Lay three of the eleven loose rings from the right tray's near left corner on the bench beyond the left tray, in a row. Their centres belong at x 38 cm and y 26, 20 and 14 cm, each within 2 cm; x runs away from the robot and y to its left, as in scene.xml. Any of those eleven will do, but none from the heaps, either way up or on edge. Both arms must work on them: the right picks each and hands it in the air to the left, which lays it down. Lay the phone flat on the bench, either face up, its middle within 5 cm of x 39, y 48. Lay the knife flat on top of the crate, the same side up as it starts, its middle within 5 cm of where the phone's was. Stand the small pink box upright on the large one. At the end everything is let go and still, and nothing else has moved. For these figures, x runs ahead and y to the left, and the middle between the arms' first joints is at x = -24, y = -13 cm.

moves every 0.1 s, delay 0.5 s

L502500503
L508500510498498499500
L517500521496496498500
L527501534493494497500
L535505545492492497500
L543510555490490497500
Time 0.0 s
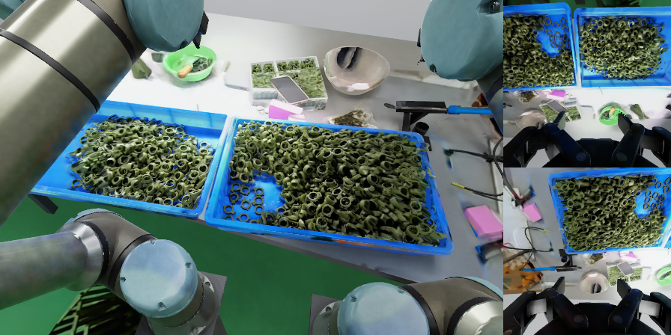C553 R583574360509586550403498522088 L464576381509588547402499520087

L550518562489488497500
L556528568488487497500
L560540571487486497500
L562550573487485498500
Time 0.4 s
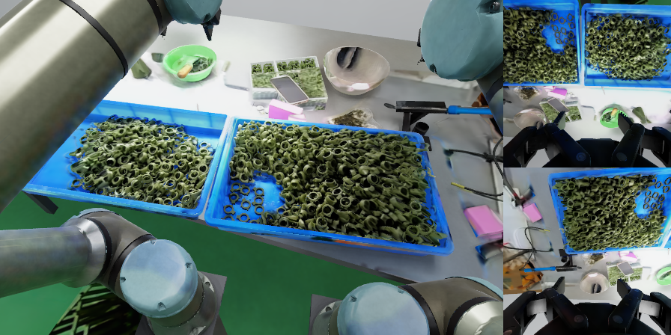C553 R583574360509586550403498522088 L472577392509591541401503514087

L562561571487485499500
L561570567488484500500
L557577561488485500500
L553581554489485500500
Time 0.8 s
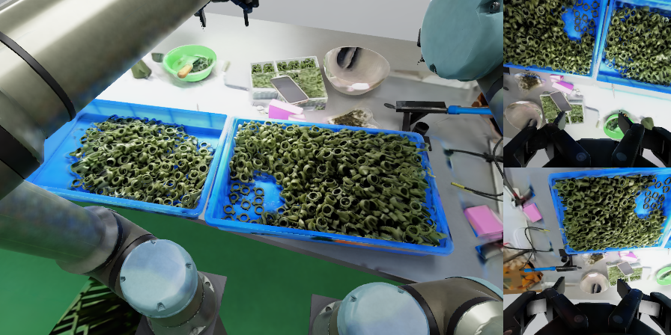C553 R583574360509586550403498522088 L491586415507596529400508497087

L546580546490487501500
L539575536491488501500
L531565528493491501500
L522552518494493501500
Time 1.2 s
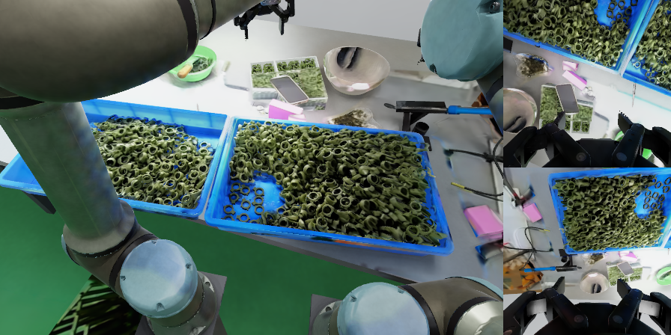C553 R583574360509586550403498522088 L513609439503599514403506477087

L514532511497496501500
L506514505
L502504501
hold
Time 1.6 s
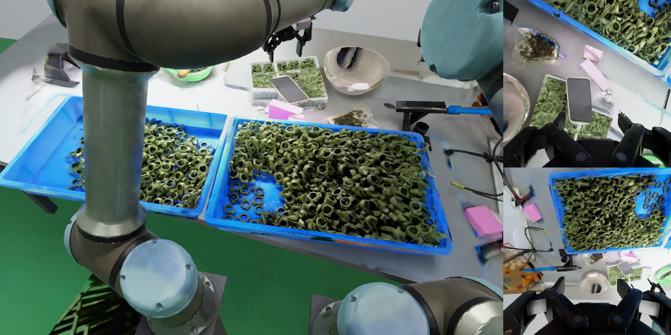C553 R583574360509586550403498522088 L528637453501600502408502462087

hold
hold
hold
L502523503
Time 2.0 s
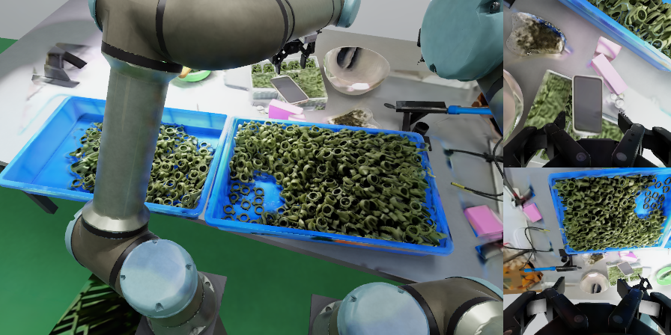C553 R583574360509586550403498522088 L531644456500600500409500458087

L503564505
L502581505
L501555502
L500517500
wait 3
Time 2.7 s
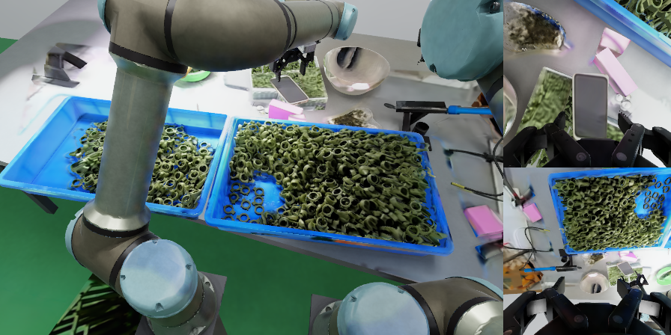C553 R583574360509586550403498522088 L532662457500600500409500458087

hold
L500499500500500500460
L500499500500500500460
L500499500500500500460
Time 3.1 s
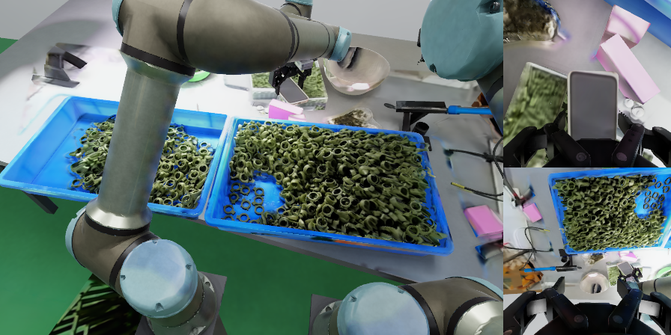C553 R583574360509586550403498522088 L532666457500600500409500458087

L500500500500500500460
L500500500500500500460
L500499500500500500460
hold
hold
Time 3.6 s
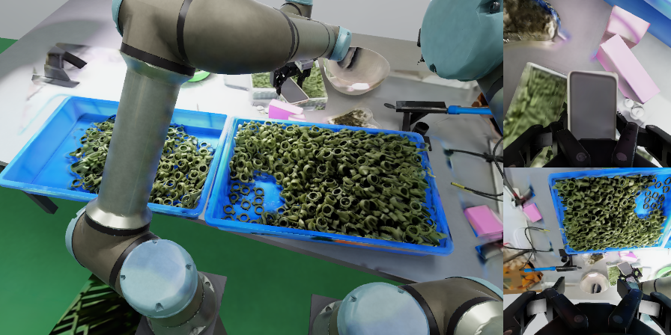C553 R583574360509586550403498522088 L532666457500600500409500458077

L500495501
L500490501
L500486501
L500484501
L500484501
L500484501
L500485501
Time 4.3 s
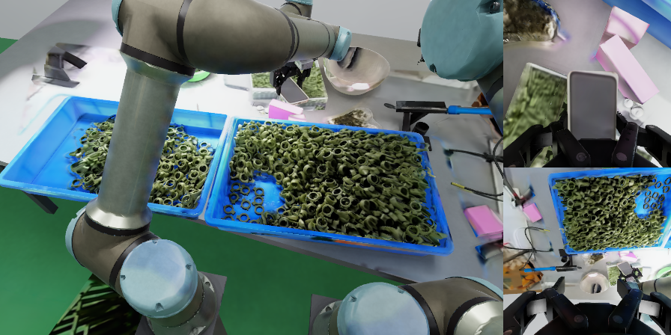C553 R583574360509586550403498522088 L532665457500600500409500458077

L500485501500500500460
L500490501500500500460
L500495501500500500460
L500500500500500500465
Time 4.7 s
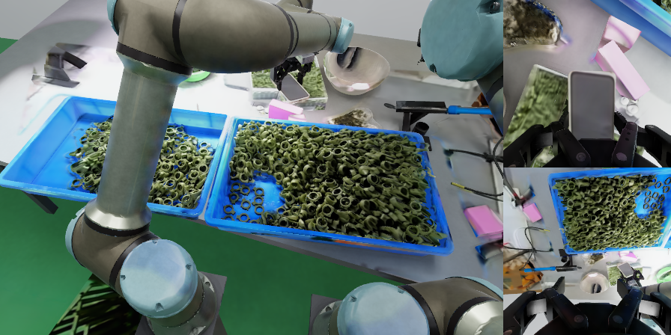C553 R583574360509586550403498522088 L532660457500600500409500458067

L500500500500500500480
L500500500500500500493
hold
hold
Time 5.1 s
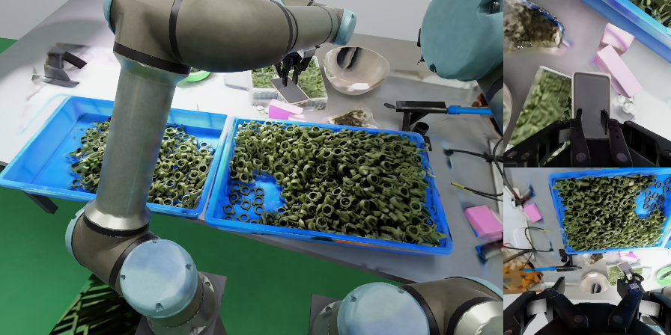C553 R583574360509586550403498522088 L532656457500600499409500458020

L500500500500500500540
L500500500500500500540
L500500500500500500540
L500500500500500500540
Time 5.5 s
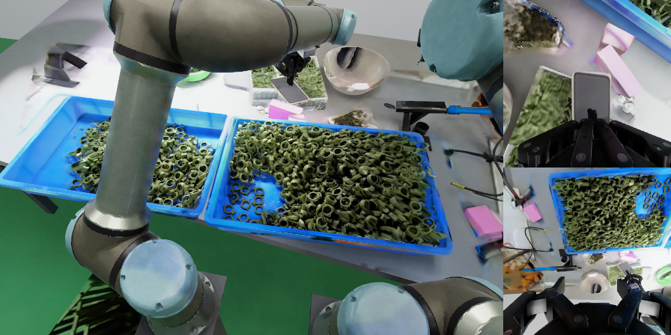C553 R583574360509586550403498522088 L532656457500600499409500458000

L500500500500500500540
L500500500500500500540
L500500500500500500539
L500500500500500500527
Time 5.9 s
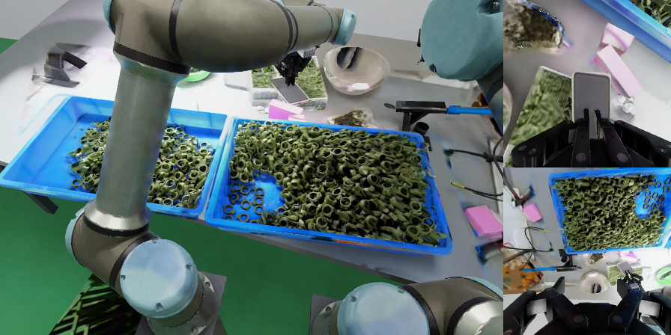C553 R583574360509586550403498522088 L532656457500600499409500458024

L500500500500500500515
hold
hold
hold
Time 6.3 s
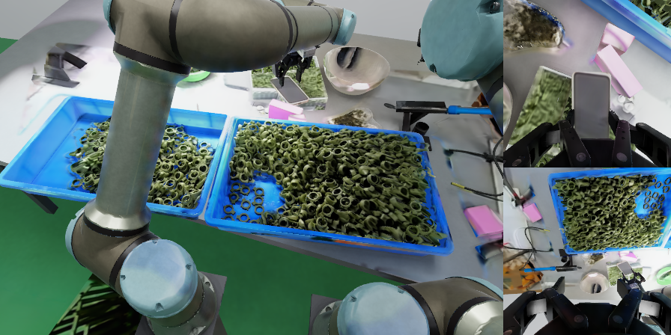C553 R583574360509586550403498522088 L532656457500600499409500458072

L500510500
L500529499
L500539499
L500529498
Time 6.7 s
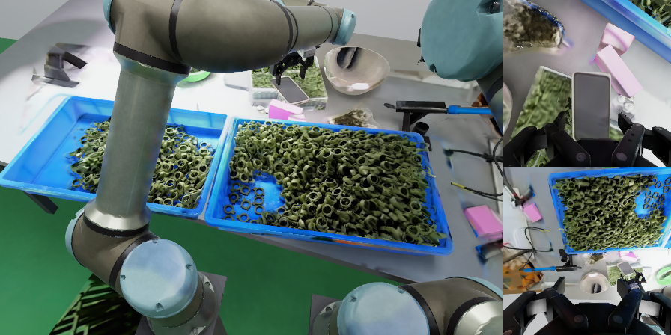C553 R583574360509586550403498522088 L532656457500600499409500458087

L500511499
L500503499
hold
hold
hold
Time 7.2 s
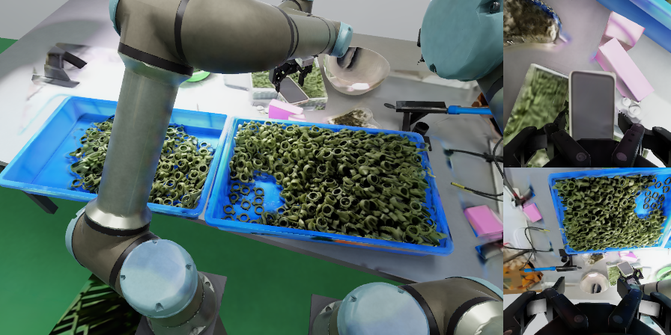C553 R583574360509586550403498522088 L532665457500600500409500458087

hold
hold
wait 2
L500499500500500500460
L500499500500500500460
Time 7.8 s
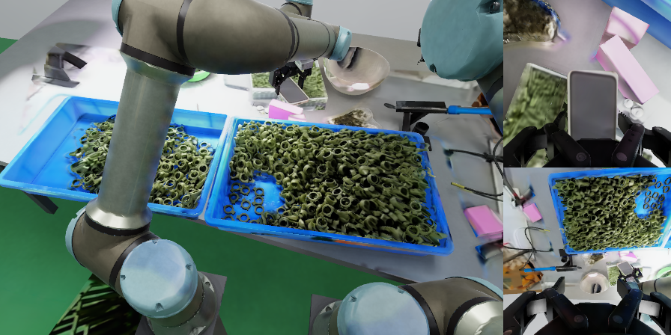C553 R583574360509586550403498522088 L532666457500600500409500458087

L500499500500500500460
L500499500500500500460
L500499500500500500460
L500499500500500500460
hold
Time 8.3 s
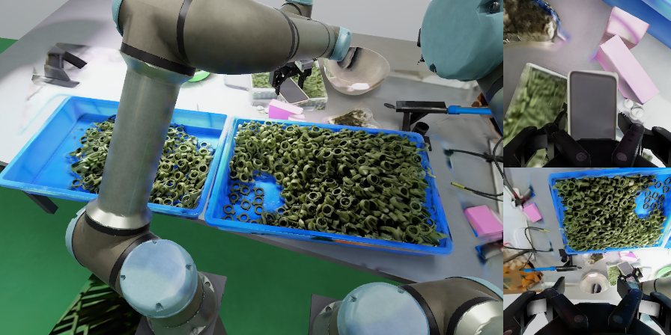C553 R583574360509586550403498522088 L532666457500600500409500458077

hold
L500495500
L500490500
L500485501
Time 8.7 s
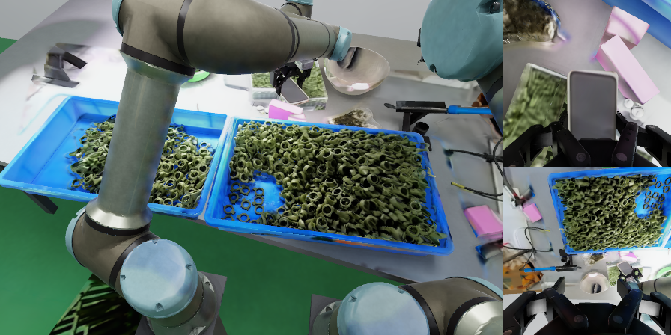C553 R583574360509586550403498522088 L532666457500600499409499458077

L501483502
L501484501
L501484501
L500484501
L501483501
L500489501
L501493501
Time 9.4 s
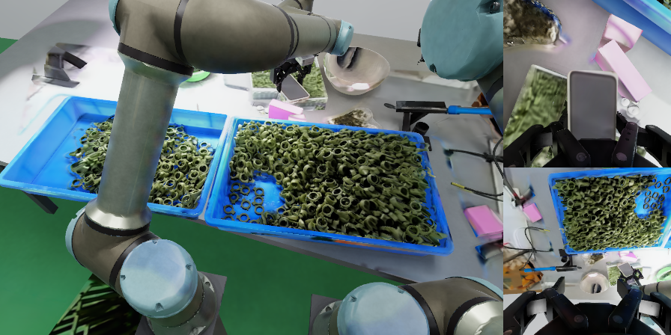C553 R583574360509586550403498522088 L532661457500600499409499458077

L501498501
L500498501
L500498501
L500498501
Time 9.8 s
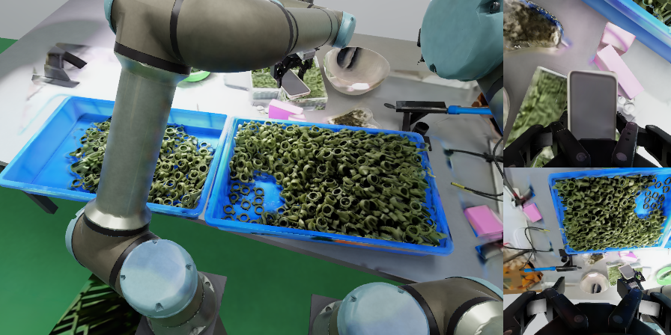C553 R583574360509586550403498522088 L532657457500600499409499458077

L501498501
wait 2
L491500504500499500490
L465500515500497500490
L427501528500495500490
L388501537500493500490
L357503537500491500490
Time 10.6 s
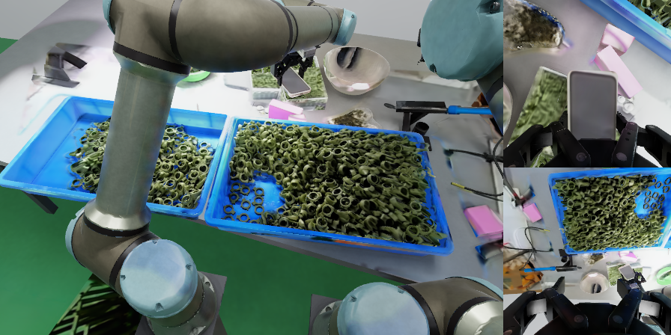C553 R583574360509586550403498522088 L532656457500600499409500458077

L399503523500493500490
L387504516500493500490
L366504509499492500490
L378504507499493500490
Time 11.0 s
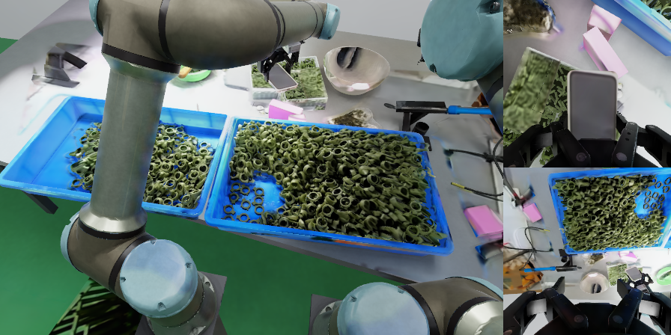C553 R583574360509586550403498522088 L516655464500600500411500455077

L380504496499492500490
L373504485500492500490
L385504486500493500490
L399503480499494500490
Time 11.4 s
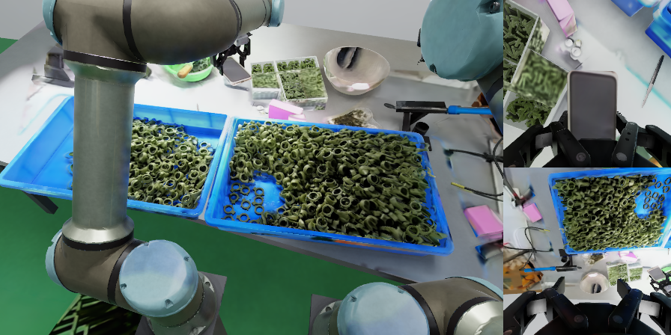C553 R583574360509586550403498522088 L465656474500600501416500445077

L407503476499494500490
L390504467499493500490
L433504476500496500490
L471503489
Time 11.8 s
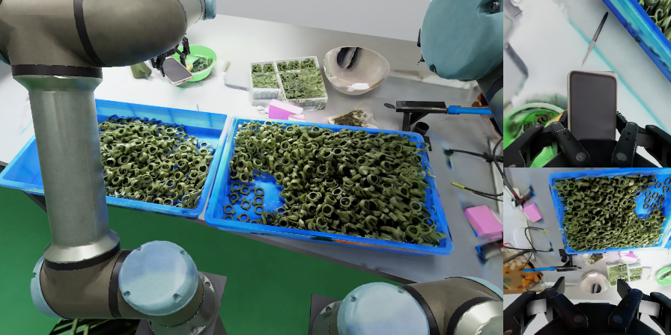C553 R583574360509586550403498522088 L419656470500600501422500437077

L493503497
L500503499
L500503499
L500503499
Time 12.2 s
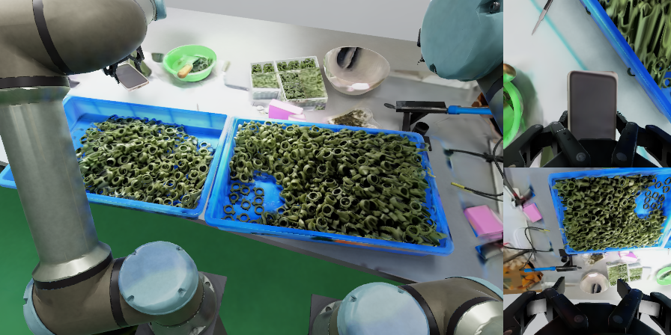C553 R583574360509586550403498522088 L389656462500600500426500432077

L500502499
hold
hold
hold
L500523502
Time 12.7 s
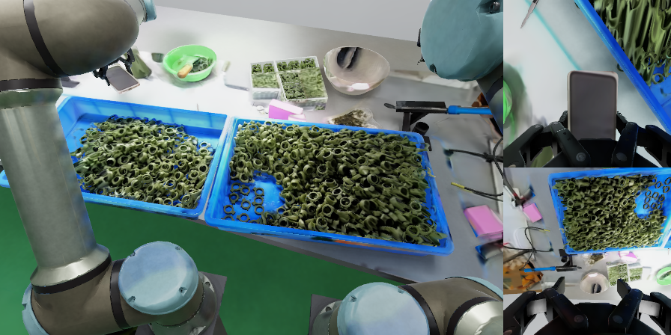C553 R583574360509586550403498522088 L387656461500600500427500432077

L499564505
L499581505
L500554503
L500516501
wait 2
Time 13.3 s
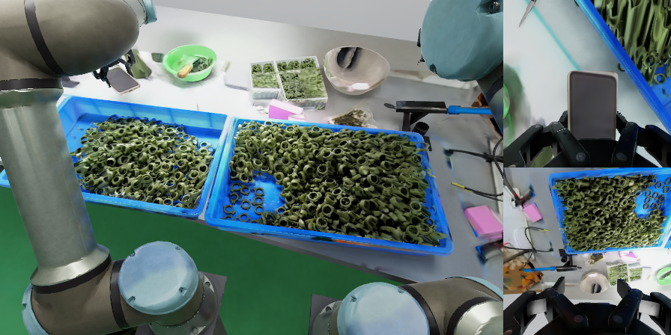C553 R583574360509586550403498522088 L387665462500600500427500432077

hold
L500499501500500500514
L500499500500500500510
L500499500500500500510
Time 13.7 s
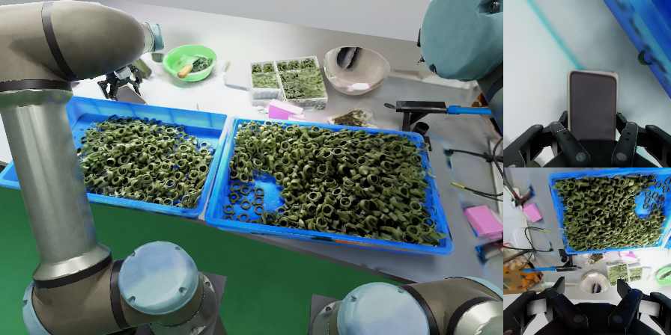C553 R583574360509586550403498522088 L387678462500600500427500432077

L500500500500500500508
L500494500
L500489500
L500483500
L500481501
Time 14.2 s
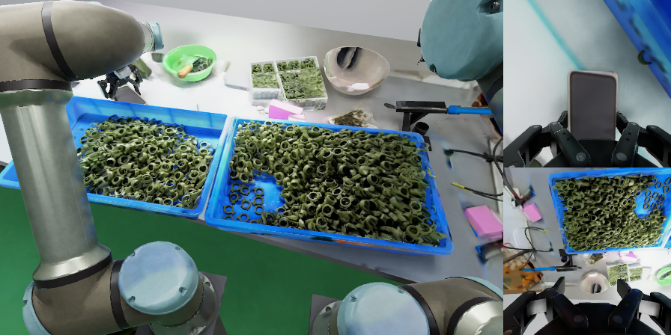C553 R583574360509586550403498522088 L387678462500600500427500432087

L500487500
L500493501
L500498500
hold
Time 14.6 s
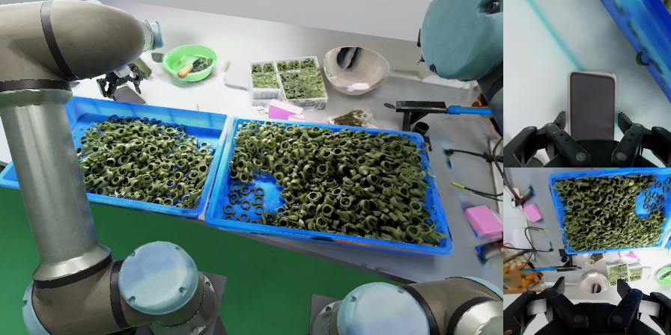C553 R583574360509586550403498522088 L387676462500600500427500432087

hold
L517493499500503500500
L561479493500512500500
L615463479500523500500
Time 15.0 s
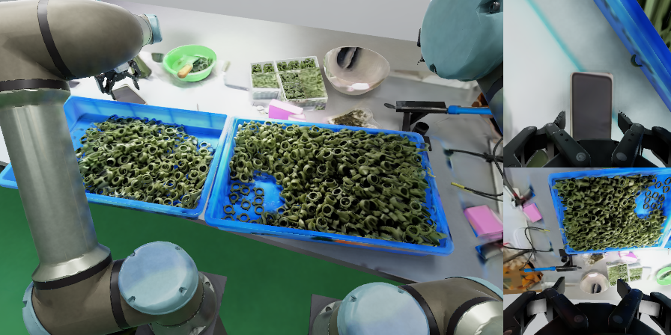C553 R583574360509586550403498522088 L387673462500600500427500432087

L650455459500532500500
L602470467500522500500
L593475457500522500500
L581481452500520500500
L583481447500522500500
L536491474501510500500
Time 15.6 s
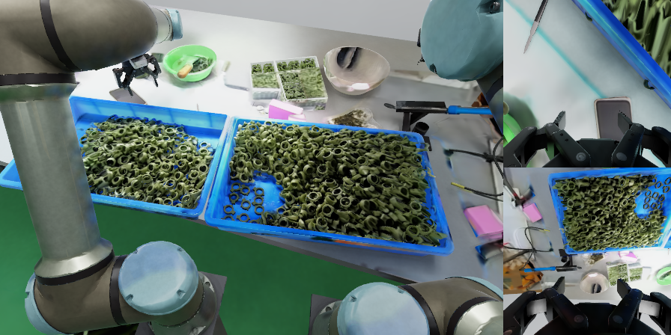C553 R583574360509586550403498522088 L420662456500600500413500450087

L509498494
hold
hold
hold
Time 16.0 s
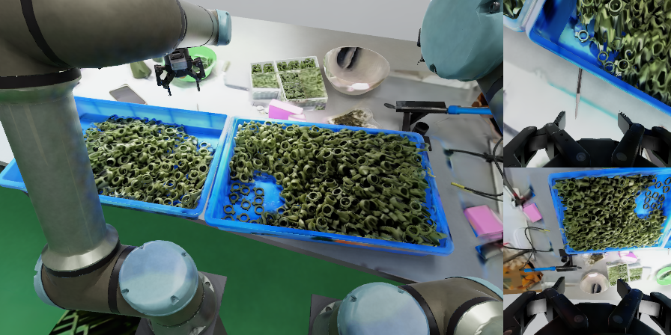C553 R583574360509586550403498522088 L452654438500600500403500476087

L500500500500500500460
L500500500500500500460
L500500500500500500460
L500500500500500500460
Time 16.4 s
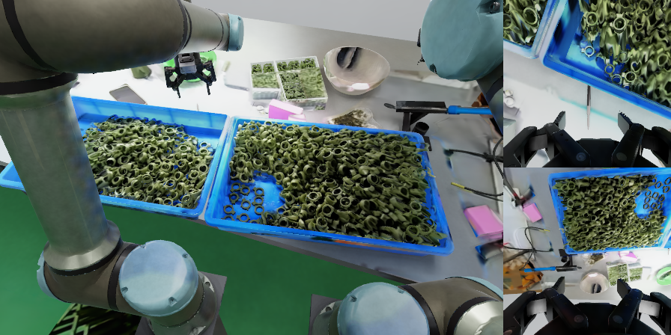C553 R583574360509586550403498522088 L454654437500600500402500478087

L500500500500500500469
L500500500500500500480
L500500500500500500494
hold
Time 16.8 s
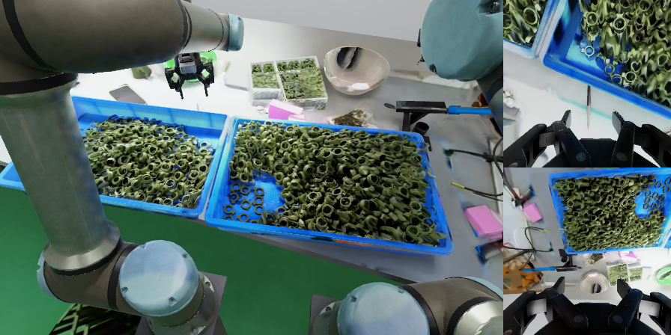C553 R583574360509586550403498522088 L454654437500600500402500478056

hold
L500514502
L501546505
L501576505499501500500
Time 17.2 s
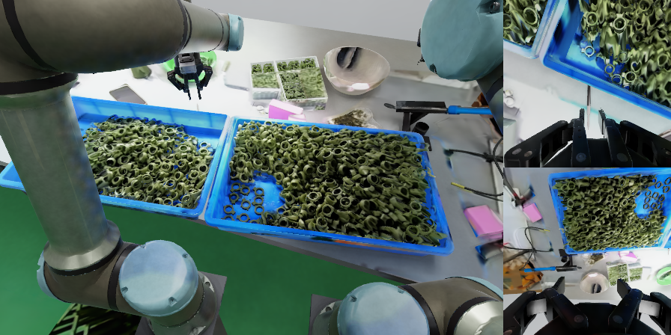C553 R583574360509586550403498522088 L454654437500600500402500478025

L501573501
L500540499
L500512498
hold
hold
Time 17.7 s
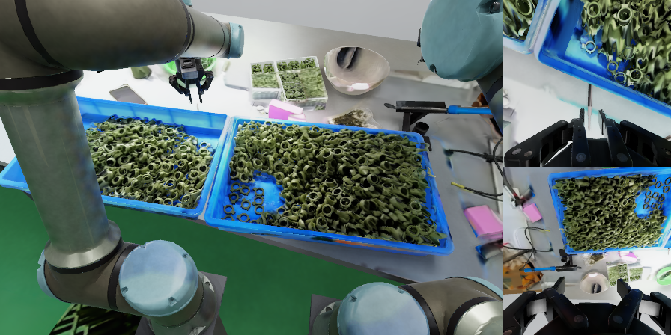C553 R583574360509586550403498522088 L454662438500600501402500478026

hold
L500500499
L500499499
hold
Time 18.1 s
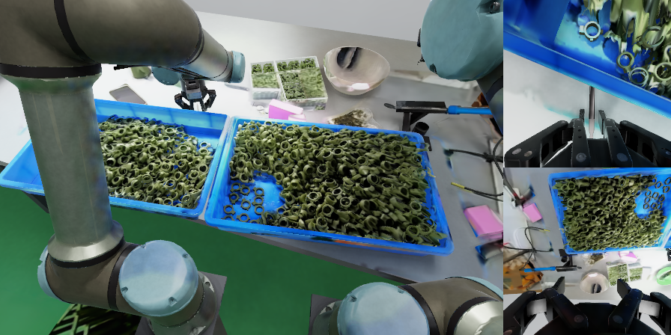C553 R583574360509586550403498522088 L454676438500600500402500479026

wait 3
L500499501501500500474
L500499501501500500474
L500500501500500500475
L500500500500500500489
L500500500500500500490
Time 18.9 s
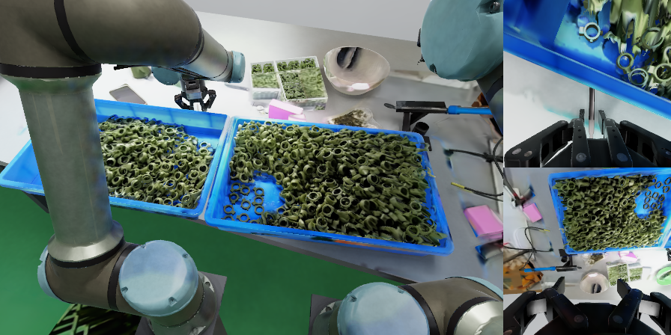C553 R583574360509586550403498522088 L454676438500600499402500479026

L500501500500500500490
L500500500500500500490
hold
hold
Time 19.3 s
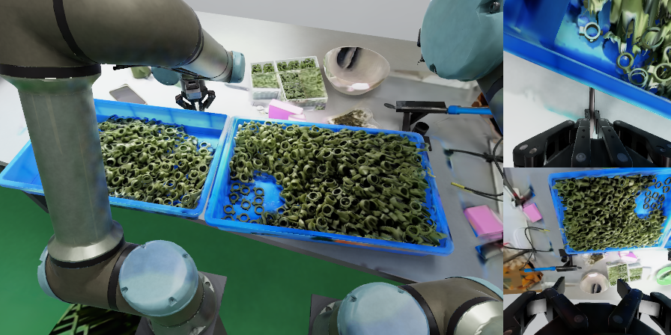C553 R583574360509586550403498522088 L454676438500600500402500479010

hold
hold
hold
hold
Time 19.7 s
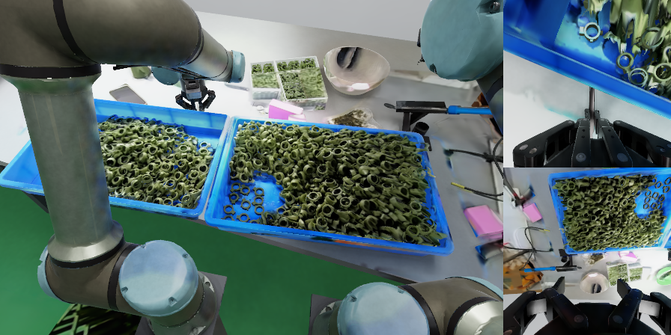C553 R583574360509586550403498522088 L454676438500600500402500479010

L501495503
L501490506
L502485509
L502484509
L501489506
L501494503
L501498501
L501498501
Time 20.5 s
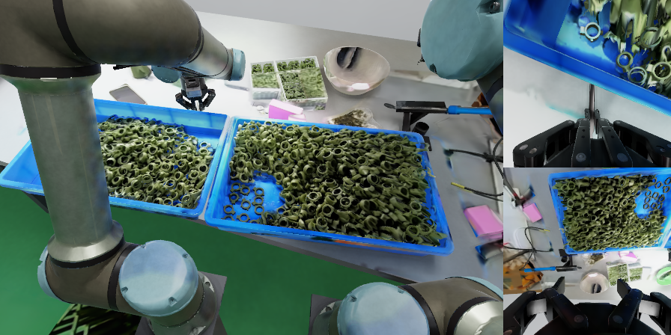C553 R583574360509586550403498522088 L455674439500600500402500479010

hold
hold
hold
hold
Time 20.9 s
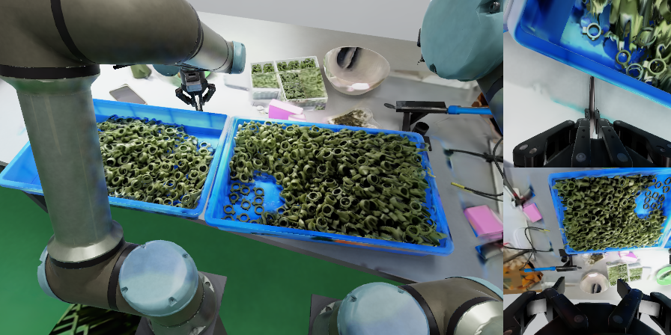C553 R583574360509586550403498522088 L455671441500600500402500479010

L503499503500502500490
L513496509500507500490
L528491519500515500490
L543488526499523500490
L557484532499530500490
L568481533500534500490
L578478532500538500490
L583477529500539500490
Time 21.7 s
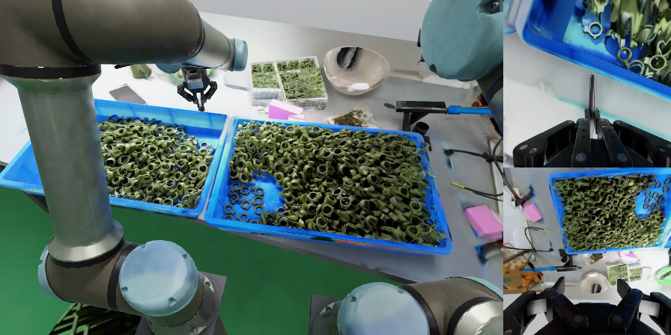C553 R583574360509586550403498522088 L459669444500600500401500486010

L586476524499541501490
L586477518500539500490
L582478512500537500490
L574481507500533500490
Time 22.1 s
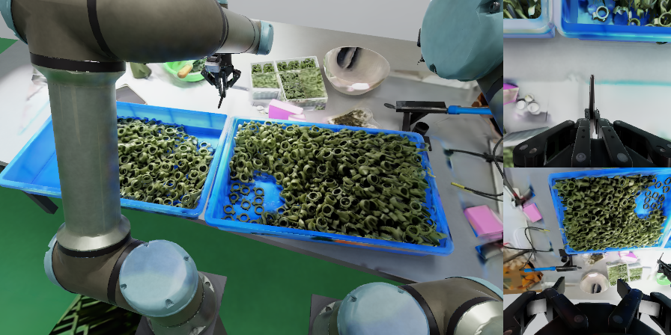C553 R583574360509586550403498522088 L482661455500600500404500526010

L562484503499528501490
L547488500499522501490
L529494499499514500490
L513499499500506500490
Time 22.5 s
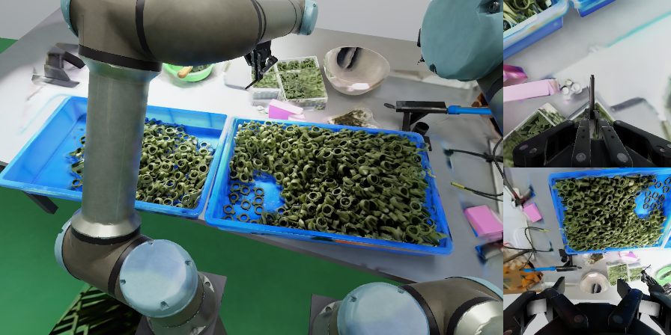C553 R583574360509586550403498522088 L513652463500600501428500569010

L503502500
L500503500
L500503500
L500503500
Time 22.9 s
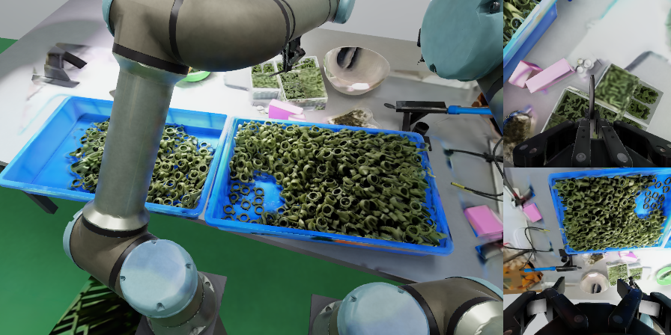C553 R583574360509586550403498522088 L532646463500600500451500587010

L500503500
L500502500
hold
hold
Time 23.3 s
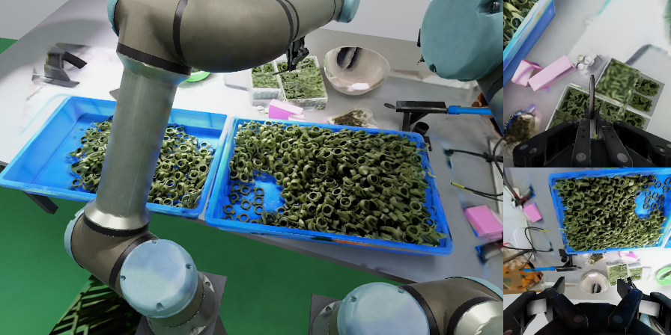C553 R583574360509586550403498522088 L533646464500600500452500588010

L500518501
L501549502
L501563502
L501542501
L500513500
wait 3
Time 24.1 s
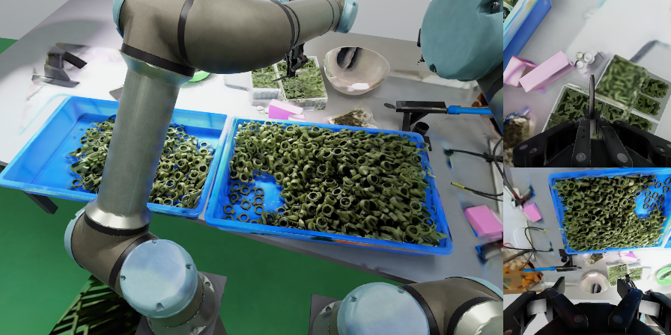C553 R583574360509586550403498522088 L533660464500600500452500588010

L500499500500500500540
L500499500500500500540
L500499500500500500540
L500499500500500500530
L500493500500500500518
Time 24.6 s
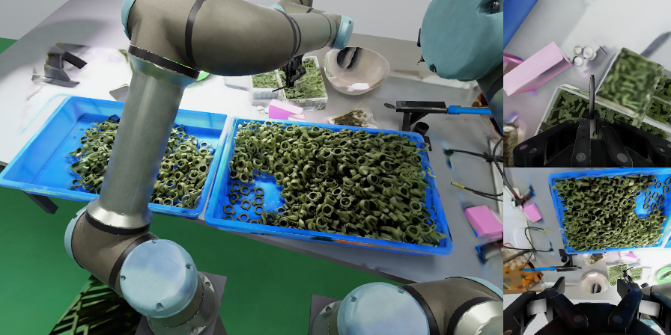C553 R583574360509586550403498522088 L533663464500600500452500588010

L500488500500500500506
L500482501
L501482501
L501487501
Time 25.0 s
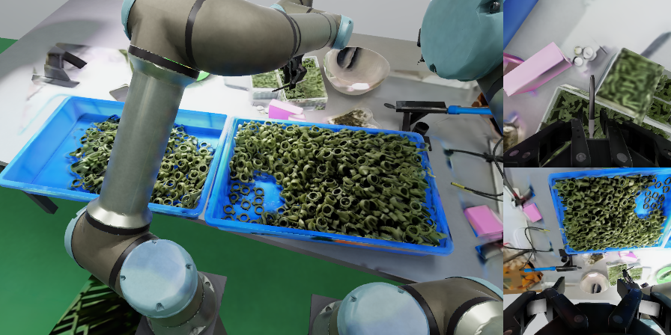C553 R583574360509586550403498522088 L533663464500600500452500588043

L500494501
L500498501
hold
hold
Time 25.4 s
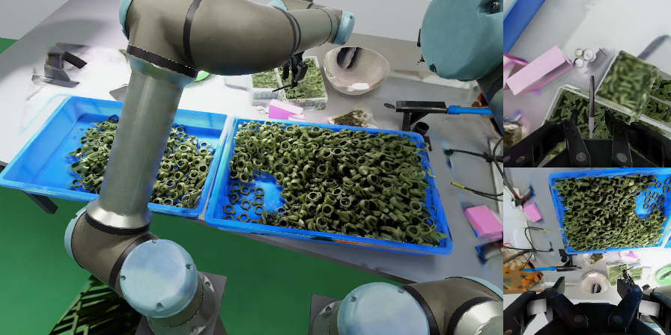C553 R583574360509586550403498522088 L533659464500600499452500588050

hold
L490498500
L461497498
L422496492
L389496482
L373496470
L372498458
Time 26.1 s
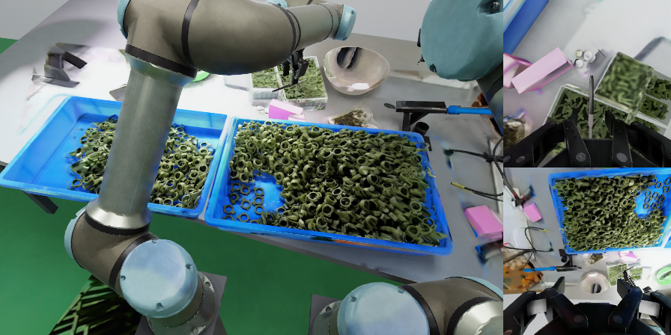C553 R583574360509586550403498522088 L533657464500600500452500588050

L384500452
L408502453
L441502467
L474502483
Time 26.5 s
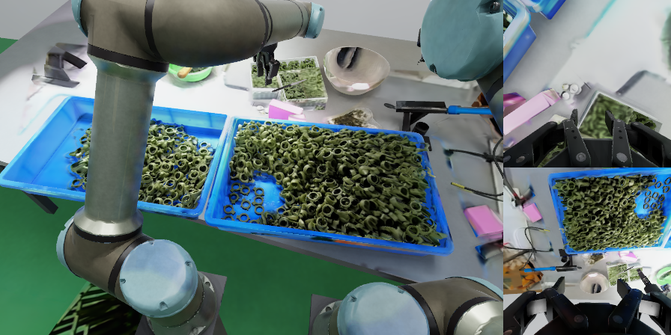C553 R583574360509586550403498522088 L505656460500600500452500588050

L493501496
hold
hold
hold
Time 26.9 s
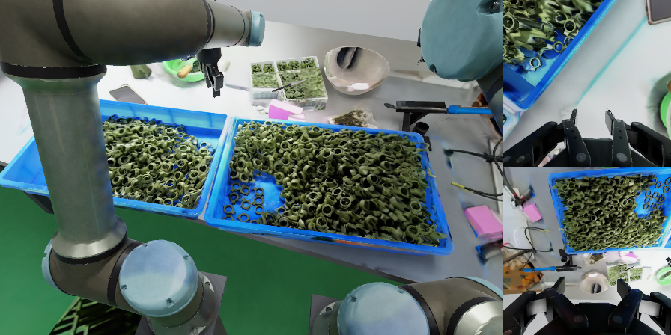C553 R583574360509586550403498522088 L463656443500600500452500588050

R493506504499498500500
R474524513496493501500
R446551523491486501500
R418576526486479501500
R398595517482475500500
R387606500480472499500
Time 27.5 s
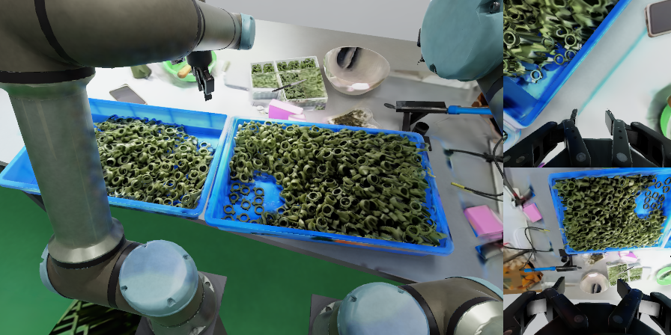C553 R583574360509586549402498522088 L462656442500600500452500588050

R425571494487481499500
R429570480487481498500
R430575467487479496500
R414598447482473493500
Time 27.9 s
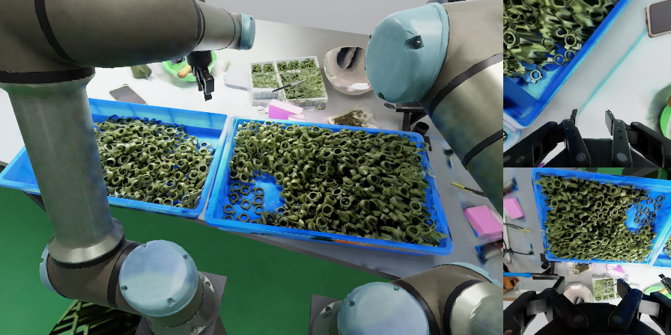C553 R558597368499593537400499500088 L462656442500600500452500588049

R436582444485476493500
R458562450488482494500
R477539466493489496500
R491517485497495498500
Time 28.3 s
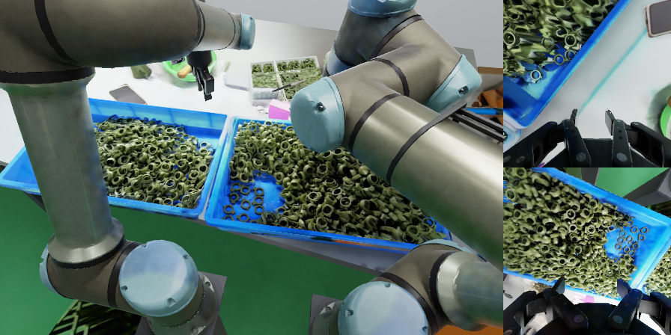C553 R528627362494598517404499473088 L462656442500600500452500588049

R498504496
hold
hold
hold
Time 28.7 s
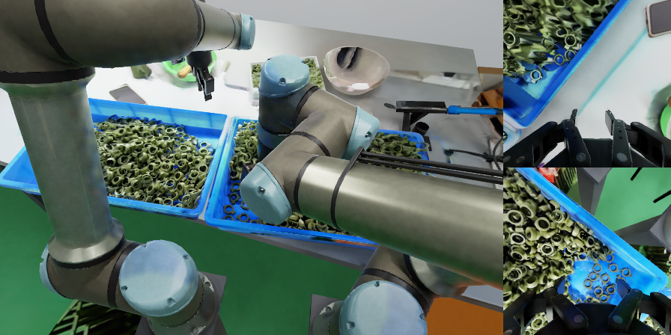C553 R509651344499600501413500450088 L462656442500600500452500588049

R500500500500500500460
R500500500500500500460
R500500500500500500460
R500500500500500500468
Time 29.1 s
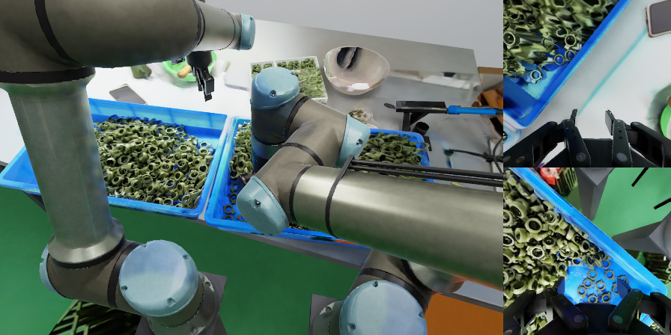C553 R509652343500600500414500449088 L462656442500600500452500588049

R500500500500500500484
R500500500500500500492
hold
hold
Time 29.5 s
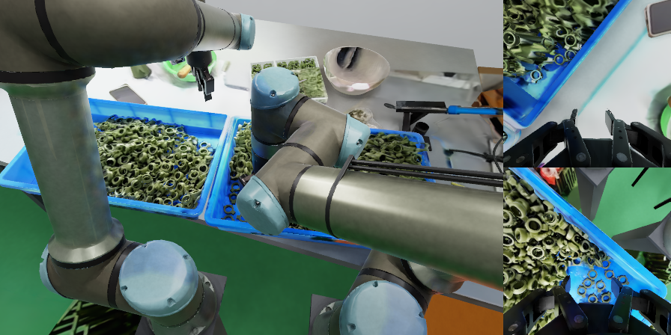C553 R509652343500600500414500449055 L462656442500600500452500588049

hold
R498507502
R493525505500501500500
R489547509500502500500
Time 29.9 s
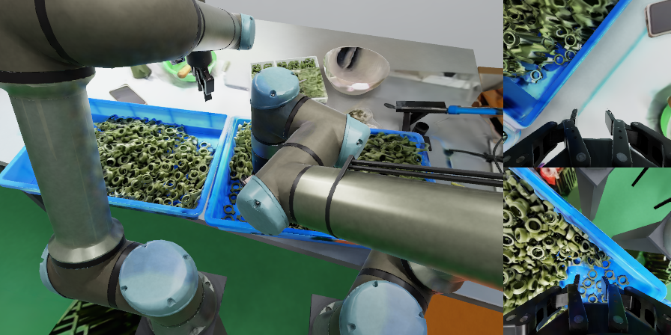C553 R509652343500600500414500449039 L462656442500600500452500588049

R490560508500503500500
R494558505
R498542502500502499500
R500520501
R500505500
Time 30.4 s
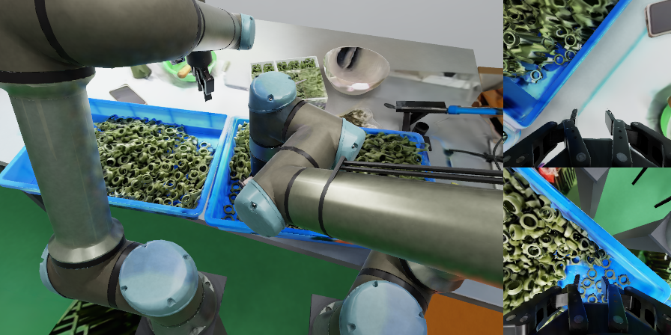C553 R507660345500600500413500450039 L462656442500600500452500588049

hold
hold
hold
hold
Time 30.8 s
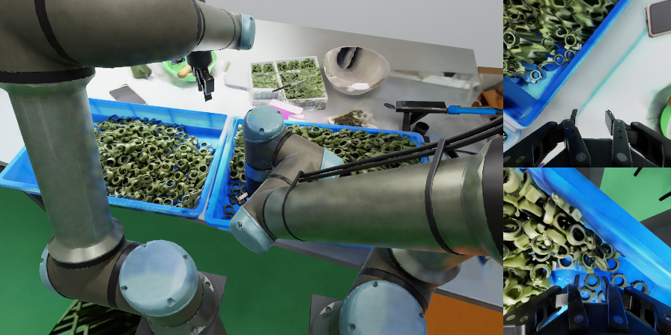C553 R505676346500600500412500452039 L462656442500600500452500588049

R500500501500500500461
R500500500500500500461
R500500500500500500461
R500500500500500500472
R500500500500500500472
R500500500500500500472
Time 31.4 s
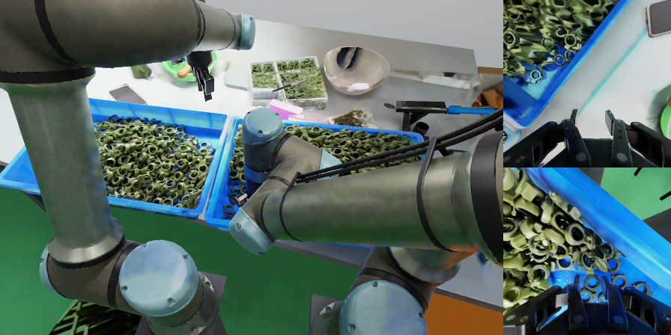C553 R505676346500600500412500452039 L462656442500600500452500588049

L500499500
hold
R500494500 L500499500
R500489500 L501500500
R500485501 L501499499499501499500
R499485501 L501499498
R499484502 L501498498497502498500
R499483502 L501498498497501499500
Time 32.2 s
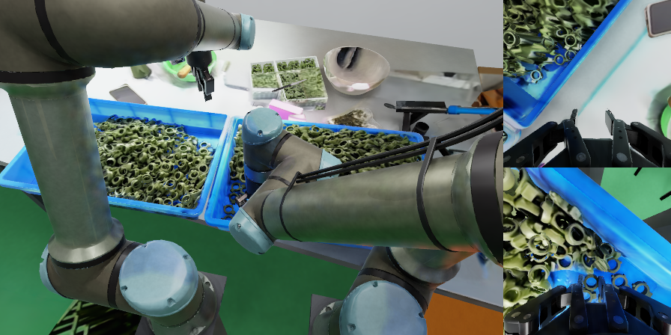C553 R505676346500600500412500452028 L462656442500600500452500588049

R498484504 L501497498496501498500
R498484504 L501498497497501499500
R497485506502499502490 L501498498496502498500
R497485507504498503490 L502498497496502498500
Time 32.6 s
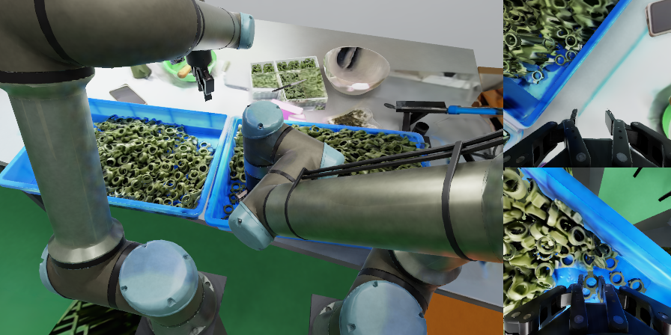C553 R505670346500600500412500452028 L462656441501600498453502588049

R496486509507497503490 L502497497496502497500
R496487509508496503490 L502497496496502497500
R495488510509496504490 L501497497495503497500
R495489511509496504490 L502497496494503497500
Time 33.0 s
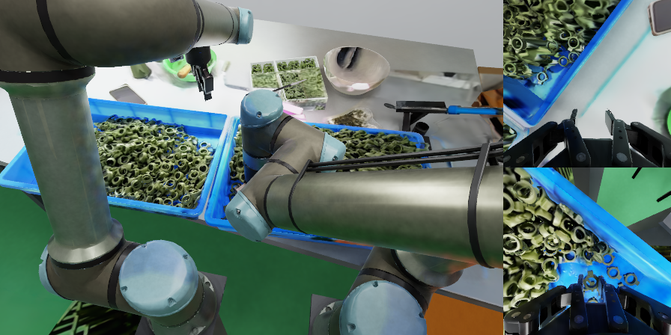C553 R505665347500600501412500452028 L462655440503600494455507589049

R494489512509496504490 L502496496494503497500
R494489512509495503490 L502496495494502497500
R494490512509495503490 L502496495494503496500
R494490512509496503490 L502496495494503496500
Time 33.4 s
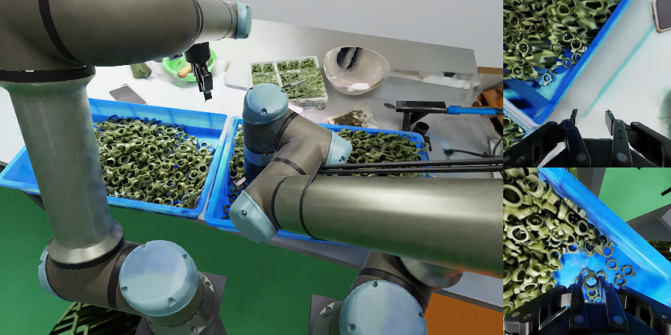C553 R503660350495599510415501448028 L463654439506599488457513589049

R494490512509496503490 L503495495493503496500
R494489512509496503490 L503495495493503496500
R494490511509496503490 L503495494493503495500
R494490512509496503490 L502495494493503495500
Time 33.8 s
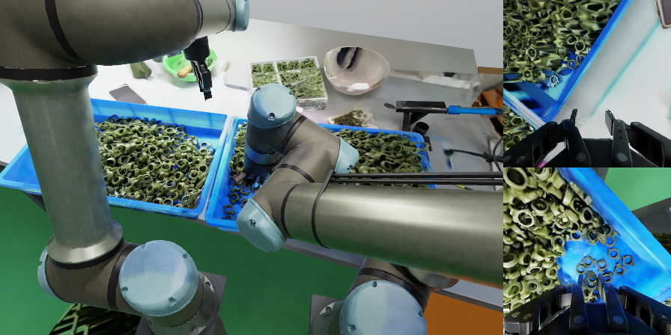C553 R502657354491598519417503444028 L463652437509598481461521590049

R494490512509496503490 L502495494492503495500
R494489512509496503490 L503495494492504495500
R494489512510496503490 L503495493492504494500
R494489512510496502490 L503494493492504494500
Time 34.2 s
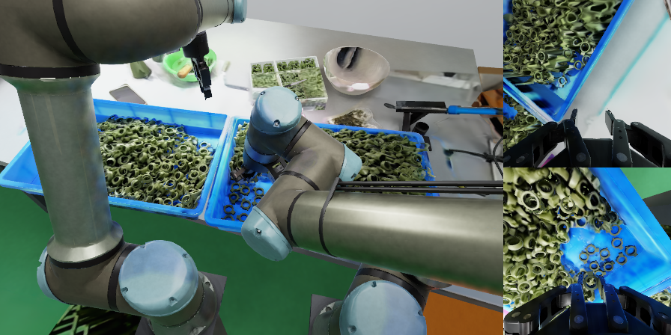C553 R499652359486594531420507441028 L464650435514595471466532589049

R494490512510496502490 L503494493491503493500
R493490512509496502490 L503494493491504493500
R494490512509496502490 L503494493491504493500
R494490512510496502490 L503493493491504493500
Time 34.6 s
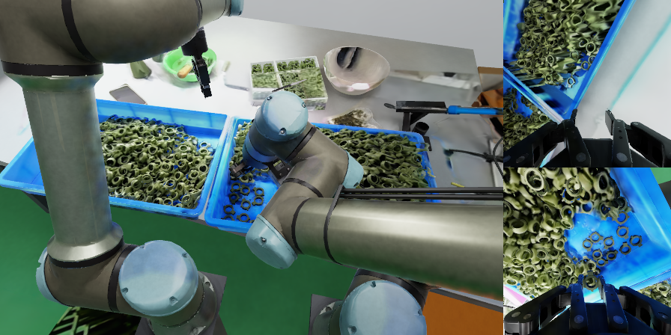C553 R497649363481589540422511438028 L465648433518590461473542586049

R494490512510497502490 L503493492491503493500
R494490512510497502490 L503493492491503492500
R494490512509497501490 L503493492491504492500
R494490511510496501490 L504492492490504491500
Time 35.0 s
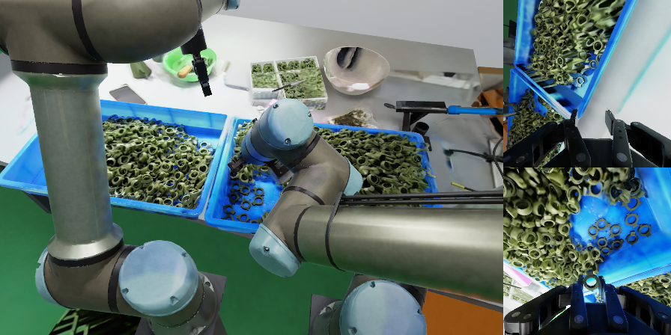C553 R495645368476583550425517436028 L466646430523584451481554582049

R494490512510496501490 L504492491490504491500
R494490512510497502490 L504492491490503491500
R495490512510497501490 L503492491490503491500
R495490512510497501490 L503492491490503490500
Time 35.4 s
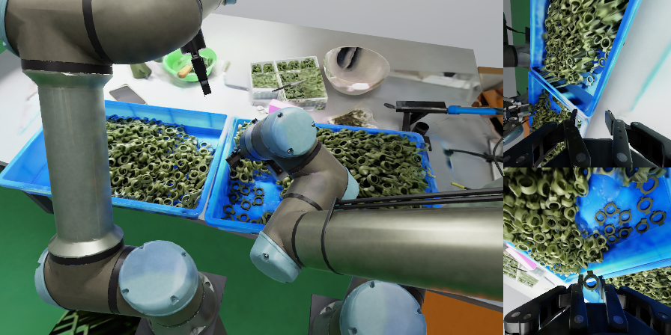C553 R493641372472576559427523435028 L467643427529575440490564576049

R494490512510497501490 L504492491490503490500
R494490512510498501490 L504492491489503490500
R495490512510498501490 L504491491489503490500
R494490511510497501490 L503491491489503489500
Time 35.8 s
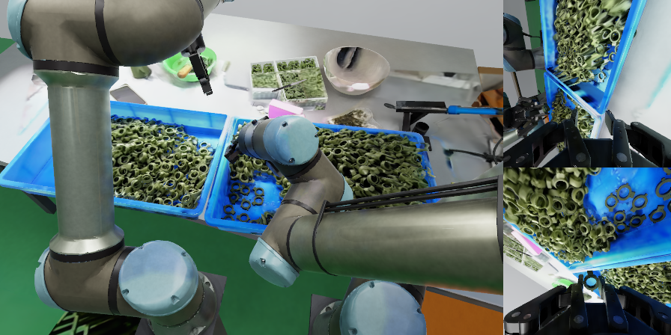C553 R491637377468567567429530436028 L469640423534563430501574567049

R494490512510497501490 L504491490489503488500
R495490512510498501490 L504491490489503488500
R495490512510498500490 L504491490489502488500
R494489512510498501490 L504490490489502488500
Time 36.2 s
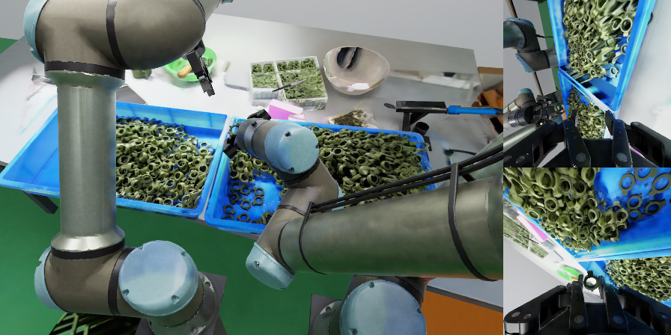C553 R489633381465558574431537438028 L470637420538548421513582556049

R494489513511498500490 L504490490488501487500
R495489513511499501490 L504490490488501487500
R495490513511499500490 L505490490488501487500
R495489512510499501490 L504490489488501487500
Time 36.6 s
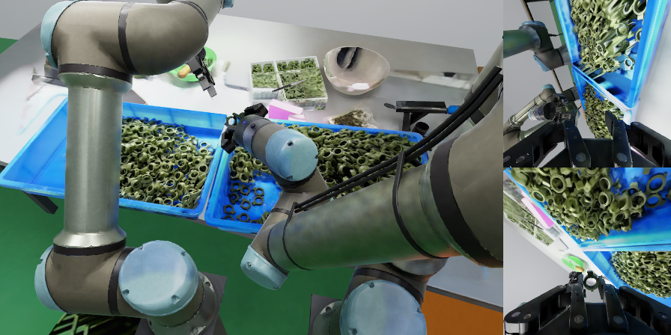C553 R487630385462548579433544441028 L471633416541531414527585544049

R494489512510498500490 L505490489488500486500
R494489512510499501490 L505490489488500486500
R494490512511499500490 L505489489487499486500
R494490512511499501490 L505489488487500486500
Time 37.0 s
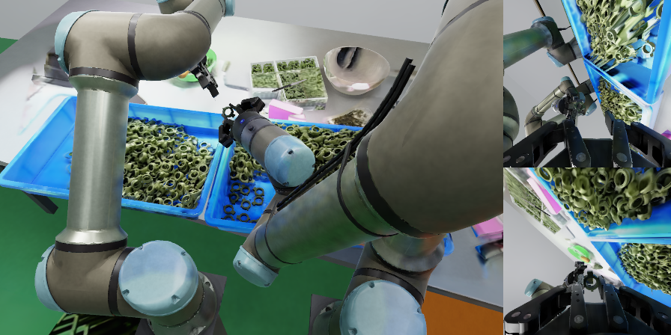C553 R485626389460537584433551446028 L472629412543511410542586531049

R497493508507499500490 L503494492491500491500
R498497504 L502498497496500496500
hold
hold
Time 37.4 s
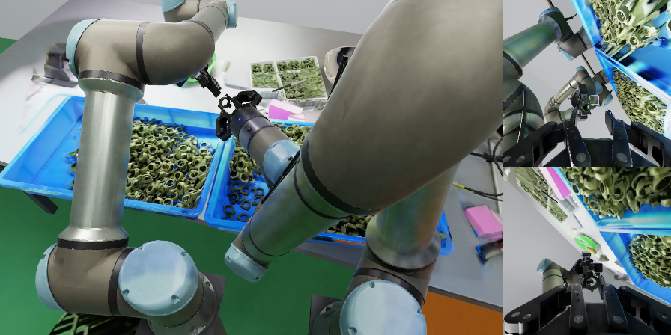C553 R482622394458525587434557452028 L474625409543490410556581518049

hold
hold
hold
hold
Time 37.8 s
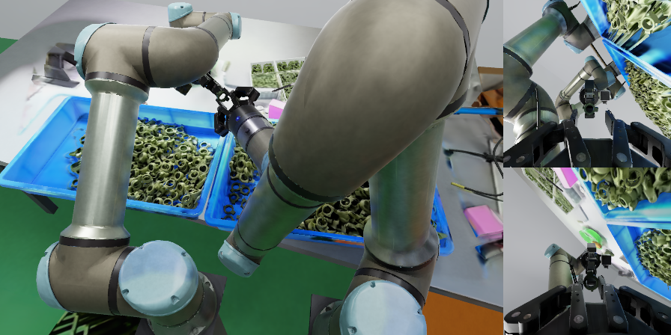C553 R481620396458520588434560455028 L475623407542480412563577512049

hold
L505497493
L516491476
L526485459
L524485459
L513491477
L504497493
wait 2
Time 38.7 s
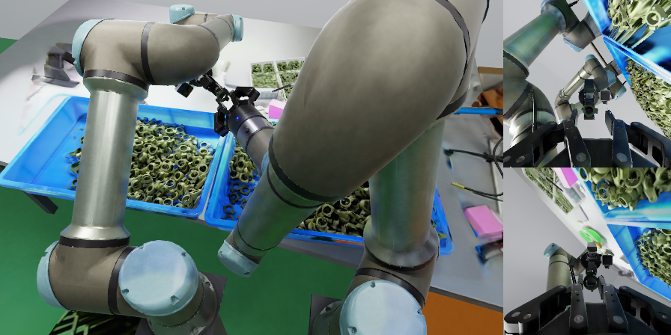C553 R481620396458520588434560455028 L479621400542479412562577512049

hold
L500499500501500500460
L500499500501500500460
L500500500500500500460
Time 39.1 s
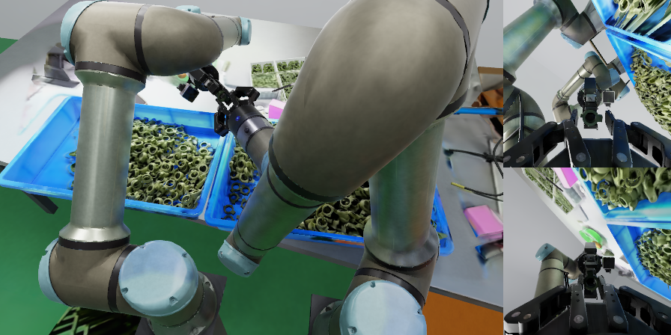C553 R481620396458520588434560455028 L482619394542479412562577512049

L500500500500500500463
L500500500500500500463
L500500500500500500463
R500500500500500500514
R501500500500500500510
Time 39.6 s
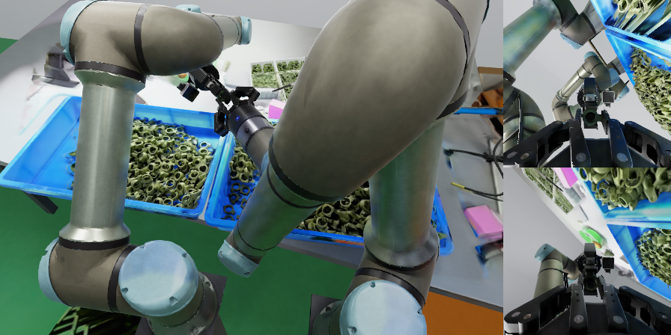C553 R481620396458520588434560455028 L482619394542480412562577512037

R501500500500500500510
R500500500500500500506
R502499495 L497501505
R505499490 L494503510
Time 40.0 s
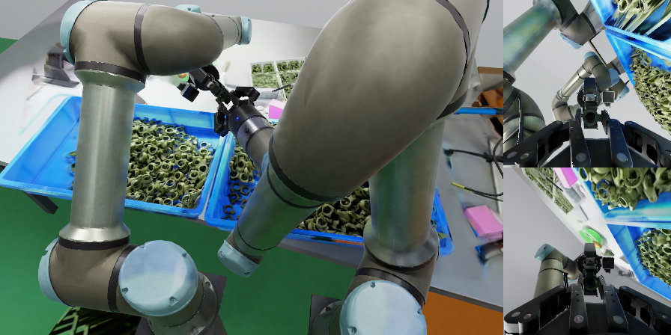C553 R481620396458520588434560455028 L482619394542480412562577512037

R507501486499499496500 L492505513503500503490
R507503487498499492500 L491507513505501506490
R506506488496498488500 L491508512509501509490
R506507488496497486500 L490508512510501509490
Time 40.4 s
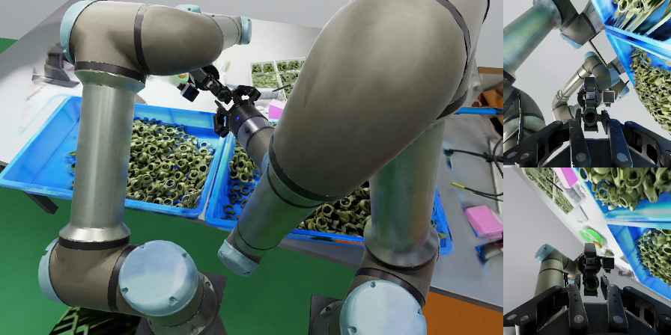C553 R482620396458520588434560455038 L482619394542480412562577513037

R507508488495496486500 L490509511511500509490
R506508488496496486500 L490508512511500509490
R506508489495496486500 L490507512511500510490
R506509489495495486500 L490507512510499510490
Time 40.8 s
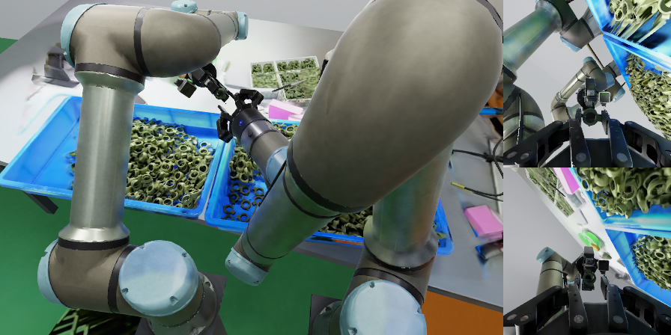C553 R484621391459526587440564453038 L480621399543487410558580516037

R507508489495495486500 L490507511510499510490
R507509489495495486500 L490508511511499509490
R507508488496494486500 L490508512511500510490
R506509488495494487500 L490508512511499510490
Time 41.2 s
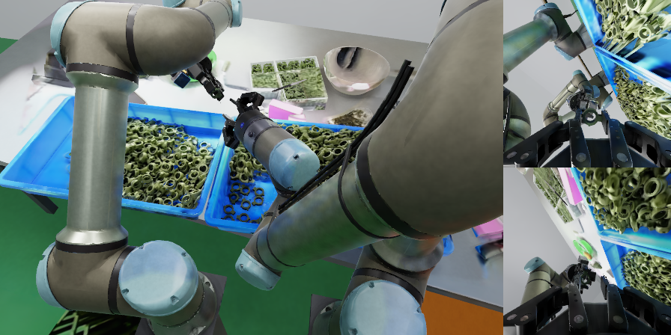C553 R486624387460538584455571446038 L476624403543505410549583527037

R507509488495493487500 L490508512510499510490
R507509489495494487500 L490507511511498509490
R507507489495493487500 L490508511510499509490
R506507489495493488500 L490507511511498509490
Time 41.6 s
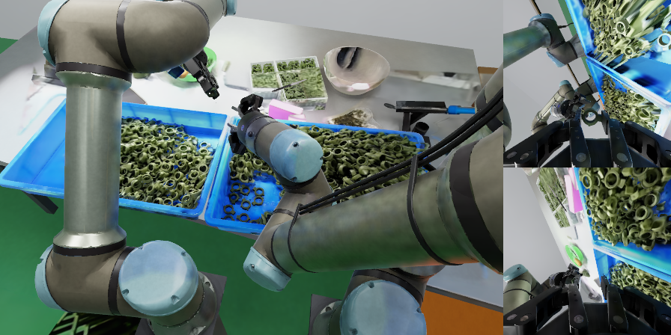C553 R489627383463550578471574439038 L473627407542521412538584539037

R506507489494492488500 L490508512510498509490
R506509489494492488500 L490507511511498509490
R506508489494492488500 L490508512510498510490
R506508489495492489500 L490507511511498510490
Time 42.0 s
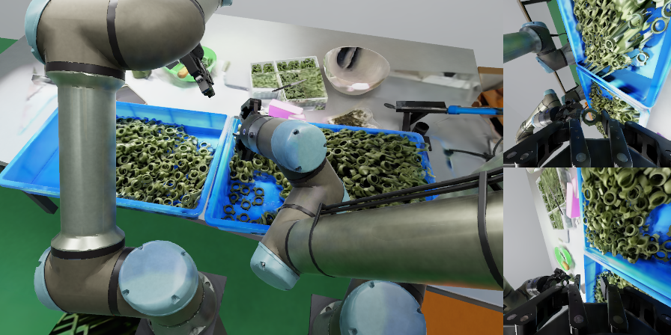C553 R491631379466561572489573433038 L470630411540538417528582550037

R507508489494492489500 L490508512511497509490
R507508489494491489500 L490508511511498509490
R507508489494491489500 L490508512511497509490
R506508489494490489500 L490507512511497509490
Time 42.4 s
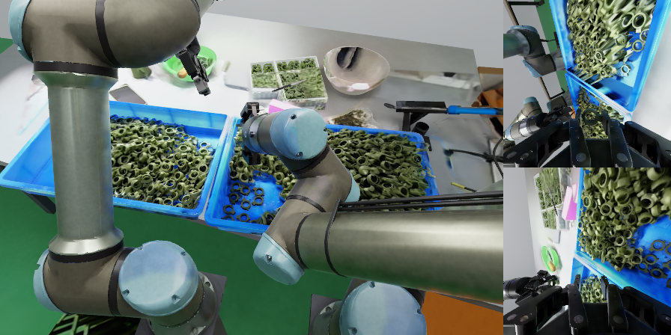C553 R493634375470571563507568427038 L466632415537553423517577561037

R506508489494491490500 L490507512511497508490
R506507489493490490500 L490507512511497508490
R507508489493490491500 L490508512511497508490
R507508489493490490500 L490508512511497508490
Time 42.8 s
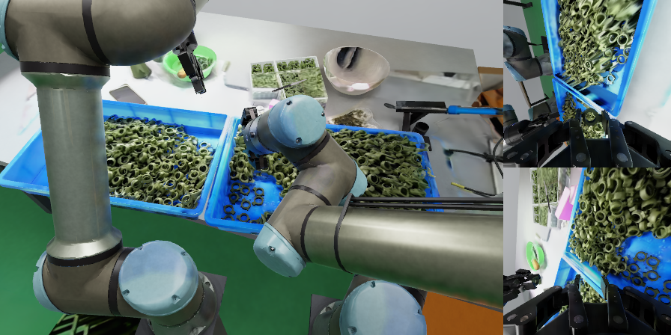C553 R496637370474580555524560424038 L463635420532567432507570572037

R507508489493490491500 L490508512511497508490
R506508489493490491500 L490507512511496508490
R506508489493489492500 L491507512511496508490
R506509488493489492500 L491507512511496508490
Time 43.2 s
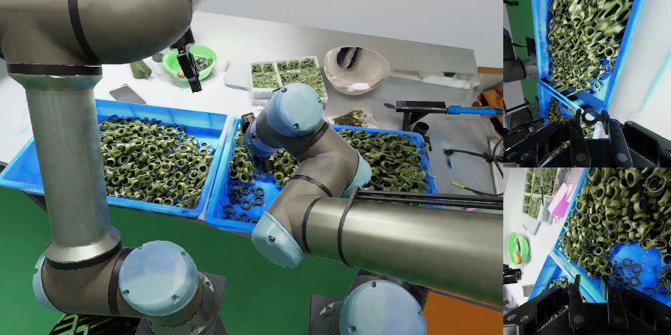C553 R498641366479587544541549423038 L460638424527578444497559581037

R507508489492489492500 L491507512511496508490
R506508489492490492500 L490507511511496507490
R504505493495493495500 L493505508508498505490
R503505493496493496500 L494504507507498504490
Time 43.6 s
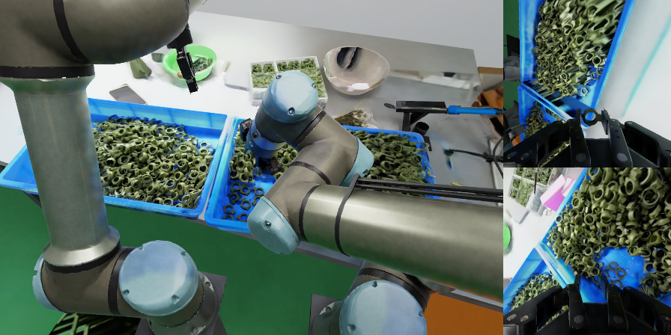C553 R500643363483592535554539425038 L457640428522586455489548587037

R504505494495493496500 L495504507507498504490
R505505493494493496500 L494505507508497505490
R504504494495494496500 L494504507507498504490
R504504494496494497500 L494504507506498504490
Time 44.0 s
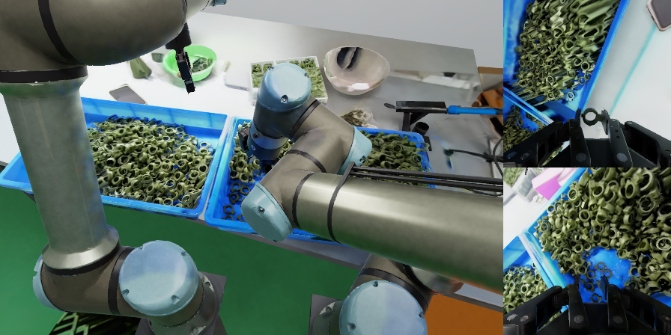C553 R503647358489597524568525431038 L453643432515594469481533592037

R503505494496494496500 L494504507506498503490
R503504494496494497500 L495503506506497504490
R502503495496495498500 L496502505505498503490
R502503496496495498500 L496502505505498503490
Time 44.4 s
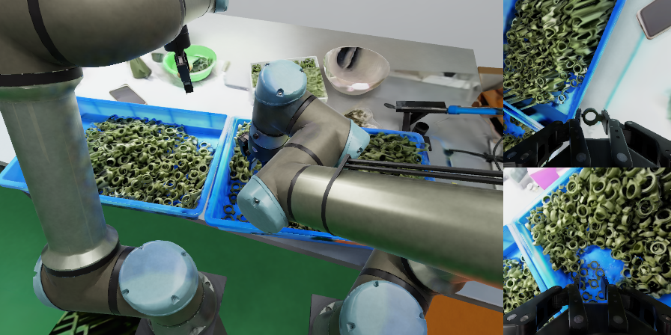C553 R504648356492598517574518435038 L451645435511597478477524594037

R502503496497496498500 L496503504504499502490
R502503496497496498500 L497503504504498502490
R502502496497497499500 L497502503503499502490
R502502497497497499500 L497502503504499502490
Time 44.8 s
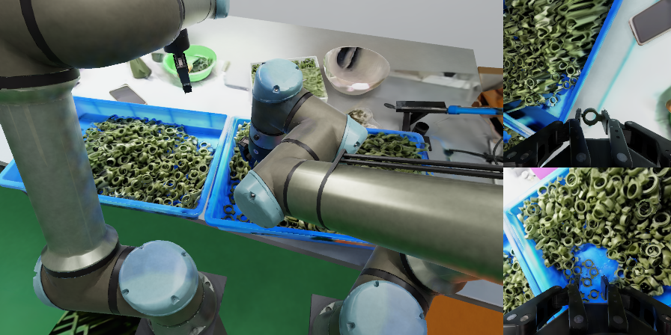C553 R505650354495599512579511440038 L450646437507599485473517595037

R501501498 L498501502503499501490
R501502498499498499500 L498502502503499501490
R501501498499498499500 L498501503
R501502498498497499500 L498501503502499502490
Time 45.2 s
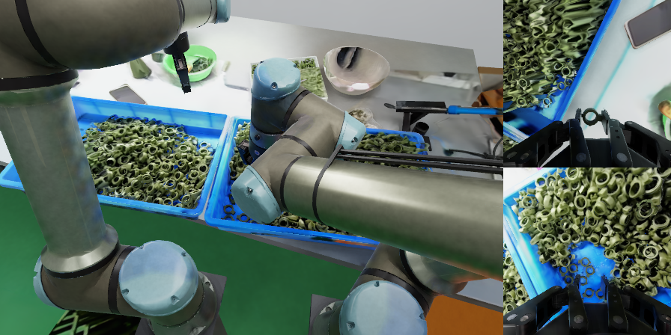C553 R506651353496600507582507443038 L448647439505599490471511595037

R500501498498498499500 L498501503
R501502498498498499500 L498502502502499501490
R501501498 L498502502503499501490
R501501498498498499500 L498502502503499501490
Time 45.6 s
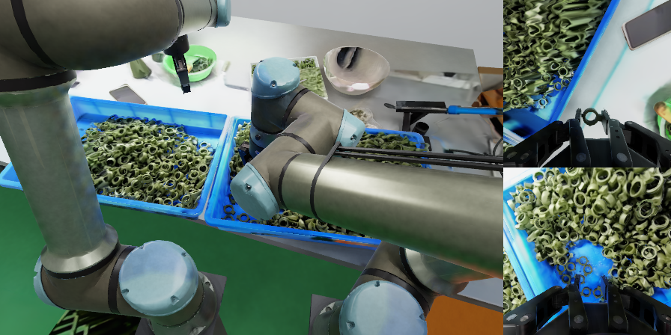C553 R507651352497600505584505445038 L448647439504600493471508595037

R501501498498498499500 L498501502503499502490
R501501498498497499500 L498501502
R501502498 L498501502502499501490
R501502498498498499500 L498501503
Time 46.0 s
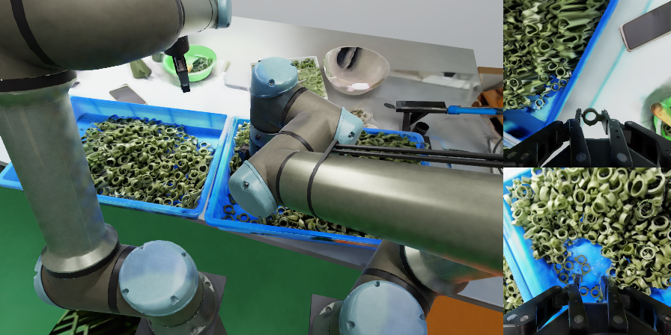C553 R507652351499600503585503448038 L447648440502600495470505595037

R501501499 L498502502502499501490
L498501501
hold
hold
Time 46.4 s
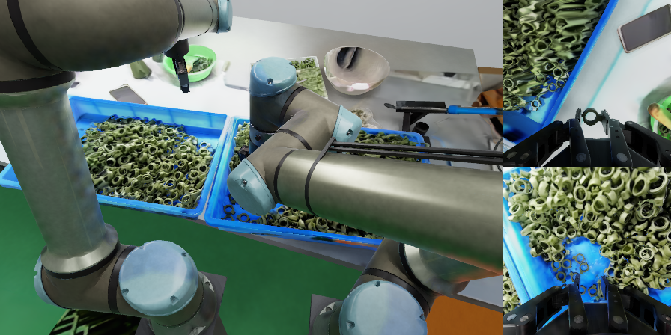C553 R507652350500600501587501450038 L447648441501600498469502595037

hold
L496516507
L488554519
L480590527
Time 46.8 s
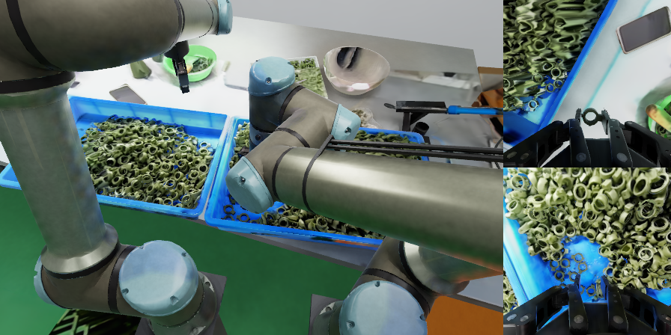C553 R508653350500600500587499451038 L446649441500600500468500595037

L480587521
L488550509
L496516501
L499502499
L499502499
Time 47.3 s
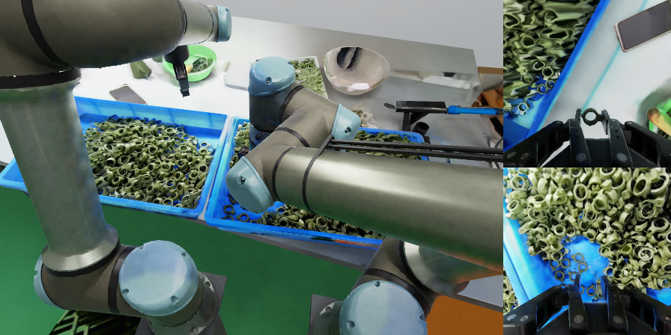C553 R508653350500600500587500451038 L443664447500600500468500595037

L499502499
L499502499
hold
hold
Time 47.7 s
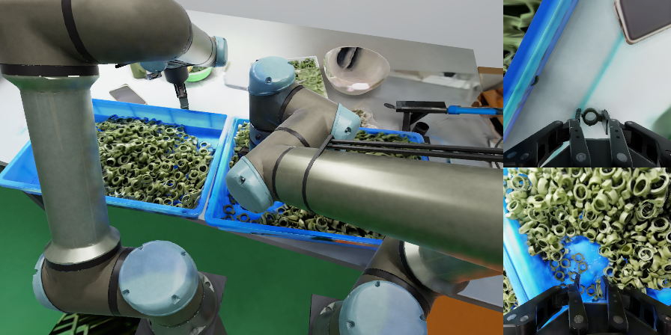C553 R508653350500600500587500451038 L440676450500600500468500595037

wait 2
R498507501
R494525505500499500500
R490547508500498500500
R491560507500497500500
R494558504
R498541501
R499521499
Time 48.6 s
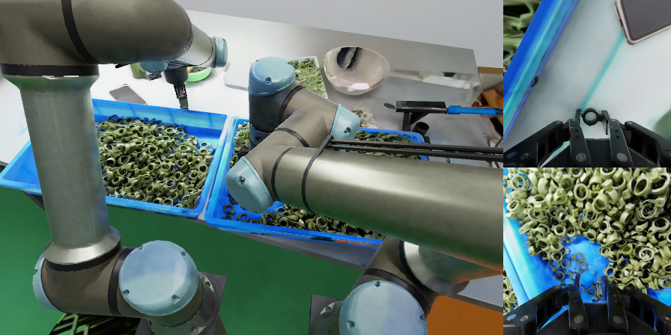C553 R507654351500600500587500451038 L440676449500600500468500595037

R500505499
hold
hold
hold
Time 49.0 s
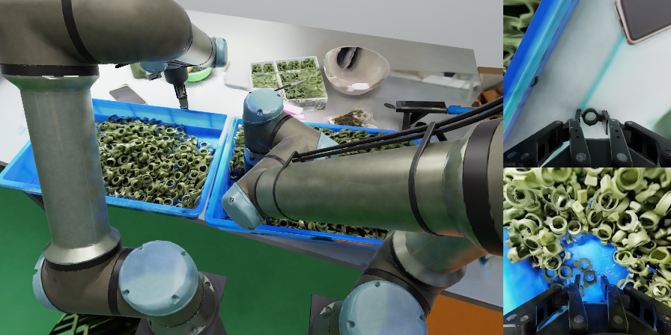C553 R504675353500600500588500453038 L440676449500600500468500595037

R500500500500499500462 L500500500500500500514
R500500500500499500462 L500499500500500500513
R500500500500499500463 L500499500500500500513
R500500500500500500473 L500499500500500500510
R500500500500500500473
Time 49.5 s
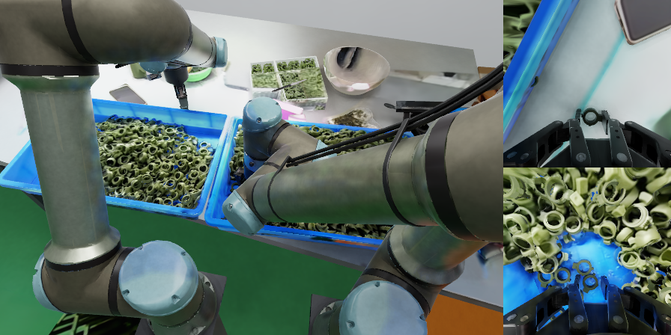C553 R504676353500600500588500453038 L440676449500600500468500595037

R500500500500500500473
hold
hold
R500495500 L500494501
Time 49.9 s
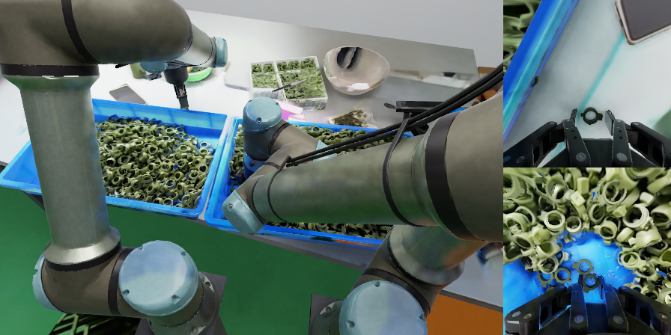C553 R504676353500600500589500454027 L440676449500600500468500595050

R500491500 L500490501
R500486500 L501485501
R500486500 L501484500
R499485501 L502483499
R499485501 L503484498
R499485502 L505485496497501498500
R499485503 L506485495494502497500
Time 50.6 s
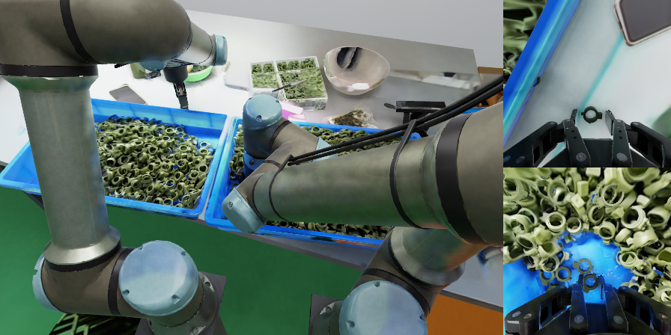C553 R504673353500600500589500454027 L440674449500600499468500595050

R498486505501502501490 L507486493491504495500
R497486506503503501490 L507489492490504495500
R497487507505507503490 L508491491489504494500
R496486507507509504490 L509491491489503494500
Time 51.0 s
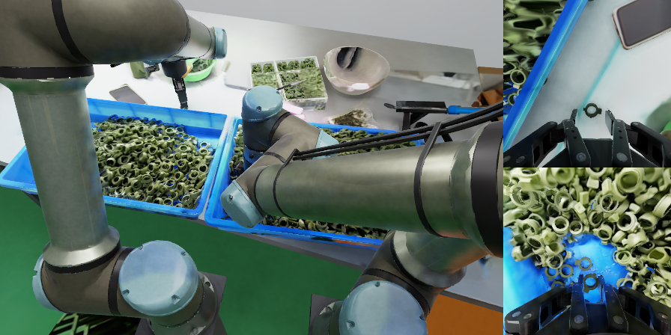C553 R504669353500600500589500454027 L441669448500600499468501595050

R495487508508511505490 L509491490489503494500
R495488509509511505490 L509491490490503494500
R495489510509511505490 L508491490490504494500
R495489510508511506490 L508491490490504493500
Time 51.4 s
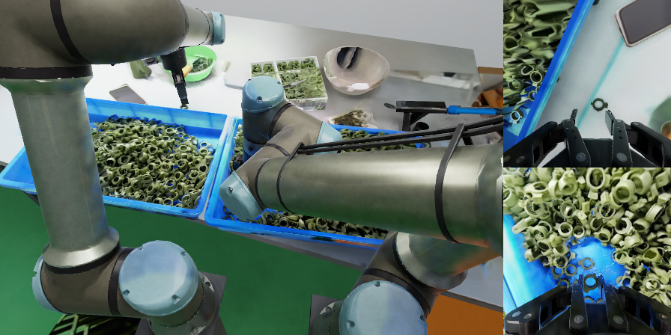C553 R503663355499600503587502451027 L443663445506599487473515595050

R494489511508511506490 L509491490489504493500
R494490511508511507490 L509492490489503493500
R494490511508511507490 L509492490490503494500
R495490511508511507490 L508491490490503493500
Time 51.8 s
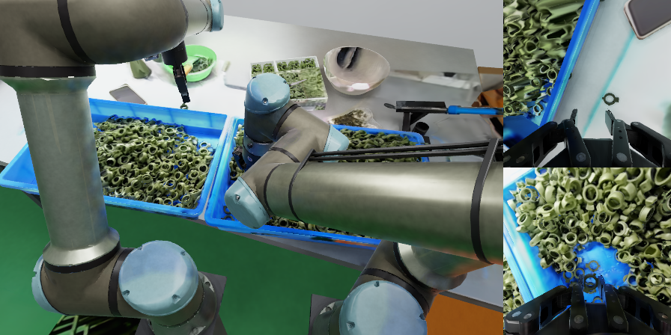C553 R502658358493599514579514440027 L446660442513596473479529593050

R495489511507511507490 L509491490490503493500
R495489511507510508490 L509491491490503493500
R494489511507510508490 L509491490490503493500
R494490511507510508490 L509490490490503493500
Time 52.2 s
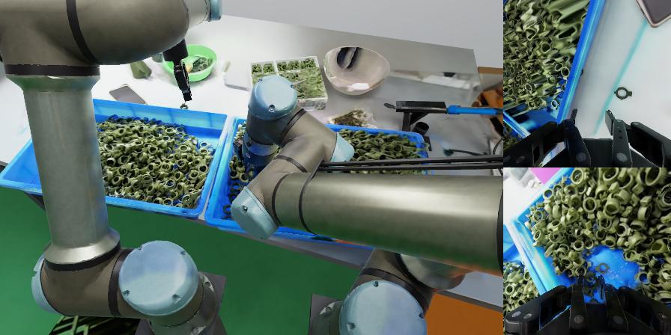C553 R499655362488596525568526432027 L449656438519590460486543589050

R494490511507511509490 L509491490490503492500
R495489511507510509490 L509491490490503492500
R494489510507510510490 L509491490490503492500
R494489511507510509490 L509491490490502492500
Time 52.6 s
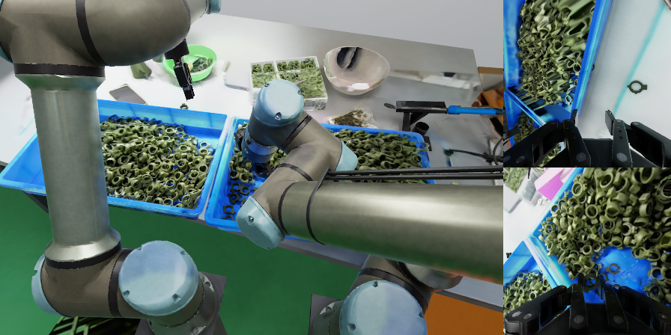C553 R497651366483592535556538427027 L452652434524582449493554584050

R494490511506510510490 L509491491490502492500
R495490511506510510490 L509491491490502492500
R495490511506509511490 L508490490490503492500
R494490511506509511490 L509491490490503492500
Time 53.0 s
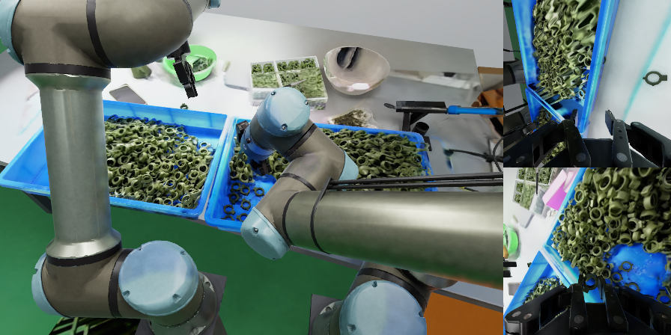C553 R495647370478586546541550424027 L455648430530572438502565576050

R494490511506509511490 L509491490490502492500
R494490510506509511490 L510491491490502492500
R495489511506508511490 L509490490490502492500
R494489511506508512490 L509490490490502491500
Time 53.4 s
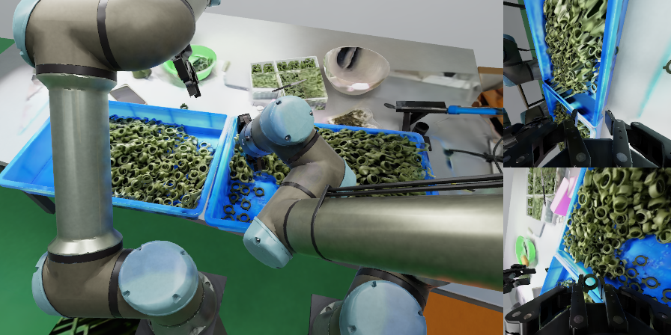C553 R493642374473579555524561425027 L458644426534561429511573567050

R494489511505508512490 L509491490490501491500
R494490510505508512490 L510491491490501491500
R495490511505507512490 L510491491490501492500
R495490511505507513490 L510490490491502492500
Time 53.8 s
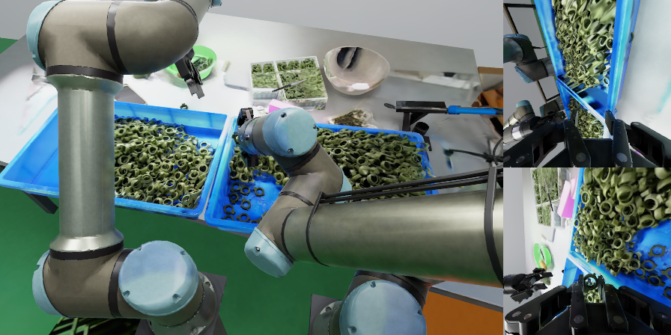C553 R491638378469570564507569428027 L461641423538548421521579557050

R495490511505507513490 L509490490491501491500
R495490511505507513490 L509490490491501491500
R494490511505506513490 L509491491490500491500
R494490511505506514490 L510491491490501491500
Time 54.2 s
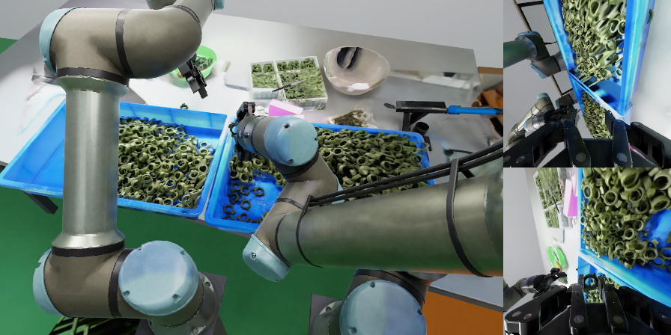C553 R489634382466561572489573433027 L464637419541533415530583547050

R494489511505505514490 L510490491490501491500
R495489511505505514490 L510490490490501491500
R494488511504504514490 L509490490490500492500
R495489511504505514490 L509491491490500491500
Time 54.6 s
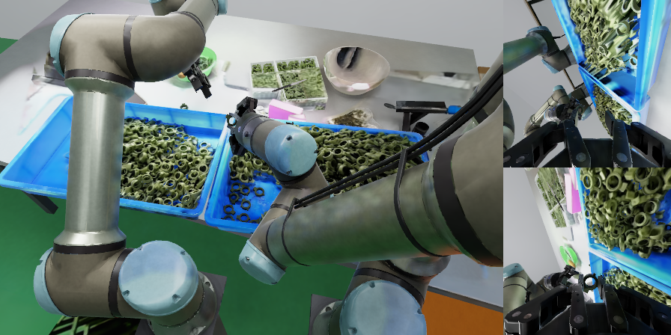C553 R487630386463550578472574439027 L467633415543519411540584537050

R495489512504504514490 L509491491490500491500
R495489512505504514490 L509491490490500491500
R494488512505503515490 L509490490490499491500
R494489511504503515490 L509490490490499491500
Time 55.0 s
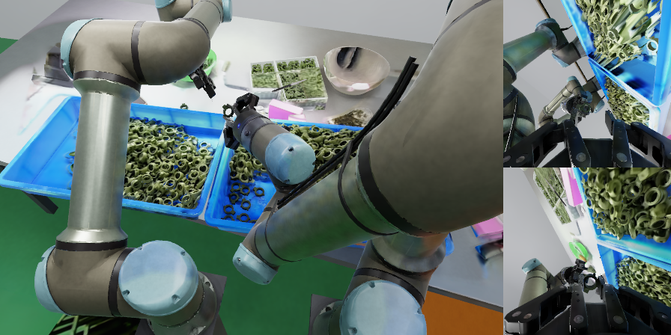C553 R484626390460538583455571446027 L470628412543503410550583526050

R497494507502502510490 L507495494494499494500
R499498503501501504490 L504499497497500498500
L501502500
hold
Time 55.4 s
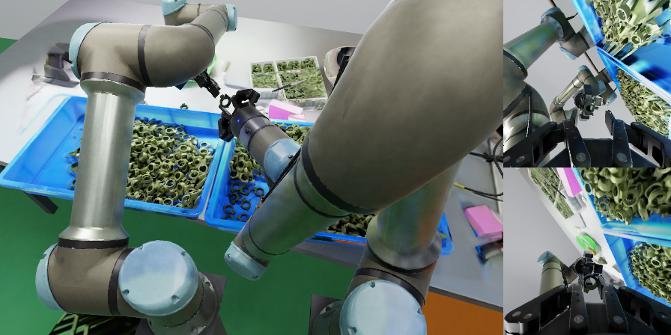C553 R482622394458525587441565452027 L473624408543487410559579516050

hold
hold
hold
hold
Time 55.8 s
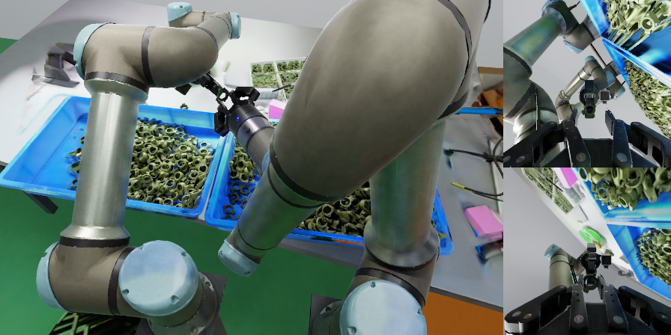C553 R482620396457520588434560455027 L475623407542480412562577513050

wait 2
L505496493
L516489476
L525482459
L523482459
L512490476
L504497493
hold
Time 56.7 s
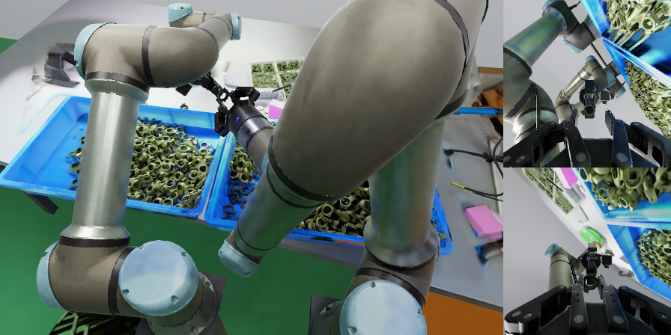C553 R482620396458520588434560455027 L476622404542479412562577512050

hold
hold
L500499500501500500460
L500499500501500500460
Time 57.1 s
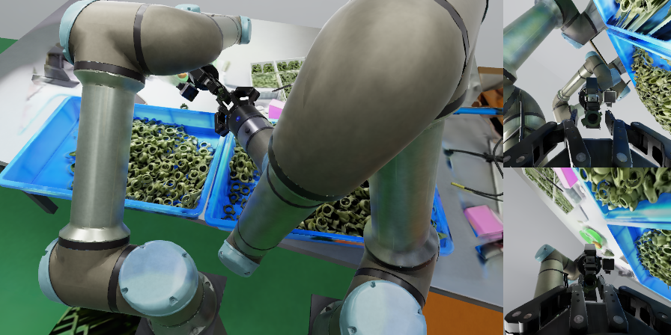C553 R482620396458520588434560455027 L482618394542479412562577512050

L500499500500500500460
L500499500500500500465
L500499500500500500465
L500500500500500500465
hold
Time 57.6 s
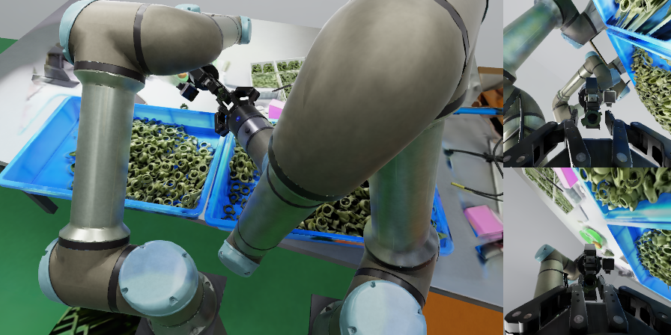C553 R482620396458520588434560455027 L482618394542480412562577512035

R499500500500500500514 L499500500
R500500500500500500509 L499500500
R500500500500500500509
R500500500500500500505 L500500501
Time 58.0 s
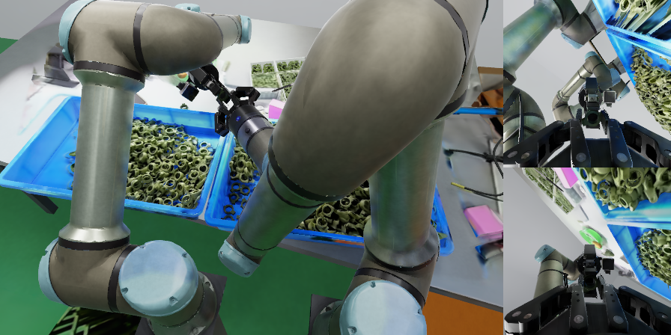C553 R482620396458520588434560455027 L482618394542480412562577512035

R503499495 L497501505
R505499490 L495503510
R507501486496500499500 L493507513503500503490
R507503487493501499500 L493509514507500507490
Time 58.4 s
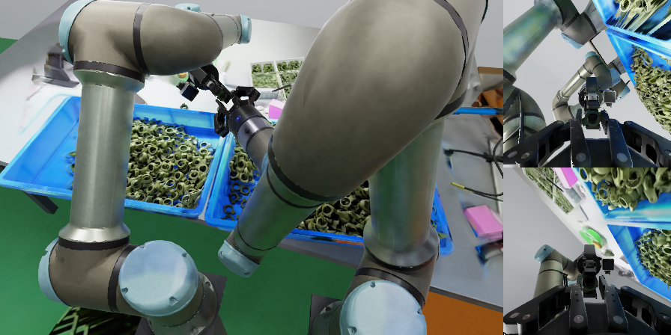C553 R481620396458520588434561455038 L482618394542480412562577512035

R508506488489501498500 L493510513510501510490
R508508489489501498500 L493509513512501511490
R508509489488501497500 L493510512512500511490
R508510489488501497500 L493510512512500511490
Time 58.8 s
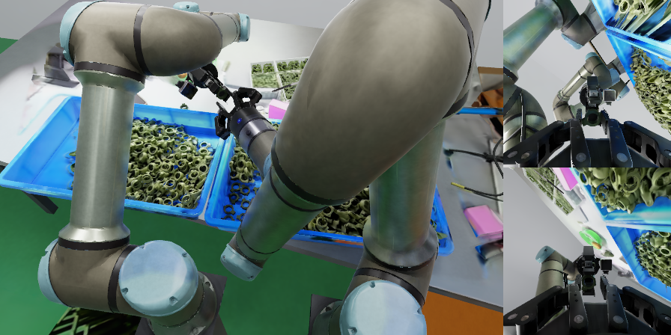C553 R483620393458521588435561454036 L481618397542481411562577513035

R508509489488501497500 L493510512512499511490
R507509489488501498500 L493509513512500511490
R508509489488501498500 L493509513513499511490
R508510489488501497500 L493510512512499511490
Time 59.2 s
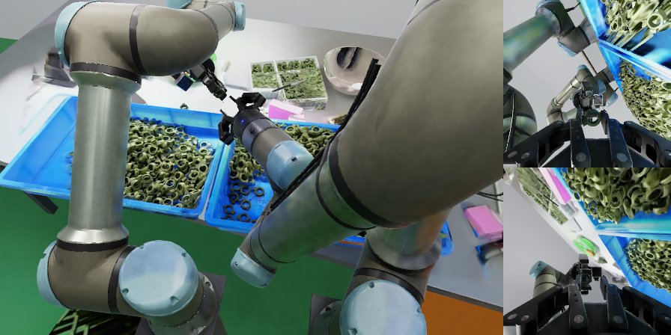C553 R486624389460535585436556447036 L478622401543499410551582524035

R508509489489501497500 L493510512512498511490
R507509490489502497500 L493510512512498511490
R507508490489502497500 L493510513512498511490
R508509490488502497500 L493510512512498511490
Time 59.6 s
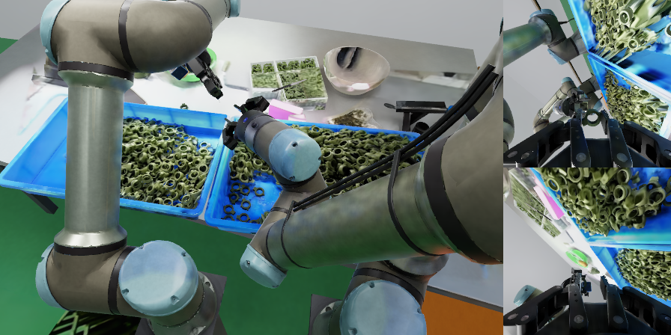C553 R488627385462549579437549440036 L476626406542518411540584536035

R508508489488502497500 L492510512512498511490
R508509489488502497500 L493510512512498511490
R507508489489502497500 L493509513512498511490
R507509489489502497500 L494510513512497511490
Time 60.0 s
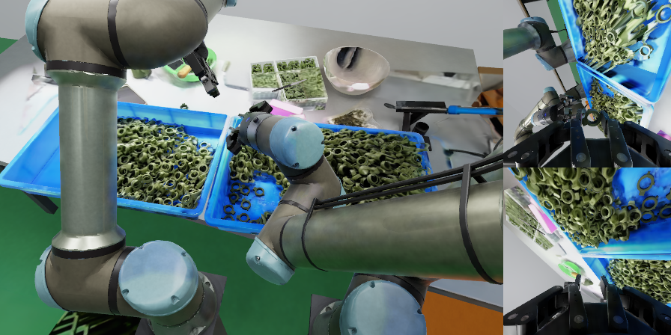C553 R491631381466561571438543434036 L474629410540538417527582551035

R507509489489502497500 L493510512513497510490
R508509490488502497500 L493510512513497510490
R508508490488502497500 L493509512513497510490
R508508490489503496500 L493509513512497510490
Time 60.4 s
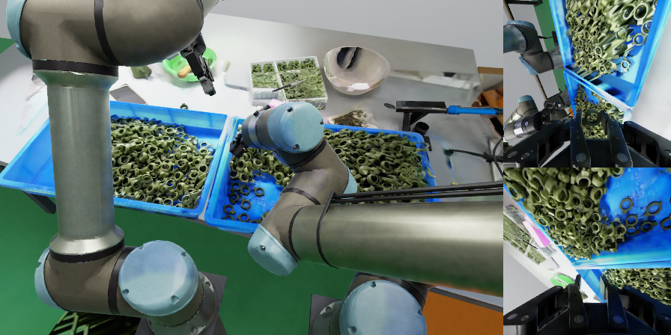C553 R494635377471573562438535429036 L471632415536555425515576563035

R507508489489503496500 L494510513512496510490
R507509489489502496500 L494510513512496509490
R507509489488502497500 L494510512513496509490
R508509489489502496500 L493509512513496509490
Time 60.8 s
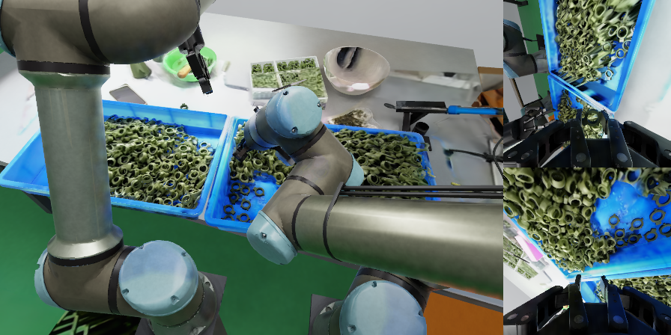C553 R497639373475583551438527426036 L468636420531571436503566575035

R508509490489503496500 L493510513513496509490
R507509490490503496500 L493509513513496509490
R504506494493502498500 L496507508509498506490
R504505494493501498500 L496505507508498505490
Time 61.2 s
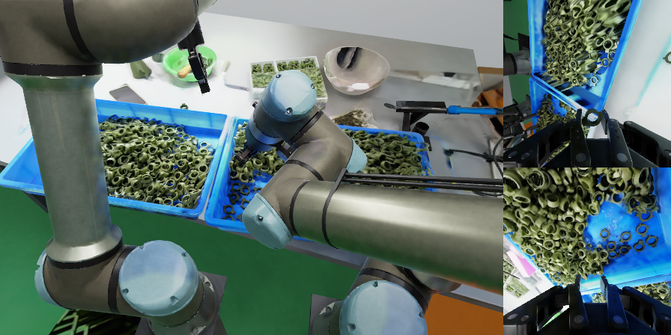C553 R499642369481590539437520425036 L466639425524583450492553584035

R504505494493501497500 L496506507507497505490
R505505493493502497500 L496506508508497505490
R504505494494502497500 L497506507508497505490
R504504494494502498500 L497506507508498504490
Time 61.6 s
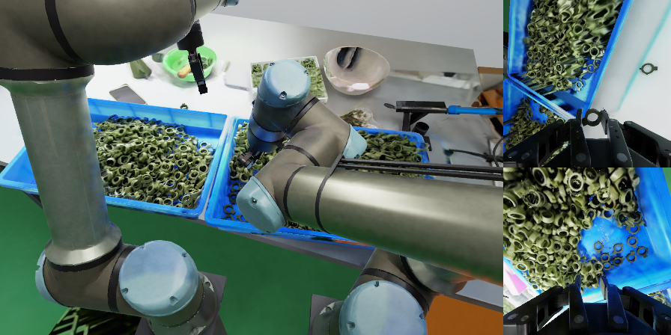C553 R502646365487595528435513425036 L463642429517592465483538591035

R504505495494501497500 L496506507507497505490
R504504495495501498500 L497505506506498504490
R503504496495501498500 L497504505505498503490
R502503496496501499500 L498504504505498503490
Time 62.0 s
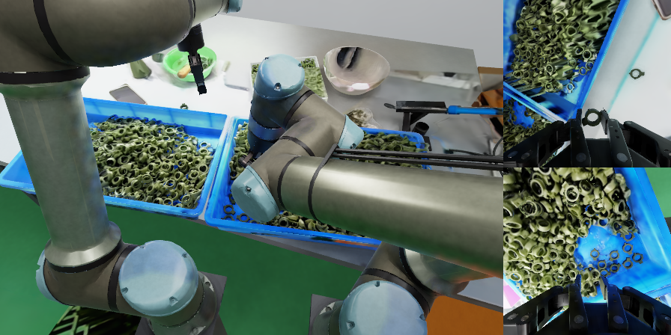C553 R504648363490597520434509425036 L462644432513596474479528593035

R502503497496501498500 L498504504505498503490
R502502497497501499500 L498504504505499503490
R502502497497501499500 L498503503504499502490
R502502497497501499500 L498503503503499502490
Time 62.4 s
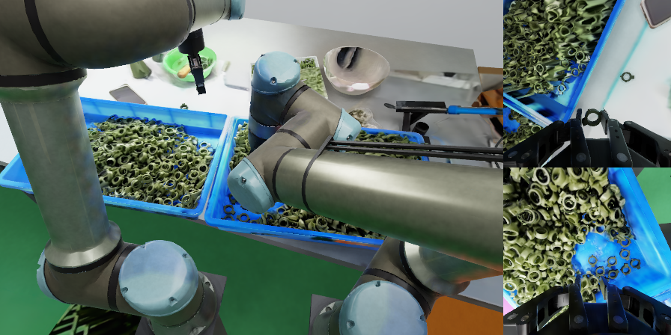C553 R505649361494599513434506425036 L461645434508598482475519595035

R502502498 L499503502503499501490
R501501499498501499500 L499503502503499501490
R501501499 L499503502
R501501498498501499500 L499502502502499502490
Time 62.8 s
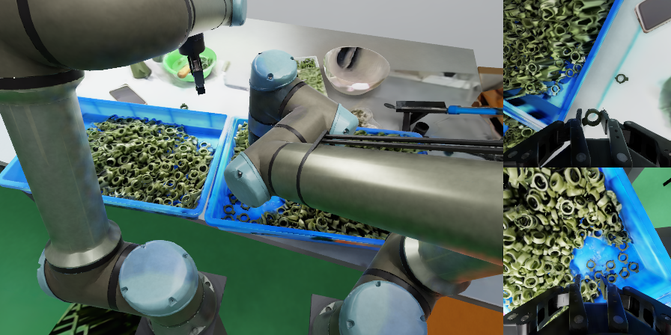C553 R506651359496599509433504426036 L460646436505599488472513595035

R501501498 L499503502502499502490
R502501498497501499500 L499503502503499502490
R502501499 L499503502
R502501499498500499500 L500502501503500501490
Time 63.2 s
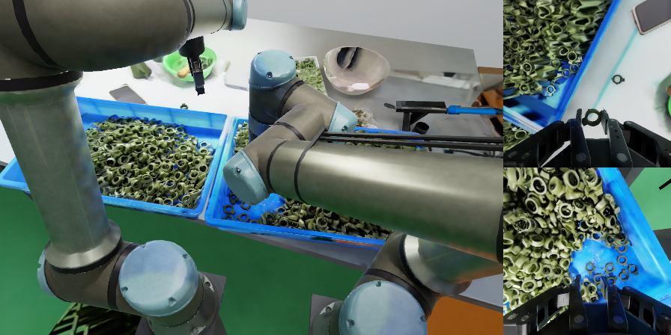C553 R506651359497600506432503426036 L459647437504600492471509595035

R501501498499500499500 L500503501
R501502498498500499500 L499503501503499501490
R500501498 L499502502
R500501499498500499500 L498503502502499502490
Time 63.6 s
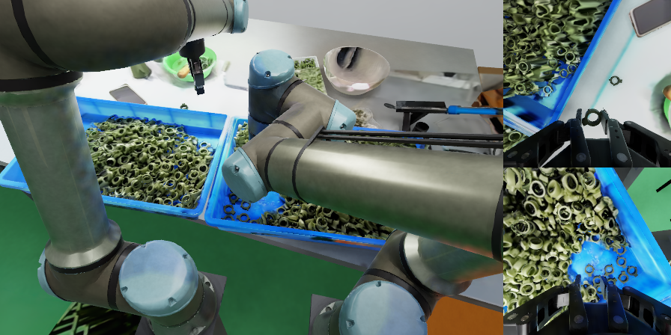C553 R507652358498600503432501427036 L459647438502600495470505595035

R501501499 L499502502502499501490
L500502501
hold
hold
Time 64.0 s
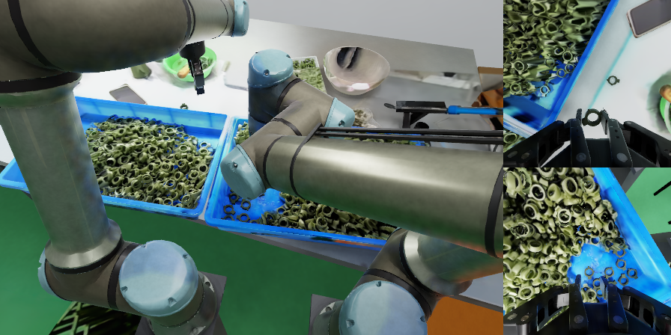C553 R507653357499600501432501427036 L458648438501600498469502595035

hold
L498518505
L494555516
L489591522
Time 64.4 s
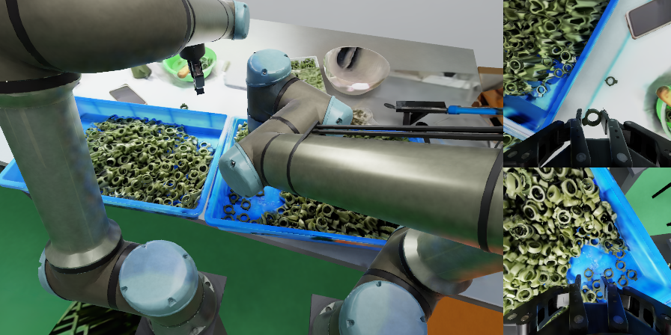C553 R508653357500600500432500427036 L458648439500600500468500595035

L489588517
L493549507
L498515501
L499502499
hold
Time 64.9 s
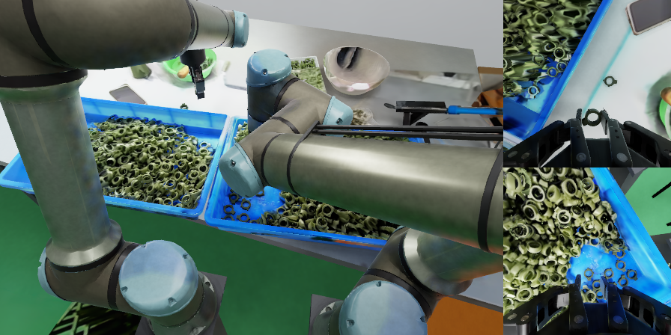C553 R507653357500600500432500427036 L457664443500600501468500595035

hold
hold
hold
hold
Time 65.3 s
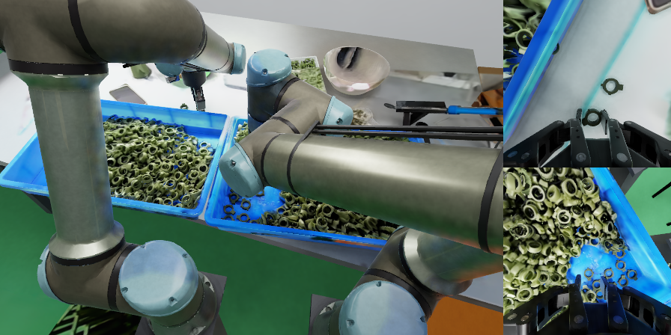C553 R507653357500600500432500427036 L455676445500600500468500595034

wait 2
R498507501
R495524505
R492546508
R493559508
R496558505
R499541502
R500520500
R500505500
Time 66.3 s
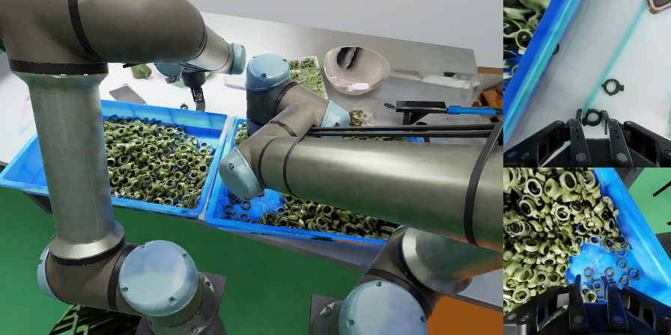C553 R506660359500600501432500427036 L455676445500600500468500595034

hold
hold
hold
R500501500499501500464 L500500500500500500515
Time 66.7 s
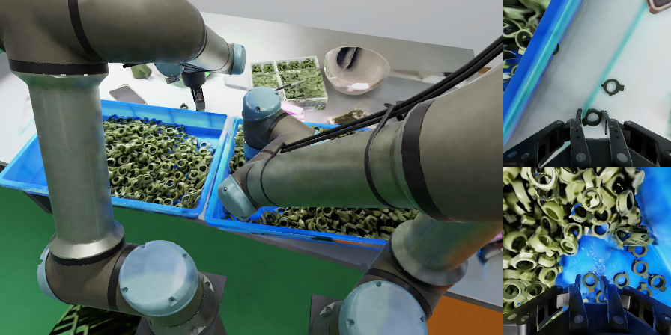C553 R505676360500600501432500427036 L455676445500600500468500595034

R500500500499501500464 L500500500500500500515
R500500500500500500464 L500500500500500500515
R500500500500500500472 L500500500500500500511
R500500500500500500472 L500499500
R500499500500500500472 L500499500
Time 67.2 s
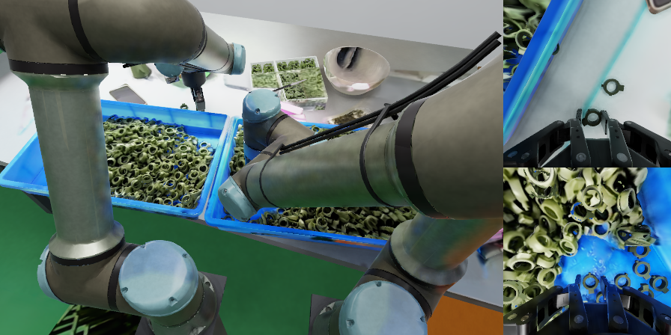C553 R505676360500600500432500427036 L455676445500600500468500595034

L500499500
L501499501
R499495500 L501495501
R499490500 L500491501
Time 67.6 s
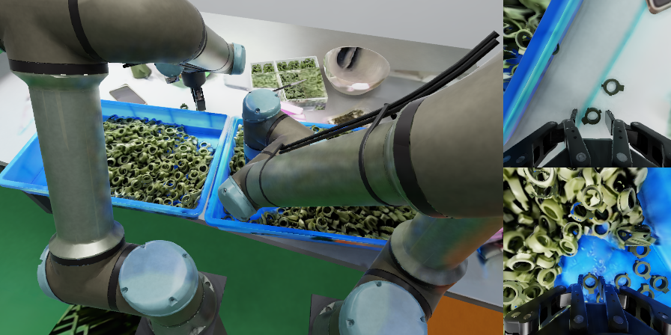C553 R505676360500600500431500427028 L455676445500600500468500595049

R499485500 L500487500
R500484500 L501485501
R499484501 L501485500
R499484501 L502484500
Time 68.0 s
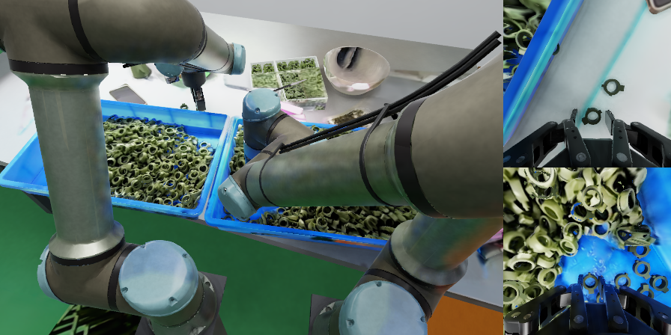C553 R505676360500600500431500427028 L455676445500600500468500595049

R498484503 L503484498498501499500
R498484503 L504484497497502499500
R497484505502500501490 L504485495493503497500
R497485505504499502490 L503486493491503495500
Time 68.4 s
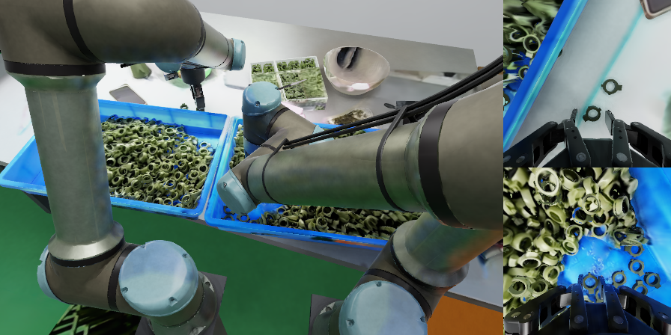C553 R505670360500600500431500427028 L455672445500600500468500595049

R496485507508498504490 L504486493489503494500
R495486507509498504490 L505489491489504494500
R495486508510498505490 L505489491489504494500
R494487509510498504490 L505489491489504493500
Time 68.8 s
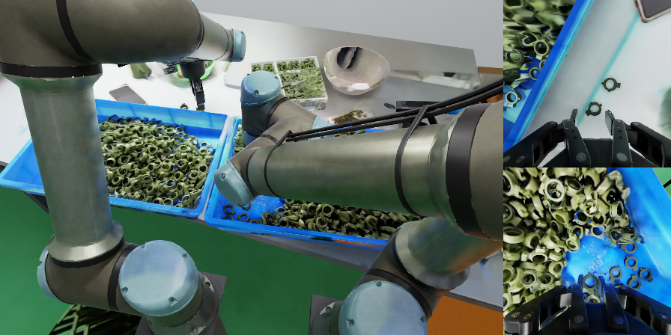C553 R504665361500600500431500427028 L456667443502600495470505595049

R494488510510497505490 L505489491489504493500
R493488510510497504490 L506489491489504493500
R494488510510497504490 L506489490489504493500
R493488510511498504490 L505489490488503493500
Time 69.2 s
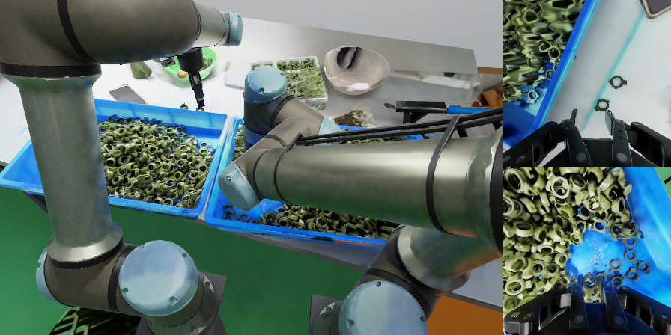C553 R503660363495599510433504426028 L457662440509598481475520595049

R494488510511498504490 L505489490489504493500
R493488510510498504490 L505489491489504493500
R494488510510498504490 L506489490489504492500
R493488510510497504490 L505489490488503492500
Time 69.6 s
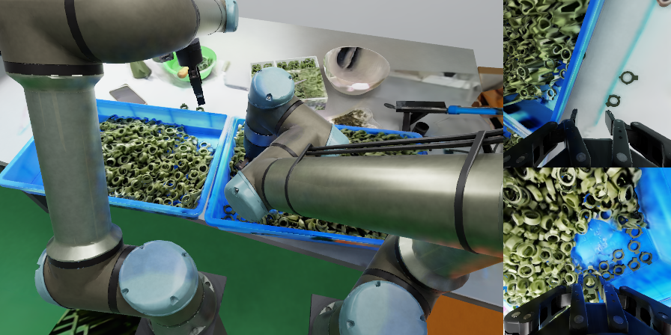C553 R500655367489597523435510425028 L459658437516593467482535592049

R494488510511497504490 L505489490489503492500
R493487510511497504490 L505489490489503492500
R494488510511498504490 L506489490489503492500
R493487510510498503490 L506489490489503491500
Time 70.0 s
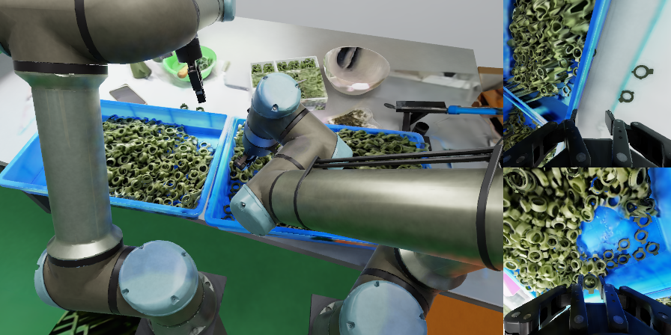C553 R498651371483592535436517425028 L461654433522586453490550586049

R494488510510498503490 L506488490489503491500
R493488509510498503490 L505488490489503491500
R494489509511498504490 L505488490489503491500
R493488510511498503490 L505489490489503491500
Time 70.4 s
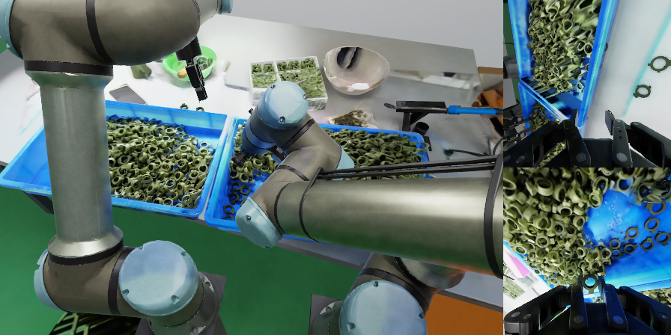C553 R495647374477586546437524426028 L463650429528575441499562578049

R494488510511498503490 L506489490489503491500
R493488510511498503490 L506489490489502491500
R494489509511499503490 L506488490489502491500
R494489510510499503490 L505488490489502491500
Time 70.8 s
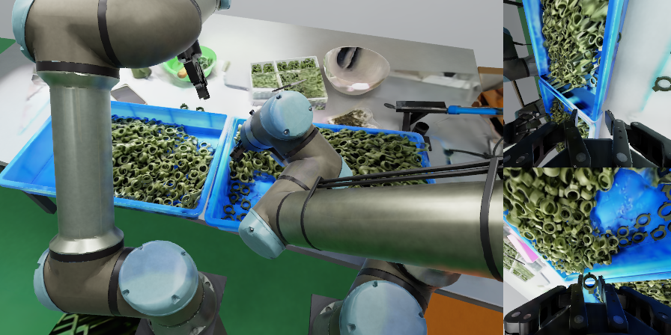C553 R493642378473578556438530428028 L465645425534563430509572569049

R494488510510499503490 L505488491489502490500
R494488510511498503490 L506488490490502490500
R494488510511498503490 L506488490490501490500
R493489509511498502490 L505488490489501491500
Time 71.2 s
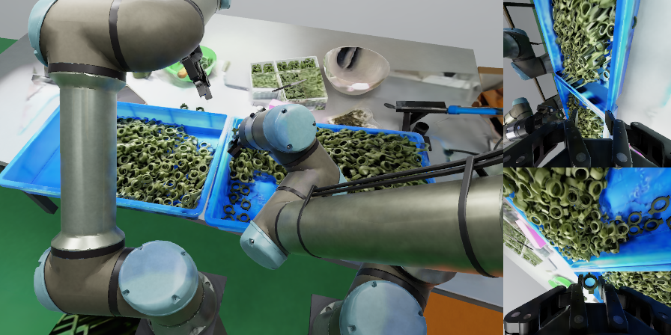C553 R491638382468568566438538431028 L467641421538548421520579558049

R493488510511499503490 L506488491489501490500
R493488510511499503490 L505488490489501490500
R494488510511499503490 L506488490489501490500
R494488510511499502490 L506488490489501490500
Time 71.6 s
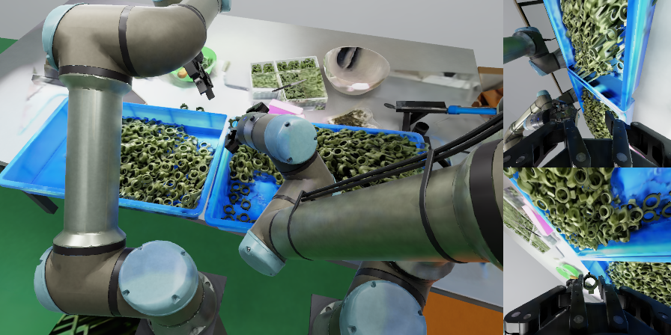C553 R488633385465557574438544436028 L469636417541533415531583546049

R494488510511499502490 L507488490489501490500
R493488510511499503490 L506488490489500490500
R493488510511499503490 L506488490489500490500
R493487510511499503490 L506488490489500489500
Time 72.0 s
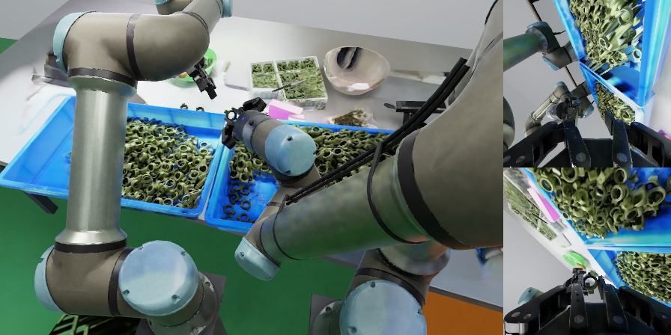C553 R486629389461546580437550441028 L471632414543515411542584534049

R493487510511499502490 L506488490489500489500
R494487510511500502490 L506488490489499490500
R497493507507500501490 L504493494493499494500
R499497503503500501490 L502497497497500497500
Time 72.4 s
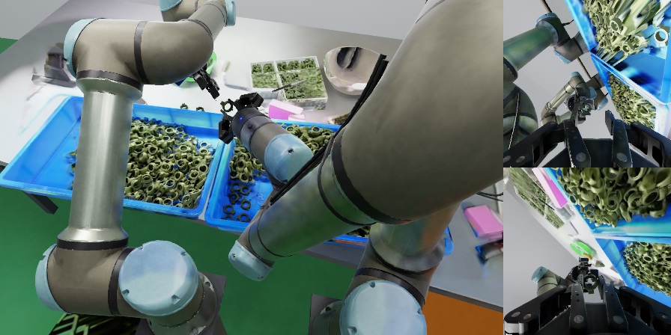C553 R484624392459533585436556448028 L473627410543497410552582522049

hold
hold
hold
hold
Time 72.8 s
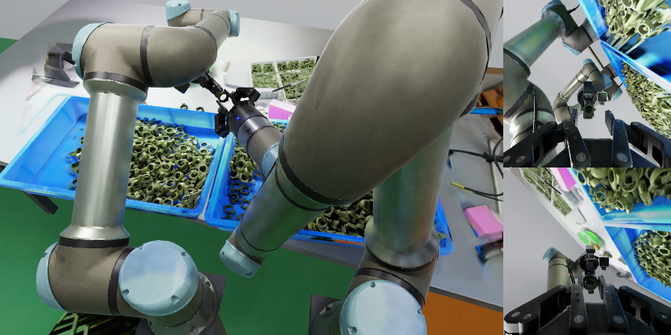C553 R482620395458521588435560454028 L474623407543482411561578514049

L505497493
L516489476
L524483459
L522482459
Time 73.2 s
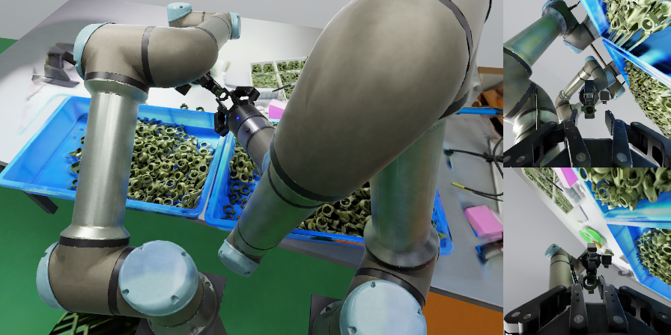C553 R481620396457520588434560455028 L475623407542480412563577513049

L511490477
L503496493
hold
hold
hold
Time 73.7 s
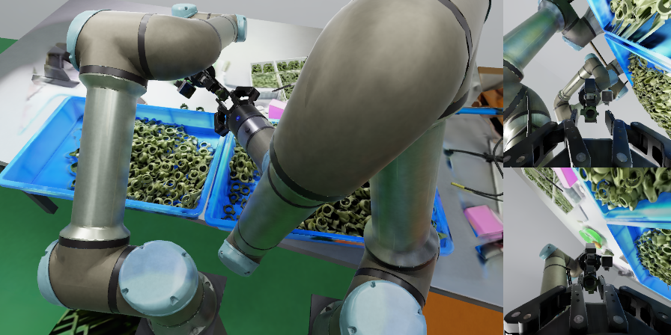C553 R481620396457520588434560455028 L481619396542480412562577512049

L500500500500500500460
L500500500500500500460
L500500500500500500460
L500499500500500500463
L500499500500500500463
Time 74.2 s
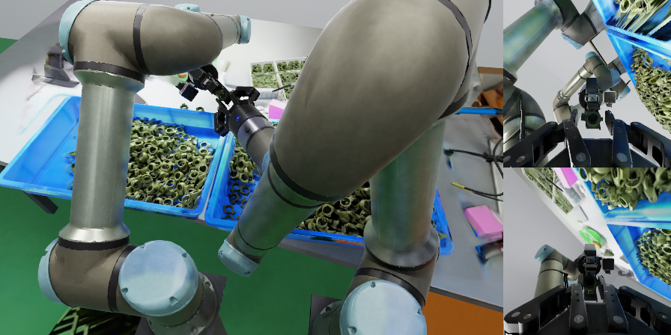C553 R481620396457520588434560455028 L482618394542480412563577512049

L500500500500500500463
R500500500500500500540
R500500500500500500540
R500500500500500500540
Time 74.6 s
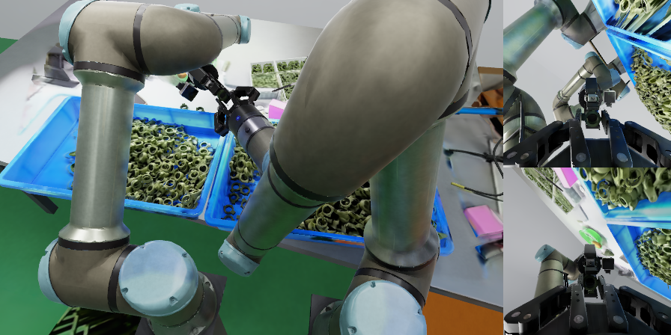C553 R481620396457520588434560455028 L482618394542480412562577512037

R500500500500500500540 L500500501
R503500496500500500539 L498501505
R506499492500500500526 L495503510
R510500492499499495513 L494508513503500503490
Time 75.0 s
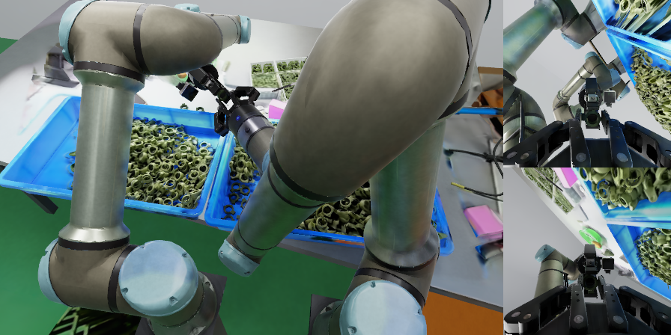C553 R482620396457520588434560455036 L482618394542480412563577512037

R512501497499498490500 L495511514506500506490
R514503502498497486500 L497513513509500509490
R514504504498497486500 L497512513510500510490
R513504505498496486500 L497512512510500510490
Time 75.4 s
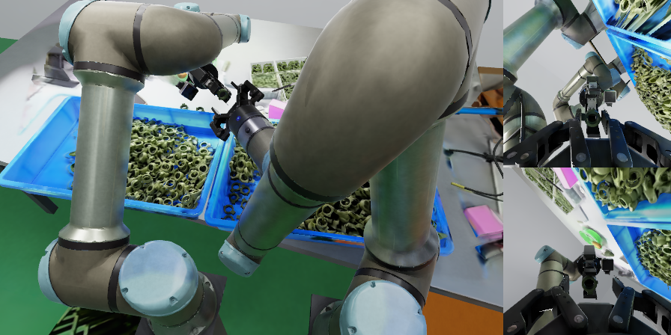C553 R483620395458520588434560455086 L481618395542480412563577513037

R513505505498496485500 L497512512510500510490
R513504505498495485500 L497513511510500509490
R513503505497495486500 L497512511511500510490
R513503506497495486500 L497512512511500509490
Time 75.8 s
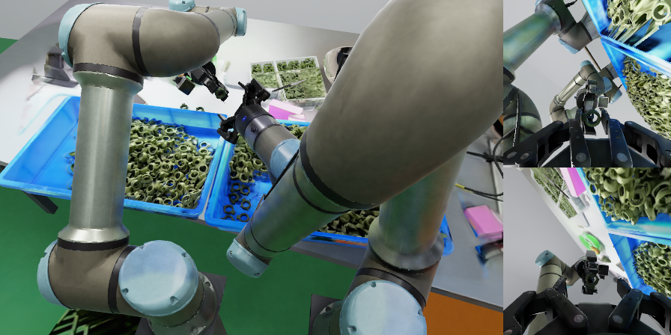C553 R487621395459528586445568451088 L480622400543492410555581519037

R513504506497495486500 L497512512511500510490
R513504505498494486500 L497513512510499509490
R513504505498494487500 L497512512510499510490
R512504505498494487500 L497513511510498509490
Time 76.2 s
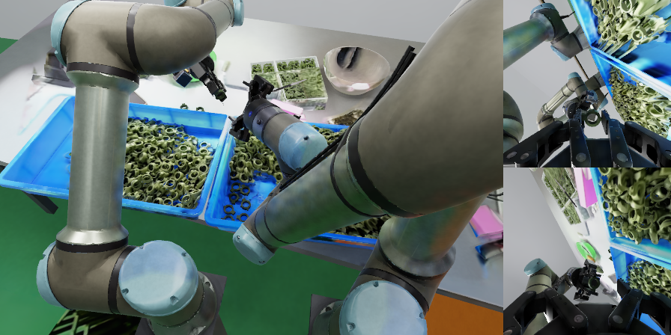C553 R492623396460539583461575446088 L479626404543509410546584530037

R512504506497494487500 L497512511511499510490
R512504506497493487500 L498512511511498509490
R513503506497492487500 L497512512510499510490
R513504505497492487500 L498513512510498509490
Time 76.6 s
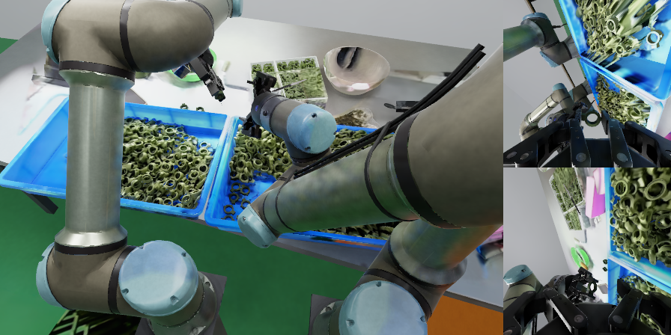C553 R496625398462549579479578441088 L478631408542526413535584542037

R513503505497492487500 L497513512510498510490
R513504505497492487500 L498512511511498509490
R513503505497491488500 L498512511511498509490
R513504505496491488500 L498512512511498509490
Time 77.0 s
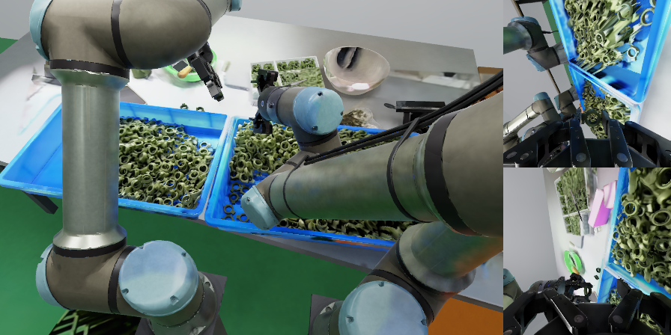C553 R501628400465558574497578437088 L477635413540542418525581553037

R513503506496491488500 L497513512511497509490
R512504506496491488500 L497513512510497509490
R513503506497491489500 L497512511511497508490
R512504505497490489500 L498512512511497509490
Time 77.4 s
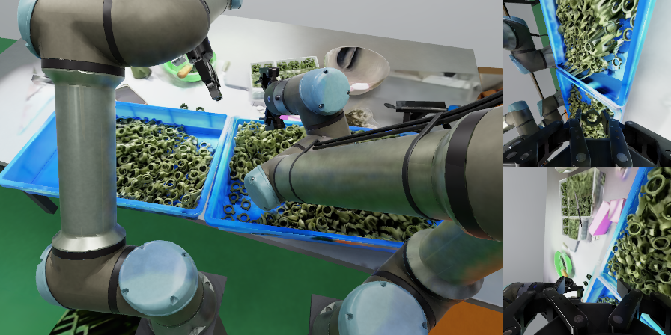C553 R506630402468567567516574435088 L476639417535557426514575564037

R513504505496490489500 L498512512511497509490
R512505505495490489500 L498512512511497509490
R513505505495490490500 L497512512511497508490
R513505505496489490500 L497512512511497508490
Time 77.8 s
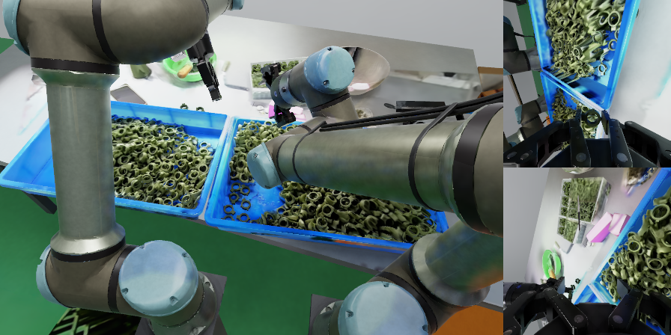C553 R510631404471575560534567434088 L474644421531570435504567574037

R513505506496489490500 L497512512511496508490
R512504506496489490500 L498512512511496507490
R512505506495489490500 L498512512511496507490
R513505505495489491500 L498512513511496507490
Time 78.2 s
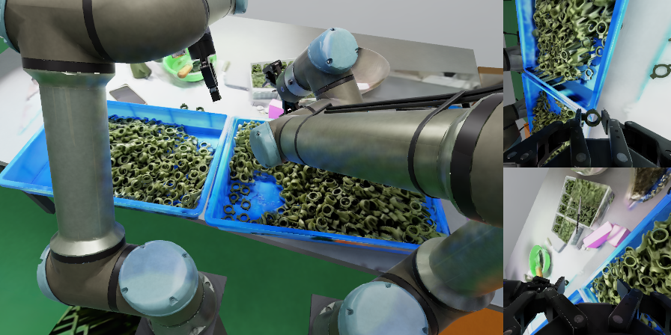C553 R515633406475581552551557436088 L473648426525581448494555583037

R513505505495489491500 L497512512511496508490
R513504505495488492500 L497512512512496507490
R512504505494488491500 L497512512512496507490
R513505506494488492500 L498513511512496507490
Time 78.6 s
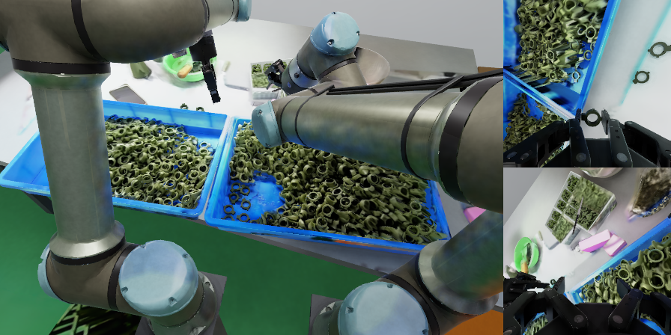C553 R519635408478586546564548440088 L472651430520589459487544589037

R513505505494488492500 L498513511511496507490
R514505506494488493500 L498514510512496507490
R512504505494488493500 L498514510512496506490
R512505506494488493500 L498515508512496506490
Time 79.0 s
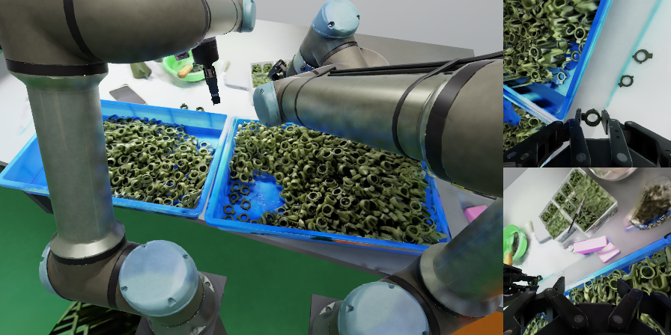C553 R524637409483591537577536447088 L471656434513595473479529593037

R512505505494488494500 L499514508510496505490
R509503504496492496500 L499510504507498504490
R508502503496492497500 L500509504503499502490
R507502503496492496500 L500509502
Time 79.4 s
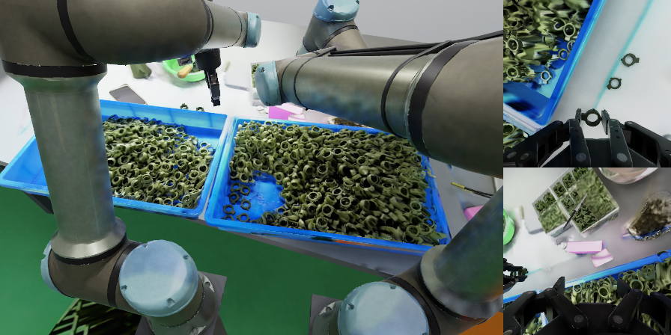C553 R529639411488596526588523459088 L470661439505599490472511595037

R508503504496491496500 L500511504
R507503503496493497500 L500511503
R508503503496493497500 L499511502
R507502503496493497500 L499510502
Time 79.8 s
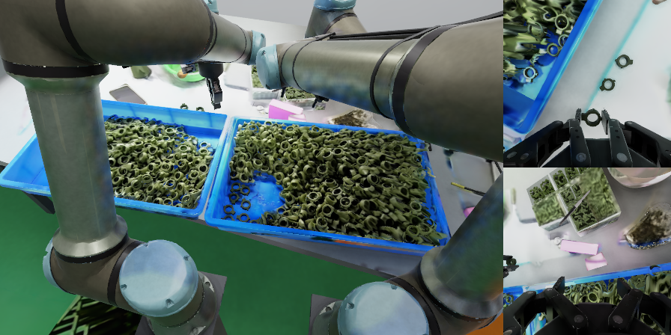C553 R532640413491598519594515468088 L470665441500600500468500595037

R506502503497494497500 L499510501
R505502503498495498500 L499510501
R505502502498495498500 L500509500
R505502502498495499500 L500508500
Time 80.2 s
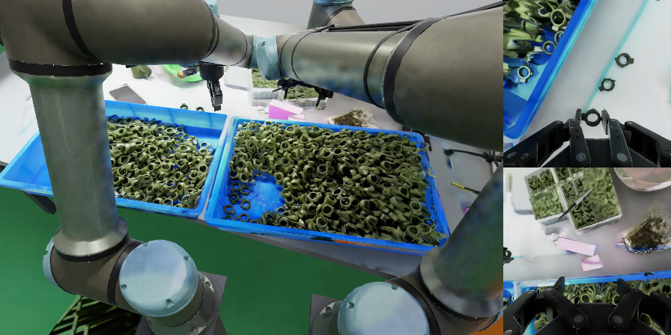C553 R535641414494599512597509477088 L470668442500600500468500595037

R505501502497496499500 L500508499
R504501502498497499500 L500508500
R503501502498497499500 L500507499
R502501501499497499500 L500506500
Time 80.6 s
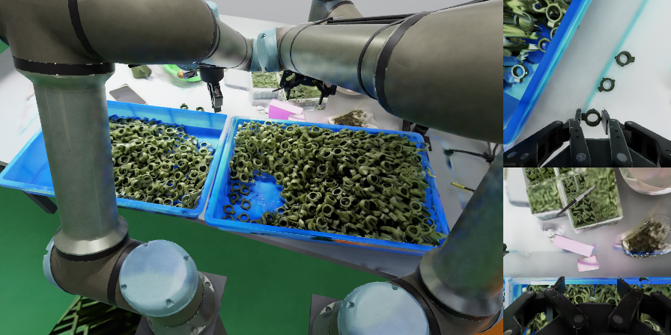C553 R537642415496600509599505484088 L469670442500600500468500595037

R502501501498497499500 L500505500
R502500501 L500506500
R502500502499498499500 L500505500
R503500502499498499500 L500506499
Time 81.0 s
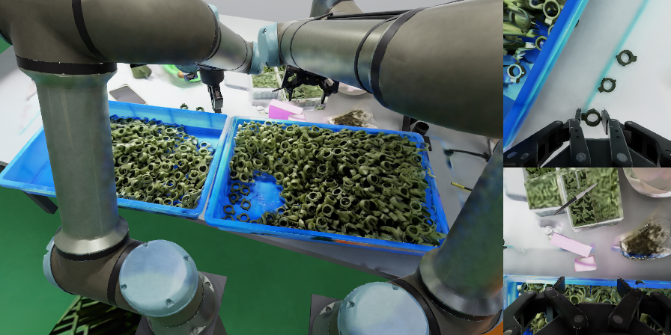C553 R539643415497600506599503489088 L469672442500600500468500595037

R503501501499497499500 L499506499
R502501501499497500500 L499506499
R502501501499497500500 L500505499
R502501501498498499500 L500505499
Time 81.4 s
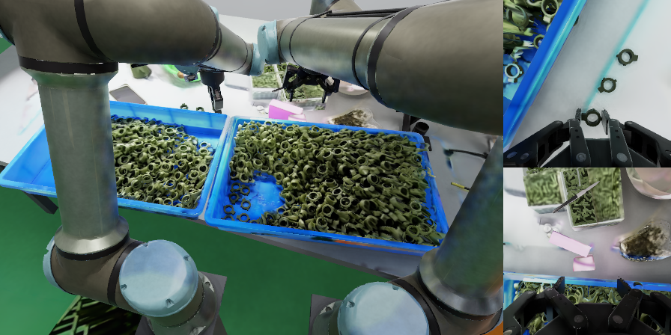C553 R540643415498600504600502491088 L470673443500600500468500595037

R502500501498498499500 L500506499
R503500501 L500506499
R502500501499497500500 L500506499
R502501501 L500505499
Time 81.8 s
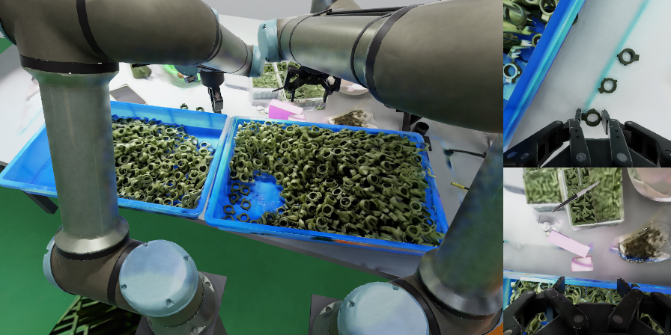C553 R540643416499600502600501495088 L469674443500600500468500595037

L500504499
L500503499
L500503499
L500502500
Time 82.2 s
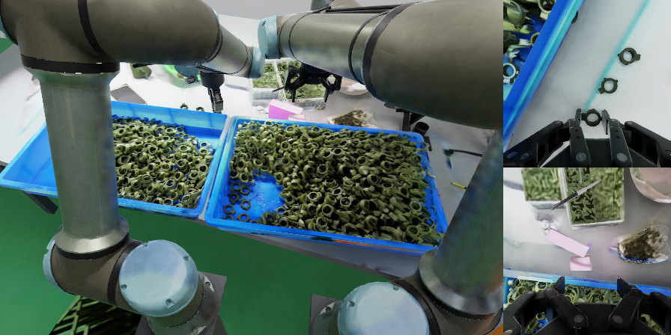C553 R541644416500600500600500497088 L469675443500600500468500595037

hold
hold
hold
hold
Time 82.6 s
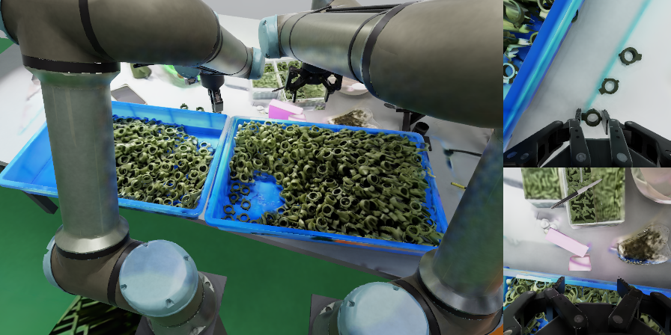C553 R542644416500600500600500498088 L469675442500600500468500595037

L500500500500500500514
L500500500500500500513
L500500500500500500513
L500500500500500500510
L500494500
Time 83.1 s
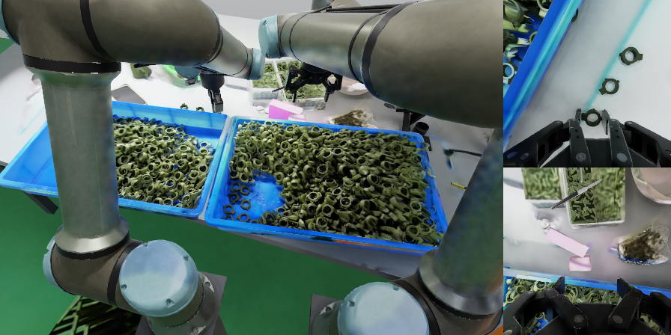C553 R542644416500600500600500498088 L469676442500600500468500595037

L500489500
L500483500
L501481501
L501487501
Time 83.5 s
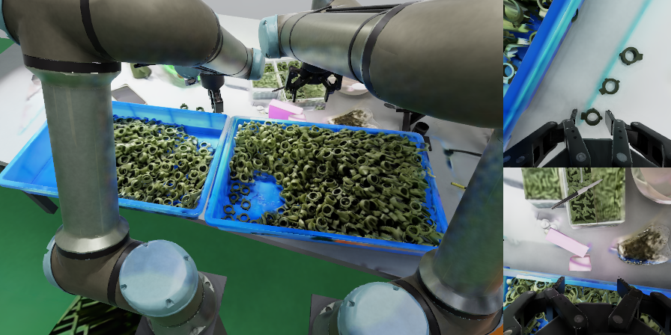C553 R542644416500600500600500498088 L469676442500600500468500595049

L500493501
L500498501
L500498501
L500498501
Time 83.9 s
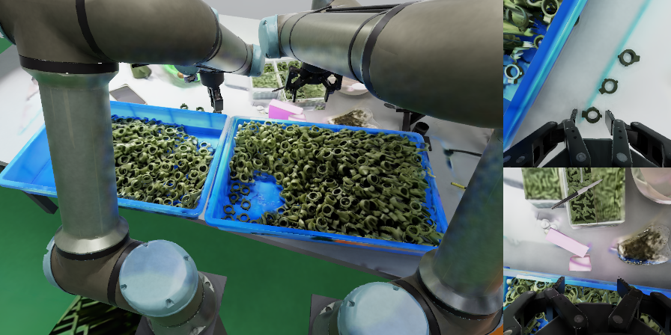C553 R542644416500600500600500498088 L469672442500600499468500595049

L500498501
L500498500
hold
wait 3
L480491506
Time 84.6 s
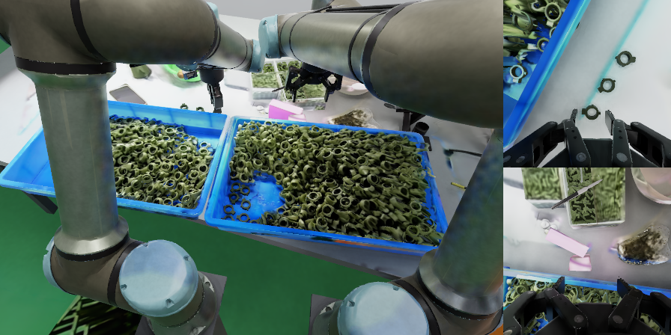C553 R542644416500600500600500498088 L469670442500600500468500595049

L433469517
L389447523
L393448517
L441471506
L483491501
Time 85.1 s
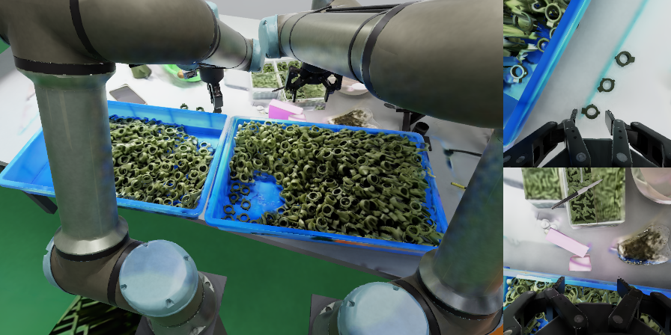C553 R542644416500600500600500498088 L468670442500600500468500595049

hold
hold
hold
R496516504
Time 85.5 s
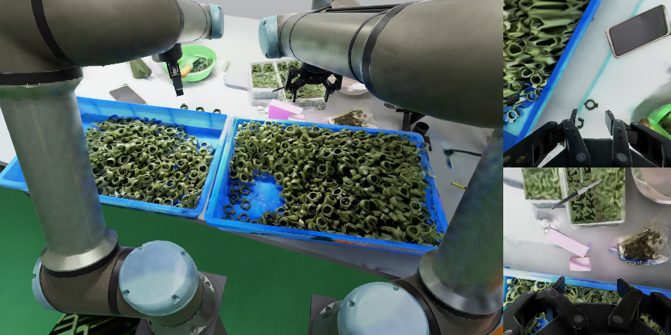C553 R542644416500600500600500498088 L435654449500600500468500595049

R487551510
R480583513
R482579508
R491544503
R497513499
hold
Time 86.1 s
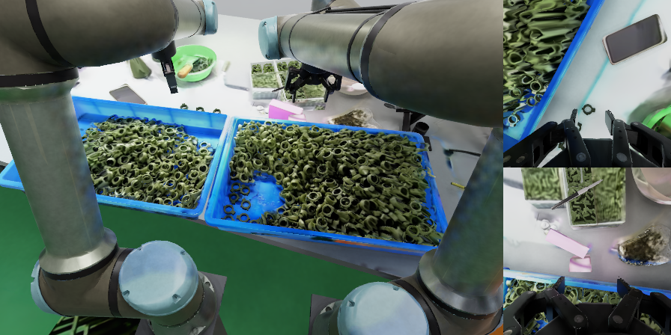C553 R540649418500600500600500498088 L435654448500600500468500595049

hold
hold
hold
R499500499500500500460
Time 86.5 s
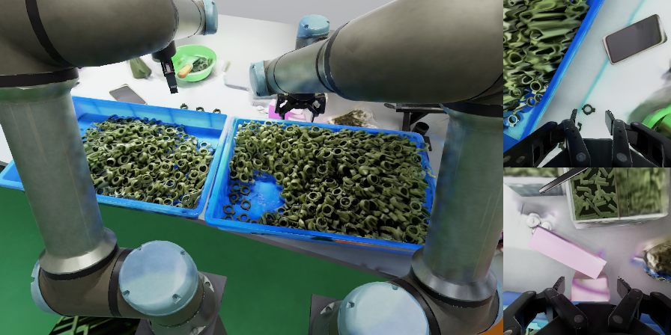C553 R536669420500600500600500498088 L435654448500600500468500595049

R500499500500500500460
R500499500500500500460
R500499501500500500460
R500499501500500500460
R500499501500500500460
R500495498500500500460
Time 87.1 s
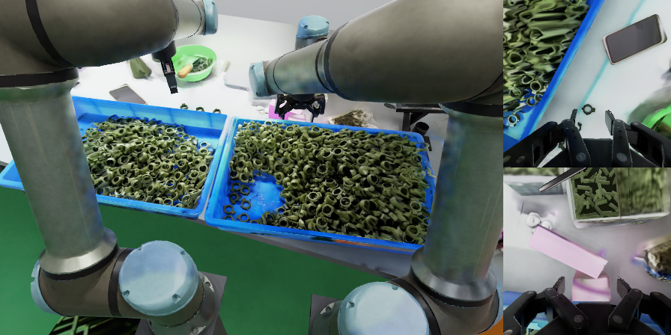C553 R536669420500600500600500498071 L435654449500600500468500595049

R500490496500500500460
R499485496
R499485498
R499484500
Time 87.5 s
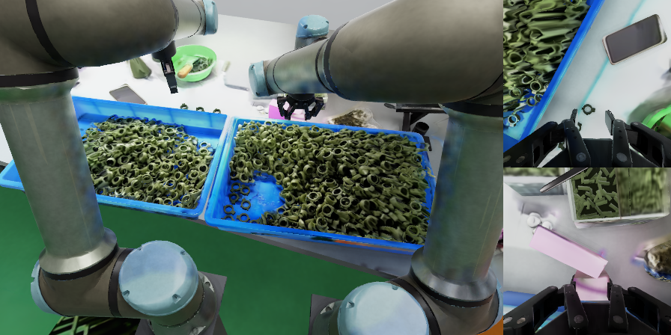C553 R536669420500600500600500498047 L435654449500600500468500595049

R500484501
R500484500
R500484500
R500483500
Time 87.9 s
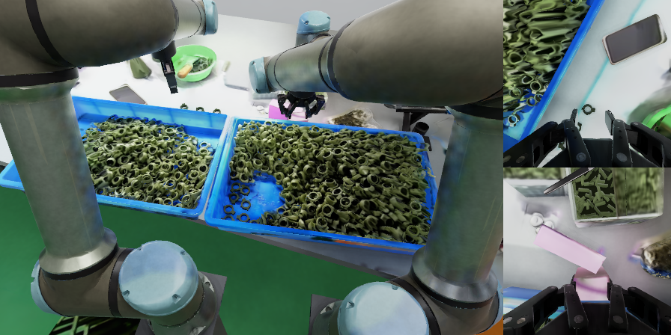C553 R536665419500600500600500498047 L435654449500600500468500595049

R500483500
R500484500
R500484500
R500484501
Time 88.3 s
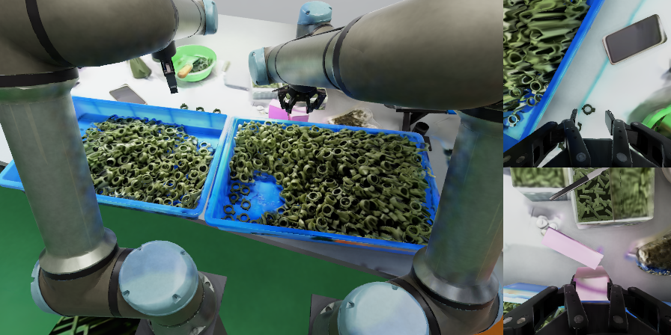C553 R536659419500600500600500498047 L435654449500600500468500595049

R500483501
R500484501
R500484500
R500489500
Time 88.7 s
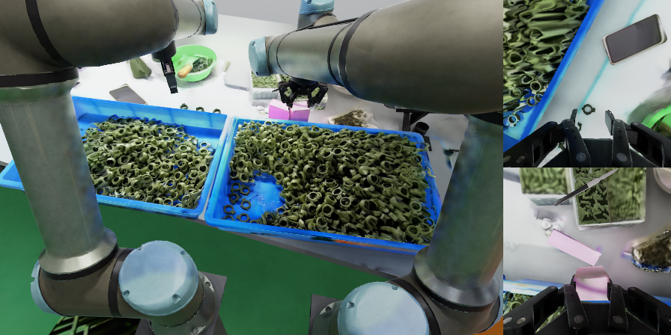C553 R536654419500600500600500498047 L435654449500600500468500595049

R500495500
hold
hold
hold
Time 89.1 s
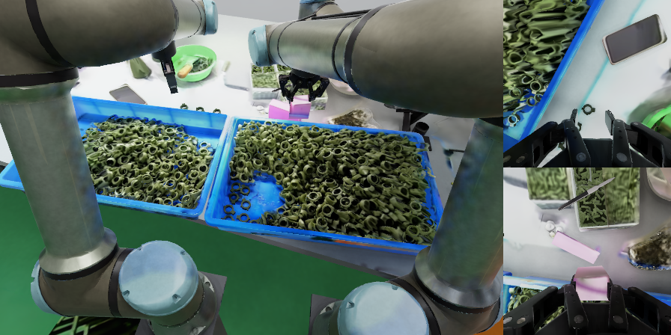C553 R536648419500600500600500498047 L435654449500600500468500595049

R498500504500503500490
R494501512500511500490
R488504523500520500490
R483507529500527499490
R482508531500529499490
R484507527499526500490
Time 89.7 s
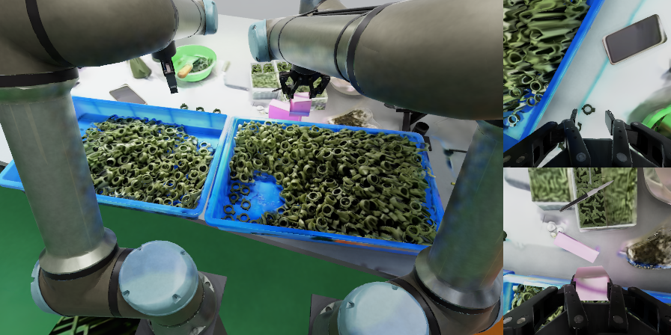C553 R535647419500600500600500498047 L435654449500600500468500595049

R489506519499518500490
R494504509499508500490
R499503502
hold
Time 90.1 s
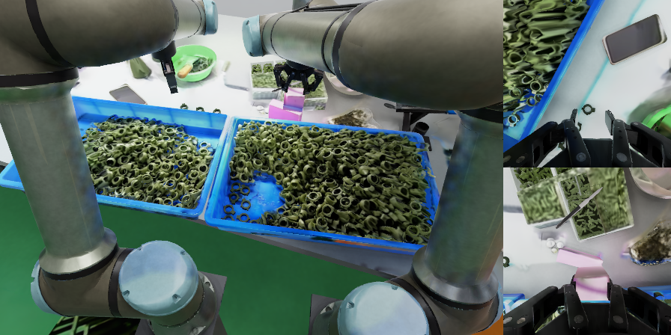C553 R530648429500600500595500469047 L435654449500600500468500595049

hold
hold
R500505500
R500511500
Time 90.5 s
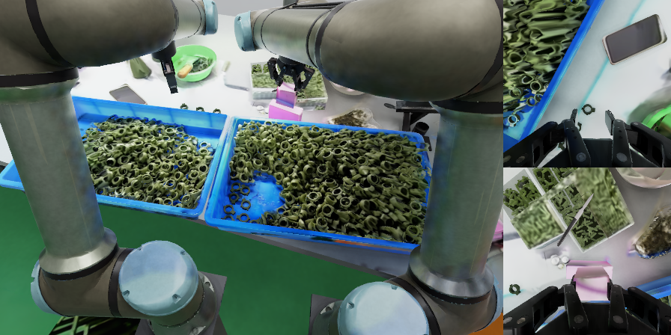C553 R528649433500600500589500454047 L435654449500600500468500595049

R500513500
R500509500
R500503500
hold
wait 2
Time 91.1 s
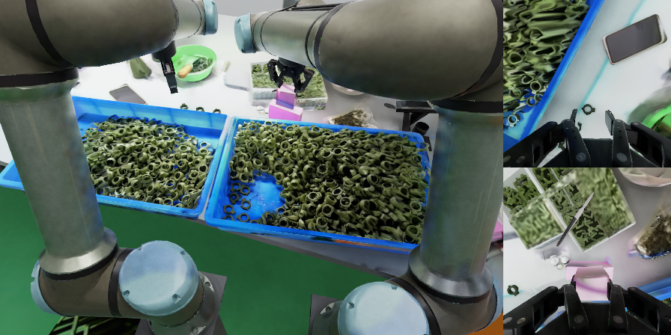C553 R528652433500600500589500455047 L435654449500600500468500595049

R500500500500500500530
R500500500500500500530
R500500500500500500530
R500500500500500500524
R500494500500500500511
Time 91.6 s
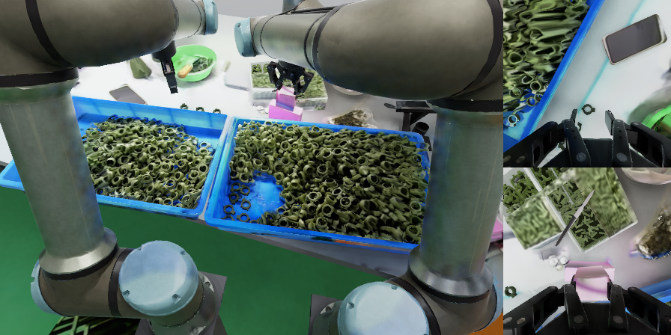C553 R528653433500600499589500455047 L435654449500600500468500595049

R500488500
R500483500
R500481500
R500481500
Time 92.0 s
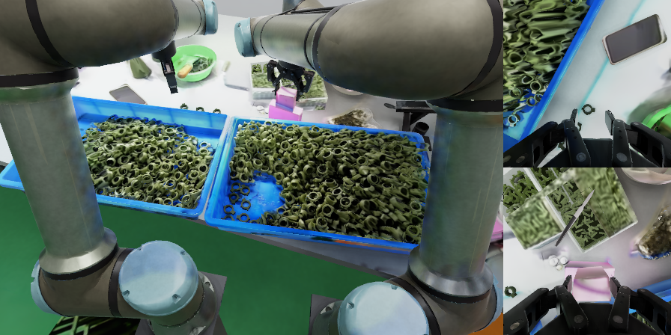C553 R528653433500600499589500455077 L435654449500600500468500595049

R500481500
R500481501
R500481500
R500481500
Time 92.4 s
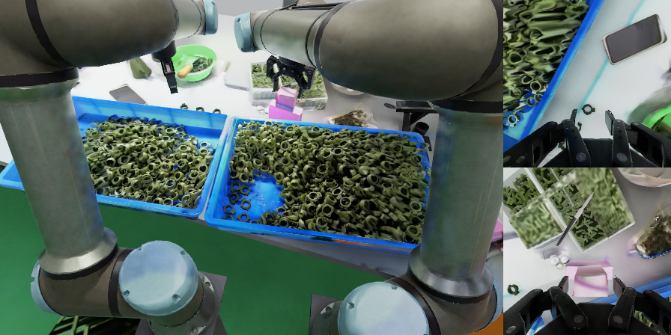C553 R528649433500600499589499455077 L435654449500600500468500595049

R500481500
R500487501
R500492500
R500497500
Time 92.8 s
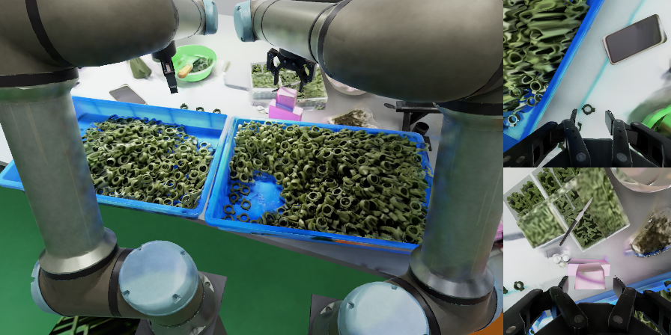C553 R528643433500600499589499455077 L435654449500600500468500595049

R500498500
hold
hold
hold
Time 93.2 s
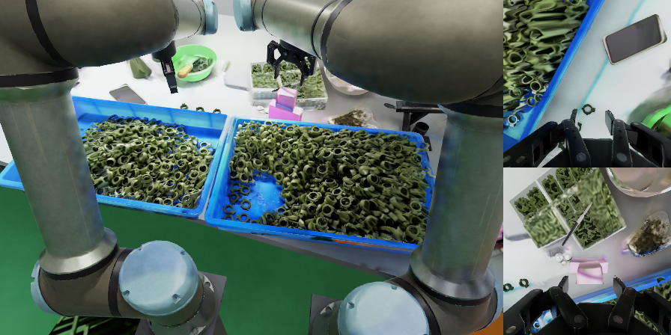C553 R528639433500600499589499455077 L435654449500600500468500595049

hold
hold
hold
hold
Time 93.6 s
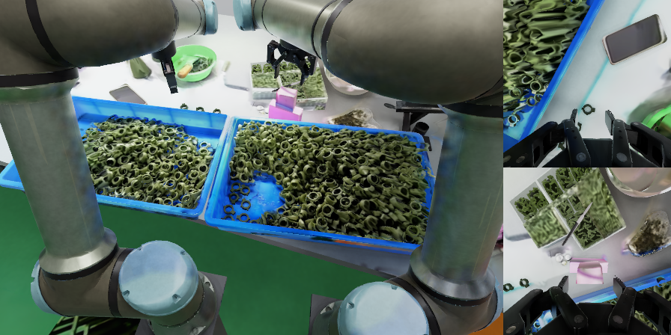C553 R528638433500600499589499455077 L435654449500600500468500595049

hold
hold
hold
hold
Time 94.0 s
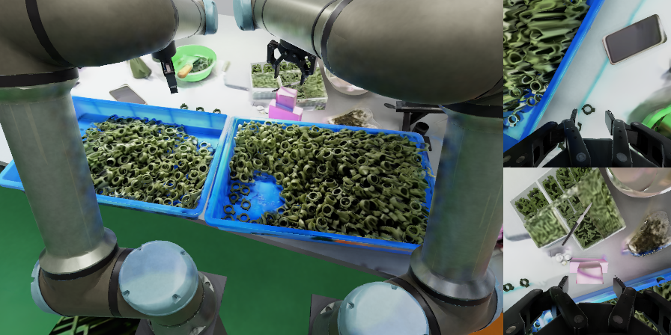C553 R528638433500600499589499455077 L435654449500600500468500595049

hold
hold
hold
hold
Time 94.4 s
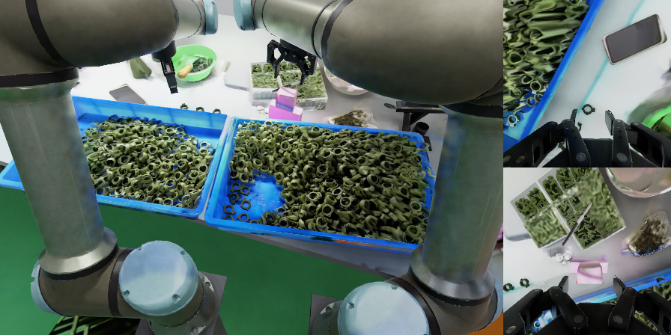C553 R528638433500600499589499455077 L435654449500600500468500595049

done
